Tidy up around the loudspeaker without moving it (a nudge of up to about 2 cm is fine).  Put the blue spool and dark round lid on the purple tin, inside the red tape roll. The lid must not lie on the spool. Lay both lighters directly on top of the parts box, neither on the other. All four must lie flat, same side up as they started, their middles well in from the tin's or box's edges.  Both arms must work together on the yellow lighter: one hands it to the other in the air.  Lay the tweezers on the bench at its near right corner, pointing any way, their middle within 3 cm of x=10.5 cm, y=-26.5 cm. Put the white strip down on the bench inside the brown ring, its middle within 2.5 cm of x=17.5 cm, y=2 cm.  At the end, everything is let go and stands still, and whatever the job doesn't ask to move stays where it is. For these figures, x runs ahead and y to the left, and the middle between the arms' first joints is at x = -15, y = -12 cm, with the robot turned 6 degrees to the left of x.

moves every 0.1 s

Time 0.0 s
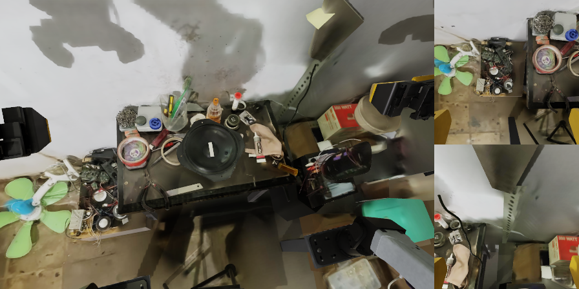C564 R599577328480552583597499524093 L429581291493588546598497520093

L504504507501504501500
L507508514502508502500
L514516523502513502492
L518520530502517503492
L515516526502515502500
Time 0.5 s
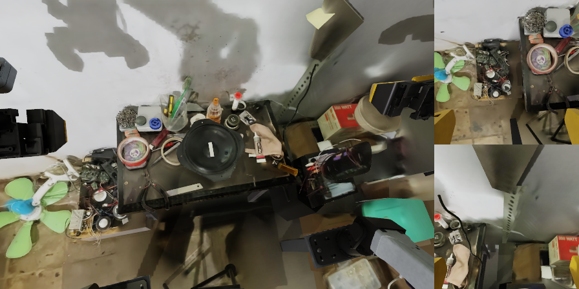C564 R599577328480552583597499524093 L434587296497589545599498510086

L516518528502516502494
L518520528503518502494
L521521528502519502500
L523524529502520502493
L524524531503520502493
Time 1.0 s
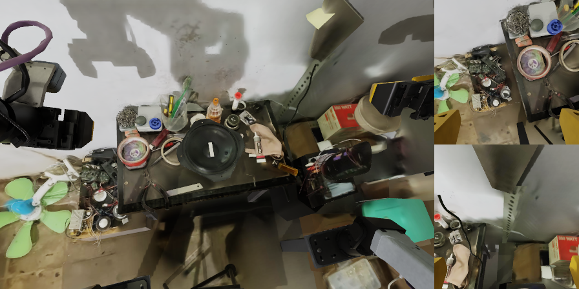C564 R599577328480552583597499524093 L440597304504590544600500491075

L523523528503519501500
L524524529503520501494
L524525529503520501494
L524524527503520501500
L525526527502520501493
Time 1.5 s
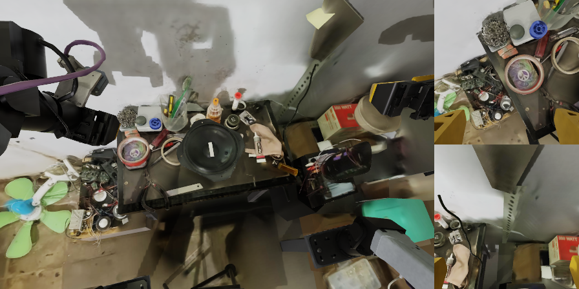C564 R599577328480553583597499524093 L449607313511590542595502470067

L526527527502521501493
L525526526502520501500
L526528525502520500492
L526528525502521500492
L526527524502520500500
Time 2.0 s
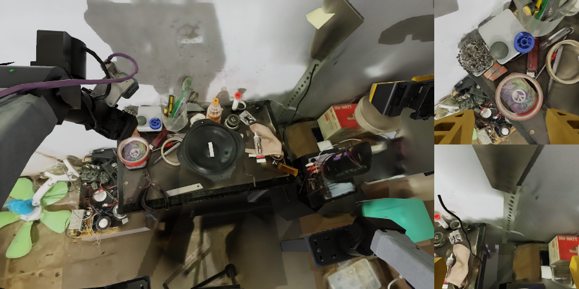C564 R599577328480553583597499524093 L457619322518591538587503450054

L527529524502520500495
L527527524503520500495
L525523524503519500500
L519513519503515499500
L516508518504513499500
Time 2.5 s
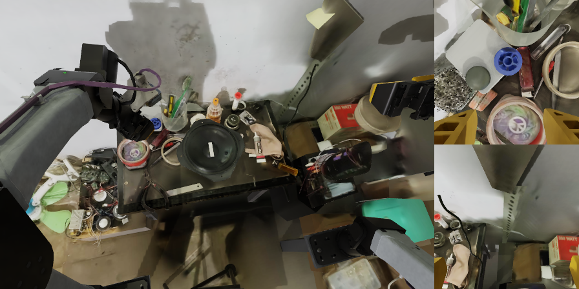C564 R599577328480553583597499524093 L464631328523592531576503435050

L515504518504512499500
L516505518504511499500
L515507515503510499500
L513506512502509498500
L510502511502508498500
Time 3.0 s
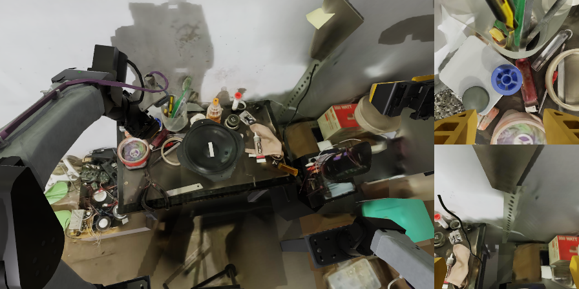C564 R599577328480553583597499524093 L467635332525592531570505429050

L510501511502507498500
L511502510501506498500
L511504509501506498500
L511505508500506498500
L509503507500506498500
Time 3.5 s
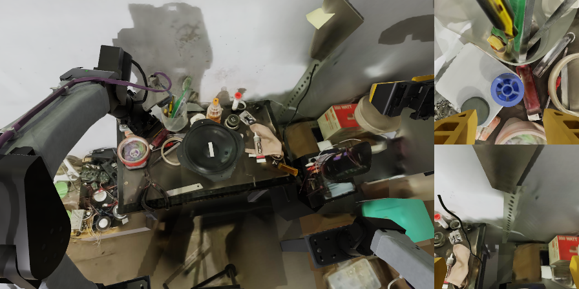C564 R599577328480553583597499524093 L469637334525592529568504427050

L508500507501505498500
L508498505501504498500
L507498504501504498500
L507498504501504498500
L506498504501504498500
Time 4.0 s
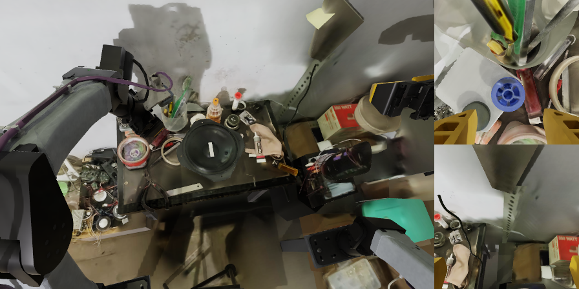C564 R599577328480553583597499524093 L470638335526592530567505426050

L506499503501503498500
L504500501
L503500500
hold
hold
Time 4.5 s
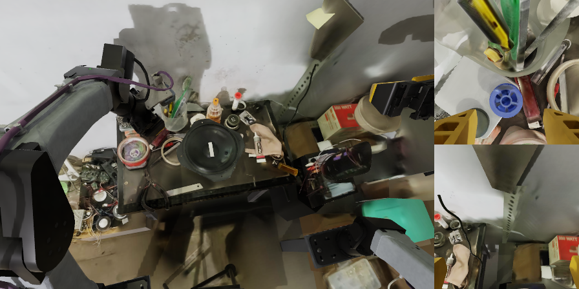C564 R599577328480553583597499524093 L471637335528591529565504424050

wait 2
L500506503
L501510505501500500500
L501511505
L500511504
L500511502
L500512501
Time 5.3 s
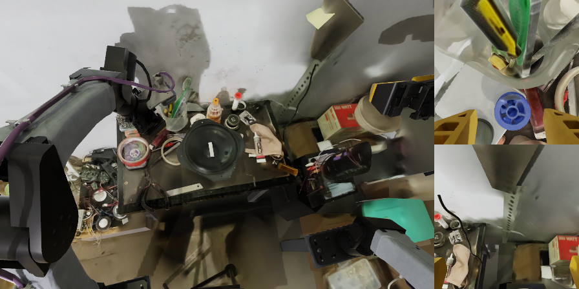C564 R599577328480553583597499524093 L471640338529591531565505424050

L499514498
L499516495
L498517493497500500500
L498517492496500500500
L498514493497500500500
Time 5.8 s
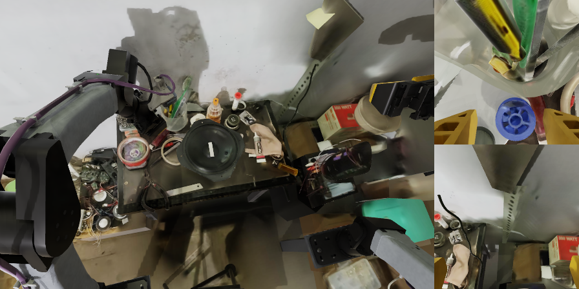C564 R599577328480553583597499524093 L471643338529591531565505424050

L498511493
L498509493
L498509492
L498509492497499500500
L498507493
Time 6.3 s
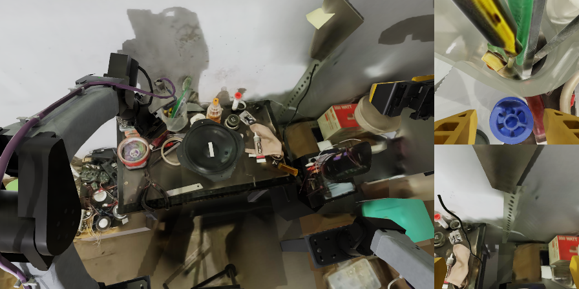C564 R599577328480553583597499524093 L471645337529591530565504424050

L498502497
L499501498
hold
hold
hold
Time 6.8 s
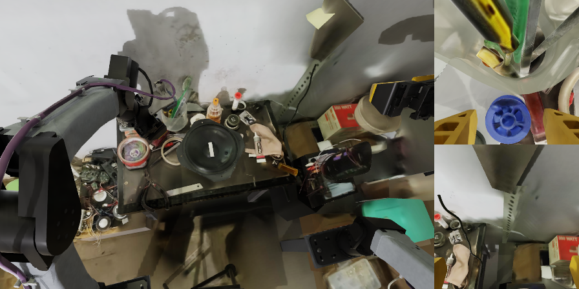C564 R599577328480553583597499524093 L471645336529591529565504424050

hold
L500499500500500500476
L500499500500500500476
L500499500500500500488
L500499500500500500494
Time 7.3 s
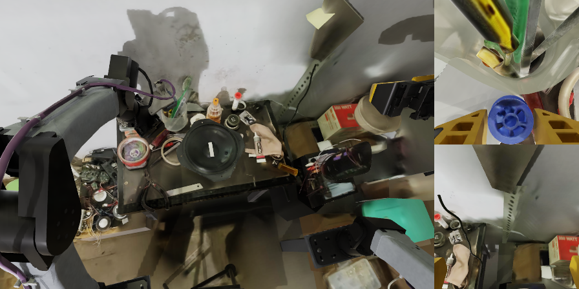C564 R599577328480553583597499524093 L471645336529591529565504424032

L500499500500500500494
L500499500500500500494
L500494497499500500504
L501489494498499500500
L501480494
L501471494
L499466497501496501500
L499461502504494501500
L498462504506487501500
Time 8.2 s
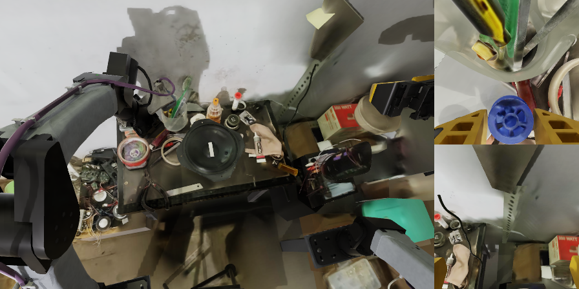C564 R599577328480553583597499524093 L471643334529592526567501426032

L497463505507481501500
L495469502507477502500
L494475499506475502500
L492480498506475502500
L491481500506475502500
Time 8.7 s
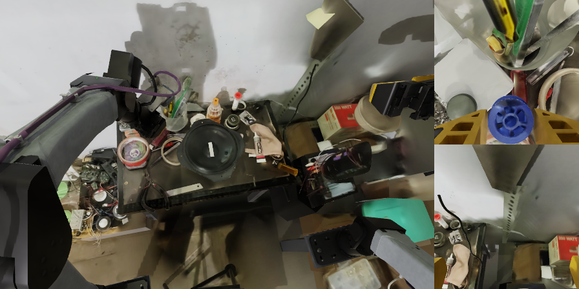C564 R599577328480553583597499524093 L471638332520592533582502443032

L490481500507475502500
L490480501507475502500
L490480499507476502500
L490480499507477502500
L489482497507478502500
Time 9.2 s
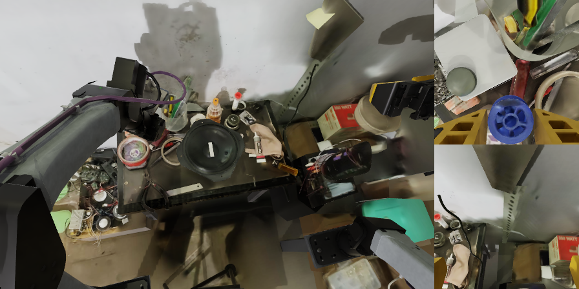C564 R599577328480553583597499524093 L470637329511593536594503465032

L488483497507479502500
L487484497507479502500
L487485497507480502500
L486486495507479502500
L486487494507478502500
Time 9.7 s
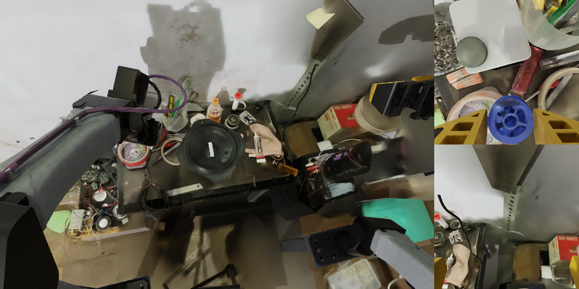C564 R599577328480553583597499524093 L467638324502593536599503486032

L484488492506477502500
L482489490506476502500
L482490490506477502500
L482490490507478503500
L483490493507479503500
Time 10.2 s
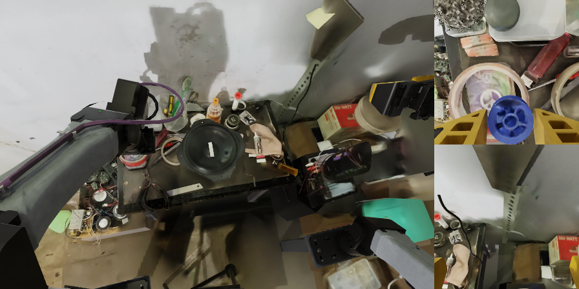C564 R599577328480553583597499524093 L463641317493594534599504509032

L485490495507481503500
L488488499507485503500
L489488499507487503500
L489487499507488503500
L489488498507488503500
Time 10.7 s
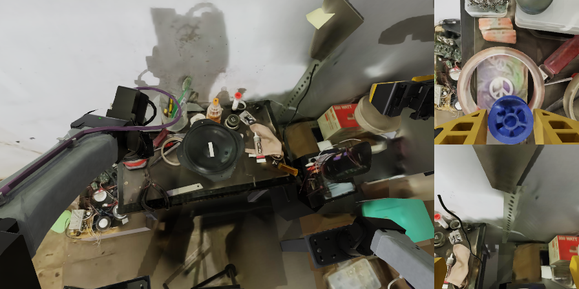C564 R599577328480553583597499524093 L460642314488594532597504524032

L489488499507488503500
L490489498507489504500
L491489499507491504500
L492488501507493504500
L493486504507495504500
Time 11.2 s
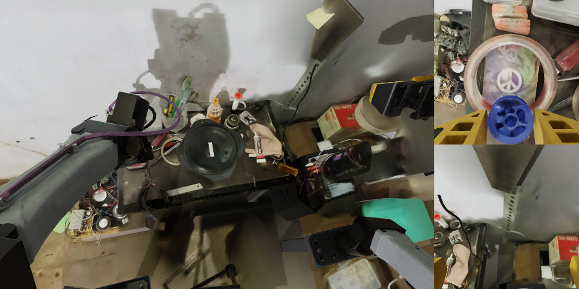C564 R599577328480553583597499524093 L459644311485594531595505531032

L493485506507496504500
L493485506507496504500
L494485506507497503500
L494485506507497503500
L495487505506497503500
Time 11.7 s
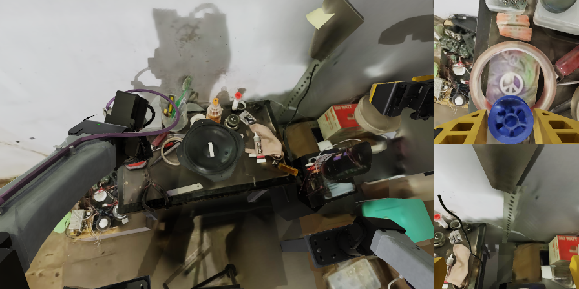C564 R599577328480553583597499524093 L458641312483592534594505534032

L496493503503498502500
L498498501
hold
hold
hold
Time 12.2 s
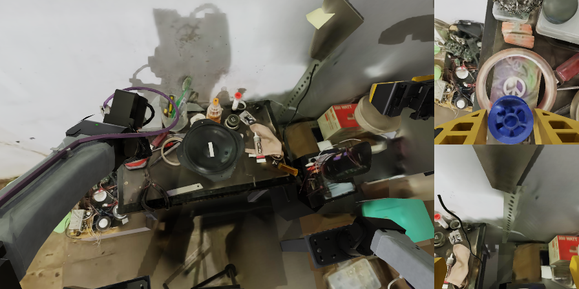C564 R599577328480553583597499524093 L457640313481591536593506535032

hold
L501506502501498500500
L501511504502496500500
L501511504502496500500
L501515502500496500500
L500517501499497500500
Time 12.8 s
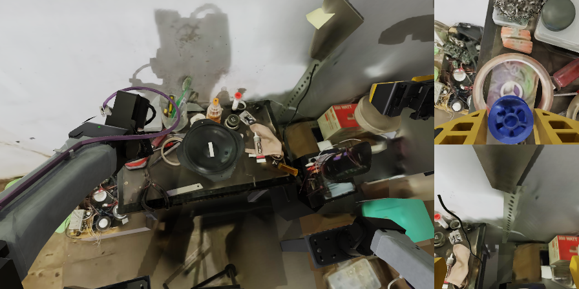C564 R599577328480553583597499524093 L458640314480590539592504539032

L501521500498498501500
L500520498497499501500
L500519497497500501500
L500519497496500501500
L500520496496500501500
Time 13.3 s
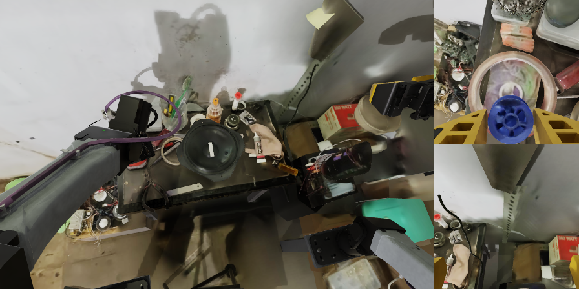C564 R599577328480553583597499524093 L458643314479590538592504540032

L500518496496500501500
L499516496496500501500
L499513497497500501500
L499513498497500501500
L499513498497500501500
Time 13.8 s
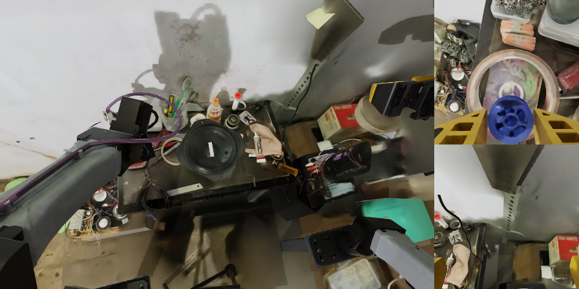C564 R599577328480553583597499524093 L458644314479590538592504540032

L500513497496500501500
L500511497497500500500
L500506498
L500502499
hold
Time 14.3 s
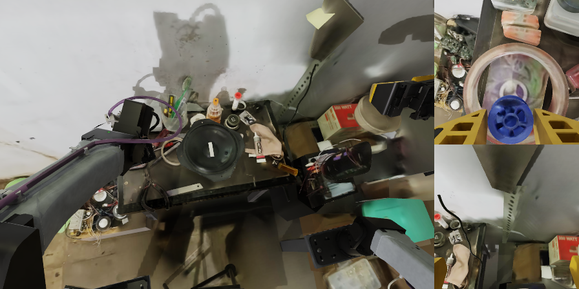C564 R599577328480553583597499524093 L458647313479591536592506540032

hold
hold
hold
L500500499499500500514
L500500499499500500507
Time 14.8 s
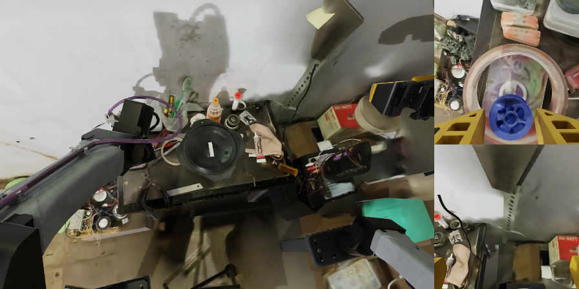C564 R599577328480553583597499524093 L458647313479591536592506540039

hold
hold
hold
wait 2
L500494497498500500500
L499488495497500500500
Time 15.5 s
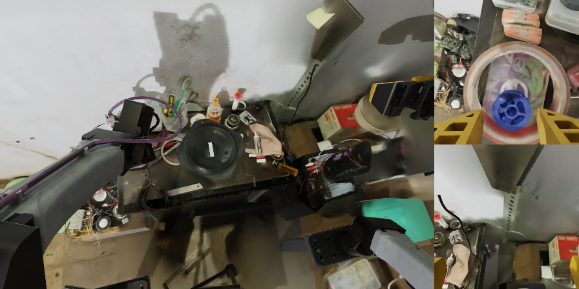C564 R599577328480553583597499524093 L458647312478591534592507540039

L499478496
L500470499
L501464504503500500500
L501460507506499500500
L500459517511496500500
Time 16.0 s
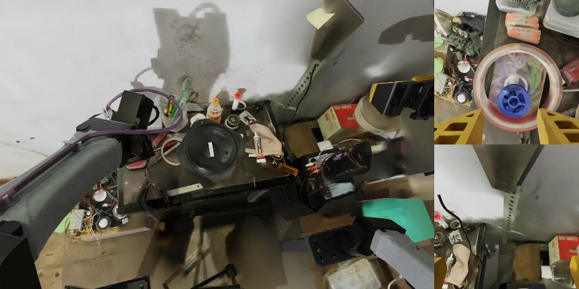C564 R599577328480553583597499524093 L458641313478592532591508540039

L499461527515494501500
L500469539518491503500
L500476544519490504500
L502483545518491504500
L501491540516491504500
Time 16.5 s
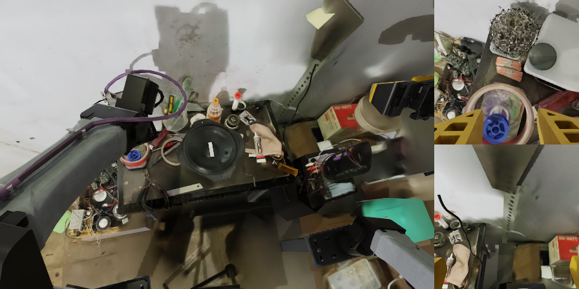C564 R599577328480553583597499524093 L458636324472586542587505548039

L501492535514492503500
L501490532514494503500
L501489530513495502500
L501488527512496502500
L501488523510496502500
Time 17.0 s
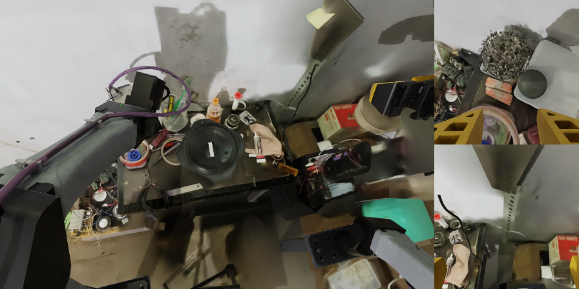C564 R599577328480553583597499524093 L458638331467582547584503554039

L502490520509497502500
L503491519507498502500
L503493519507498502500
L503493519506499501500
L502492515506499501500
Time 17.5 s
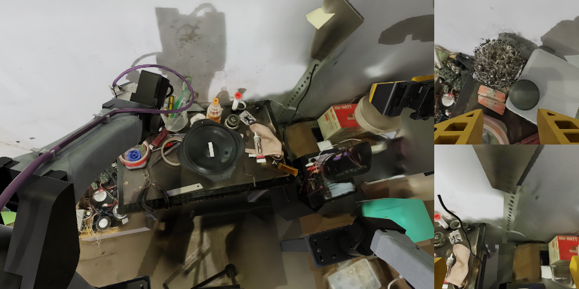C564 R599577328480553583597499524093 L459639334466581548584503555039

L502490513506499501500
L502489512506499501500
L502489512506499501500
L502489512506499501500
L501490511506499501500
L501491510505499501500
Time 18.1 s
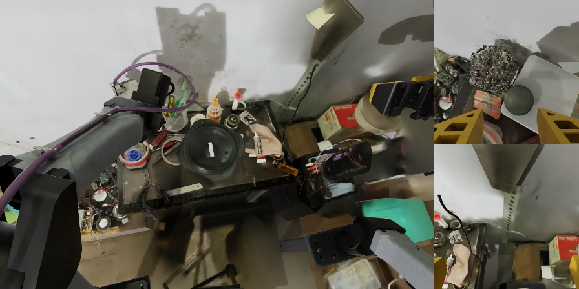C564 R599577328480553583597499524093 L459637336465579550583502555039

L500494506504499501500
L500497503
hold
hold
hold
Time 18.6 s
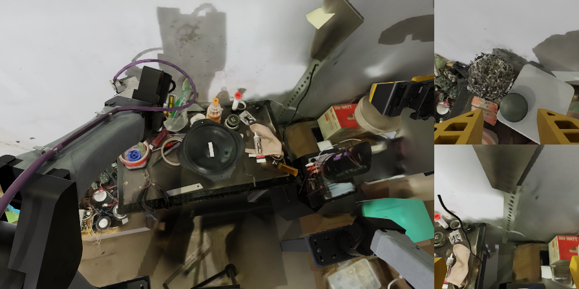C564 R599577328480553583597499524093 L459636338464577552583501556039

L500502499
L500502499
L500502498
L500502499
L500502498
L500502499
L500502499
L500502499
hold
L500502499
L500501499
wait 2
L500506502
L501510505501501499500
L501515506
L501515506
L501512505
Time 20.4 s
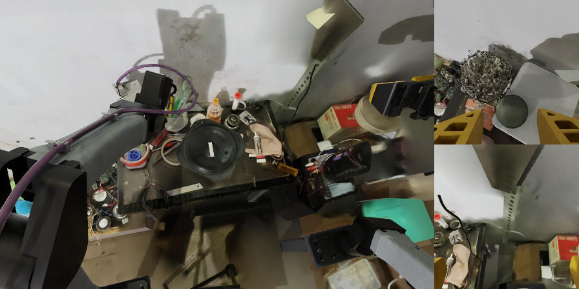C564 R599577328480553583597499524093 L459641339464577552583501556039

L501510504
L501508503
L500507502
L500509501499501500500
L500510501
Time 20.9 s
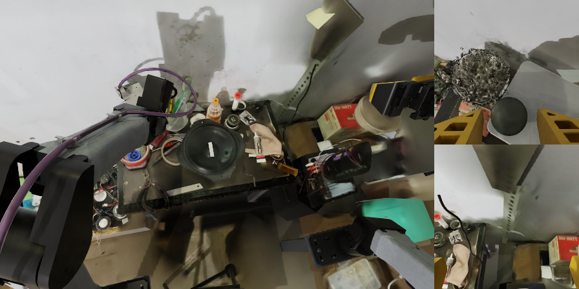C564 R599577328480553583597499524093 L460644339464577553583501556039

L500510500
L499506500
L499503500
hold
hold
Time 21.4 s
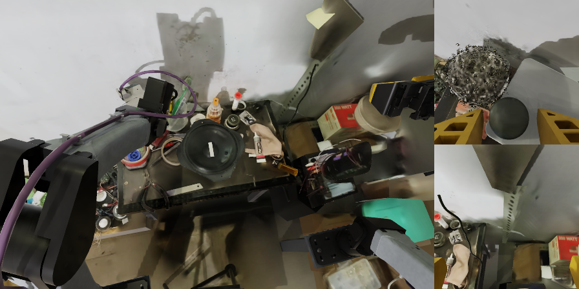C564 R599577328480553583597499524093 L460645339464577553583501556039

hold
hold
hold
hold
hold
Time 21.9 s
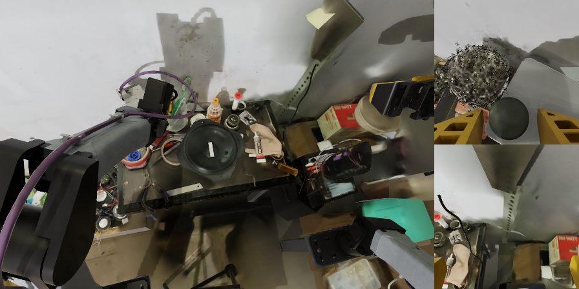C564 R599577328480553583597499524093 L460646339464577553583500556039

L501500499499501500483
L501500499499501500483
L501501499498500499491
L501501499499500499493
L501501499499500499493
L501500499499500499493
L501496496498500500490
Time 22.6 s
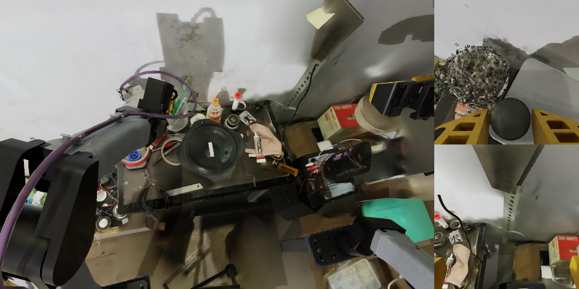C564 R599577328480553583597499524093 L460646340464577553583501556030

L501491493497500500490
L501482492496501500490
L500473491497501500490
L500463491499503500504
L500454492502504499500
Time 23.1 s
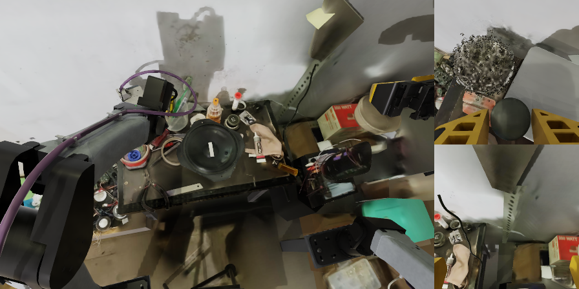C564 R599577328480553583597499524093 L460644336465581548584504554030

L499450493506508499490
L499452493509511499490
L497465490508512500490
L494478489507512501504
L495486493507513500500
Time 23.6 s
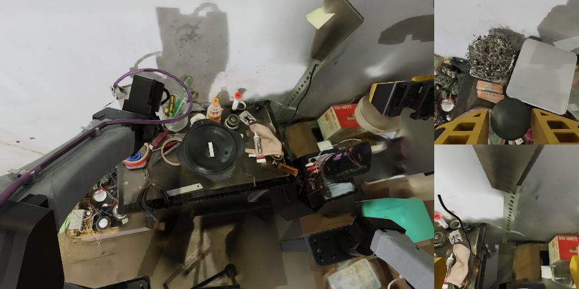C564 R599577328480553583597499524093 L460637330474581553591502542030

L496487495508514500490
L496487496510516500490
L496487497511516500490
L497487499511514500490
L499483505511511500504
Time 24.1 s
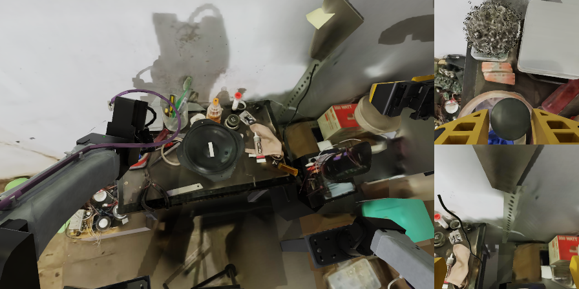C564 R599577328480553583597499524093 L459643323484582555597502525030

L499482507511507499500
L497481507510504499490
L495482505509502500490
L494482504509502500490
L495483504509501500504
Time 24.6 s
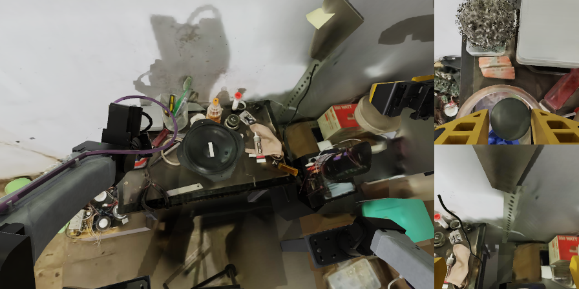C564 R599577328480553583597499524093 L458645321488582556598501519030

L494483503508501500500
L495482505509500500490
L495480507509500500490
L496479508509500500490
L497478510509499500504
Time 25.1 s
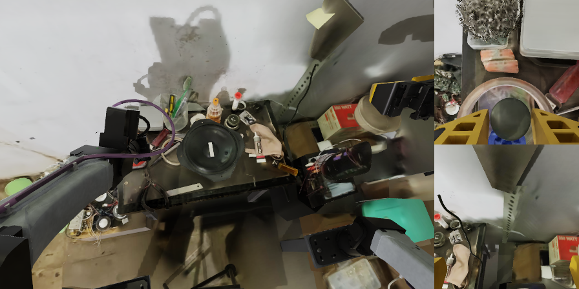C564 R599577328480553583597499524093 L458646320489583555598502518030

L497478510509499500500
L497478510509499500490
L497481509509499500490
L497488506506499500490
L498496502502499500504
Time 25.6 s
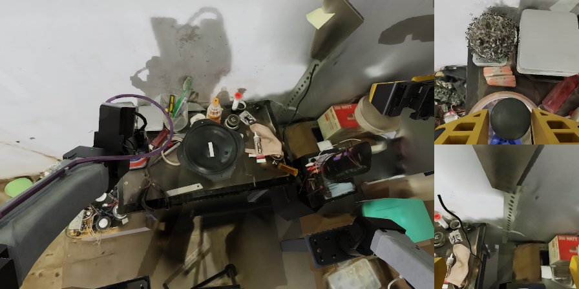C564 R599577328480553583597499524093 L457640322489578562598499518030

L498501499
L498502498499499501490
L499502499
L499502499
L499502499499500501504
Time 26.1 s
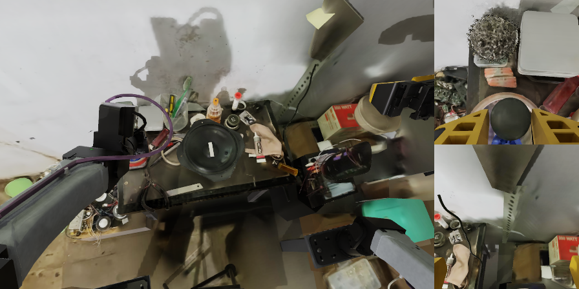C564 R599577328480553583597499524093 L457640322489578562598499518030

L499502499
L500502499499500500490
L500502499
L500502499
L500502499499500500504
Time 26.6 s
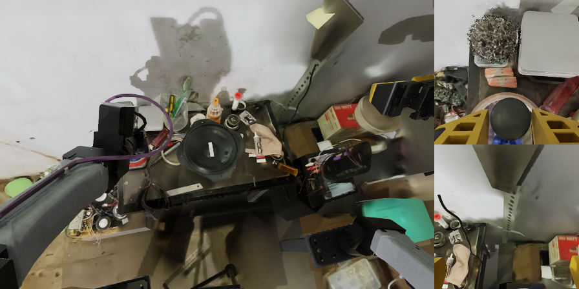C564 R599577328480553583597499524093 L457640322489578562598499518030

L500502499499500500490
L500502499499500500493
L500502499499500500493
L500502499499500500493
L500502499
L500502499
L500502499
L499507501501499500490
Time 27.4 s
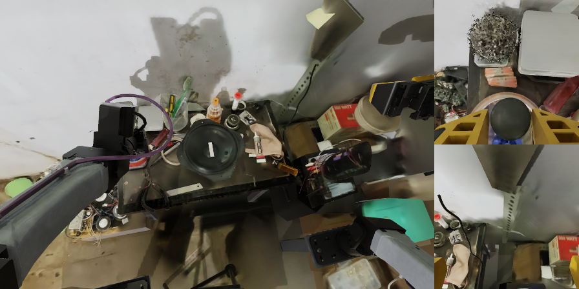C564 R599577328480553583597499524093 L457640322489578562598499518030

L498511503503498499490
L498515503503498499490
L498514505503498499504
L499510507503498499500
L499505508504498499490
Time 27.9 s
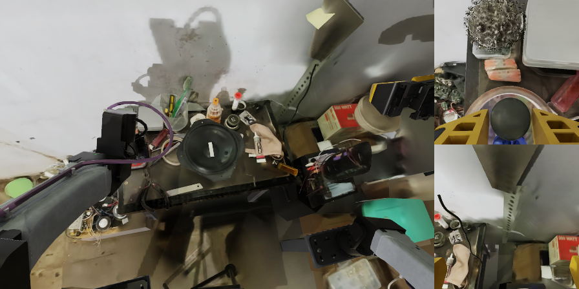C564 R599577328480553583597499524093 L456645321488578561598500519030

L499505506503498499490
L499507504
L499509503501498499504
L499510502
L499507503501499499490
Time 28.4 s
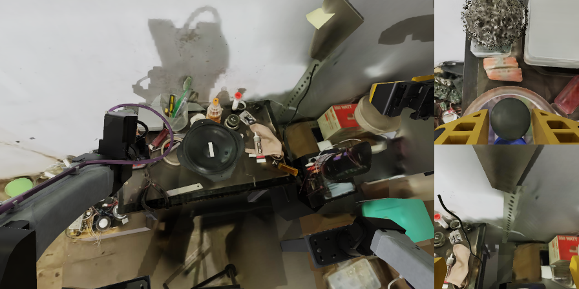C564 R599577328480553583597499524093 L456647321488579561598500519030

L500504503
L500502504
L500501504502499499504
L500501504
L500502504502499499490
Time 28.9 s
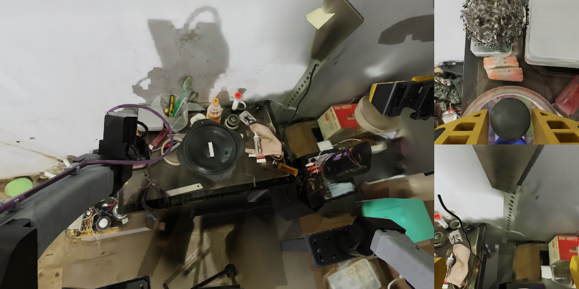C564 R599577328480553583597499524093 L456648321488578561598500519030

L500502503
L500501502
L500500501501499499504
hold
L500500500500499499490
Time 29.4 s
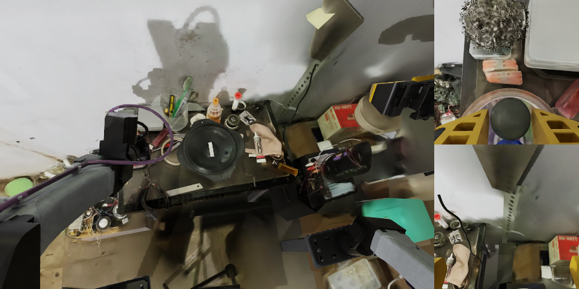C564 R599577328480553583597499524093 L456648322488577562598500519030

hold
hold
L500500500500500500514
L500500500500500500507
hold
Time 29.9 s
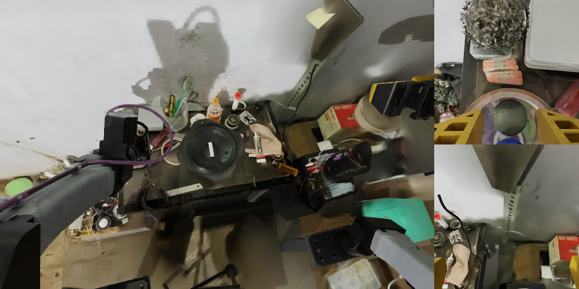C564 R599577328480553583597499524093 L456648322488577562598499520038

hold
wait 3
L500495497498500500500
L499490495497500501500
L500481495497500501500
L500470498
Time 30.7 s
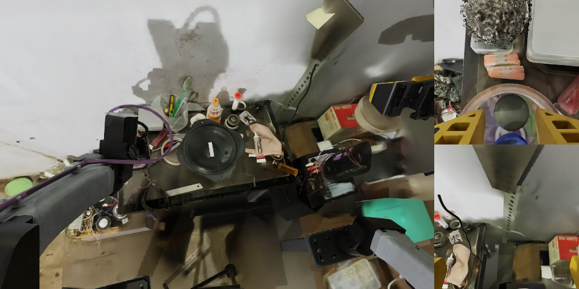C564 R599577328480553583597499524093 L456648321488580559598500520036

L502465500500503501500
L504462503501505501500
L506468503500512502500
L508475501497519503500
L510480501496524504500
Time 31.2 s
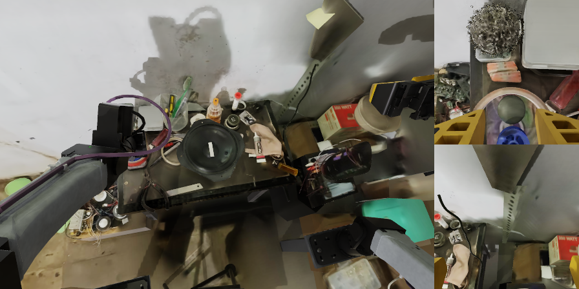C564 R599577328480553583597499524093 L456642321490581558599503513036

L513481502495527504500
L516482503496527504495
L517485503496527504495
L517491502496525503500
L517495502495524503500
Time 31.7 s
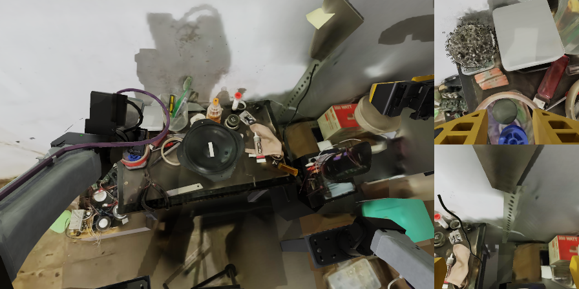C564 R599577328480553583597499524093 L459638323501583556599507488032

L517499502495523503500
L517501502494522503500
L517501502495520503500
L518501502495520502500
L519502502496519502494
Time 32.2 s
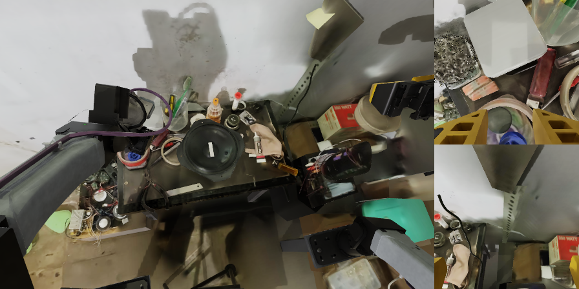C564 R599577328480553583597499524093 L462640325508586550595510469031

L520504502496519502494
L520505503496519502495
L522506504497519501500
L523507504497518501500
L523508503497517501500
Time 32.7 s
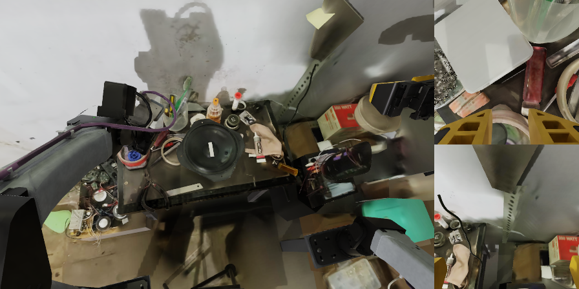C564 R599577328480553583597499524093 L466645326512589545588511455025

L521507503498516500500
L519505502498514500500
L516503502499511499500
L515502503499510499500
L515502503499509498500
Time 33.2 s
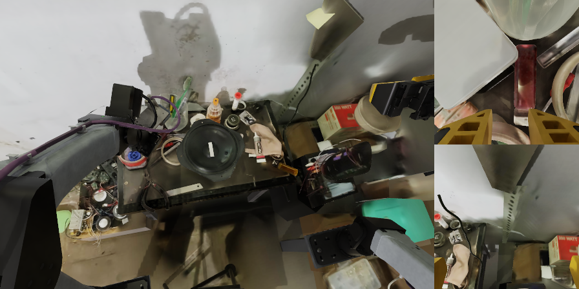C564 R599577328480553583597499524093 L468649326514590541584511448025

L515502503499509498500
L515502503499508498500
L514499503500508498500
L513496503501507498500
L513495503501507498500
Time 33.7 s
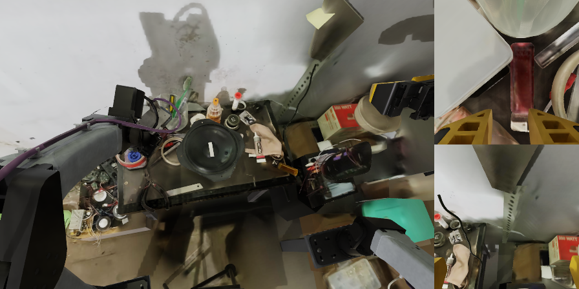C564 R599577328480553583597499524093 L468652326514591539583510446025

L513494503501506498500
L513494503501506498500
L512494504501506498500
L510495503501505498500
L506498501500504499500
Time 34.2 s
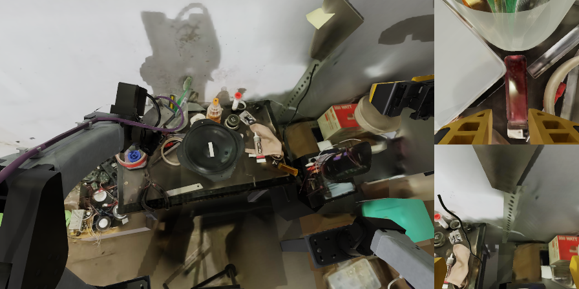C564 R599577328480553583597499524093 L471650328517590540581510442025

L503501498
L501501498
L500501498
L500501498
L499501498
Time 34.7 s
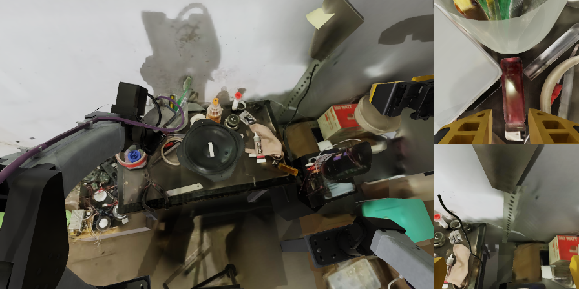C564 R599577328480553583597499524093 L472650328518590539580510441025

L499501498
hold
hold
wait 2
L500502501
L501503503502500501500
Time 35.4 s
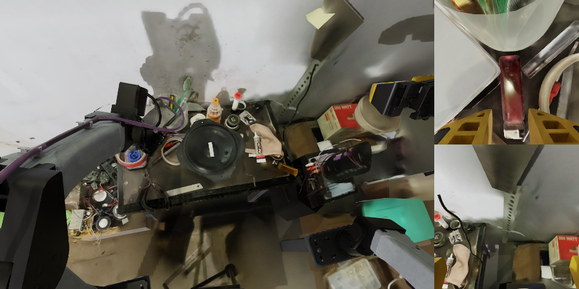C564 R599577328480553583597499524093 L472650327518590539580509441025

L501505503
L501506503
L499506502503500501500
L498507500503501501500
L496507497
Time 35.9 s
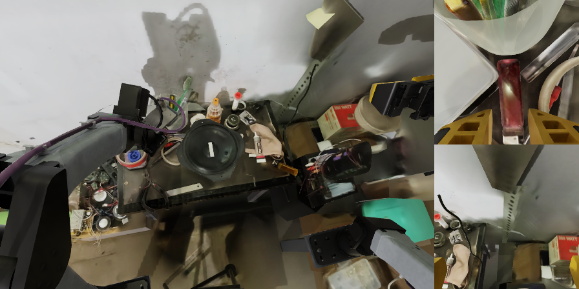C564 R599577328480553583597499524093 L472651328519590539579510440025

L495508494
L493506493501500501500
L493503493
L494500496
L495498498
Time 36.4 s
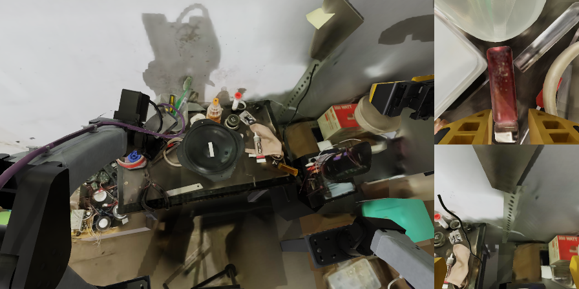C564 R599577328480553583597499524093 L472654325518591537578509439025

L497497500503498500500
L498497500503497500500
L501497500503497500500
L503497501503497500500
L504497501503498500500
L506497501502498500500
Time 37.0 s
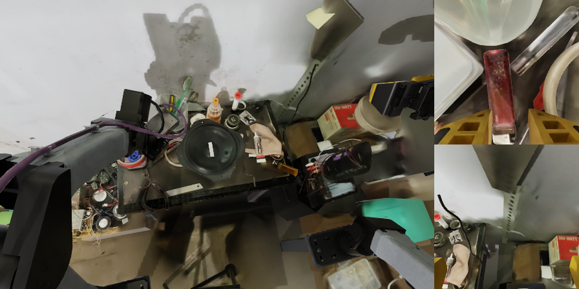C564 R599577328480553583597499524093 L473654325519591537578509438025

L503497501502497500500
L500497501502497500500
L496497503502497500500
L495497505502497501500
L493497506502497501500
L492497507502497500500
L492497508502497500500
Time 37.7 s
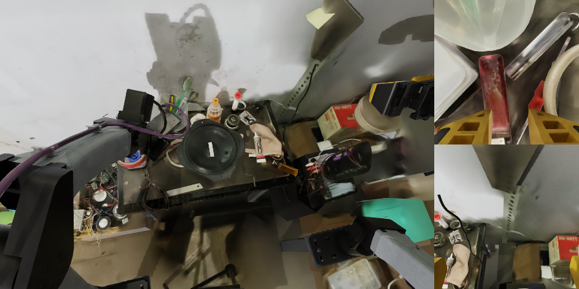C564 R599577328480553583597499524093 L475653325519591538577510437025

L491498508502497500500
L492499506501497501500
L493499505501497501500
L494499504
L494500503
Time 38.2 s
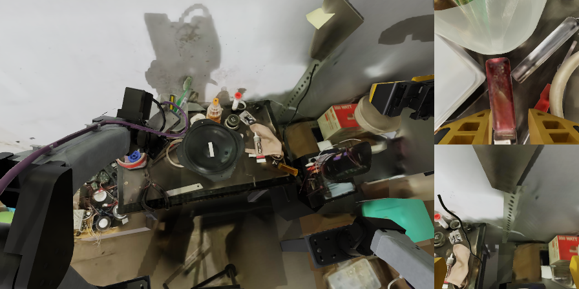C564 R599577328480553583597499524093 L474653327519590538578510438025

L494500503
L494500502
L494500502
L496500502
L498500502
hold
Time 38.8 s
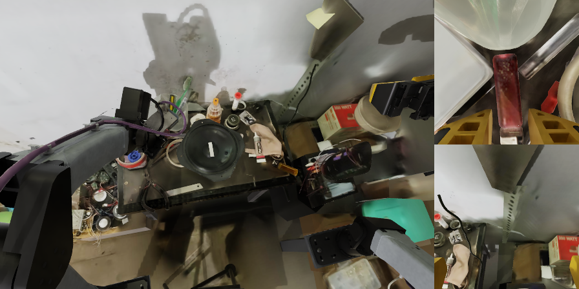C564 R599577328480553583597499524093 L472653327517590539579511439025

hold
hold
L500500503502499499500
L499501504
L499503503
L499506501
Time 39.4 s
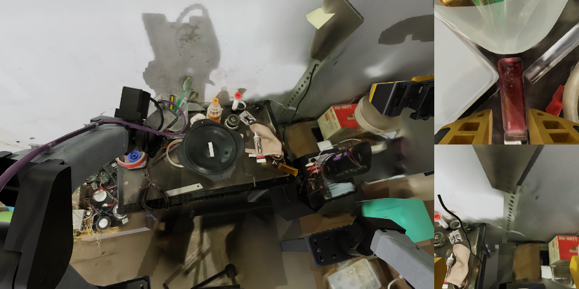C564 R599577328480553583597499524093 L472653328517590541579512440025

L500508499
L500508498
L500509496
L500510494
L500510493
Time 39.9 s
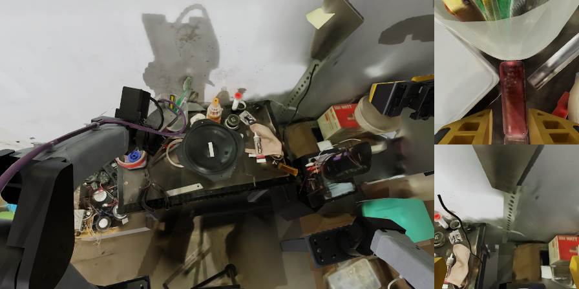C564 R599577328480553583597499524093 L472653330518589543579513441025

L500510492
L499510491497500500500
L499510491497500500500
L499509491496500500500
L499509491496500500500
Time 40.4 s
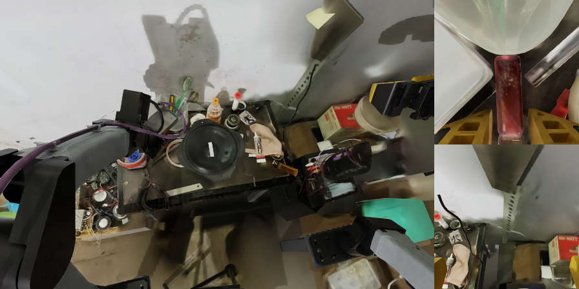C564 R599577328480553583597499524093 L472655328518589542580512441025

L500503496
L500500497
L500500497
L500500497499500500486
L500500497499500500486
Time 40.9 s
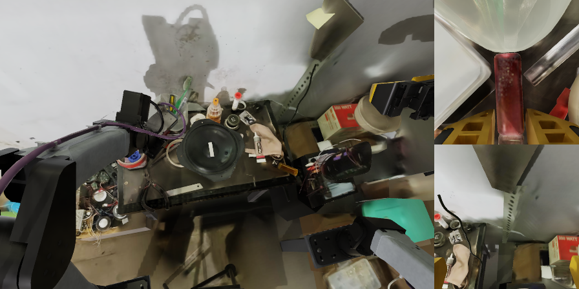C564 R599577328480553583597499524093 L472656328518589541580512441020

L500500497499500500491
L500500497499500500491
L500500497499500500491
L500500498
L500500498
L500500498
L500500498
L500500498
L500500498
L500500498
hold
R497504499500497499500 L500497497499501500490
R494508498500494498500 L499494495498501500490
R490517496499491497492 L499490493
R486525494499488497492 L499486492
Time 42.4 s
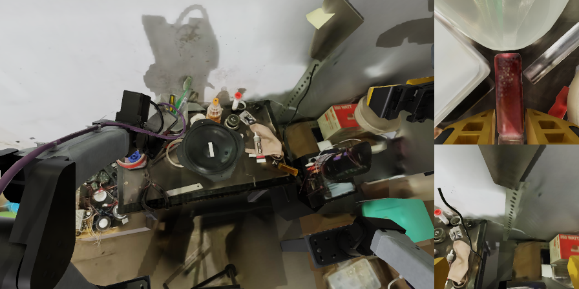C564 R598581327478555581596498528088 L472656327518590540580511441020

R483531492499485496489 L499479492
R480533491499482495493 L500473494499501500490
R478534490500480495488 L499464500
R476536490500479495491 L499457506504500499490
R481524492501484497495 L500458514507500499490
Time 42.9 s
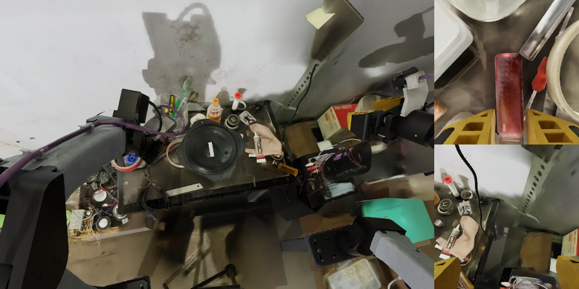C564 R593597323467562572590497544071 L471652321516594531580506440020

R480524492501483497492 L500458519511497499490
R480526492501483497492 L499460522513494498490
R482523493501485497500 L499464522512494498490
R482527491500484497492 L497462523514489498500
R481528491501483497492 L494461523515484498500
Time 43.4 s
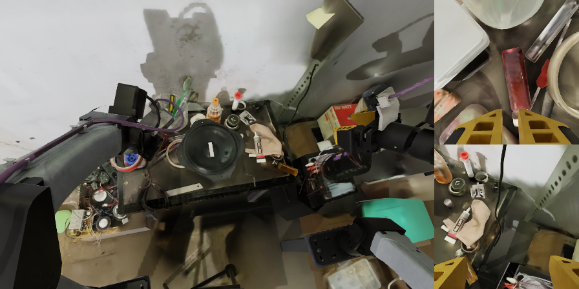C564 R588607321459565564582495557058 L470648322515593535584507446008

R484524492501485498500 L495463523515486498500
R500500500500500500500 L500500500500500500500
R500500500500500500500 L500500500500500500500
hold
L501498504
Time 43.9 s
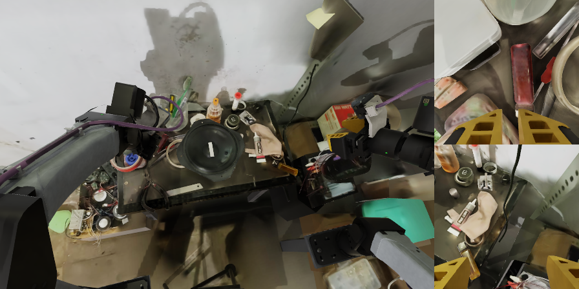C564 R587611319457567561578495562056 L469646321512593535587507452008

L502496507503501500500
L502496508503501500500
L502496508503501500500
L502496508504501500500
L502495508504501500500
R496506499500496499481 L502495508504501500500
R493511497501492499481 L502496508503501499500
R488523494500487498491 L507498511504502497508
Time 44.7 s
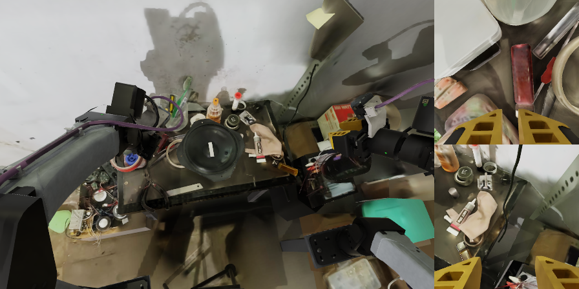C564 R586613319456567560577493563038 L469646321512593536587507452010

R483535490499482498500 L512500514505504494508
R479541487498479498500 L515503515504505492511
R477541486499477499500 L516504514503506491507
R480531489501480500500 L514502512503506493500
R480530489501480500500 L512500512503505494500
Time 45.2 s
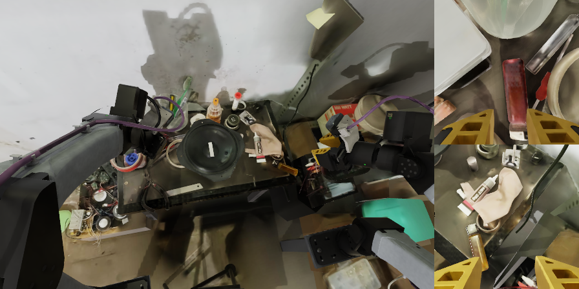C564 R581628315448571547563495577038 L472649324519591536586502449022

R480530489501481500500 L510498512504504494500
R481529488500482501500 L508498511503504495500
R484527487499484501500 L506499509503503496500
R486521489500486501500 L505499508502502498500
R486518489499487502500 L503499507502502498500
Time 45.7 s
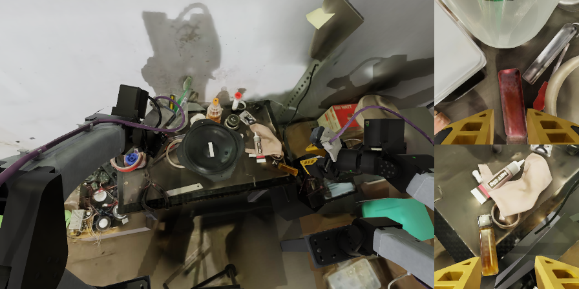C564 R577639312443573537550496586038 L474650325522590537586500448022

R487516489499489502500 L503499507502502498500
R490512490499491502500 L503498506502502499500
R491511489498492502500 L503498506502502499500
R492510489497493502500 L503499505
R492512487496493503500 L503500504
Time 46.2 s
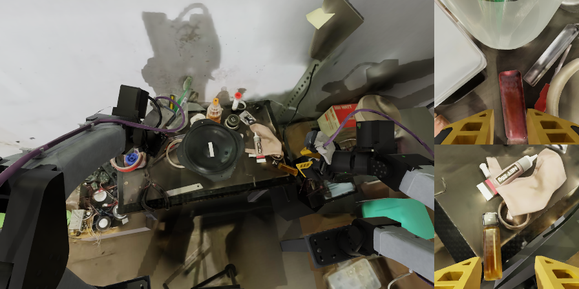C564 R576642311441574533545496589038 L474651326522590537586500448022

R492512486495494503500 L503501503
R492512485495494503500 L503502502
R492509487496495502500 L503503501
R493507488496495503500 L503503501
R494505489497496503500 L503503500
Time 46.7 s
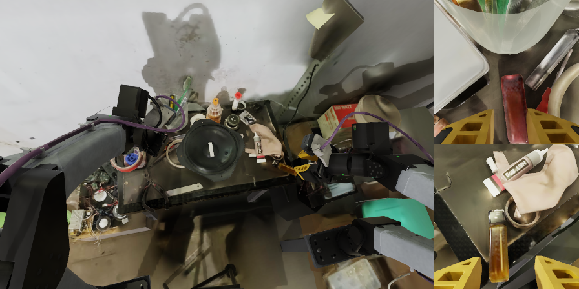C564 R575645310441575530543498590038 L474651327522590539586501448022

R495505490497496503500 L502503499
R495504490497496503500 L502503499
R495504490497496503500 L502502499
R496504491497497502500 L502502499
R497503493497498501500 L502502498
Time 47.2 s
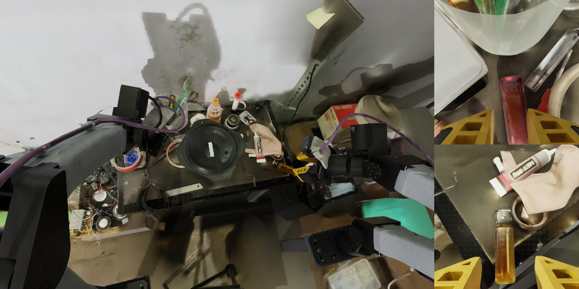C564 R574645308439574528540499591038 L474651327523589538585501447022

R498502495 L501501499
R499501496 L501501499
R499501497
R500501497 L500501499
R500501498
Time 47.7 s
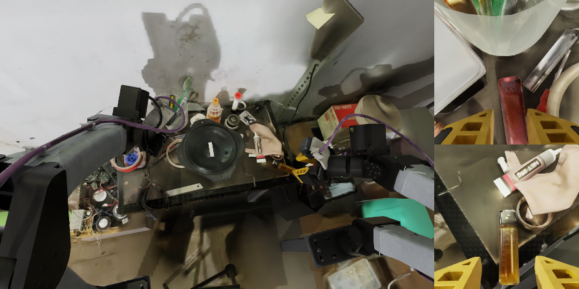C564 R574646307438574526539501592038 L474651327524589538585501447022

hold
hold
hold
hold
hold
L500502498498499500507
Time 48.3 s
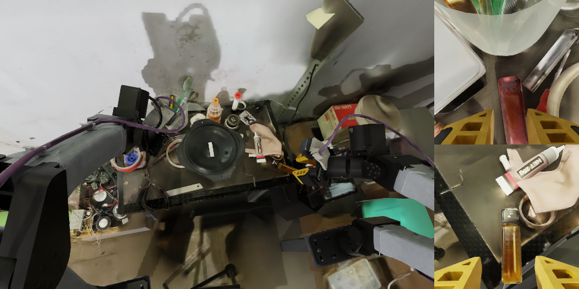C564 R574646307438574525539502592038 L474651327524589538585501447024

L499504496497498500507
L499505495497498500500
L498505495497497500500
L498506494496497500500
L499506495496497500500
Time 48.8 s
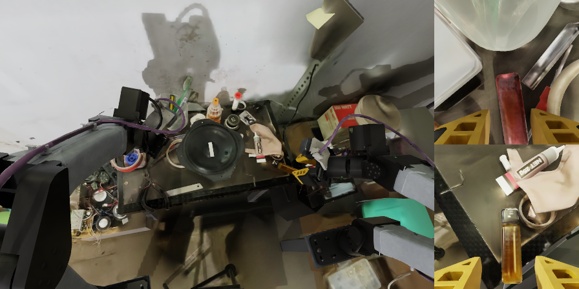C564 R574646307438574525539502592038 L474653326523590537585500447028

L499504495497497500500
L499502496497497500500
L498501497498497500500
L498501497498497500500
L498501497498497500500
L498500497498497500500
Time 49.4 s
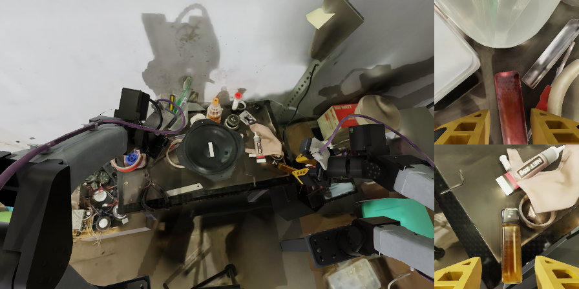C564 R574646307438574525539502592038 L474654325523590536585499448028

L498500497
L498500498
hold
hold
hold
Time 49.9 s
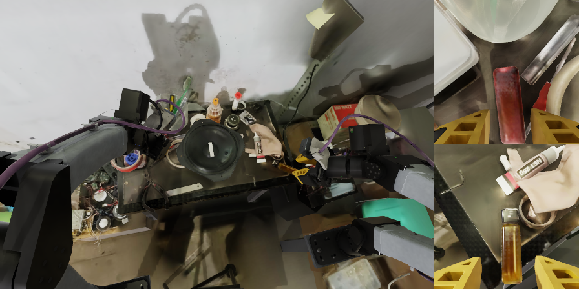C564 R574646307438574525539502592038 L474654324523591534586498449028

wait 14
L500500502
L500501503
L500502503
L500503504
L500505504
L499506504
L500506503501501500482
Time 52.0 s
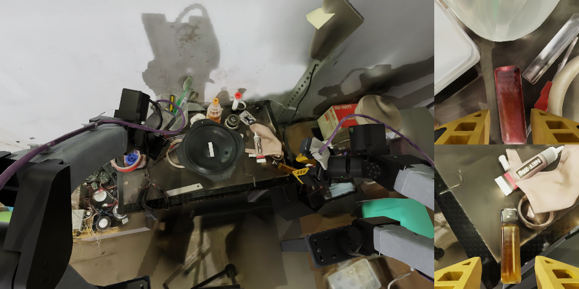C564 R574646307438574525539501592038 L474654324522591534586498449024

L500506503501501500482
L500506504501501500490
L500506503501501500492
L500506503501501500492
L500506503500501500492
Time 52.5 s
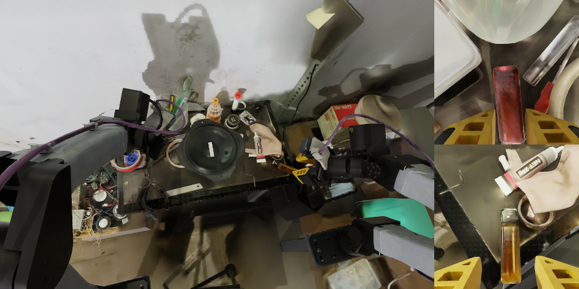C564 R574646307438574525539501592038 L474654325522591535586498449019

L500506502
L500506500
L500506500
L500506499
L500506499
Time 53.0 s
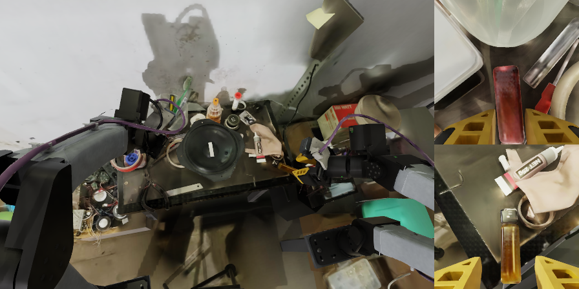C564 R574646307438574525539501592038 L474654326522591536586499449019

L499505499
L499505498
L499505498
L499505498499500500514
L499505498499500500509
L499505498499501500505
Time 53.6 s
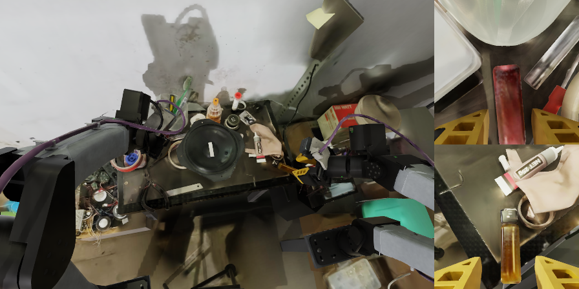C564 R574646307438574525539501592038 L474656326522591535586499449029

hold
L500498499
L500498499
L500498499
L500499499
L500500499
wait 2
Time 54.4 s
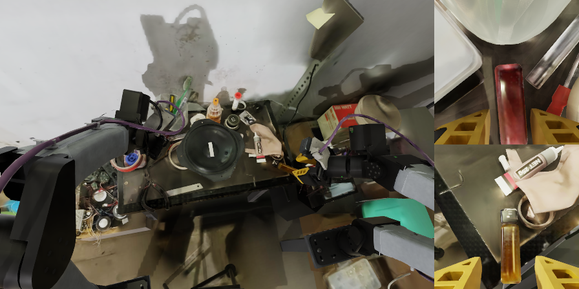C564 R574646307438574525539501592038 L474656326522591535586499448028

L501500498
L501500498
L501500498
L501500498
L501500498
L501500498
L501500498
L500500498
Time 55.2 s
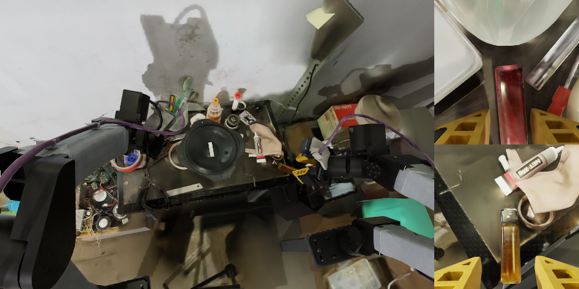C564 R574646307438574525539501592038 L474656326523591536586499448028

L501500498499500500482
L501500498499500500482
L500500498499499500490
L500500498499499500491
L500500498499499500491
L500500498
L500500498
L500500498
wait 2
L500498500
L500496500501500500490
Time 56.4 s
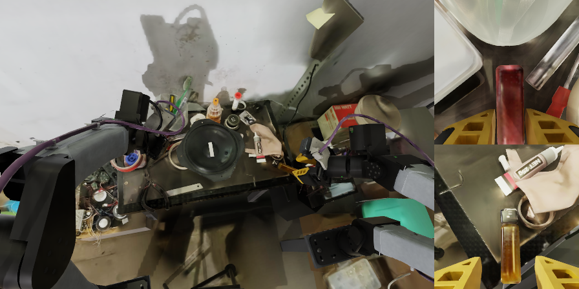C564 R574646307438574525539501592038 L474656326523591536586499448020

L501491501
L501487503503500499490
L502481505505500499490
L502476507507500499490
L503470511509500499490
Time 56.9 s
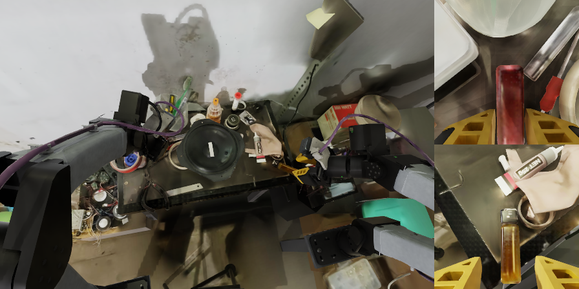C564 R574646307438574525539501592038 L473654324523591535586498449020

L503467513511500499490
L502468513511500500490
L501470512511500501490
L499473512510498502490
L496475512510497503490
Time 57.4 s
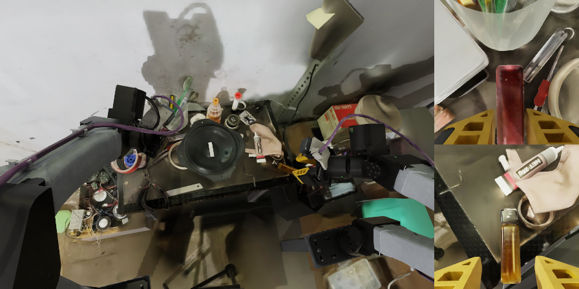C564 R574646307438574525539501592038 L474647325523588541586502449019

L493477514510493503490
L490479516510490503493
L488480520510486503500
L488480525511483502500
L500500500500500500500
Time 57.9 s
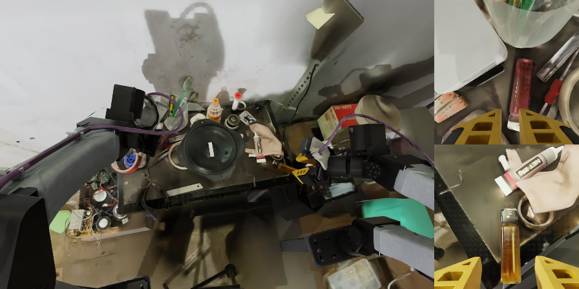C564 R574646307438574525539501592038 L470645325515588544591505459010

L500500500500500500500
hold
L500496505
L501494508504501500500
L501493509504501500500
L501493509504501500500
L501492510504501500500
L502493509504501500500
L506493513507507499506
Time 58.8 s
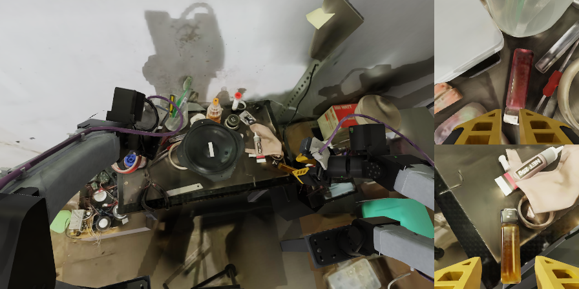C564 R574646307438574525539501592038 L470647323516590541591503459011

L509494517510511498506
L509494517510511498500
L510498515509512498509
L508503512508512499509
L508507510507513499505
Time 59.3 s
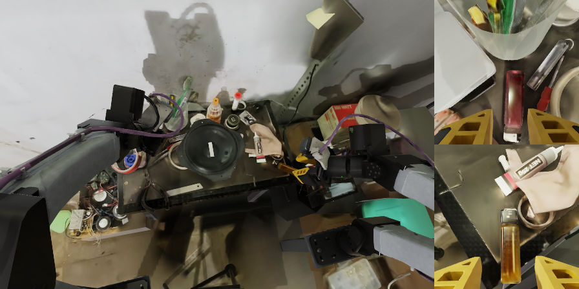C564 R574646307438574525539501592038 L474644327523585547585505448024

L505510508505510499500
L503515504503508499505
L500518502501507500505
L499517501500505500500
L499514502500503500500
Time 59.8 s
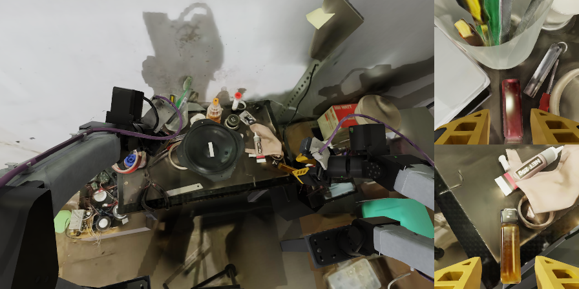C564 R574646307438574525539501592038 L475646328528583548581506442028

L499512502
L498511501
L498512500
L498512500
L498510500
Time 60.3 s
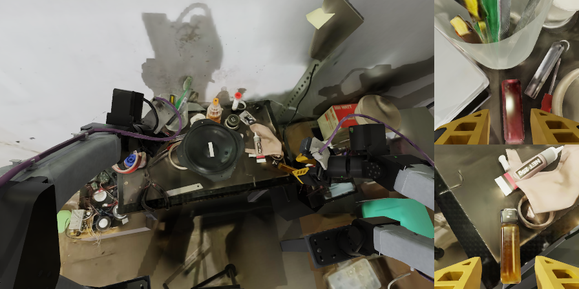C564 R574646307438574525539501592038 L475648328529583548580506441028

L499506501
hold
hold
hold
hold
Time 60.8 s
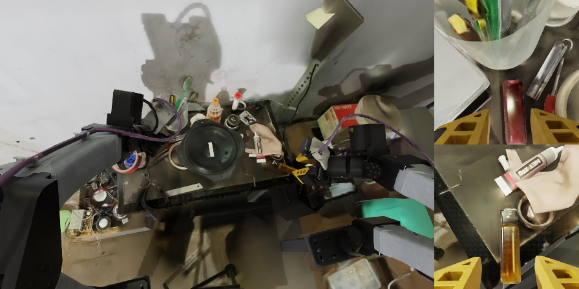C564 R574646307438574526539501592038 L475648329529583548580507441028

hold
L498505496498500501500
L498509494496500501500
L497511494496500501500
L497512494496500501500
L498510495497500501500
L499508497
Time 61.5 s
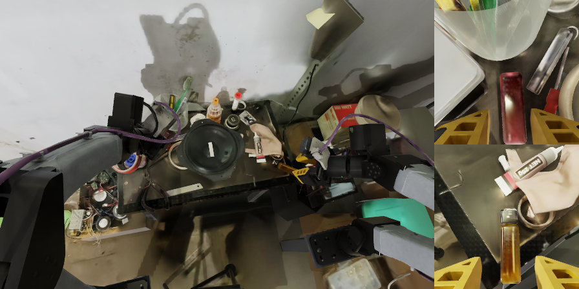C564 R574646307438574526539501592038 L474652327528585545580505440029

L499507499
L499507500
L499507499
L499508498
L499505498
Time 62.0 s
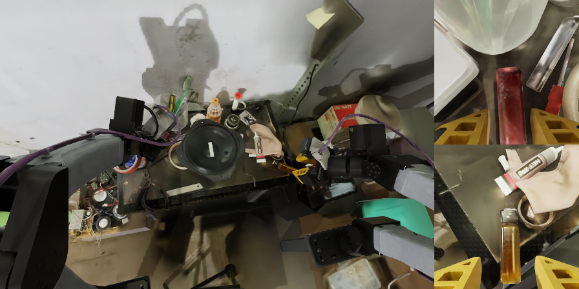C564 R574646307438574526539501592038 L474655326528585544580505440029

L500502500
hold
hold
hold
hold
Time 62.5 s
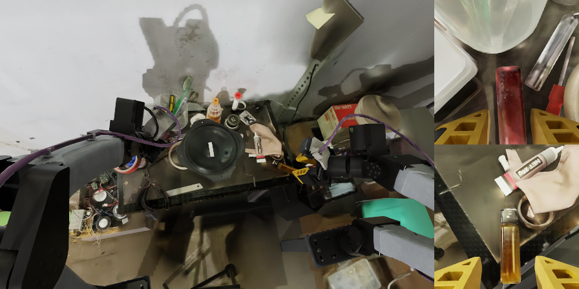C564 R574646307438574526539501592038 L474655326528585545580505440029

hold
hold
L500500500499500500482
L500500500499500500482
L500500500499500500490
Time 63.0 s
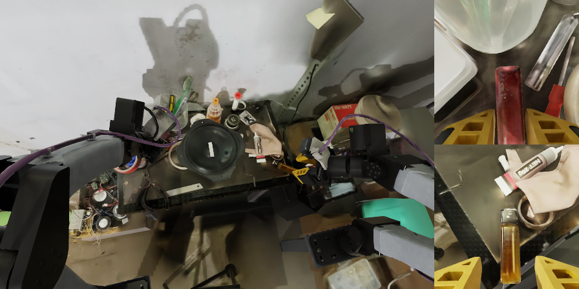C564 R574646307438574526539501592038 L474655326528585545580505440020

L500500500499500500491
L500500500499500500491
L500500500499500500491
hold
hold
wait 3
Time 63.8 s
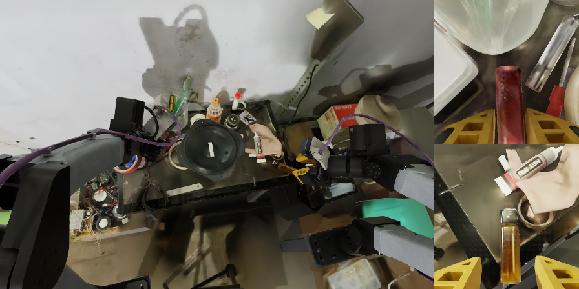C564 R574646307438574526539501592038 L474655327528585544580505440020

hold
L500499499
L500498498
L500497498
L500496499
L500494499
L500492499
L500490501
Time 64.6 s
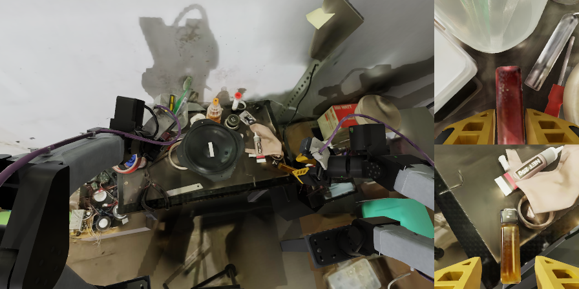C564 R574646307438574526539501592038 L474655326528586543580504440020

L501489502
L501489502
L501489503
L501489504503500500490
L501489504503500500490
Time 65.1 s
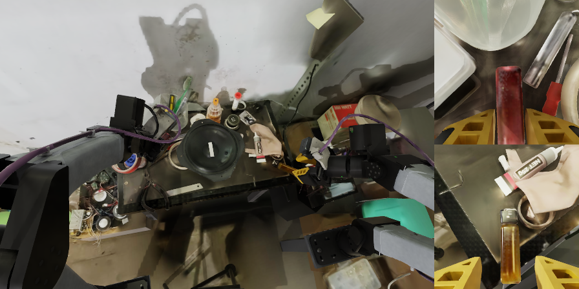C564 R574646307438574526539501592038 L474655326528587541580503440020

L501489504504500500490
L501489504504500500490
L501490504504500500490
L501490504504500500490
L501490504504500499490
L501491504503500500490
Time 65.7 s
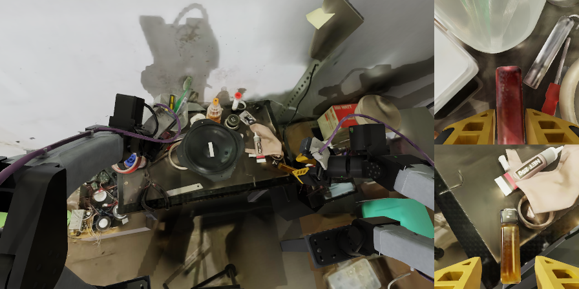C564 R574646307438574526539501592038 L474653326528586543580504440020

L501495503
L500499502
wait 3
L500499500
L500497499
L500494499500500500490
L500492499
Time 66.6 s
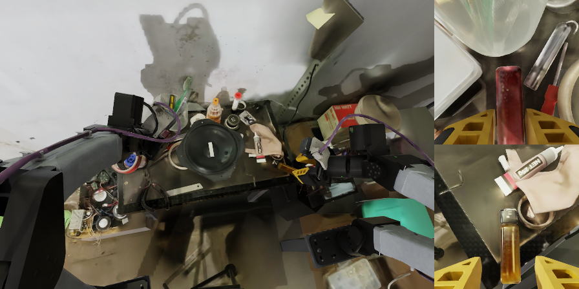C564 R574646307438574526539501592038 L474652327528585544580504440020

L499490499
L499490498
L499492498
L500492497
L500492496497500500490
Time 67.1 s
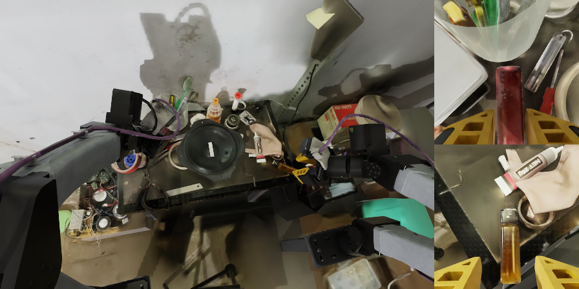C564 R574646307438574526539501592038 L474649327528585545580505440020

L500493496497500500490
L500492496
L500491496
L500492496
L500491497
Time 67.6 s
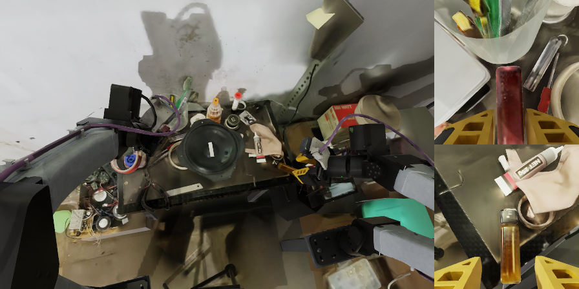C564 R574646307438574526539501592038 L474646327528585545580505440020

L500491497
L500494496
L500494497
L500493498499500500490
L500494498
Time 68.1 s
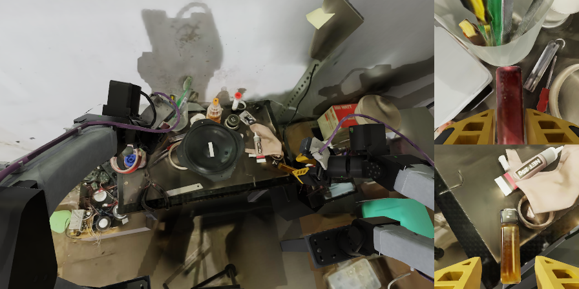C564 R574646307438574526539501592038 L474643328528585545580505440020

L500495498
L500497497
L500499497
L499499497
L499499497
L500498498
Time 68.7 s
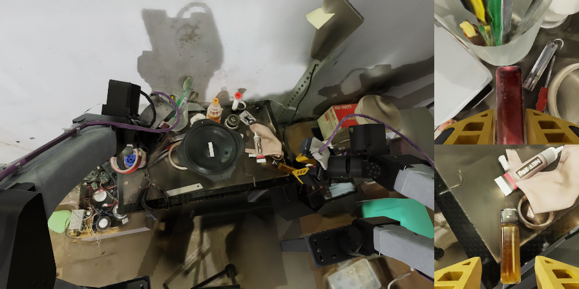C564 R574646307438574526539501592038 L474643327528585544580505440020

L500498499
hold
hold
hold
hold
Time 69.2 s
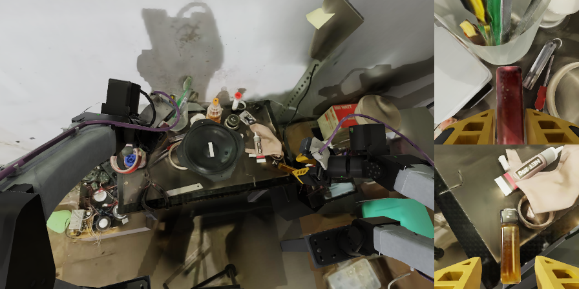C564 R574646307438574526539501592038 L474642327528585544580504440020

hold
L495497504502493499490
L490495509504487499490
L484492512506480498490
L480492513508476498490
L479496512508475498490
L479500512507476498490
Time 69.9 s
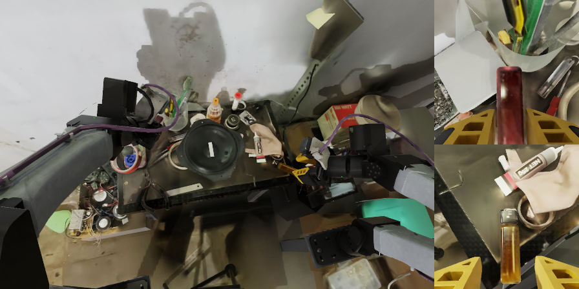C564 R574646307438574526539501592038 L470638330520582554590507457020

L480501514507475498490
L481501515507474498490
L482502515508474498490
L483503515508475498490
L486505512507478498490
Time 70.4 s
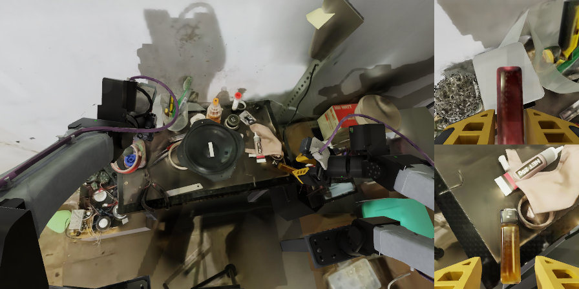C564 R574646307438574526539501592038 L465636336506577564598507483020

L489507511505481498490
L490511510504482499490
L491513510504483499490
L492514510503485499490
L494517510502487499490
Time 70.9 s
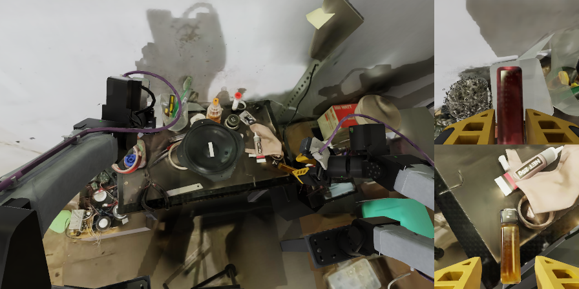C564 R574646307438574526539501592038 L463634338496573568600506499020

L495518510501489500490
L497516509501492500490
L498513509501494500490
L498510509502495500490
L498510508502496501490
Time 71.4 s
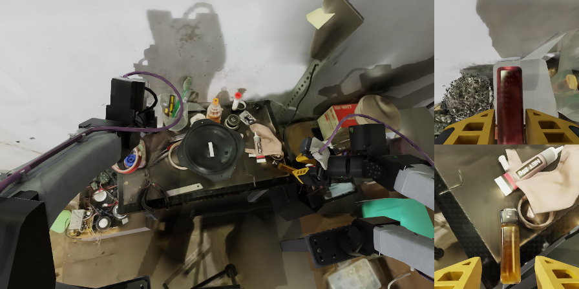C564 R574646307438574526539501592038 L462636339493573568600506505020

L498511507501496501490
L498511507501497501490
L499510505
L499505504
L499500503
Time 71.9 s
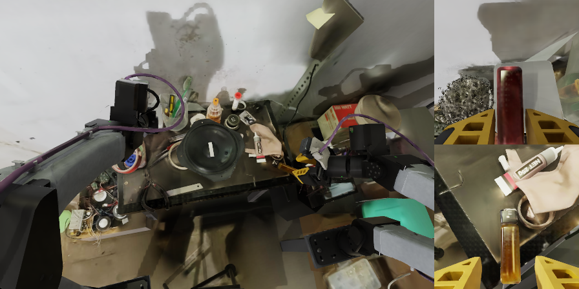C564 R574646307438574526539501592038 L462639340490573568600506507020

hold
hold
hold
L500502499
L500502499
L500502499
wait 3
R500505503502500500500 L501503501500499500490
R500509506504500501500 L501505503
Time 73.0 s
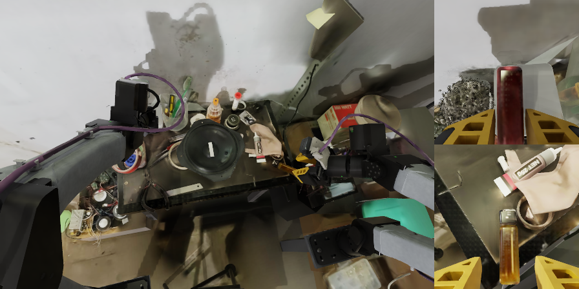C564 R574646308438574526539500592038 L462639341490572568599507508020

R501515505503500501500 L501507504
R501519501 L501506505
R501514499 L501501506
R501511500 L502500506503499499490
R501510500 L502499505503500499490
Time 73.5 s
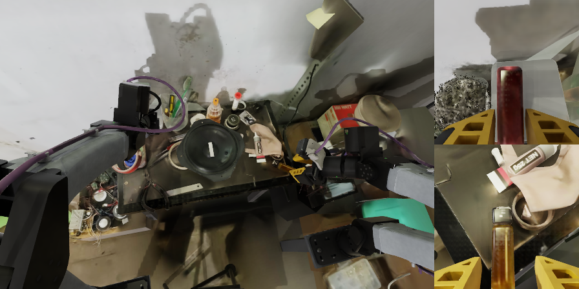C564 R574650309438574527539499592038 L462642341490573567599507508020

R501511498 L501500504
R501512495499499500500 L501502503
R501511494 L501504501
R501512493498500500500 L501506500500500500490
R501511492 L500505499
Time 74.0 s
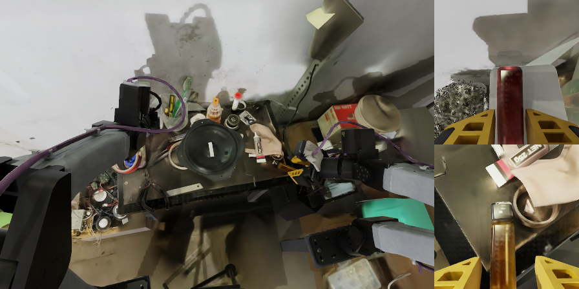C564 R574653309438574527539500592038 L462643343490572569599506508020

R501508494 L500504498
R501506495 L500503498
R501505495 L500503498
R501506494 L500503498
R501506494 L500503498
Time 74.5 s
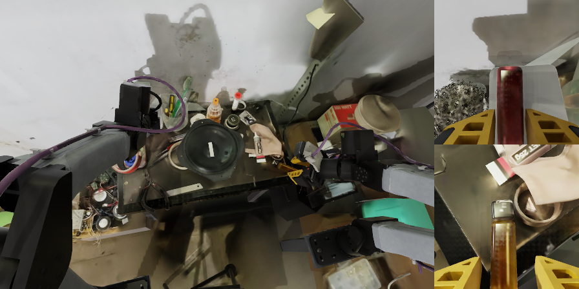C564 R574654308438574527539500592038 L462643343490572569599506508020

R501505495 L500503498
R501502497 L500503497
L500504497
L500504497
L500503498
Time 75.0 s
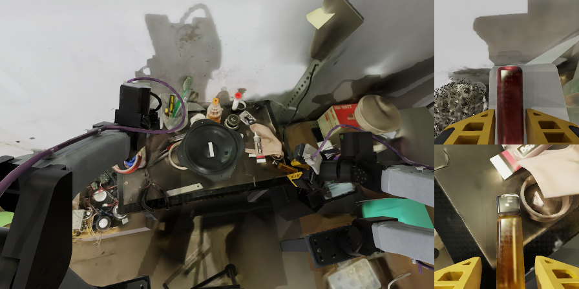C564 R574655307438574526539501592038 L462643342490572569599506508020

hold
hold
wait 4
R499500500500499500472 L500500500500500500514
R499500500500499500472 L500500500500500500510
R499500500500500501486 L500500499500500500506
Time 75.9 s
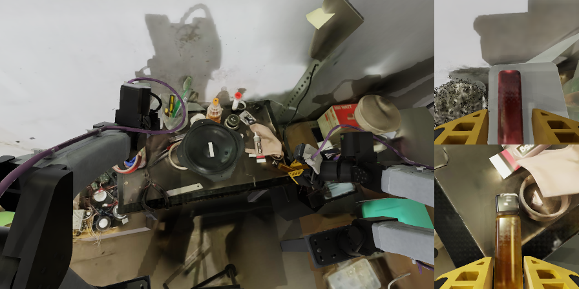C564 R574655307438574526539500592020 L462644342490572568599506508030

R499500500500500501491
R499500500499500501491
R500499500500500500491
R500500501
R500496495497500500490 L500495498499499500500
R499492489495500500490 L499491496
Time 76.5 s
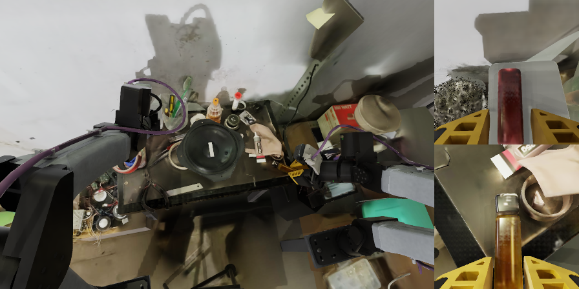C564 R574655306438574525539501592020 L462644342490572568599506508029

R499482490496500500490 L500486492
R499473494 L500480488
R496471497499498500490 L500474484
R494472499499496500490 L500468481
R486474493498490500490 L502466480501501500500
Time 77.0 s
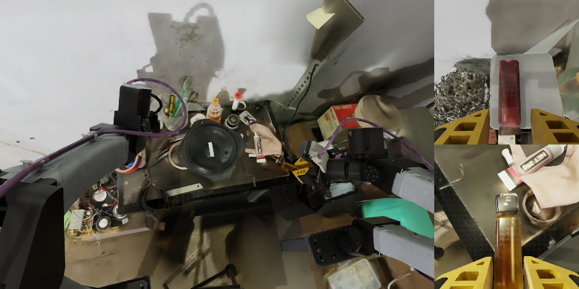C564 R574647306438574525538501592020 L463640338490573568599506508029

R479474489498483501490 L504468479
R470470487499478501490 L507470476501506499500
R466469487499476501490 L508471473503510498500
R463471486498475500490 L510470466504514497500
R463474486498476500490 L514468463506519496500
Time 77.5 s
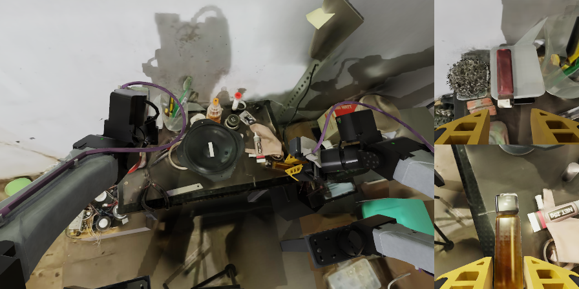C564 R562637303432573507511501599020 L465631329495571571600504503029

R473481488498483500490 L514472471505517497500
R472482489498483499490 L516475469505519497505
R469482489498482499490 L517477466505520497505
R471483491498483499490 L514482467504518497500
R469482492499483500490 L516479466506519497500
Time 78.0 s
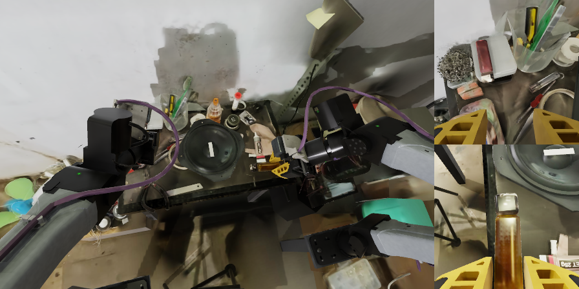C564 R550631301432573492489500599020 L470624317511566575599500485033

R467482491499482499490 L517480465507519497500
R469485491499483499490 L514485467505517497500
R466485492499482499490 L516485467506518497500
R465487491498481499490 L518486465506519497500
R467488491498483499490 L516489467505518497500
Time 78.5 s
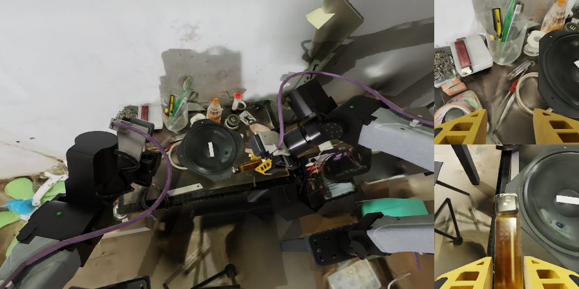C564 R536626300436573478467500594020 L474620305527559576595497469033

R465489490498482499490 L518489466506518497507
R464490489497481498490 L520490465507519497507
R466491490497482498490 L519493466506517498500
R465493489497481498490 L521492466507518497500
R467495488497480497490 L524492467507519497500
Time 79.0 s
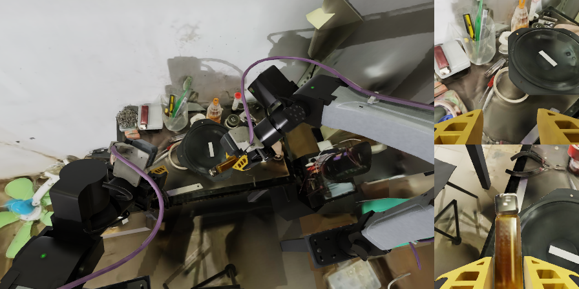C564 R521623299442574464447499585020 L479618295540552575589497454040

R470496488497482497490 L522494470506518497500
R474499487497483497490 L522495473506517498500
R480500487497485497490 L520496477506515498500
R481499488497486497490 L518498479505513499500
R484500488497488497490 L516495482505511499500
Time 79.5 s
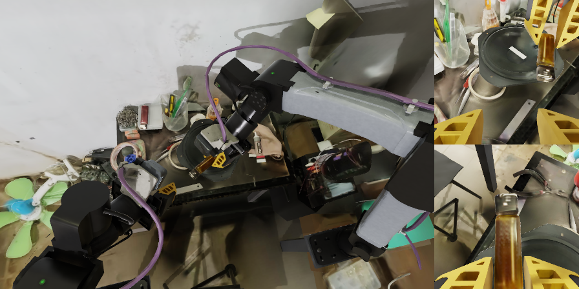C564 R509623300449574455432498574020 L485619287552547571582496442040

R491500487496491497490 L512493487505509499500
R493500488496493497490 L509494490505508499500
R494500490496494497490 L507495491504507499500
R492500491497495497490 L508495491504507499500
R492500491497495497490 L509492492505507499500
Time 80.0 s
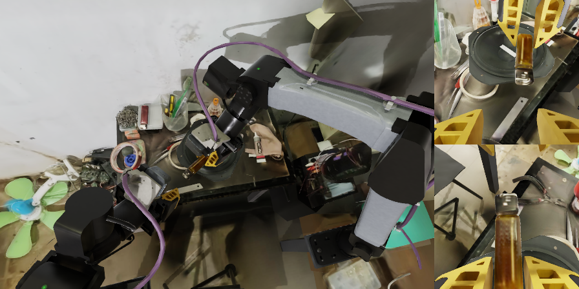C564 R505623300452574453428498569020 L487620285555547569579496439040

R492501490497495497490 L509492491505507499500
R492501491497495497490 L508493492505507499500
R495501490497496497490 L507492493505506499500
R498501490497497497490 L506492495505506499500
R500501489497497497490 L505491496505505499500
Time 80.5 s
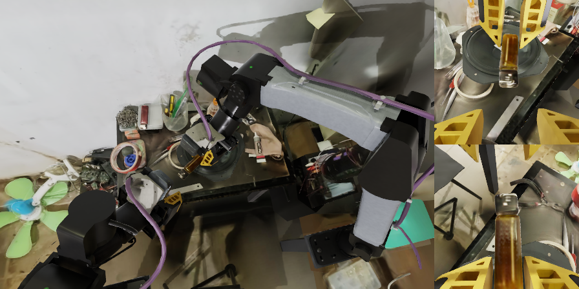C564 R503623300453574452426497568020 L488621283556547568578496438040

R500501490497498497490 L505490496505505499500
R500501490497498497490 L504490496505505499500
R500501490497498496490 L504490496505505499500
R500501491497498497490 L504491497505504499500
R500501494498499498490 L503495498503503499500
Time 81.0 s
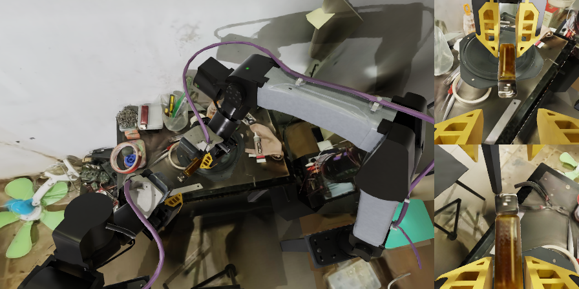C564 R502623298455574450425499566020 L489619282559544568576498435040

R502501497 L502498499
hold
hold
hold
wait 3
L503500507502499500500
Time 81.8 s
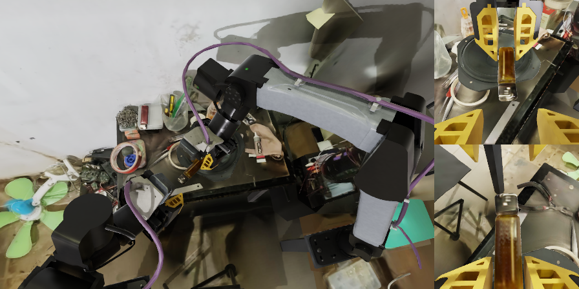C564 R503623297456574449425501566020 L490618282561542567575498434040

L506499513503498499500
L509503517503498499500
L509507518
L506507515500497500500
L504503513501496499500
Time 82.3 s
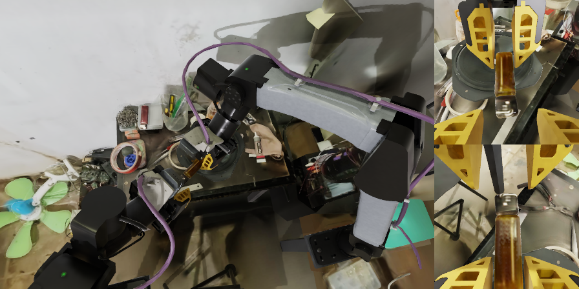C564 R503623297456574449425501566020 L494621286562542567573500432040

L504502512500496499500
L504503511500496498500
L503507510498497499500
L502507508498497499500
L502508507497497500500
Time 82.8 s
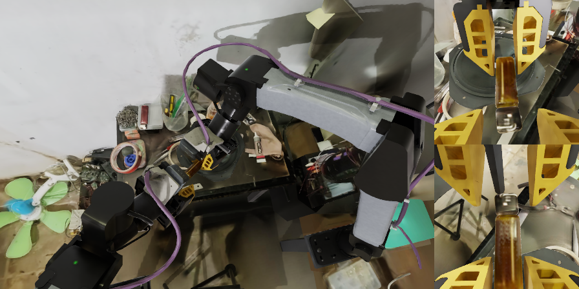C564 R503624297456574449425501566020 L496622289562541567573501432040

L503508506497497500500
L501507505497497500500
L499505504497497500500
L498503504498496499500
L498503504498496499500
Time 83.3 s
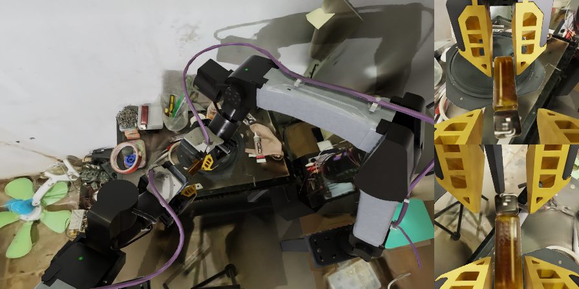C564 R503624297456574449425501566020 L497623289562542566573501431040

L498503504498496500500
L498504503497496500500
L498504502497497500500
L499502502
hold
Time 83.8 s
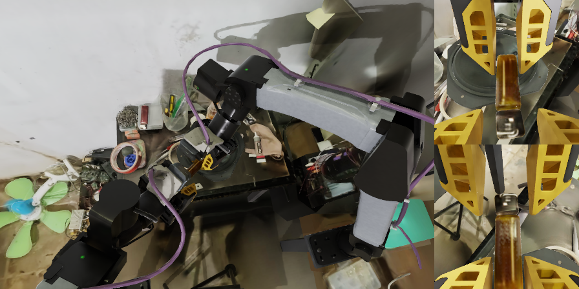C564 R503624297456574449425501566020 L496624290561543567574499433040

hold
hold
hold
hold
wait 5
L500499500500500500471
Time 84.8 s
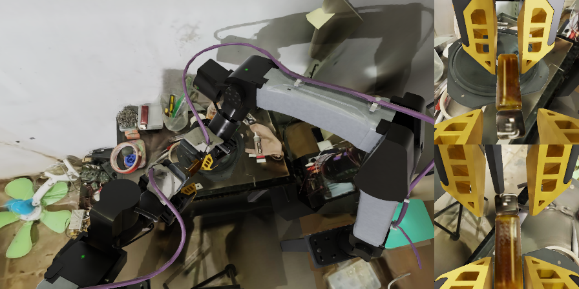C564 R503624297456574449425501566020 L496624290560543567575498434033

L500499500500500500471
L500500500500500500484
L500500500500500500492
L500500499500500500492
L500500500500500500492
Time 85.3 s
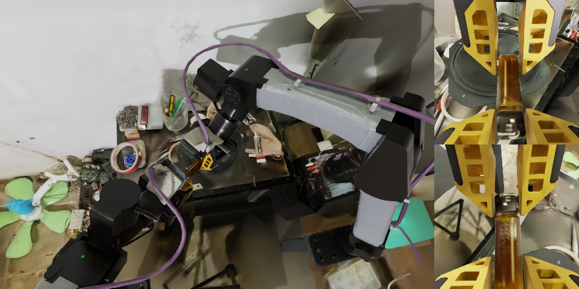C564 R503624297456574449425501566020 L496624290560543567575499434019

hold
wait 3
R500499500500500500519
R500499500500500500519
R500499500500500500514
hold
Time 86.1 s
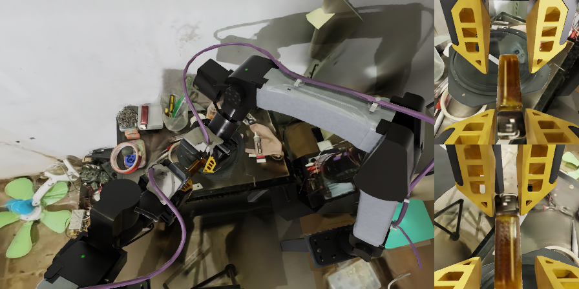C564 R503624297456574449425501566038 L496625290560544567575498434019

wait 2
R506493503499499499500
R511487506
R515480512499502499500
R517477521500507500500
R525479524501515500500
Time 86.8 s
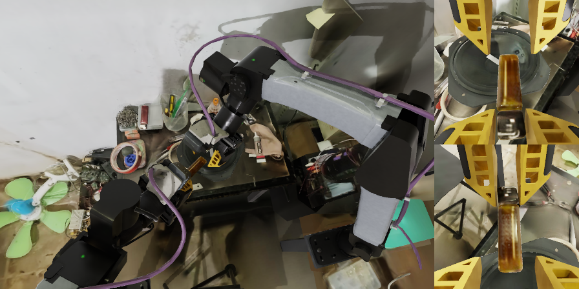C564 R506621301455574449427502569038 L496625290560544567575498434019

R531477523502521500500
R536477519502524500500
R535480521502526500500
R535486522502527499506
R536491521501527498506
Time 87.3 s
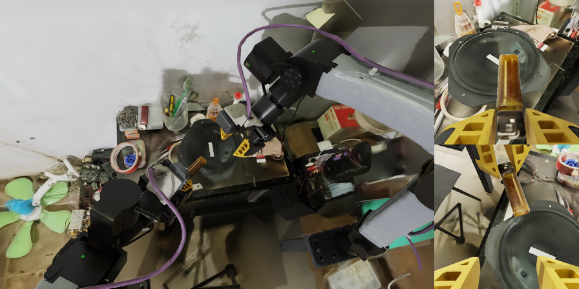C564 R522613305443573463449504586042 L496625290560544567575498434019

R537493520502528497505
R538492519503528497500
R540493518503528497500 L496500504500498500490
R541493517503528497500 L492501508499495500490
R543496515503528497500 L485502515498491500490
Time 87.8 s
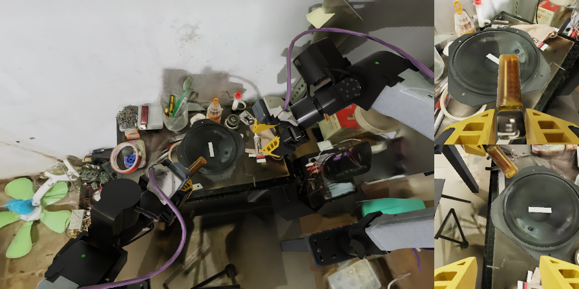C564 R538609307435574482479506598045 L496625290559544567576498435019

R543497513503528496500 L479502521497487500490
R544499510502528496507 L473503527496483500490
R544499509502528496507 L471503529495482500490
R545501507502528496506 L470504530495481500490
R546502506502528496500 L469504530495480500490
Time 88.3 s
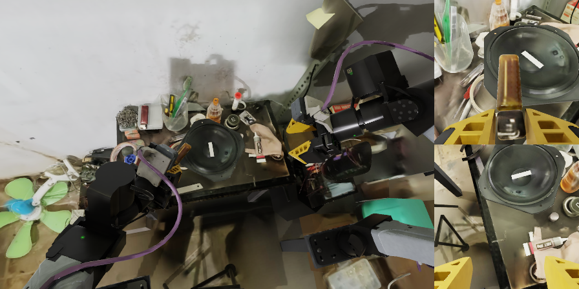C564 R555608307434575503512507599053 L487627300546549574586495449019

R546503504502528495500 L469506530495480500490
R546504502501528495500 L468506530495479500490
R545505499500528495505 L468506530495479500490
R546507497499528495505 L469506530495479500490
R544508496498527495500 L470506531495479500490
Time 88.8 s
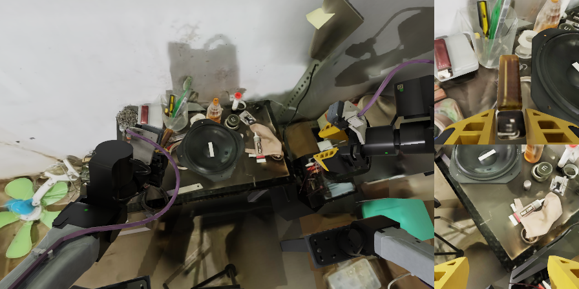C564 R571607305439575526543504590058 L478629311528555578595493470019

R542508496498526496500 L470508531495479500490
R538509497498524496500 L471509531494479500490
R535509497498523496500 L471510531494479500490
R533508497498522496500 L476510531494480500490
R531507498498520496500 L480512526493482500490
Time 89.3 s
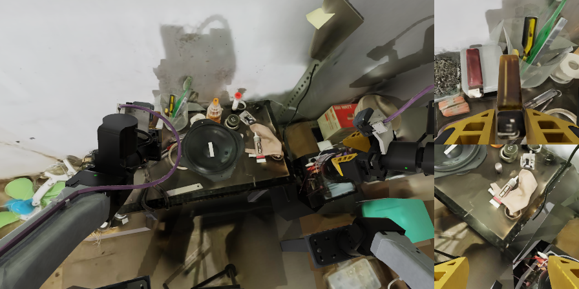C564 R584608303449576541566504575058 L471630325512559580599492491019

R527507499498518496500 L483514519493485500490
R524508499498516496500 L486514513493488500490
R522507500498515496500 L489514509493490501490
R521506501499515496500 L492514508494492501490
R520505501499513496500 L493513506494493501490
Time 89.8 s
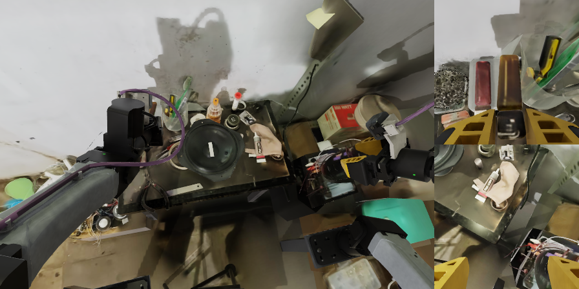C564 R590609302456576548577504564058 L469631332505561579600491501019

R517506502499511496500 L493513502494494501490
R517505502499510496500 L494512501495495501490
R516505502499510496500 L496512501495496501490
R518504503500511496500 L498512503495497501490
R516504503500510497500 L499512502495497501490
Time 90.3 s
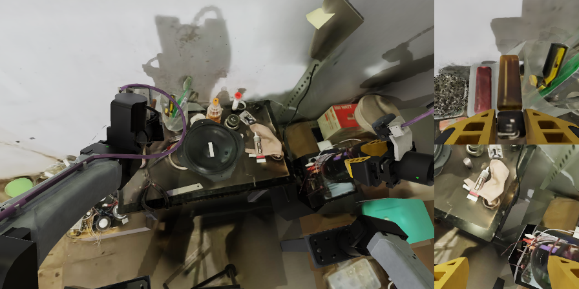C564 R593609301461576552582503558058 L469632335503561579599490504019

R513504503499508497500 L498512499496497501490
R511504503499506497500 L497512496496497502490
R509504503499505497500 L495512496496497502490
R509504503499505497500 L495512496496498502490
R509504503499505497500 L495512496496498501490
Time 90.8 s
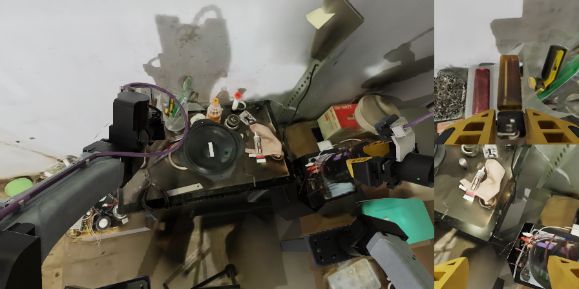C564 R594609301463576553583503555058 L470632336502562579599491504019

R508503503500504497500 L496511496496498501490
R506501503500503497500 L496508496496498501490
R504500503 L497506497497499501490
R502499503 L498503498
R501498503
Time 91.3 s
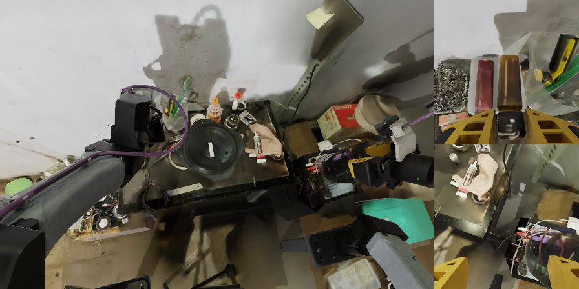C564 R596610301467578553585501552058 L469635335501565576599492506019

R500498503
R499498502
R499498502
hold
hold
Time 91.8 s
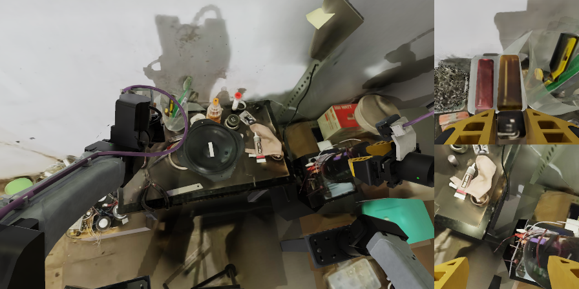C564 R596610302467577554586500552058 L469635335501565576599492506019

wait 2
L501503505502499499490
L502507509503499498490
L502506510503498498490
L502504510504499498490
L502500510505499498490
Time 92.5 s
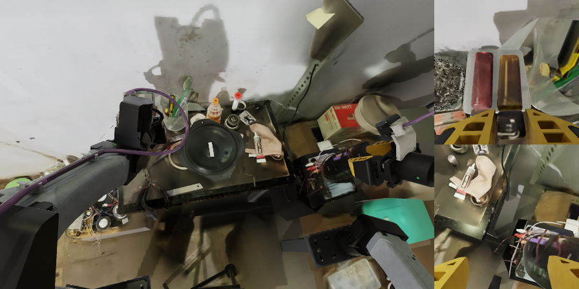C564 R596610302467577554586500552058 L469639335500566575599492507019

L502499511505499498490
L502499509505499499490
L501500507504499499490
L500500506504499499490
L500502505503499499490
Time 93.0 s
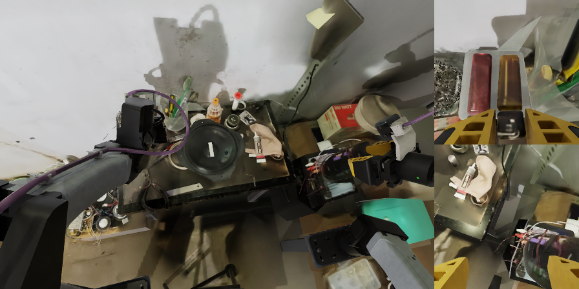C564 R596610302467578554585501552058 L469641337500566575599491507019

L500503504
L500501503
L500499503
L500499502
L500499502
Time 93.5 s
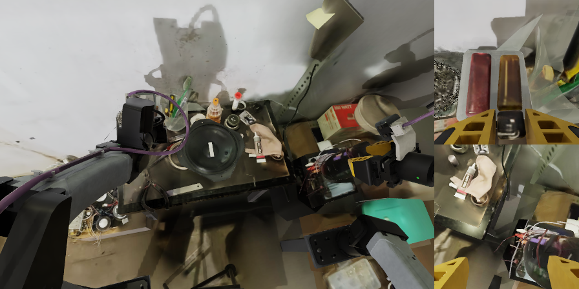C564 R596610302467578554585501552058 L469642337500565576599491507019

L500499502
hold
hold
L500502499
L499503498
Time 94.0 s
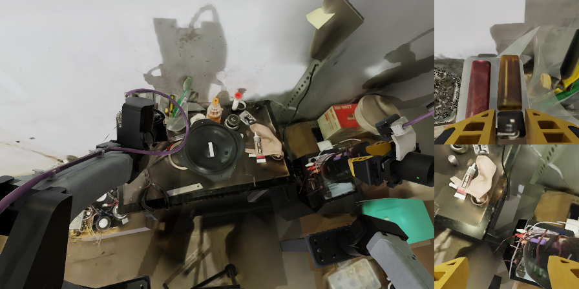C564 R596610302467577554585501552058 L469641338500563578599490508019

L499504497
L499504497
L500502498
hold
hold
hold
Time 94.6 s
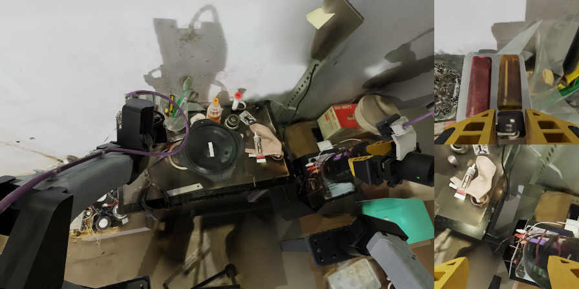C564 R596610302467577554585500552058 L469642338500564577599490508019

L500500500499500500514
L500500500499500500510
L500500500499500500507
hold
hold
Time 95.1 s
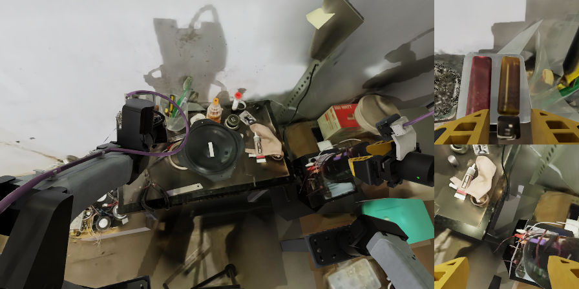C564 R596610302467577554585500552058 L469642338500564577599490508029

hold
hold
L500496498
L499491497498500501500
L499483493
L499477488
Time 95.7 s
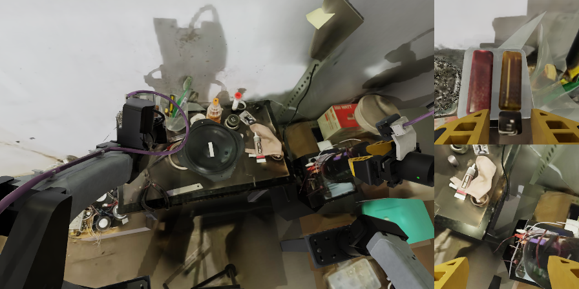C564 R596610302467577554585500552058 L469642336499567575599491508029

L499471482
L501466480
L502471478501503500500
L503480477499505501500
L503490478495510503500
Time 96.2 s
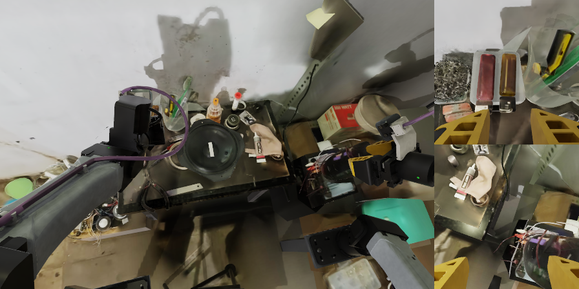C564 R596610302467577554585500552058 L469633331500566575599492508029

L505496480492516505500
L506498481490522507495
L507496484490525508495
L506490488491526507494
L507488489492526507500
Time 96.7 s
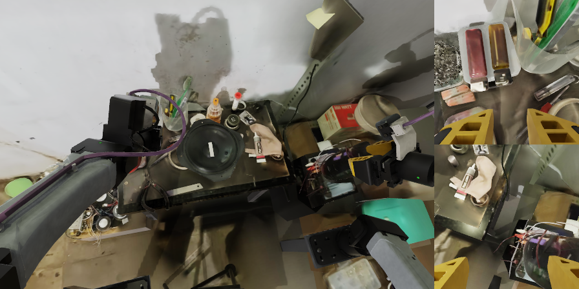C564 R596610302467577554585500552058 L470635326509577563599499487022

L508492487492527507500
L508498485490527507500
L508504483489527507495
L507509484489527507495
L507516482487527507495
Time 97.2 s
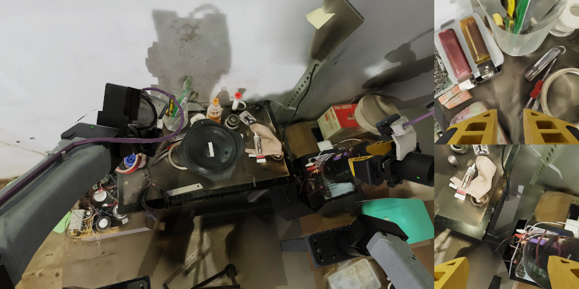C564 R596610302467577554585500552058 L472635322517585550592505461016

L507519481487527507500
L508519481487526506500
L508519481488526505500
L507513485491520503500
L508512486492518502500
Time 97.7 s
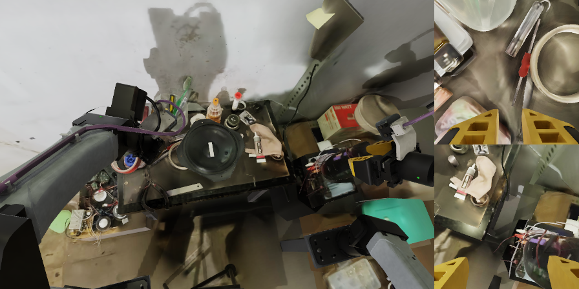C564 R596610302467577554585500552058 L473643317520592533579505439014

L508510488493516502500
L508510490493515501500
L508510490494513501500
L508507490495511500500
L509506491495510499500
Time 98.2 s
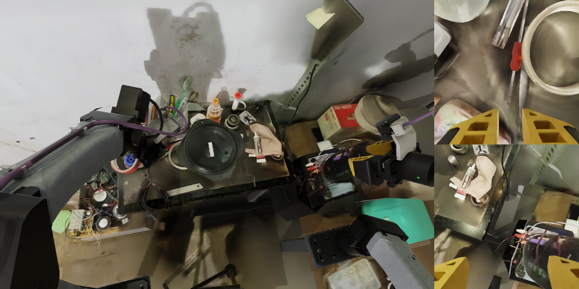C564 R596610302467577554585500552058 L474647316519595526572504431014

L509507492495509499500
L509508493495509499500
L509507492495508499500
L508503493496507498500
L507500494497506498500
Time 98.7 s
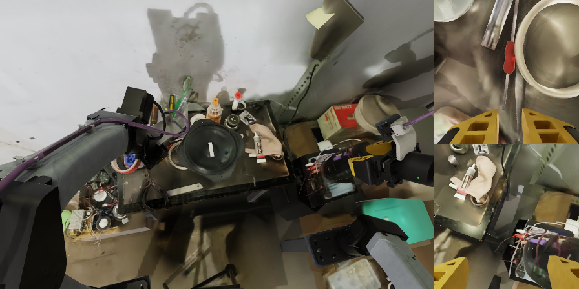C564 R596610302467577554585500552058 L475650315519596522569503428014

L506499495498505498500
L506499494497505498500
L506499494497505498500
L506499494497505498500
L505500495498504498500
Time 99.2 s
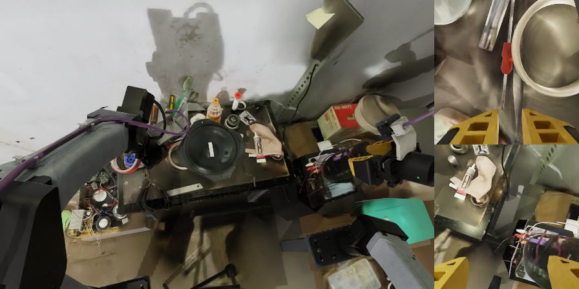C564 R596610302467577554585500552058 L475649315520596521567502426014

L504501495498503498500
L503501497
L501501498
hold
hold
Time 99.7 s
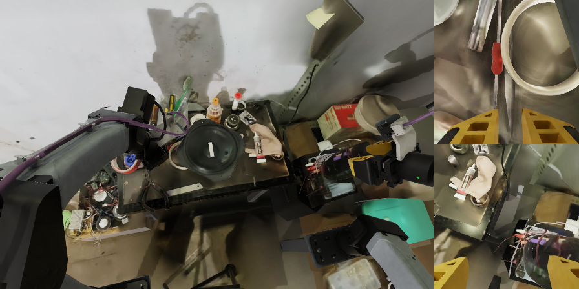C564 R596610302467577554585500552058 L476650314522596519565500424014

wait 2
L500503501500498500500
L500507501500497500500
L501511501500496500500
L501513499500496500500
L501513499500497500500
L500514498500497500500
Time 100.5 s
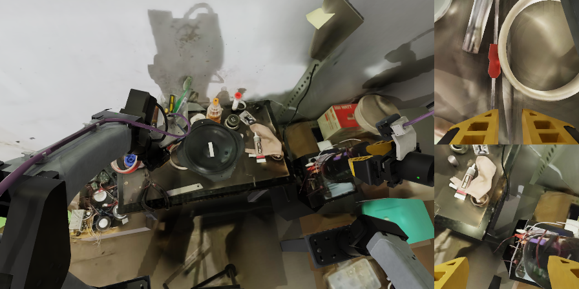C564 R596610302467577554585500552058 L477652314522596518565499424014

L499514498500497500500
L499513498500497500500
L499511498500497500500
L499511498500497500500
L499511496500497500500
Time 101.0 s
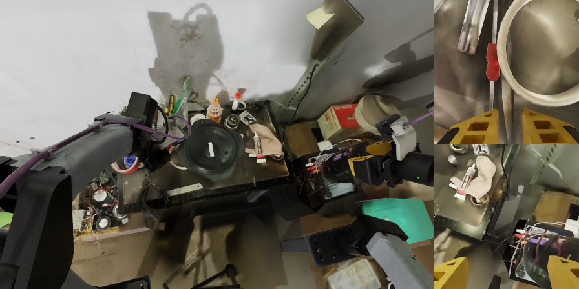C564 R596610302467577554585500552058 L477654313522596518565499424014

L498512495499497500500
L498510496499497500500
L499508497500497500500
L499507497500497500500
L499506497500497500500
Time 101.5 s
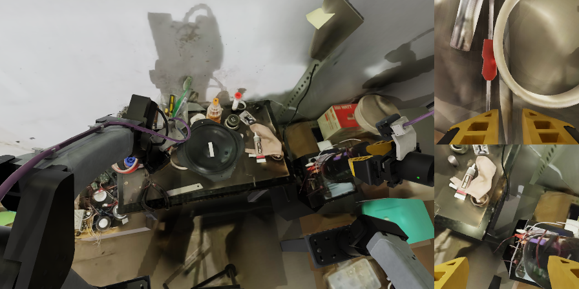C564 R596610302467577554585500552058 L477656313522596517565499424014

L499505498500497500500
L499505498500497500500
L499504498
L499504498
L499504498
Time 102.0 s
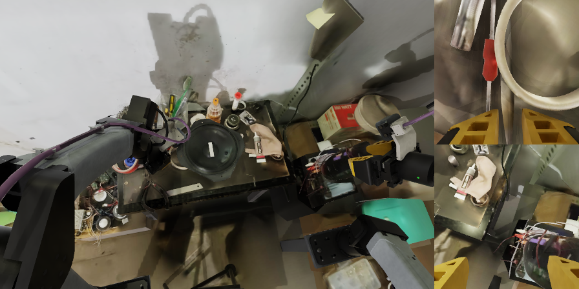C564 R596610302467577554585500552058 L477656313522596518567499425014

L499504497
L498504497
L498504497
L498504496
L498504496499499501486
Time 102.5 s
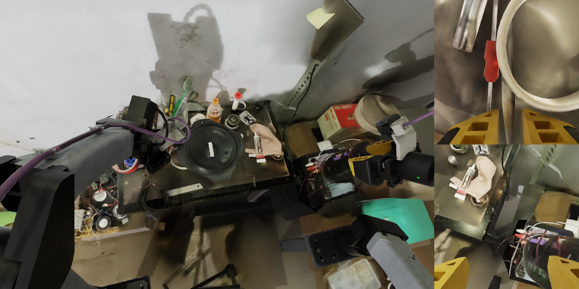C564 R596610302467577554585500552058 L477656313522596519567499426011

L498504496499499501486
L498504495498499501493
L498504495498500501493
L498504495498500501493
L498504495
L498504495
L498504495
L498504495
L498504495
L498504495
L498504495
L498504495
L499503494496497501493
L499501492495495500493
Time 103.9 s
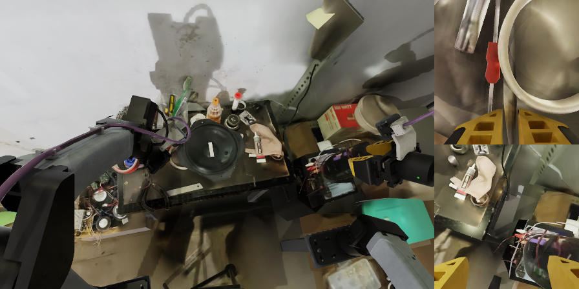C564 R596610302467577554585500552058 L477656314523595520568499427008

L499500491494493500493
L500499491494493500493
L500497490493491501493
L500496488492490501493
L500496486491490502493
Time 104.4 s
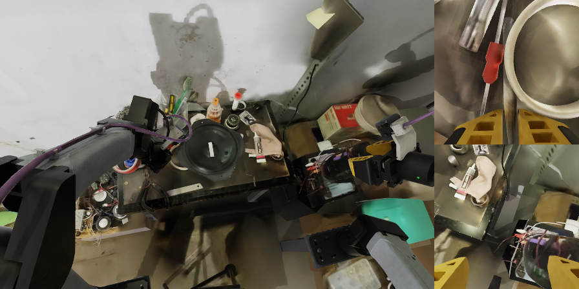C564 R596610302467577554585500552058 L478656313522596519575496434008

L499495484491490502493
L498495483491490503493
L497494481491490504493
L497494480491490505493
L496494479491490505493
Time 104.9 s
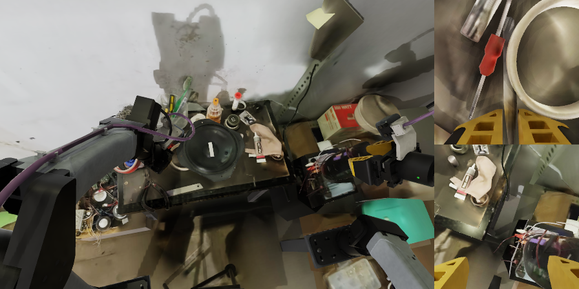C564 R596610302467577554585500552058 L478655312519596518582494443008

L495494478492490505493
L493495477492490506493
L492495476493491506493
L490495476493491507493
L488495475494492507493
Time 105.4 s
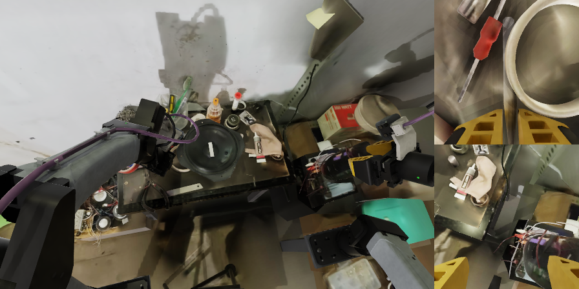C564 R596610302467577554585500552058 L478655309516597516587494451008

L485495476495492508493
L482494476495492509493
L481494479496492509493
L480493479496492509493
L479493479497492509493
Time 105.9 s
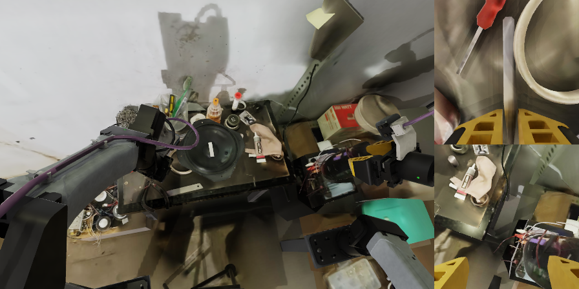C564 R596610302467577554585500552058 L476654304510598516591497458008

L479490479497493509493
L480488480497495508493
L482483482497497506493
L485478484497498505493
L488470488498498504493
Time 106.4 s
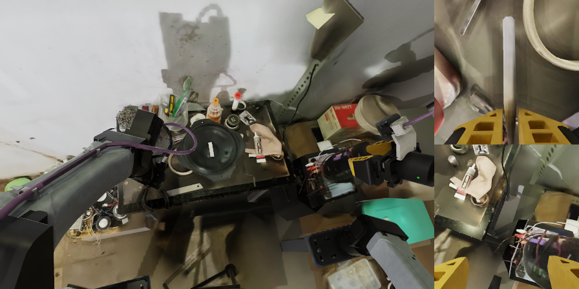C564 R596610302467577554585500552058 L473653298505599512592499461008

L489463492499498504494
L492460500502498503493
L494458507505498502493
L494467507505499502493
L493475504504499502493
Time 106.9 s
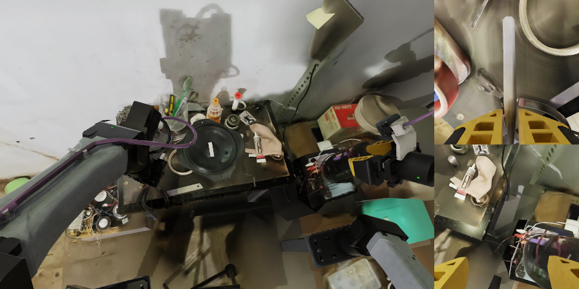C564 R596610302467577554585500552058 L472645298505599511592500462008

L493481502503499502493
L493482503503499502493
L493482504504499502493
L493481504504499502493
L494483505504499502493
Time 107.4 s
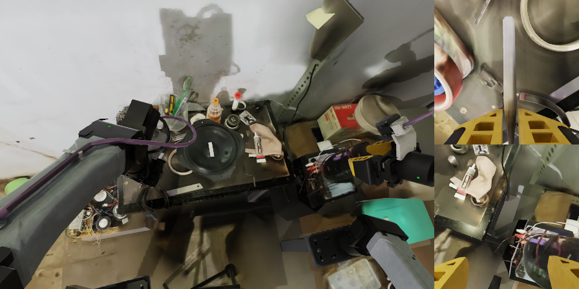C564 R596610302467577554585500552058 L472642298504599512593501462008

L495488504503499501494
L497496501
L498501499
hold
hold
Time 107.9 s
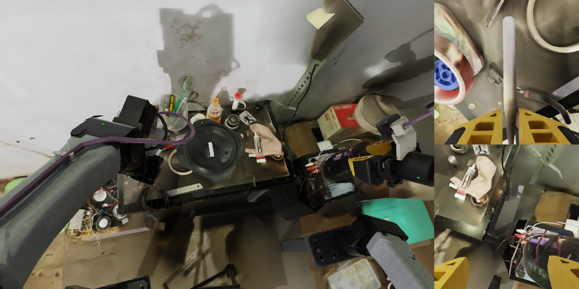C564 R596610302467577554585500552058 L470640298503599514593502463008

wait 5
L504499493499503500493
L508497485499505499494
L515492473499509499494
L520489462498512498494
L528489458498516498493
L531490459498516498493
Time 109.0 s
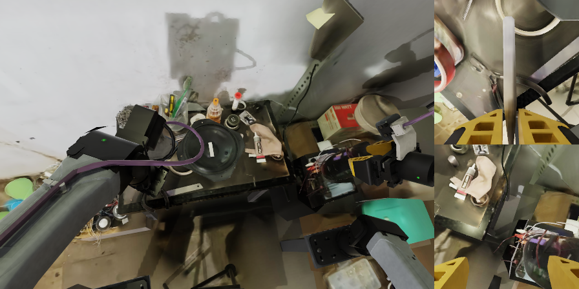C564 R596610302467577554585500552058 L477635290506598517588503453008

L530494463497515498493
L533497469498515498493
L537499475499515497493
L538500479499514497493
L541502485499514496494
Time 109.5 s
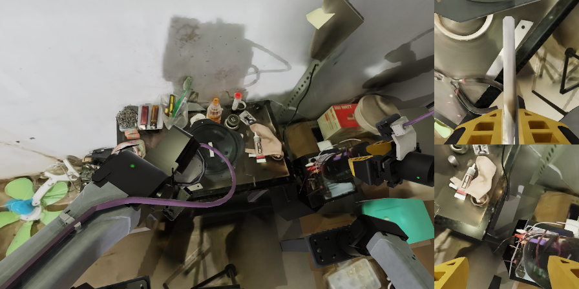C564 R596610302467577554585500552058 L490632281510598517576503435008

L544502491500514496494
L547502496501514496493
L552504504501514495494
L553506510502514495494
L552507512502514495493
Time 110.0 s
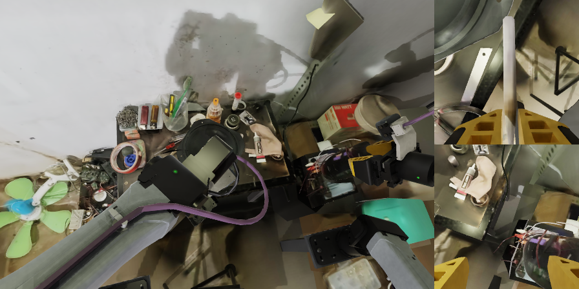C564 R596610302467577554585500552058 L505633280514598515563503422008

L552509514502515495494
L553510515502516495494
L550511515501516496493
L550513516501516496494
L550514517501517496493
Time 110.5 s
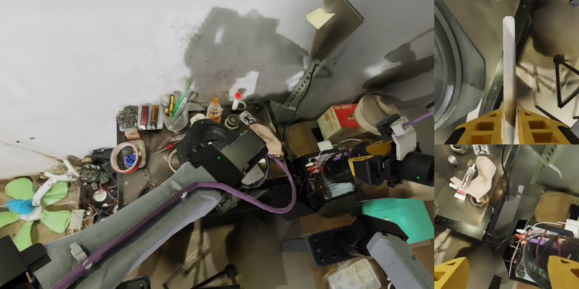C564 R596610302467577554585500552058 L521636287518597514550503414008

L547514516501516496494
L547516516501516496494
L547518517500517497494
L544518515500516497493
L543521516499517497493
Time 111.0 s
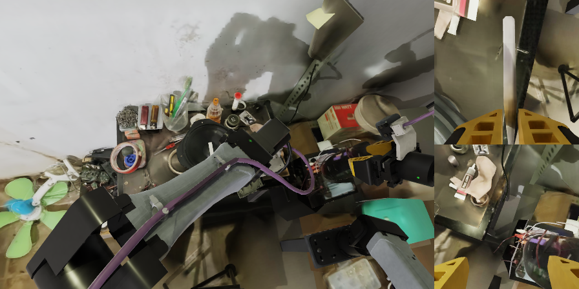C564 R596610302467577554585500552058 L535640296522597513536505407008

L540521514499516498493
L539521514499516498494
L527519504498512499493
L522518500497511500494
L520518499496510500494
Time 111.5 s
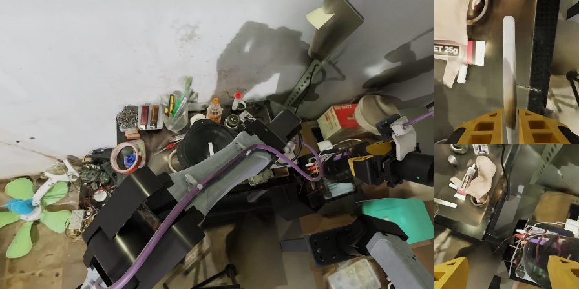C564 R596610302467577554585500552058 L545643303525596513526506404008

L522518502497510499494
L519520499496509500493
L515520496496508501494
L514518496496506500493
L513517496496505500494
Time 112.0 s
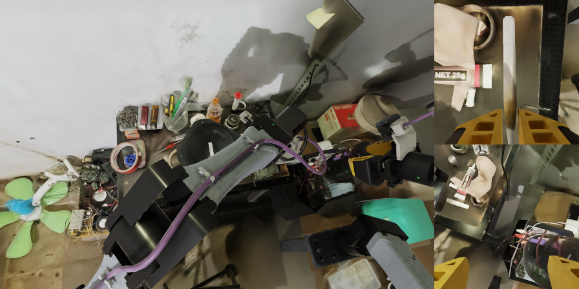C564 R596610302467577554585500552058 L549645307527595513520507402008

L513517496496505500494
L513518497496505500494
L512518496496505500494
L510518494496504500494
L508517493496504500494
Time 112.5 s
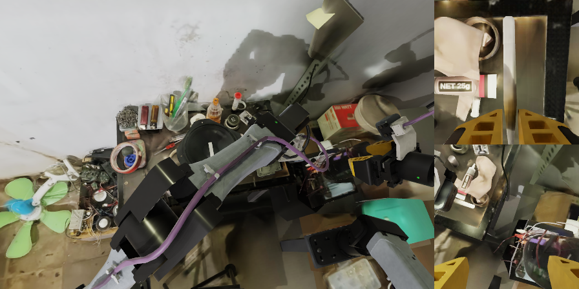C564 R596610302467577554585500552058 L551645309528595513519508402008

L507516492496504501494
L507516492496504500494
L507516492496504500494
L507517492496504500494
L506515493496503500494
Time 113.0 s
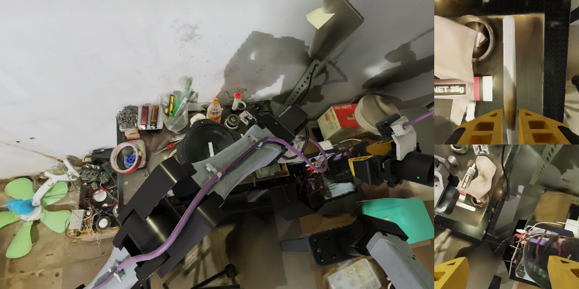C564 R596610302467577554585500552058 L551648308527596510518505402008

L506509495498502500494
L505501498
L504496500
L502497501
L500498501
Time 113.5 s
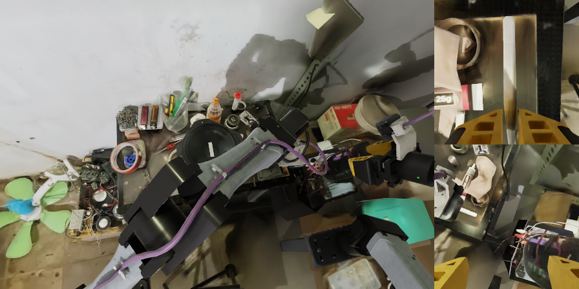C564 R596610302467577554585500552058 L553650306528596508516504401008

L500498501
L500498501
L500498501
L500498501
L500498501
L500498501
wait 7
L501504503
L502507505501500499494
L502508505
L501512504
L499516502
L498517500
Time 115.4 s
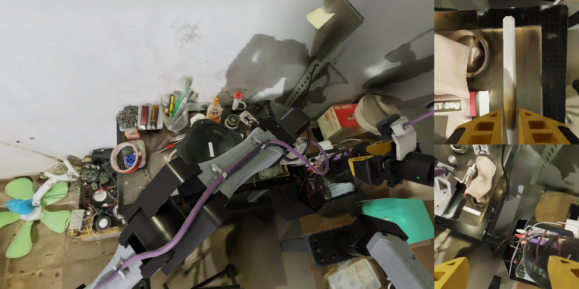C564 R596610302467577554585500552058 L555649308531595511516506401008

L497520499498500502494
L495523497497500503494
L494525496497500504494
L492528495496500505494
L492527495496500505494
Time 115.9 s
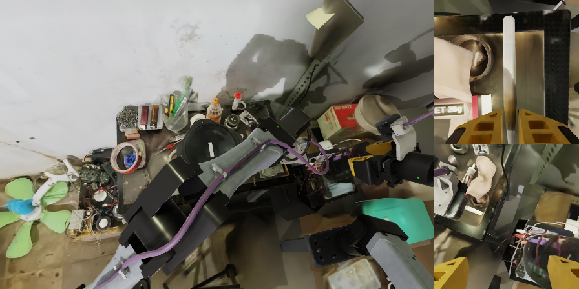C564 R596610302467577554585500552058 L555650309531594511516507402008

L492526495496500505494
L493523495496500504493
L493522495497500504494
L493522495497500504494
L492522495497500504494
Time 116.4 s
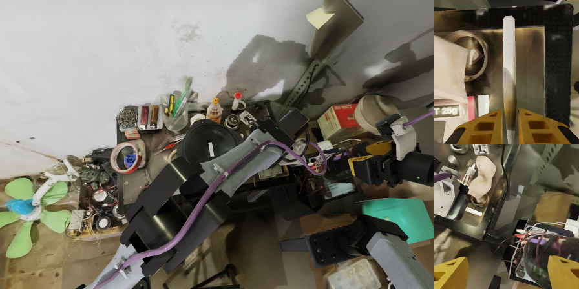C564 R596610302467577554585500552058 L555652308530595510516506401008

L493518496497500504494
L496512498498500502494
L498504500
hold
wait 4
L499499500500500500514
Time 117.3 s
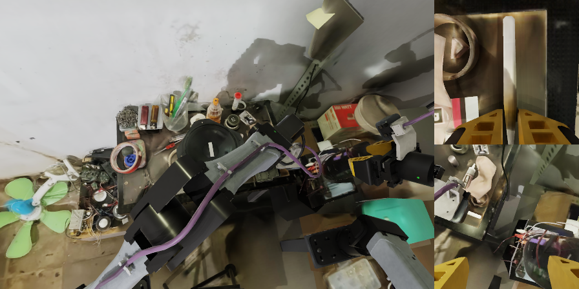C564 R596610302467577554585500552058 L554656307528596508516504401008

L499499500500500500508
L499499500500500500505
L499499499
L499499499
L498499499
L498499499
L497493497499500502500
L495487496498500503500
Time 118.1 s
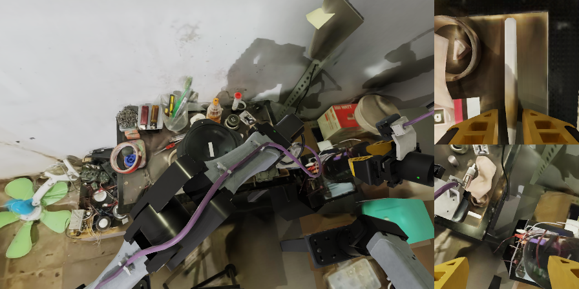C564 R596610302467577554585500552058 L554656307528596508516504401015

L496477496
L497468496499501502500
L497454500501502498500
L497441502503502495500
L487428502505503492500
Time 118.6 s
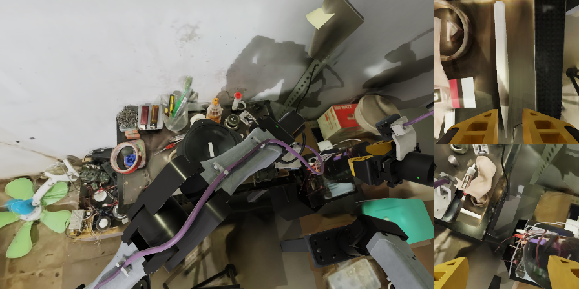C564 R596610302467577554585500552058 L550651305524597505514501401015

L480416504507503488500
L484431503506503489495
L473443499505503490495
L464457496503504491500
L457467494502504491500
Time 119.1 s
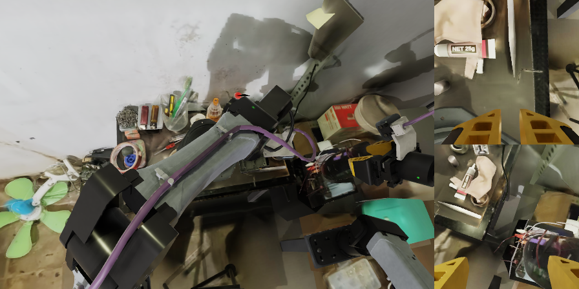C564 R596610302467577554585500552058 L537633305531595508513504401010

L461464501505504489500
L468463503506504488500
L471469503507505488500
L470475503506505488500
L468480503506505489500
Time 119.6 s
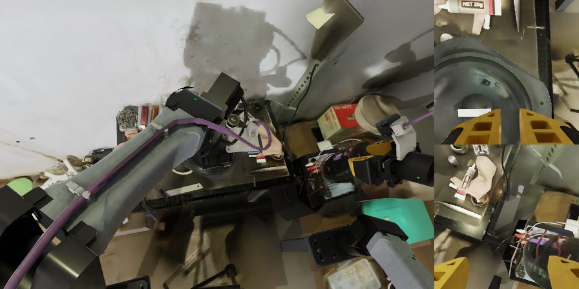C564 R596610302467577554585500552058 L518628305538592509513504401010

L468483505507505489500
L469485506508505489500
L470487506508505489500
L471491508508505489500
L472494510509505489500
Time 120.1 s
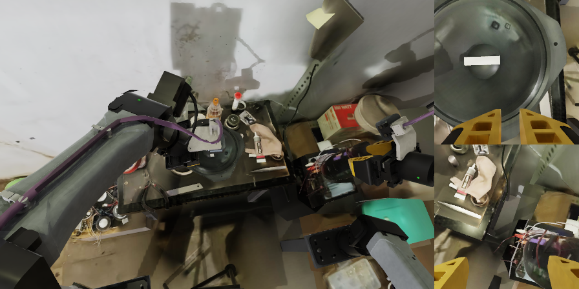C564 R596610302467577554585500552058 L500630306544589510514504401010

L473497510509504490500
L475502512509504491500
L478506513509504491500
L482508515509503491500
L491504513508503493500
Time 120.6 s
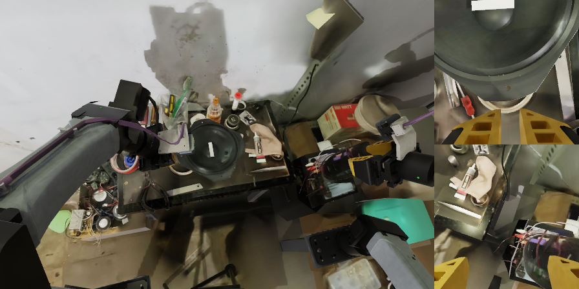C564 R596610302467577554585500552058 L486637308548586514515507401010

L497507512506503494500
L502511511504503494500
L501515509502502495500
L500515508501501495500
L501510508502501495500
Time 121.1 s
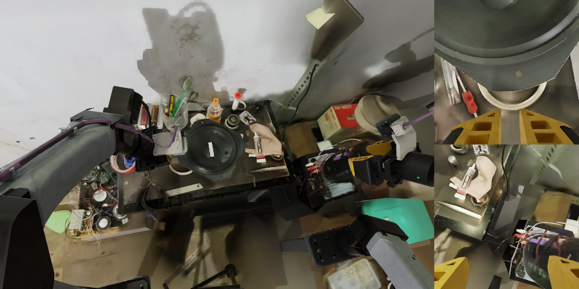C564 R596610302467577554585500552058 L483643310550585515514509401010

L503507507501501495500
L504506506501501496500
L504507504500500496500
L504507503499500496500
L503508502498500496500
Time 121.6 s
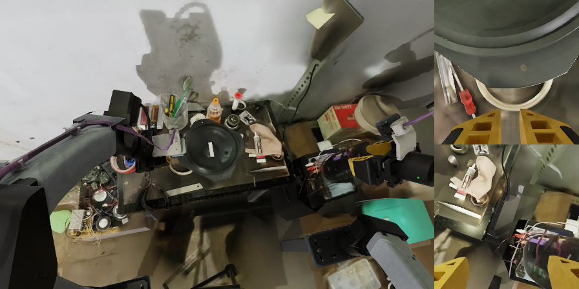C564 R596610302467577554585500552058 L483646310551585515514509401010

L503505503499500496500
L504502503499500497500
L505499503500500497500
L505499503500500496500
L505499503500500496500
L505499503500500497500
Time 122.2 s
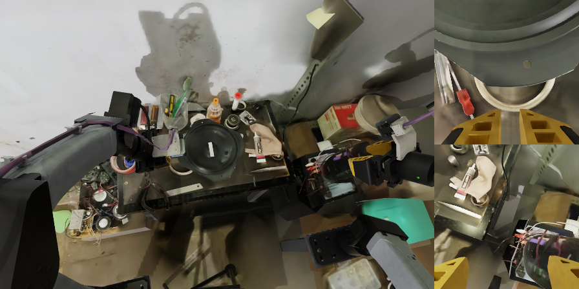C564 R596610302467577554585500552058 L483648311551585515515508401010

L504499502
L503499502
L503498502
L502498502
L501498502
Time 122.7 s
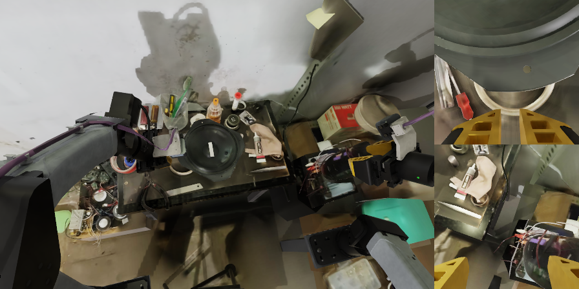C564 R596610302467577554585500552058 L483648311553584514514508401010

L501498502
L501499502
L501499502
L500499502
L500498502
L500498502
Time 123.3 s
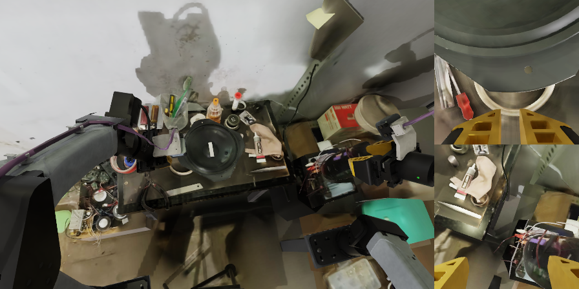C564 R596610302467577554585500552058 L484648311553584514515508401010

L500498501
hold
hold
hold
L503504503501500500490
L507509505501500500490
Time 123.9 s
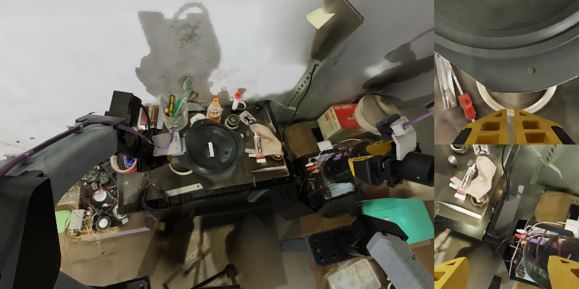C564 R596610302467577554585500552058 L484648312553583515515508402000

L508513505
L509515503
L507513501
L504512499
L502513497
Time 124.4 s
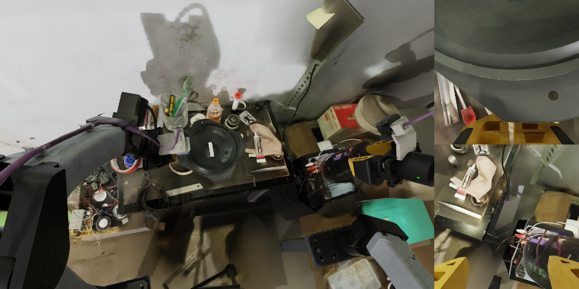C564 R596610302467577554585500552058 L486650314554583517515510402000

L501515494
L500515492
L500515491497501501500
L498512494497501501500
L498511495497501501500
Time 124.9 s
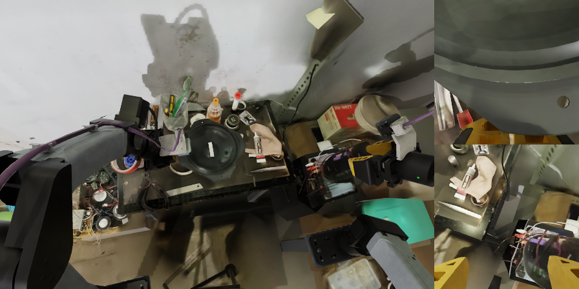C564 R596610302467577554585500552058 L487653314554583516515509402000

L496508499497501501500
L496505502
L496503506
L494503505
L493504503
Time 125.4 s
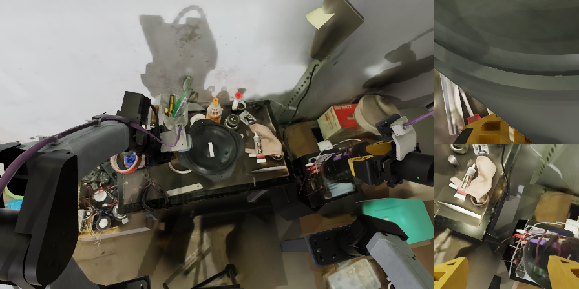C564 R596610302467577554585500552058 L487653317554583517516509402000

L492505502498502501500
L493505499498502501500
L493506499498502501500
L493506500
L493505501
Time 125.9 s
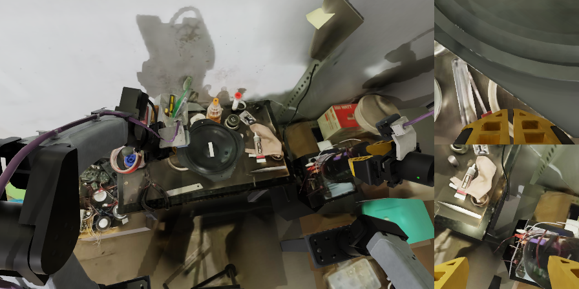C564 R596610302467577554585500552058 L486653320554582517516510402000

L493506499
L494506496
L495506494498501502500
L495506494
L495506494
L495506494
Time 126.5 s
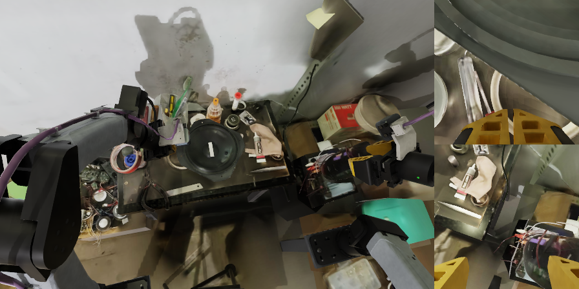C564 R596610302467577554585500552058 L485653321554582517516510402000

L495506494
L495506494
L496506494
L497505494
L497505494
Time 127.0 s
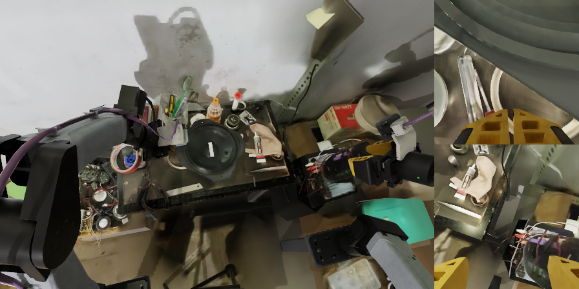C564 R596610302467577554585500552058 L485653321554582517514511402000

L497505494
L498505494497500501500
L498505494
L498505495
L498505495
L498502493497500501500
L497500492496500501500
L496496491496500501500
L495492491496499501500
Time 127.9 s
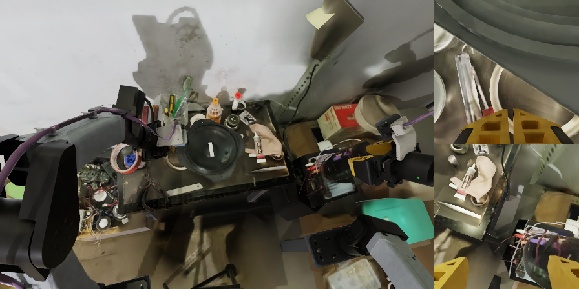C564 R596610302467577554585500552058 L484653320555582516514510401000

L493489494497497501500
L492485497498495501500
L493484500497488501514
L494483503497481500505
L495483506497475500500
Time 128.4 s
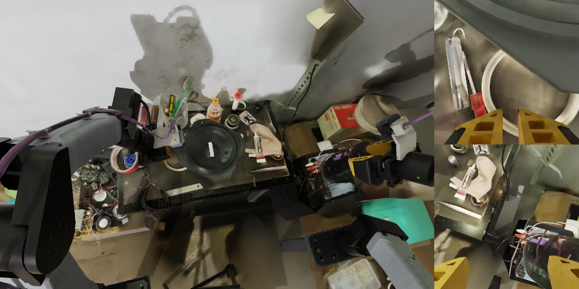C564 R596610302467577554585500552058 L482653317553584514523501403004

L495483511498472500500
L496482514500471499505
L497482516501470499506
L498482516501470499506
L498481518501470499505
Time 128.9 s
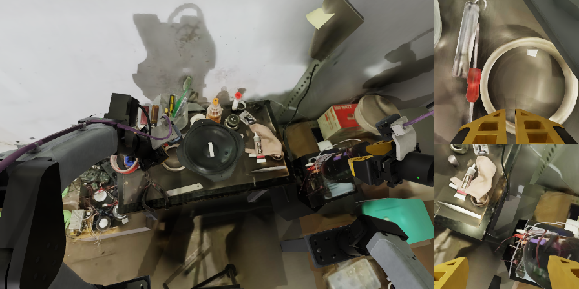C564 R596610302467577554585500552058 L479653315547586520553491416003

L499481518502470499500
L499481518502470499500
L499481517502470499505
L498481517502470499505
L498481516502469499500
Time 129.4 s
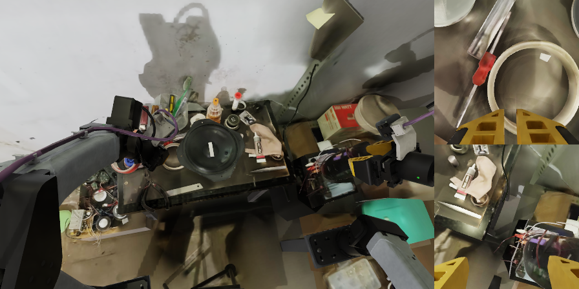C564 R596610302467577554585500552058 L478653315538589526577485438005

L498481515503469499500
L498482514503471499500
L499482514503472499500
L500482514504475499505
L502482513504477499505
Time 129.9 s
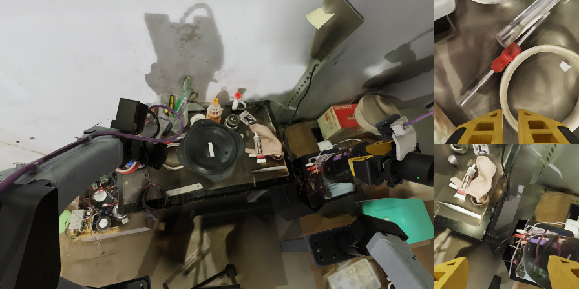C564 R596610302467577554585500552058 L476653315528591530593483466009

L502483512505480499505
L503482513506482499500
L504483512507484500500
L505484511507484501500
L508484510507487502500
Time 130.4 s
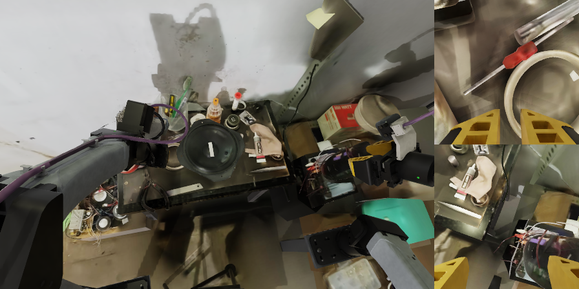C564 R596610302467577554585500552058 L476654314519593531598485484012

L510485509507490502500
L511481512509493500500
L510478517511495498500
L509477519511496497500
L509477519511497497500
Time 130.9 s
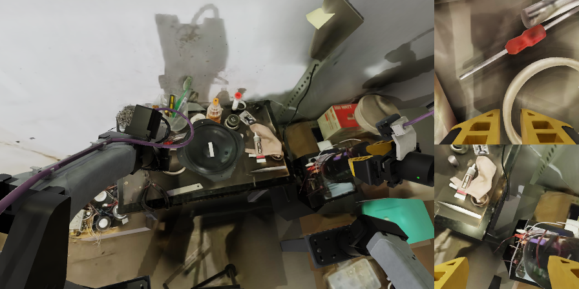C564 R596610302467577554585500552058 L476656312514595529599488490012

L509477519511498497500
L509477519511498497500
L509478519511499497500
L509479518511500497500
L507483516509500498500
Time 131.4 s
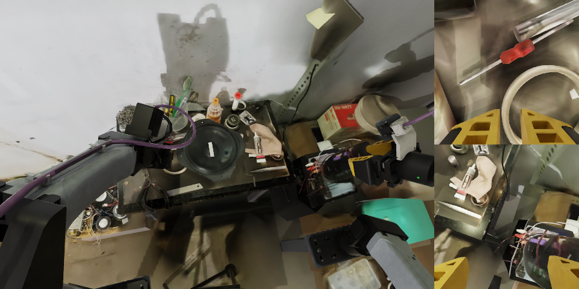C564 R596610302467577554585500552058 L477652314514593535599488491012

L504489512506500498500
L502495507503500499500
L501497505
L501498503
L500498503
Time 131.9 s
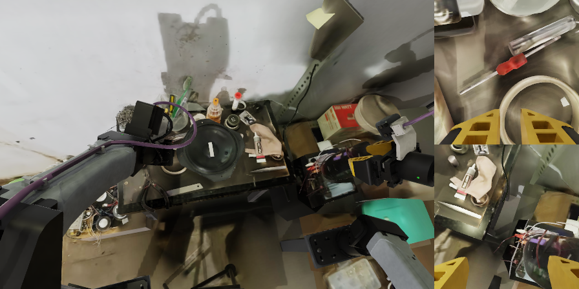C564 R596610302467577554585500552058 L478651316515591538599487491012

L500499502
hold
hold
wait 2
L497501497499494501500
L495502496500487503500
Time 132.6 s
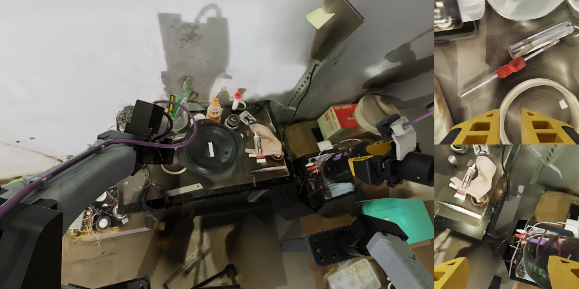C564 R596610302467577554585500552058 L478650317514591539599487493012

L492503491500480504500
L492503486500476505500
L491504482499473506505
L488506479499472506505
L488508478498472507505
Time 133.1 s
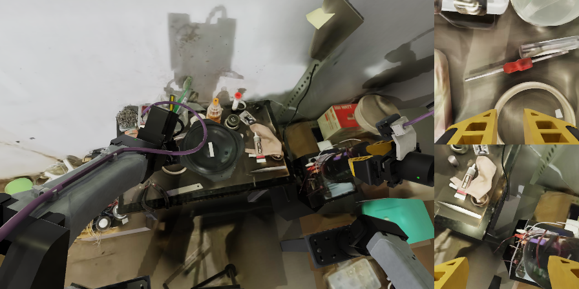C564 R596610302467577554585500552058 L479649316500590543598491518017

L486510475497473507500
L488510478497479506500
L490511481497484505500
L492514483497491504500
L494517484496495503500
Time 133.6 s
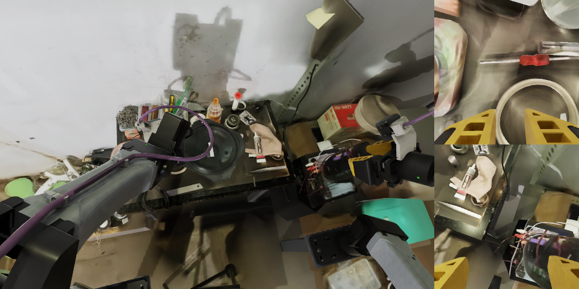C564 R596610302467577554585500552058 L478650313489589543593493537019

L495517485496498503500
L494517487496499503500
L494518489496499503500
L493520488496499504500
L493522486495499504500
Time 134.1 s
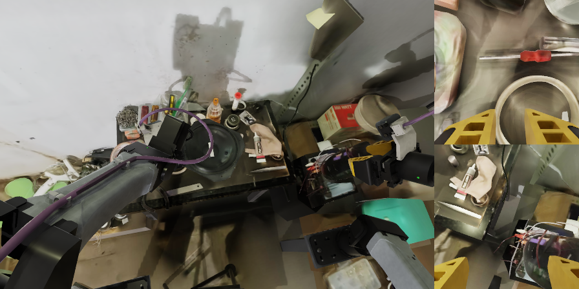C564 R596610302467577554585500552058 L478651312489589544593493537019

L493522486494499504500
L493521486494499504500
L493520487494499504500
L493520487494499504500
L493520487494499504500
L493520487494499504500
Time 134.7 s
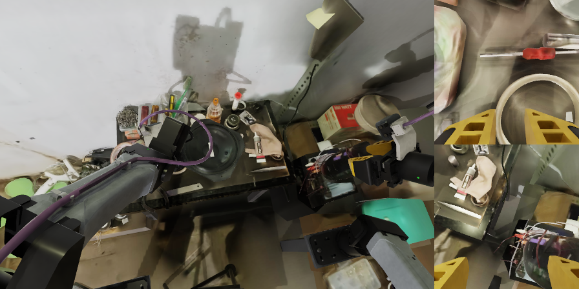C564 R596610302467577554585500552058 L478652311489590543593494537019

L493517488495499504500
L494512490496499503500
L495511491496499503500
L495511491495499502500
L495511491495500502500
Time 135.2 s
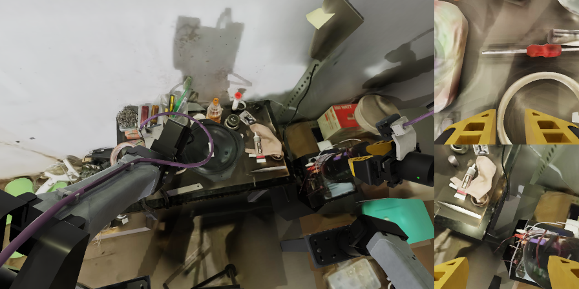C564 R596610302467577554585500552058 L478653311487589543592495538019

L495511491495500502500
L495511490495500502500
L497508493496500501500
L499505495497501500500
L500503496
L500500497498501499500
L499497496
L498495494497500500500
L497494492496500501500
L495494491494500503500
L496493492495500502500
L496494493497500501500
L498493497
L500493501
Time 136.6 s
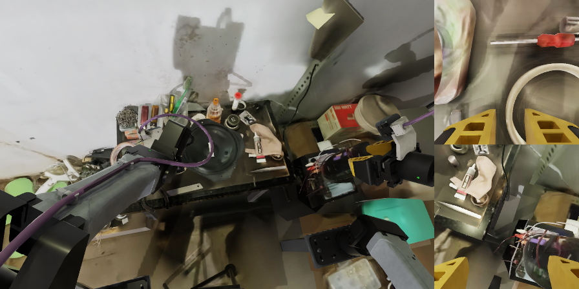C564 R596610302467577554585500552058 L477654309486591539593498538019

L500495501
L500497501
L500499501
L500501501
L500502501
L501504502
L501505502
L501506502501500499500
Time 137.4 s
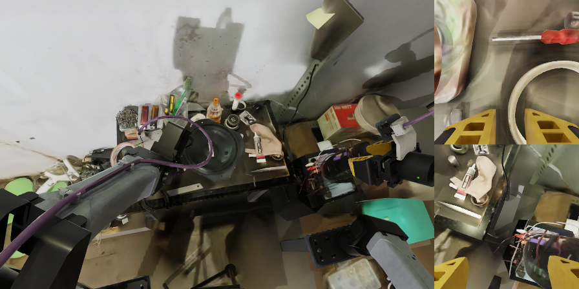C564 R596610302467577554585500552058 L477655308486591539593499538019

L500504502
L501502503
L501501503
L501501503
L501501502
L501501502
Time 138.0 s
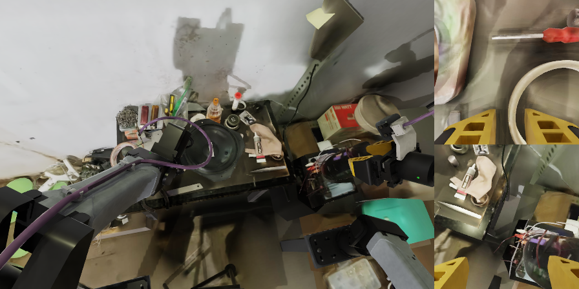C564 R596610302467577554585500552058 L477656308486591539593499538019

L501501502
L501500502
L501500502
L501500502
L501500502
L501500502
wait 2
L501500502500500500481
L501500501500500500481
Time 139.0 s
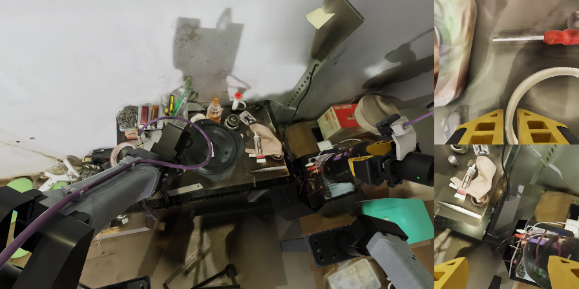C564 R596610302467577554585500552058 L476656308485591539592498538006

L501500501500501500495
L501500501500501500495
L501500500500501500495
L503499503500506500495
L504498505500511499495
L504498507500515499495
L504498507500516500495
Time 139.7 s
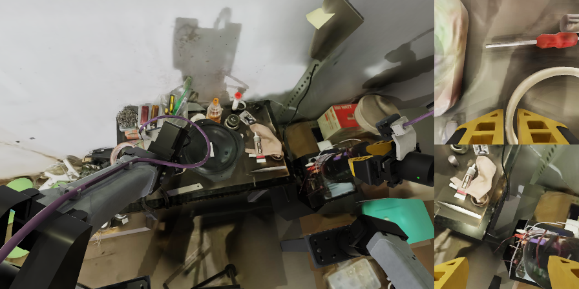C564 R596610302467577554585500552058 L477656310489591540595497532006

L504498508500519500495
L503498508500522501495
L502499509500523501495
L502499508499523502495
L502499506499522502495
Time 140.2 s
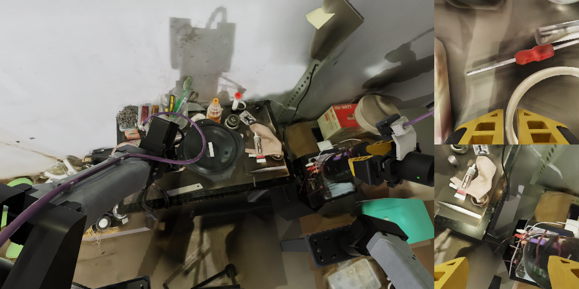C564 R596610302467577554585500552058 L477656314499590543599495512006

L503499506498521502495
L503499507498521502495
L502499508498521502495
L502499505498518502495
L501499504498514502495
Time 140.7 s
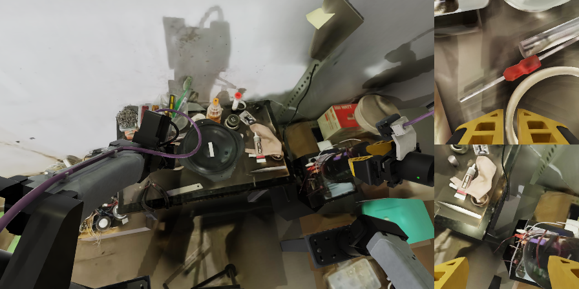C564 R596610302467577554585500552058 L477656317507590542600496492006

L500499504498511502495
L499499503498508502495
L499499501498506502495
L499499499498505502495
L499499498498504501495
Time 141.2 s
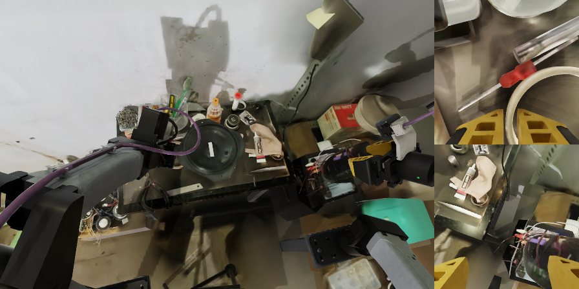C564 R596610302467577554585500552058 L477656318509590542599496486006

L499499498498504501495
L499499498498503501495
L499499498498502501495
L499499498
L499499498
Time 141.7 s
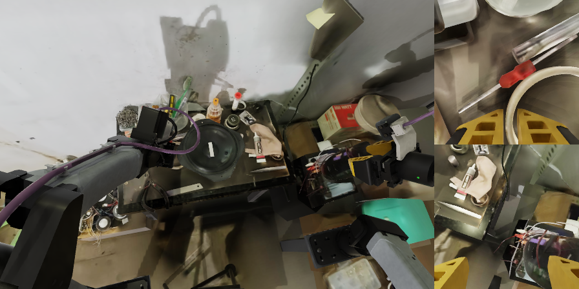C564 R596610302467577554585500552058 L477656318510591541599497484006

L499499498
hold
hold
hold
L500499500500500500514
L500499500500500500511
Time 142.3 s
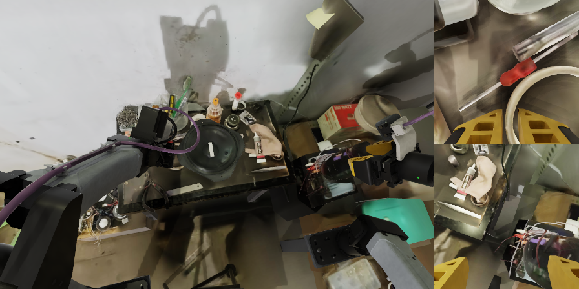C564 R596610302467577554585500552058 L477656318510591540599497483013

L500499500500500500508
hold
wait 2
L499494497499500501500
L499488495498500501500
L499481493497500501500
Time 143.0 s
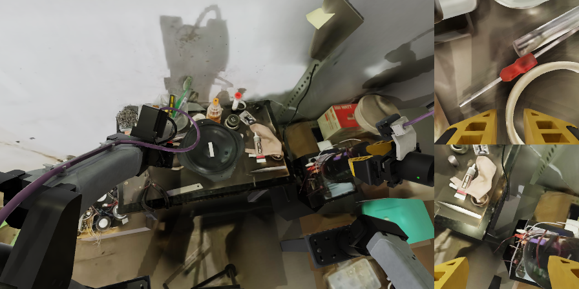C564 R596610302467577554585500552058 L477656317509592537599497484017

L499473494
L498459495497498499500
L497449495496497498500
L498440497492493498500
L499438494487489498500
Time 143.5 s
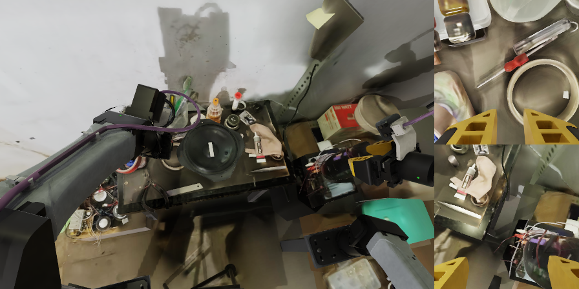C564 R596610302467577554585500552058 L476641318508595531599496486017

L509447493484486499500
L517460490481484500500
L529486485478484502506
L538505481476485504506
L534511481480486504500
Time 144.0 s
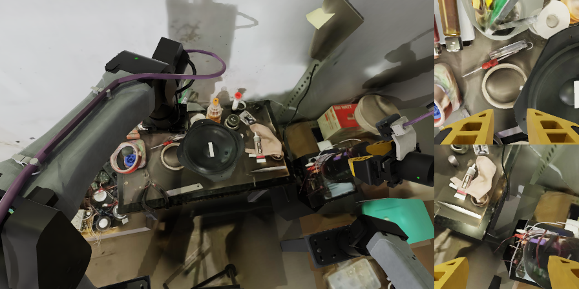C564 R596610302467577554585500552058 L488625321507598518600493500022

L532512484483486505500
L532512489486487505500
L533513493488488505500
L524513492491490504500
L519514490491492504500
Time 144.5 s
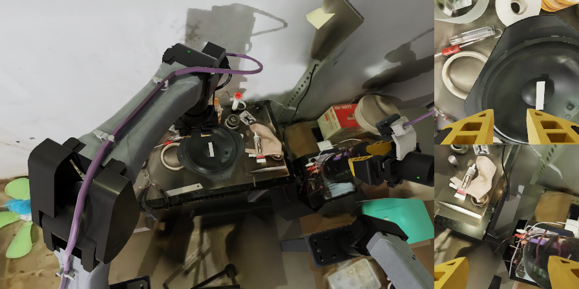C564 R596610302467577554585500552058 L501629320504600505599496510022

L515512492493493504500
L517512496494494503500
L516513494494495503500
L515512493494496503500
L512510494495496503500
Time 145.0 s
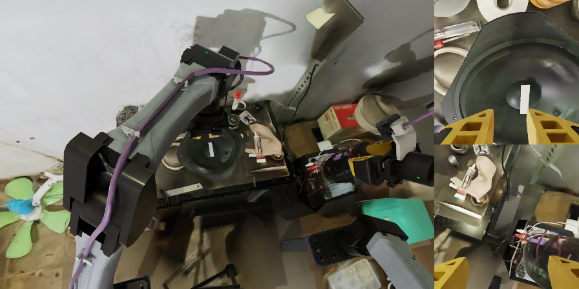C564 R596610302467577554585500552058 L507631321502600502599498514022

L509509495496497503500
L508510495496497503500
L509510495497498503500
L510511496497498503500
L508510495497499502500
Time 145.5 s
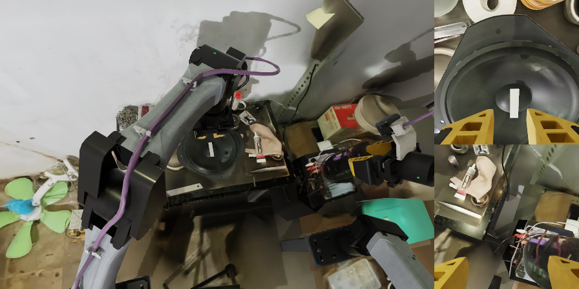C564 R596610302467577554585500552058 L510632322502600501599498515022

L506509495497499502500
L503508494497498502500
L502507494497498503500
L502507494497498503500
L502507494497498502500
L502507495497499502500
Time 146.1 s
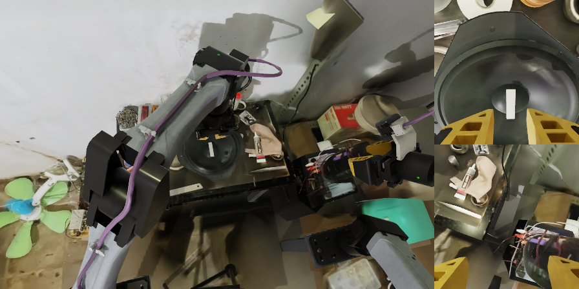C564 R596610302467577554585500552058 L511634322501600500599499516022

L501505496
L500503498
hold
hold
hold
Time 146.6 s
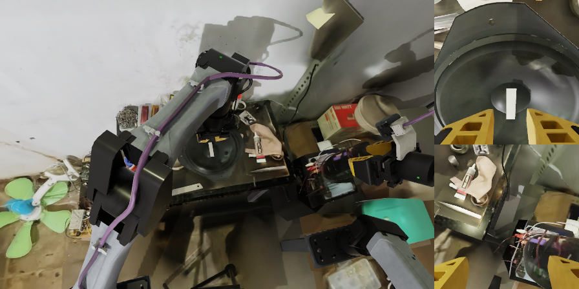C564 R596610302467577554585500552058 L511635321500600498599501517022

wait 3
L502506505507500500500
L504511509512499500500
L505510509512499499500
L506498511515500498500
L505492512516500497500
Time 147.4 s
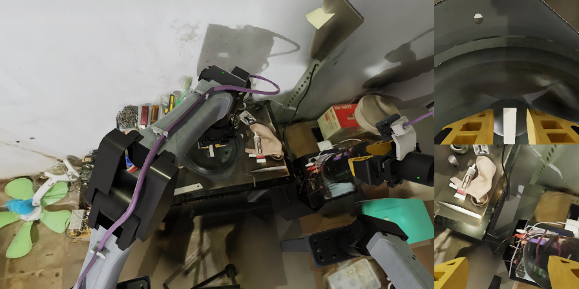C564 R596610302467577554585500552058 L512643320498600501599502516022

L502493508514500499500
L502494507512500499500
L501496505509500499500
L501498503506500499500
L500501500504500499500
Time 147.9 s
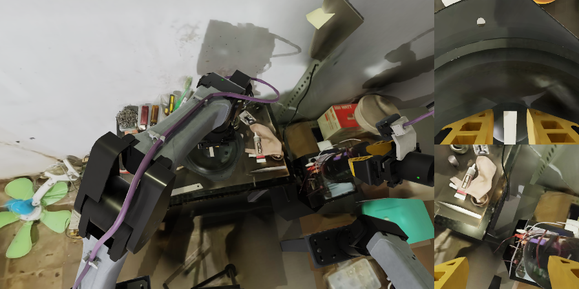C564 R596610302467577554585500552058 L511643321497600508599501516022

L500502498502501499500
L500502497
L500502497
L500502497
L500502497
L500502497
L500502497
L500502497
L500502497
L500501497501501499484
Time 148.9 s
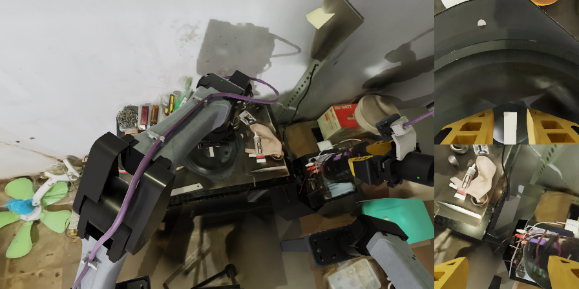C564 R596610302467577554585500552058 L511643321497600509599501517018

L500502497501501499484
L500502495500501500493
L500502494
L500502494
L499502495
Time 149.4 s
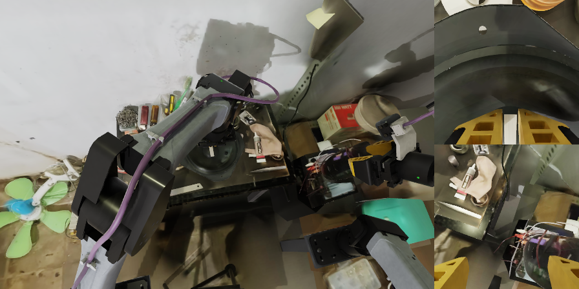C564 R596610302467577554585500552058 L511643322498599511599501517008

L500502495
L500502495
L499502495
L499502495
L500502495
L500502495
L499502495
L499502495
L499502495
L499501496
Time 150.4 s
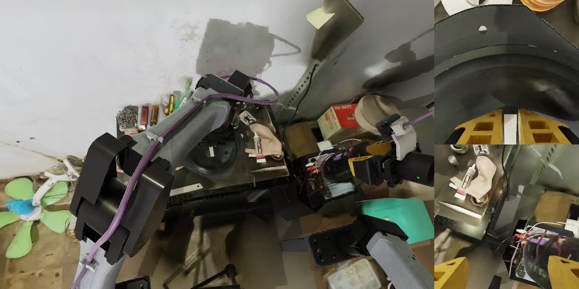C564 R596610302467577554585500552058 L511643322498599511599500517008

L499499496
L499498497
L499494497
L499491496
L499486496
L498481495
L499473496
L499466498
L502465504504506497500
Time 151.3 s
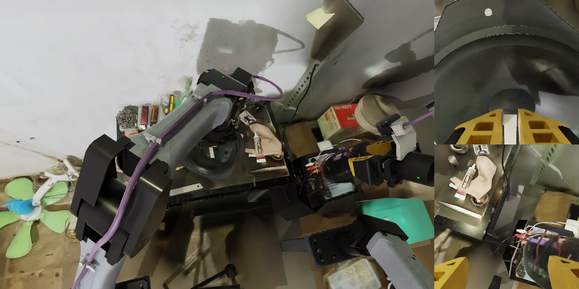C564 R596610302467577554585500552058 L511639319497600507599502516008

L502470506506510494500
L501473506508517492500
L499471506511522489500
L499470510514525487500
L498470515516525485500
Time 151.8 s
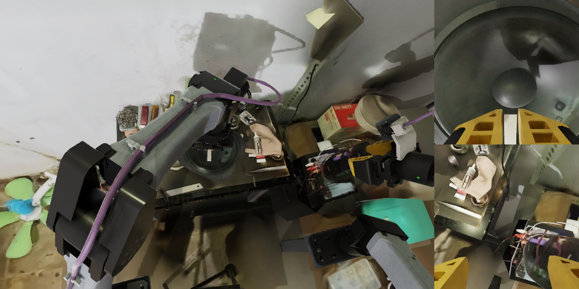C564 R596610302467577554585500552058 L510636315505600508600496496008

L498471518517526485500
L498473518517526485500
L498473518517527485500
L498473517518527484500
L497473517519527484500
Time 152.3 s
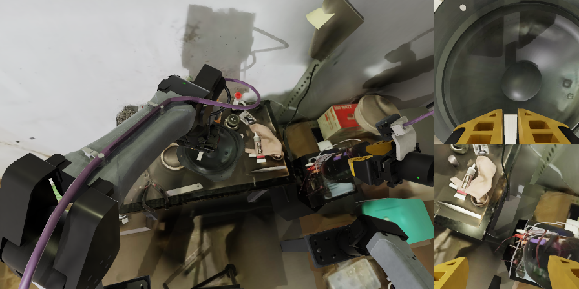C564 R596610302467577554585500552058 L506635315521597511593483468008

L496473516519528484500
L496473517520528484500
L495473516520528484500
L494475514520528484500
L493475513521528484500
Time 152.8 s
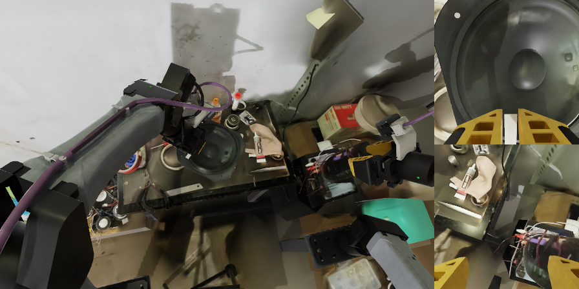C564 R596610302467577554585500552058 L501635315539591511577474442008

L493476513522528483500
L492477512522528483500
L491477511522527483500
L491479510522527483500
L488483509522527484500
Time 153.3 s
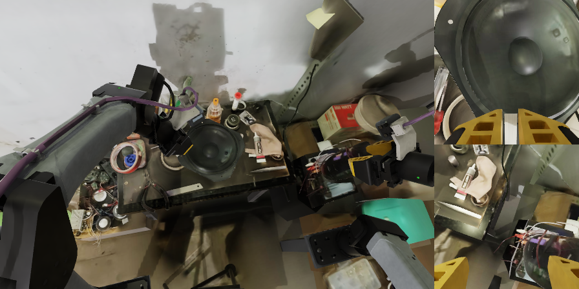C564 R596610302467577554585500552058 L495634315557582509553472420008

L488486508522526484500
L488491506521526483500
L488498503519526483500
L488504500517526484500
L488505498515525484500
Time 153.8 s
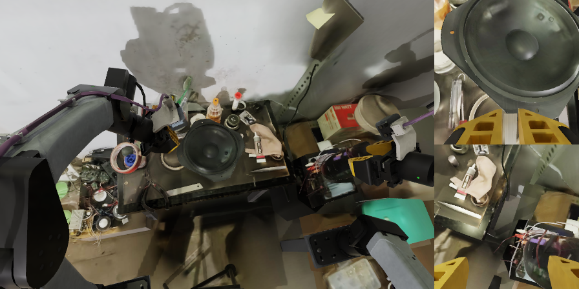C564 R596610302467577554585500552058 L488635316571570505524482405008

L493498500513519487500
L494493503513516487500
L495490505513514488500
L494492506512512488500
L493495505509510490500
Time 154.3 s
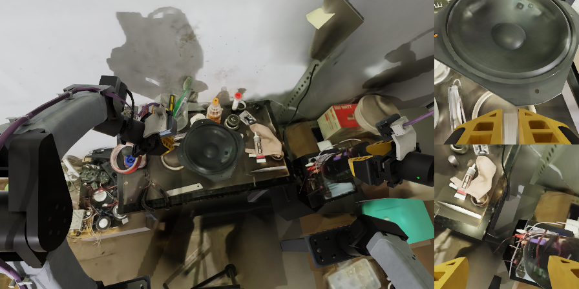C564 R596610302467577554585501552058 L486638315578562498505491401008

L493496504507508491500
L494495506507507492500
L493496506506505492500
L495495506505503493500
L496493505503502494500
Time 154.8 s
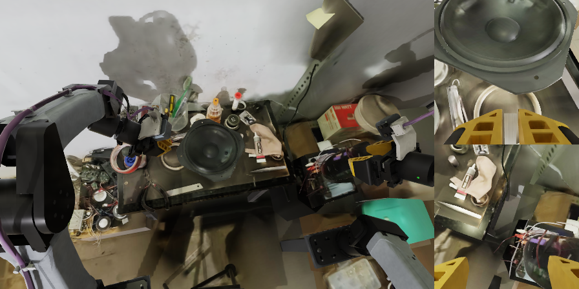C564 R596610302467577554585501552058 L484640315581559495497496400008

L498491506502501494500
L498491506502500495500
L498492506501499495500
L498492505501499495500
L498494505501499496500
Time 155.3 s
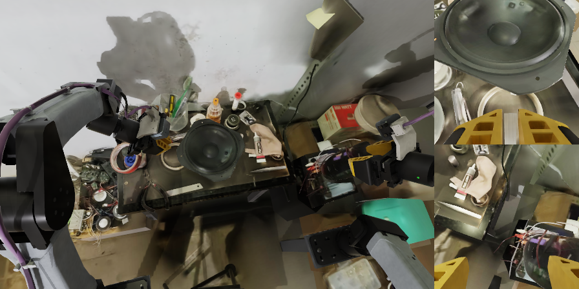C564 R596610302467577554585501552058 L483638316582556496496497400008

L499496503
L500498501
hold
hold
hold
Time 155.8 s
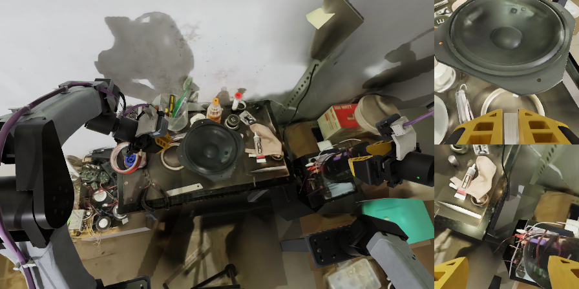C564 R596610302467577554585501552058 L483637317584555496497498400008

hold
L503507501501500500500
L506513501502499499500
L508518499
L510521496
L510520496
L510517498
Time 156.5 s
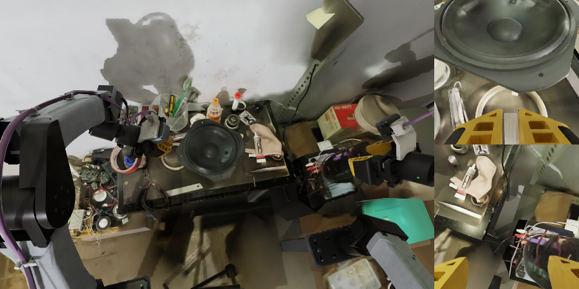C564 R596610302467577554585501552058 L485642316584554497497499400008

L509515499500500500500
L508514499
L507514497
L507514495498500500500
L507513495
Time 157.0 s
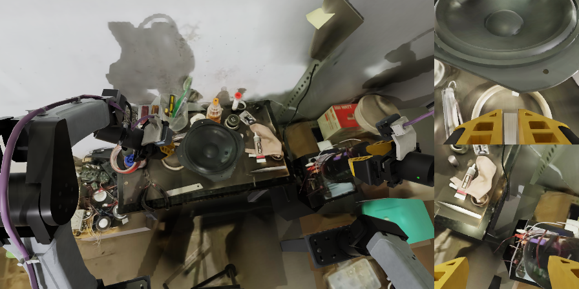C564 R596610302467577554585501552058 L486646316584554497497500400008

L507510496
L506508496
L505506497
L505506497
L505506497
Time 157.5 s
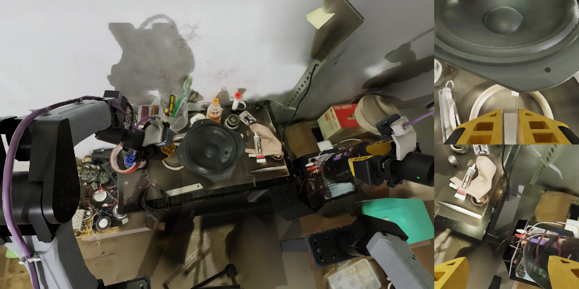C564 R596610302467577554585501552058 L486647315584554497497500400008

L505506497
L504504497
L502502499
hold
hold
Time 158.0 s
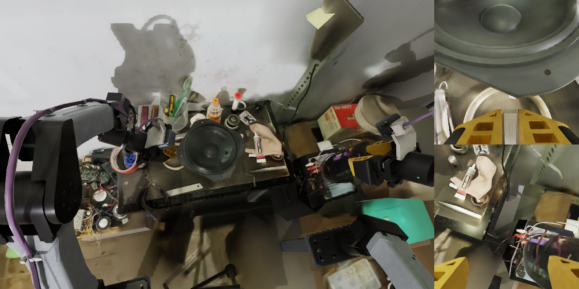C564 R596610302467577554585501552058 L487648315584554497497498400008

hold
hold
hold
L500500499500500500509
L500500499500500500509
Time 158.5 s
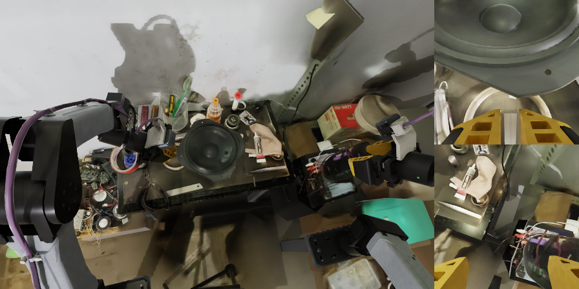C564 R596610302467577554585501552058 L487648315584554497497498400013

L500500500500500500506
hold
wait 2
L498492496499501500500
L495485492
L490476492
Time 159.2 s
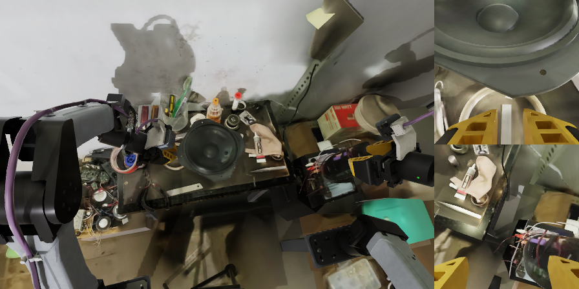C564 R596610302467577554585501552058 L487648313584554495497495400016

L487467494
L485464502501498501500
L485463509503495501500
L488468509500489502500
L489473508496483503500
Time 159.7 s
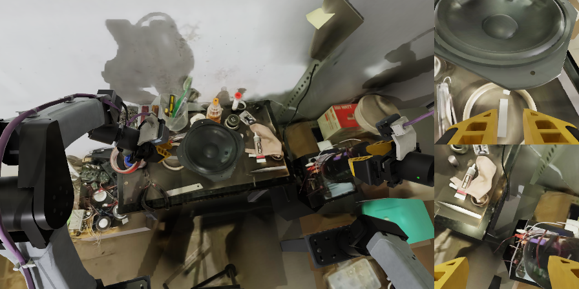C564 R596610302467577554585501552058 L484642313584553497502491400016

L490478507493478504500
L490483507491476504500
L489486510492474504500
L487488512492474505500
L485488512492473506500
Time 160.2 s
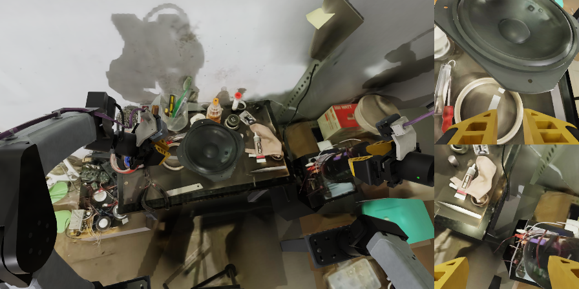C564 R596610302467577554585501552058 L483640312582556510529475408016

L484488514493473506500
L483488514493473506500
L482489514494472506500
L481489514494472506500
L480489514494472506500
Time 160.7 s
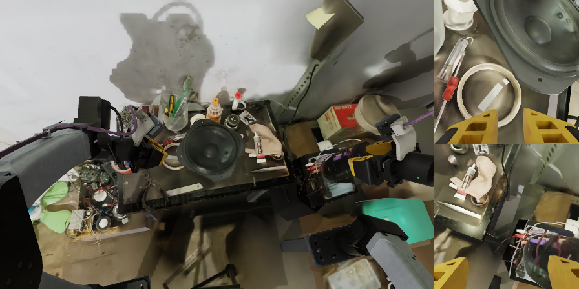C564 R596610302467577554585501552058 L480639311575562523555461426016

L479488515495472506500
L479489514495472506500
L478489513495472506500
L478489513496471506500
L477490513496471506500
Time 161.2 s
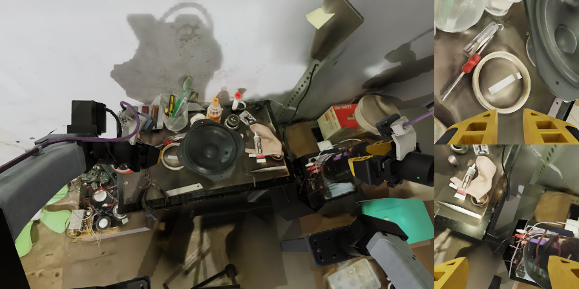C564 R596610302467577554585501552058 L476640311564569533575454453016

L477490513496471506500
L477490514496472506500
L477490513496472506500
L476490511496472507505
L476489511497472507505
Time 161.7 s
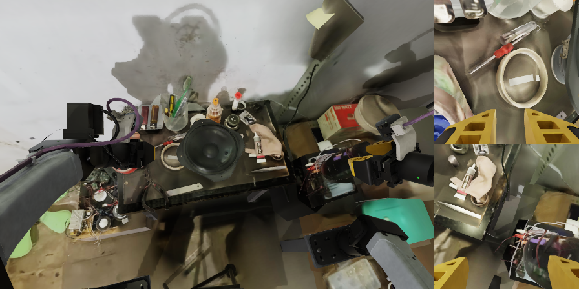C564 R596610302467577554585501552058 L470641312550577539586451485019

L476489510497472507500
L476490509496471507500
L476492508496471506500
L476492507495471506500
L475491506496472506500
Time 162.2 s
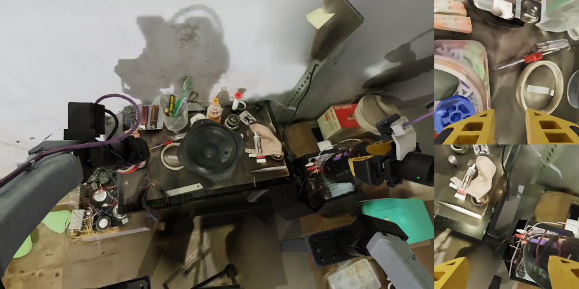C564 R596610302467577554585501552058 L465642312535584542587454518021

L476490506497474507500
L479487508499478507500
L480486509500479507500
L480484511501479507500
L481482513503482507500
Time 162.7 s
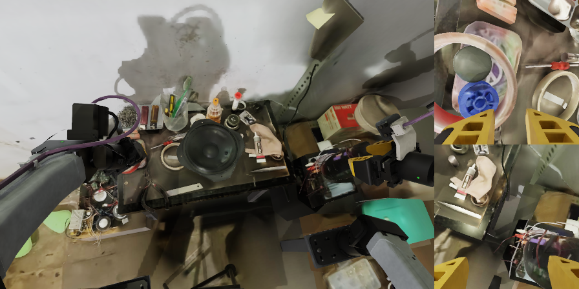C564 R596610302467577554585501552058 L461645310524589538581460543021

L483480516504485507500
L485480517505488506500
L487481516506491506500
L488484514506494506500
L489485512506495506500
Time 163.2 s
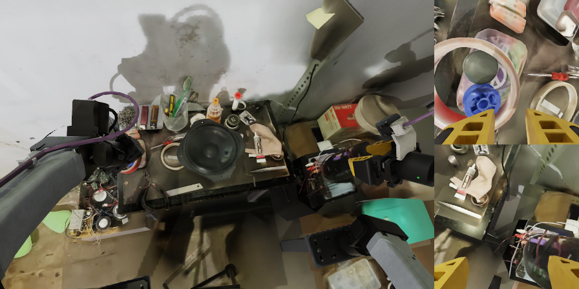C564 R596610302467577554585501552058 L460644311520590539576461551021

L489485512506496506500
L490485512506497507500
L491485512506498506500
L494487509505498504500
L496491505504499502500
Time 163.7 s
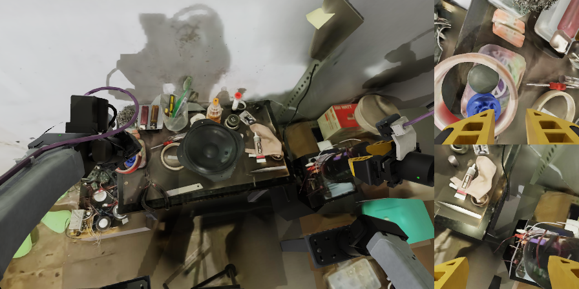C564 R596610302467577554585501552058 L458641314515590542577463552021

L498493503503500501500
L499496502
L500499502
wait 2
L501501503
L502502506502500500500
L504504507
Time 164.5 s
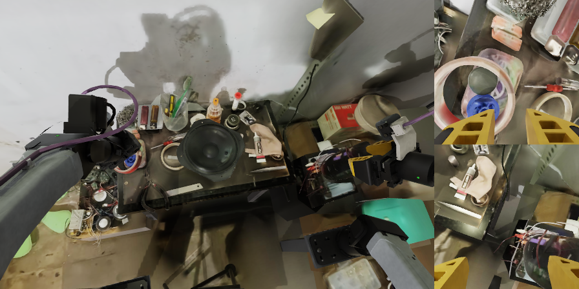C564 R596610302467577554585501552058 L457640314514589544577462551021

L505507507
L505510505
L504514504
L503517502
L503521501497499500500
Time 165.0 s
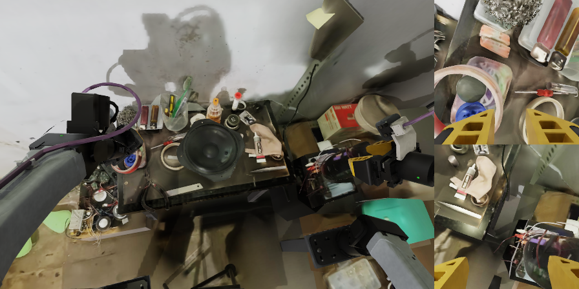C564 R596610302467577554585501552058 L459639317514587548578460549021

L503524499496499500500
L503525498496499500500
L503525496495500500500
L503527493494500500500
L502526492494500500500
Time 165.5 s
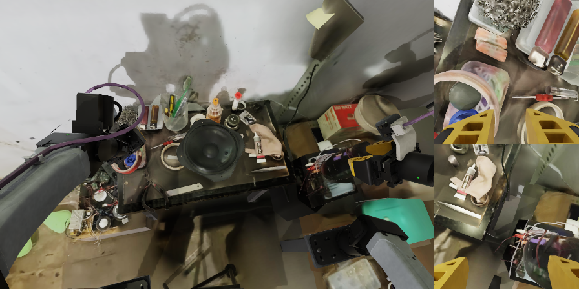C564 R596610302467577554585501552058 L460641319514586549578460549021

L502524491494500500500
L501522491494499500500
L501522491494499500500
L501522491494499500500
L501522491494500500500
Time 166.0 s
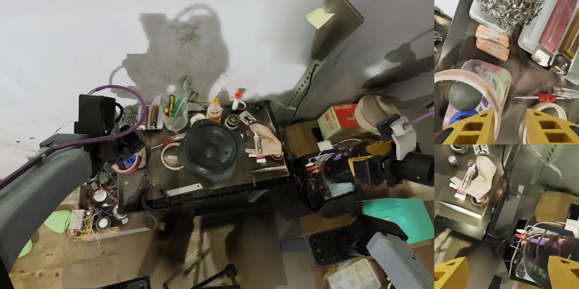C564 R596610302467577554585501552058 L460643318514587547577461550021

L501519492495500500500
L500511495
L500503499
hold
hold
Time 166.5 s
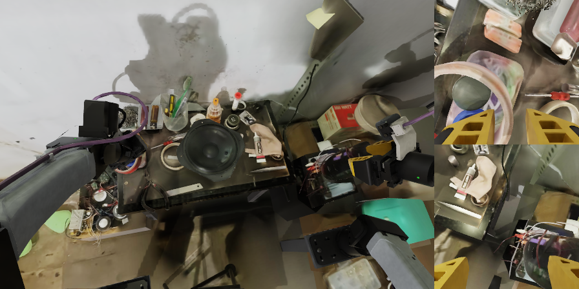C564 R596610302467577554585501552058 L460646316514589544577462551021

hold
hold
hold
L500500500500500500480
L500500500500500500480
L500500500499500500493
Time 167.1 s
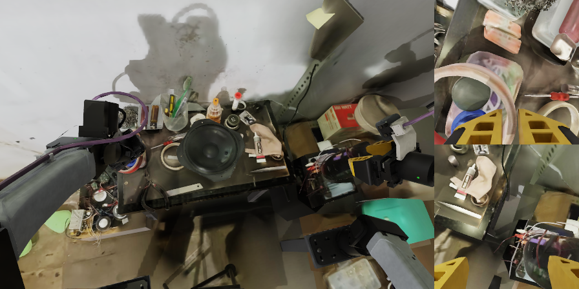C564 R596610302467577554585501552058 L460646317514588545577462551008

L500500500499500500493
L500500500499500500493
L499500498498499501493
L498501496497499502493
L497502495494499505493
L497502495491499508493
L498502497488499511493
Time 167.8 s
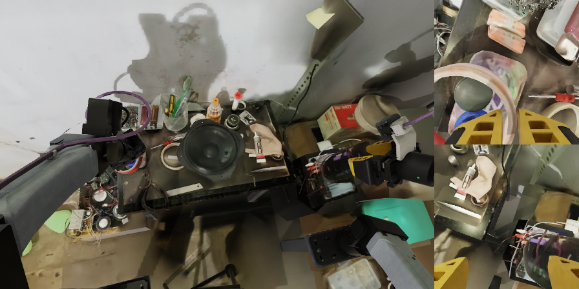C564 R596610302467577554585501552058 L460647316509591541579468552008

L499502498487499513493
L499503498487498514493
L498503497487498514493
L498504497487498514493
L498504497488498513493
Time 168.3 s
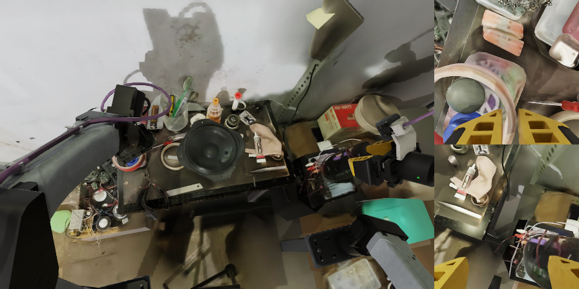C564 R596610302467577554585501552058 L462648319495596529583488555008

L498504497489499512493
L498503497491499510493
L498503498493499507493
L499502499495499505493
L499502498496499503493
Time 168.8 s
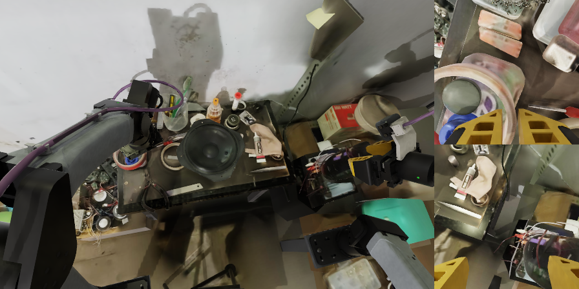C564 R596610302467577554585501552058 L463649320487597522584499555008

L499501498497499502493
L498501498498499502493
L498501498
L499501498
L499501498
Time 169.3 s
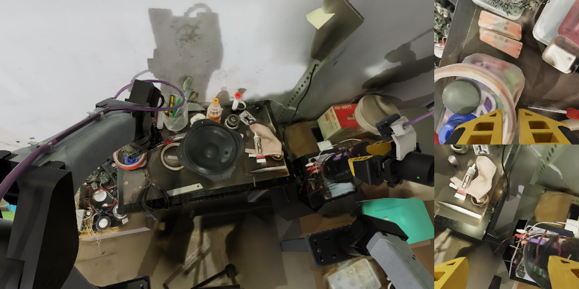C564 R596610302467577554585501552058 L463650320485597522583500555008

L499500499
hold
L499500498
L499500498
L499500498
L499500498
L499500498
L499500498
hold
L499500498
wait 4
L500500499
L501500499
L503499500
L504499500
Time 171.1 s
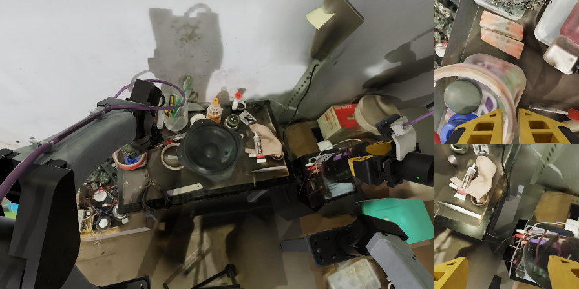C564 R596610302467577554585501552058 L462650320484597521583502555008

L505499502
L507499504
L507499506500499499514
L508499507501499498506
L509499508
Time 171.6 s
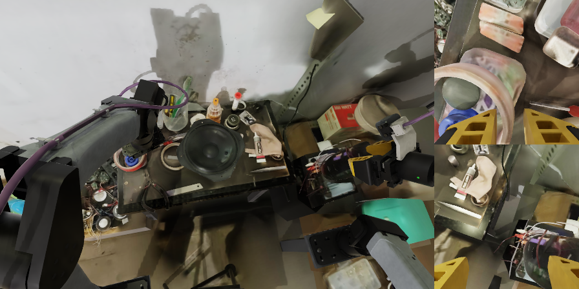C564 R596610302467577554585501552058 L463650319483597518583504555015

L509498509503500498500
L510497510503500498500
L510497511503500498500
L510497512503500498500
L509497512504500498500
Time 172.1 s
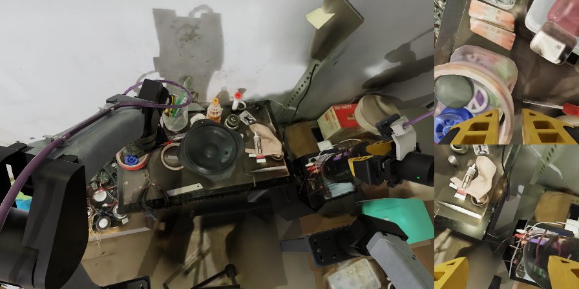C564 R596610302467577554585501552058 L465650319483597517584505555014

L508497510504499498500
L506497509504499498500
L505497509504499498500
L505497509503500498500
L505497509503500498500
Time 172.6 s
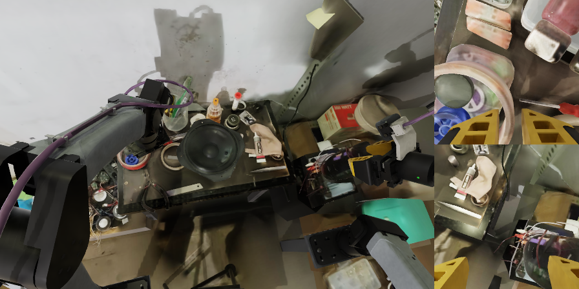C564 R596610302467577554585501552058 L466650320484597518583504555014

L505497509503500498500
L504498507503500498500
L503499505
L502500504
L502500503
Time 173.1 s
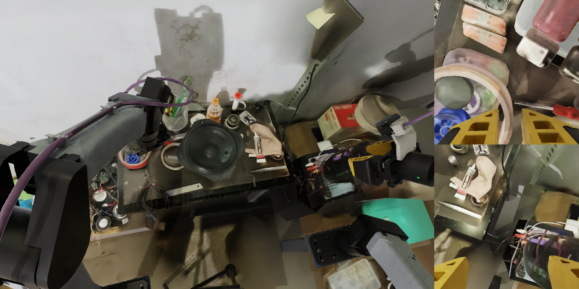C564 R596610302467577554585501552058 L466649321484597519583503555014

L502500502
L502500501
hold
hold
hold
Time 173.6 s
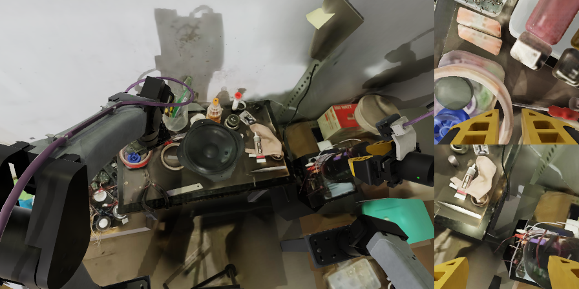C564 R596610302467577554585501552058 L467649322485597520583501555014

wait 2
L498498497499500501500
L497496495
L497491494498500501500
L497487494
L496480494
L496473494498501501500
L495465493499503500505
L494458492500504500505
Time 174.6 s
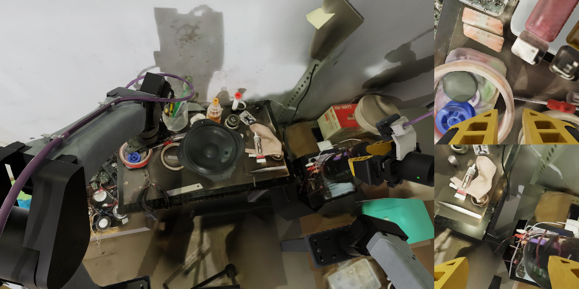C564 R596610302467577554585501552058 L467646321485597518584503555017

L488450487503510500511
L482444485506515499508
L472450478507520500518
L465463470506523502515
L473481472503520503508
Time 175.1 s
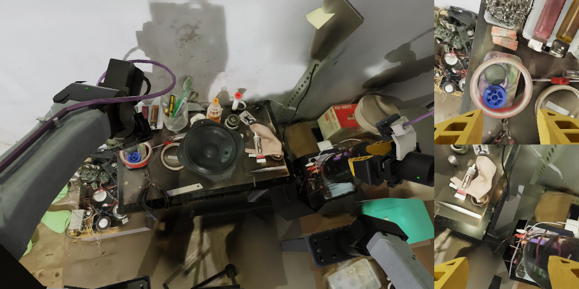C564 R596610302467577554585501552058 L459630315490596528591498542040

L475493474502520503517
L475499476504521502516
L472500475505519502508
L474496480507517502500
L481494487508515502500
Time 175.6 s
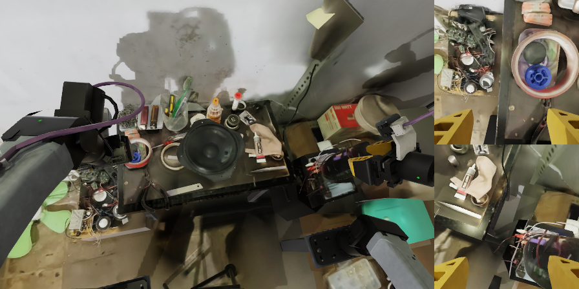C564 R596610302467577554585501552058 L449632304493595529597499526056

L485495490507514502500
L488496491506512502500
L491495494505509501500
L492494494505507501500
L493494495505505501500
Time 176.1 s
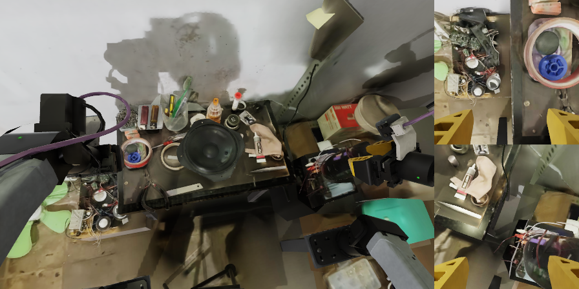C564 R596610302467577554585501552058 L445633301495595531598499518056

L492495493504504501500
L492494493504503501500
L492494493504503501500
L493494494504503501500
L495494496504503501500
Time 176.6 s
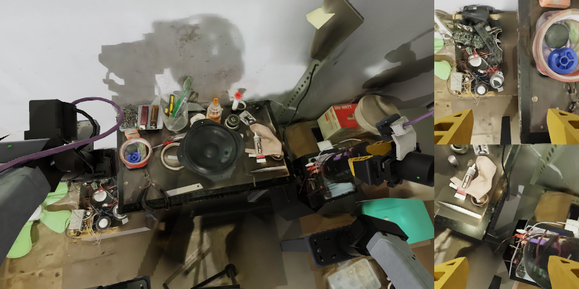C564 R596610302467577554585501552058 L442634298495595531599499517056

L497494498504503501500
L498494499504503501500
L498494499504502501500
L498494499504502500500
L498494499504502500500
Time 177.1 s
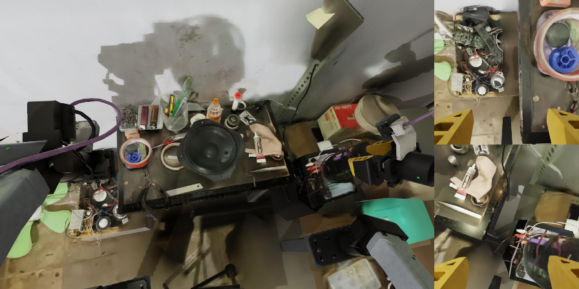C564 R596610302467577554585501552058 L442634298495594532599499516056

L498494499503502500500
L500496500
hold
hold
hold
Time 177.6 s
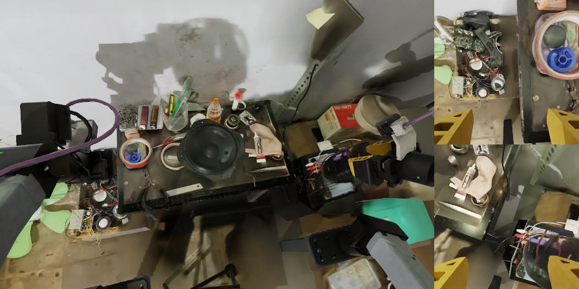C564 R596610302467577554585501552058 L442632298496594535599499514056

hold
hold
hold
hold
hold
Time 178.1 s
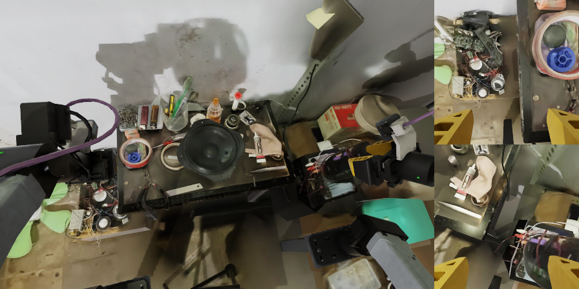C564 R596610302467577554585501552058 L442632298496594535599499514056

hold
hold
hold
hold
hold
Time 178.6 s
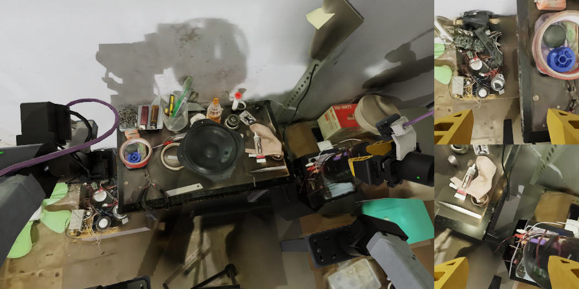C564 R596610302467577554585501552058 L442632298496594535599499514056

done
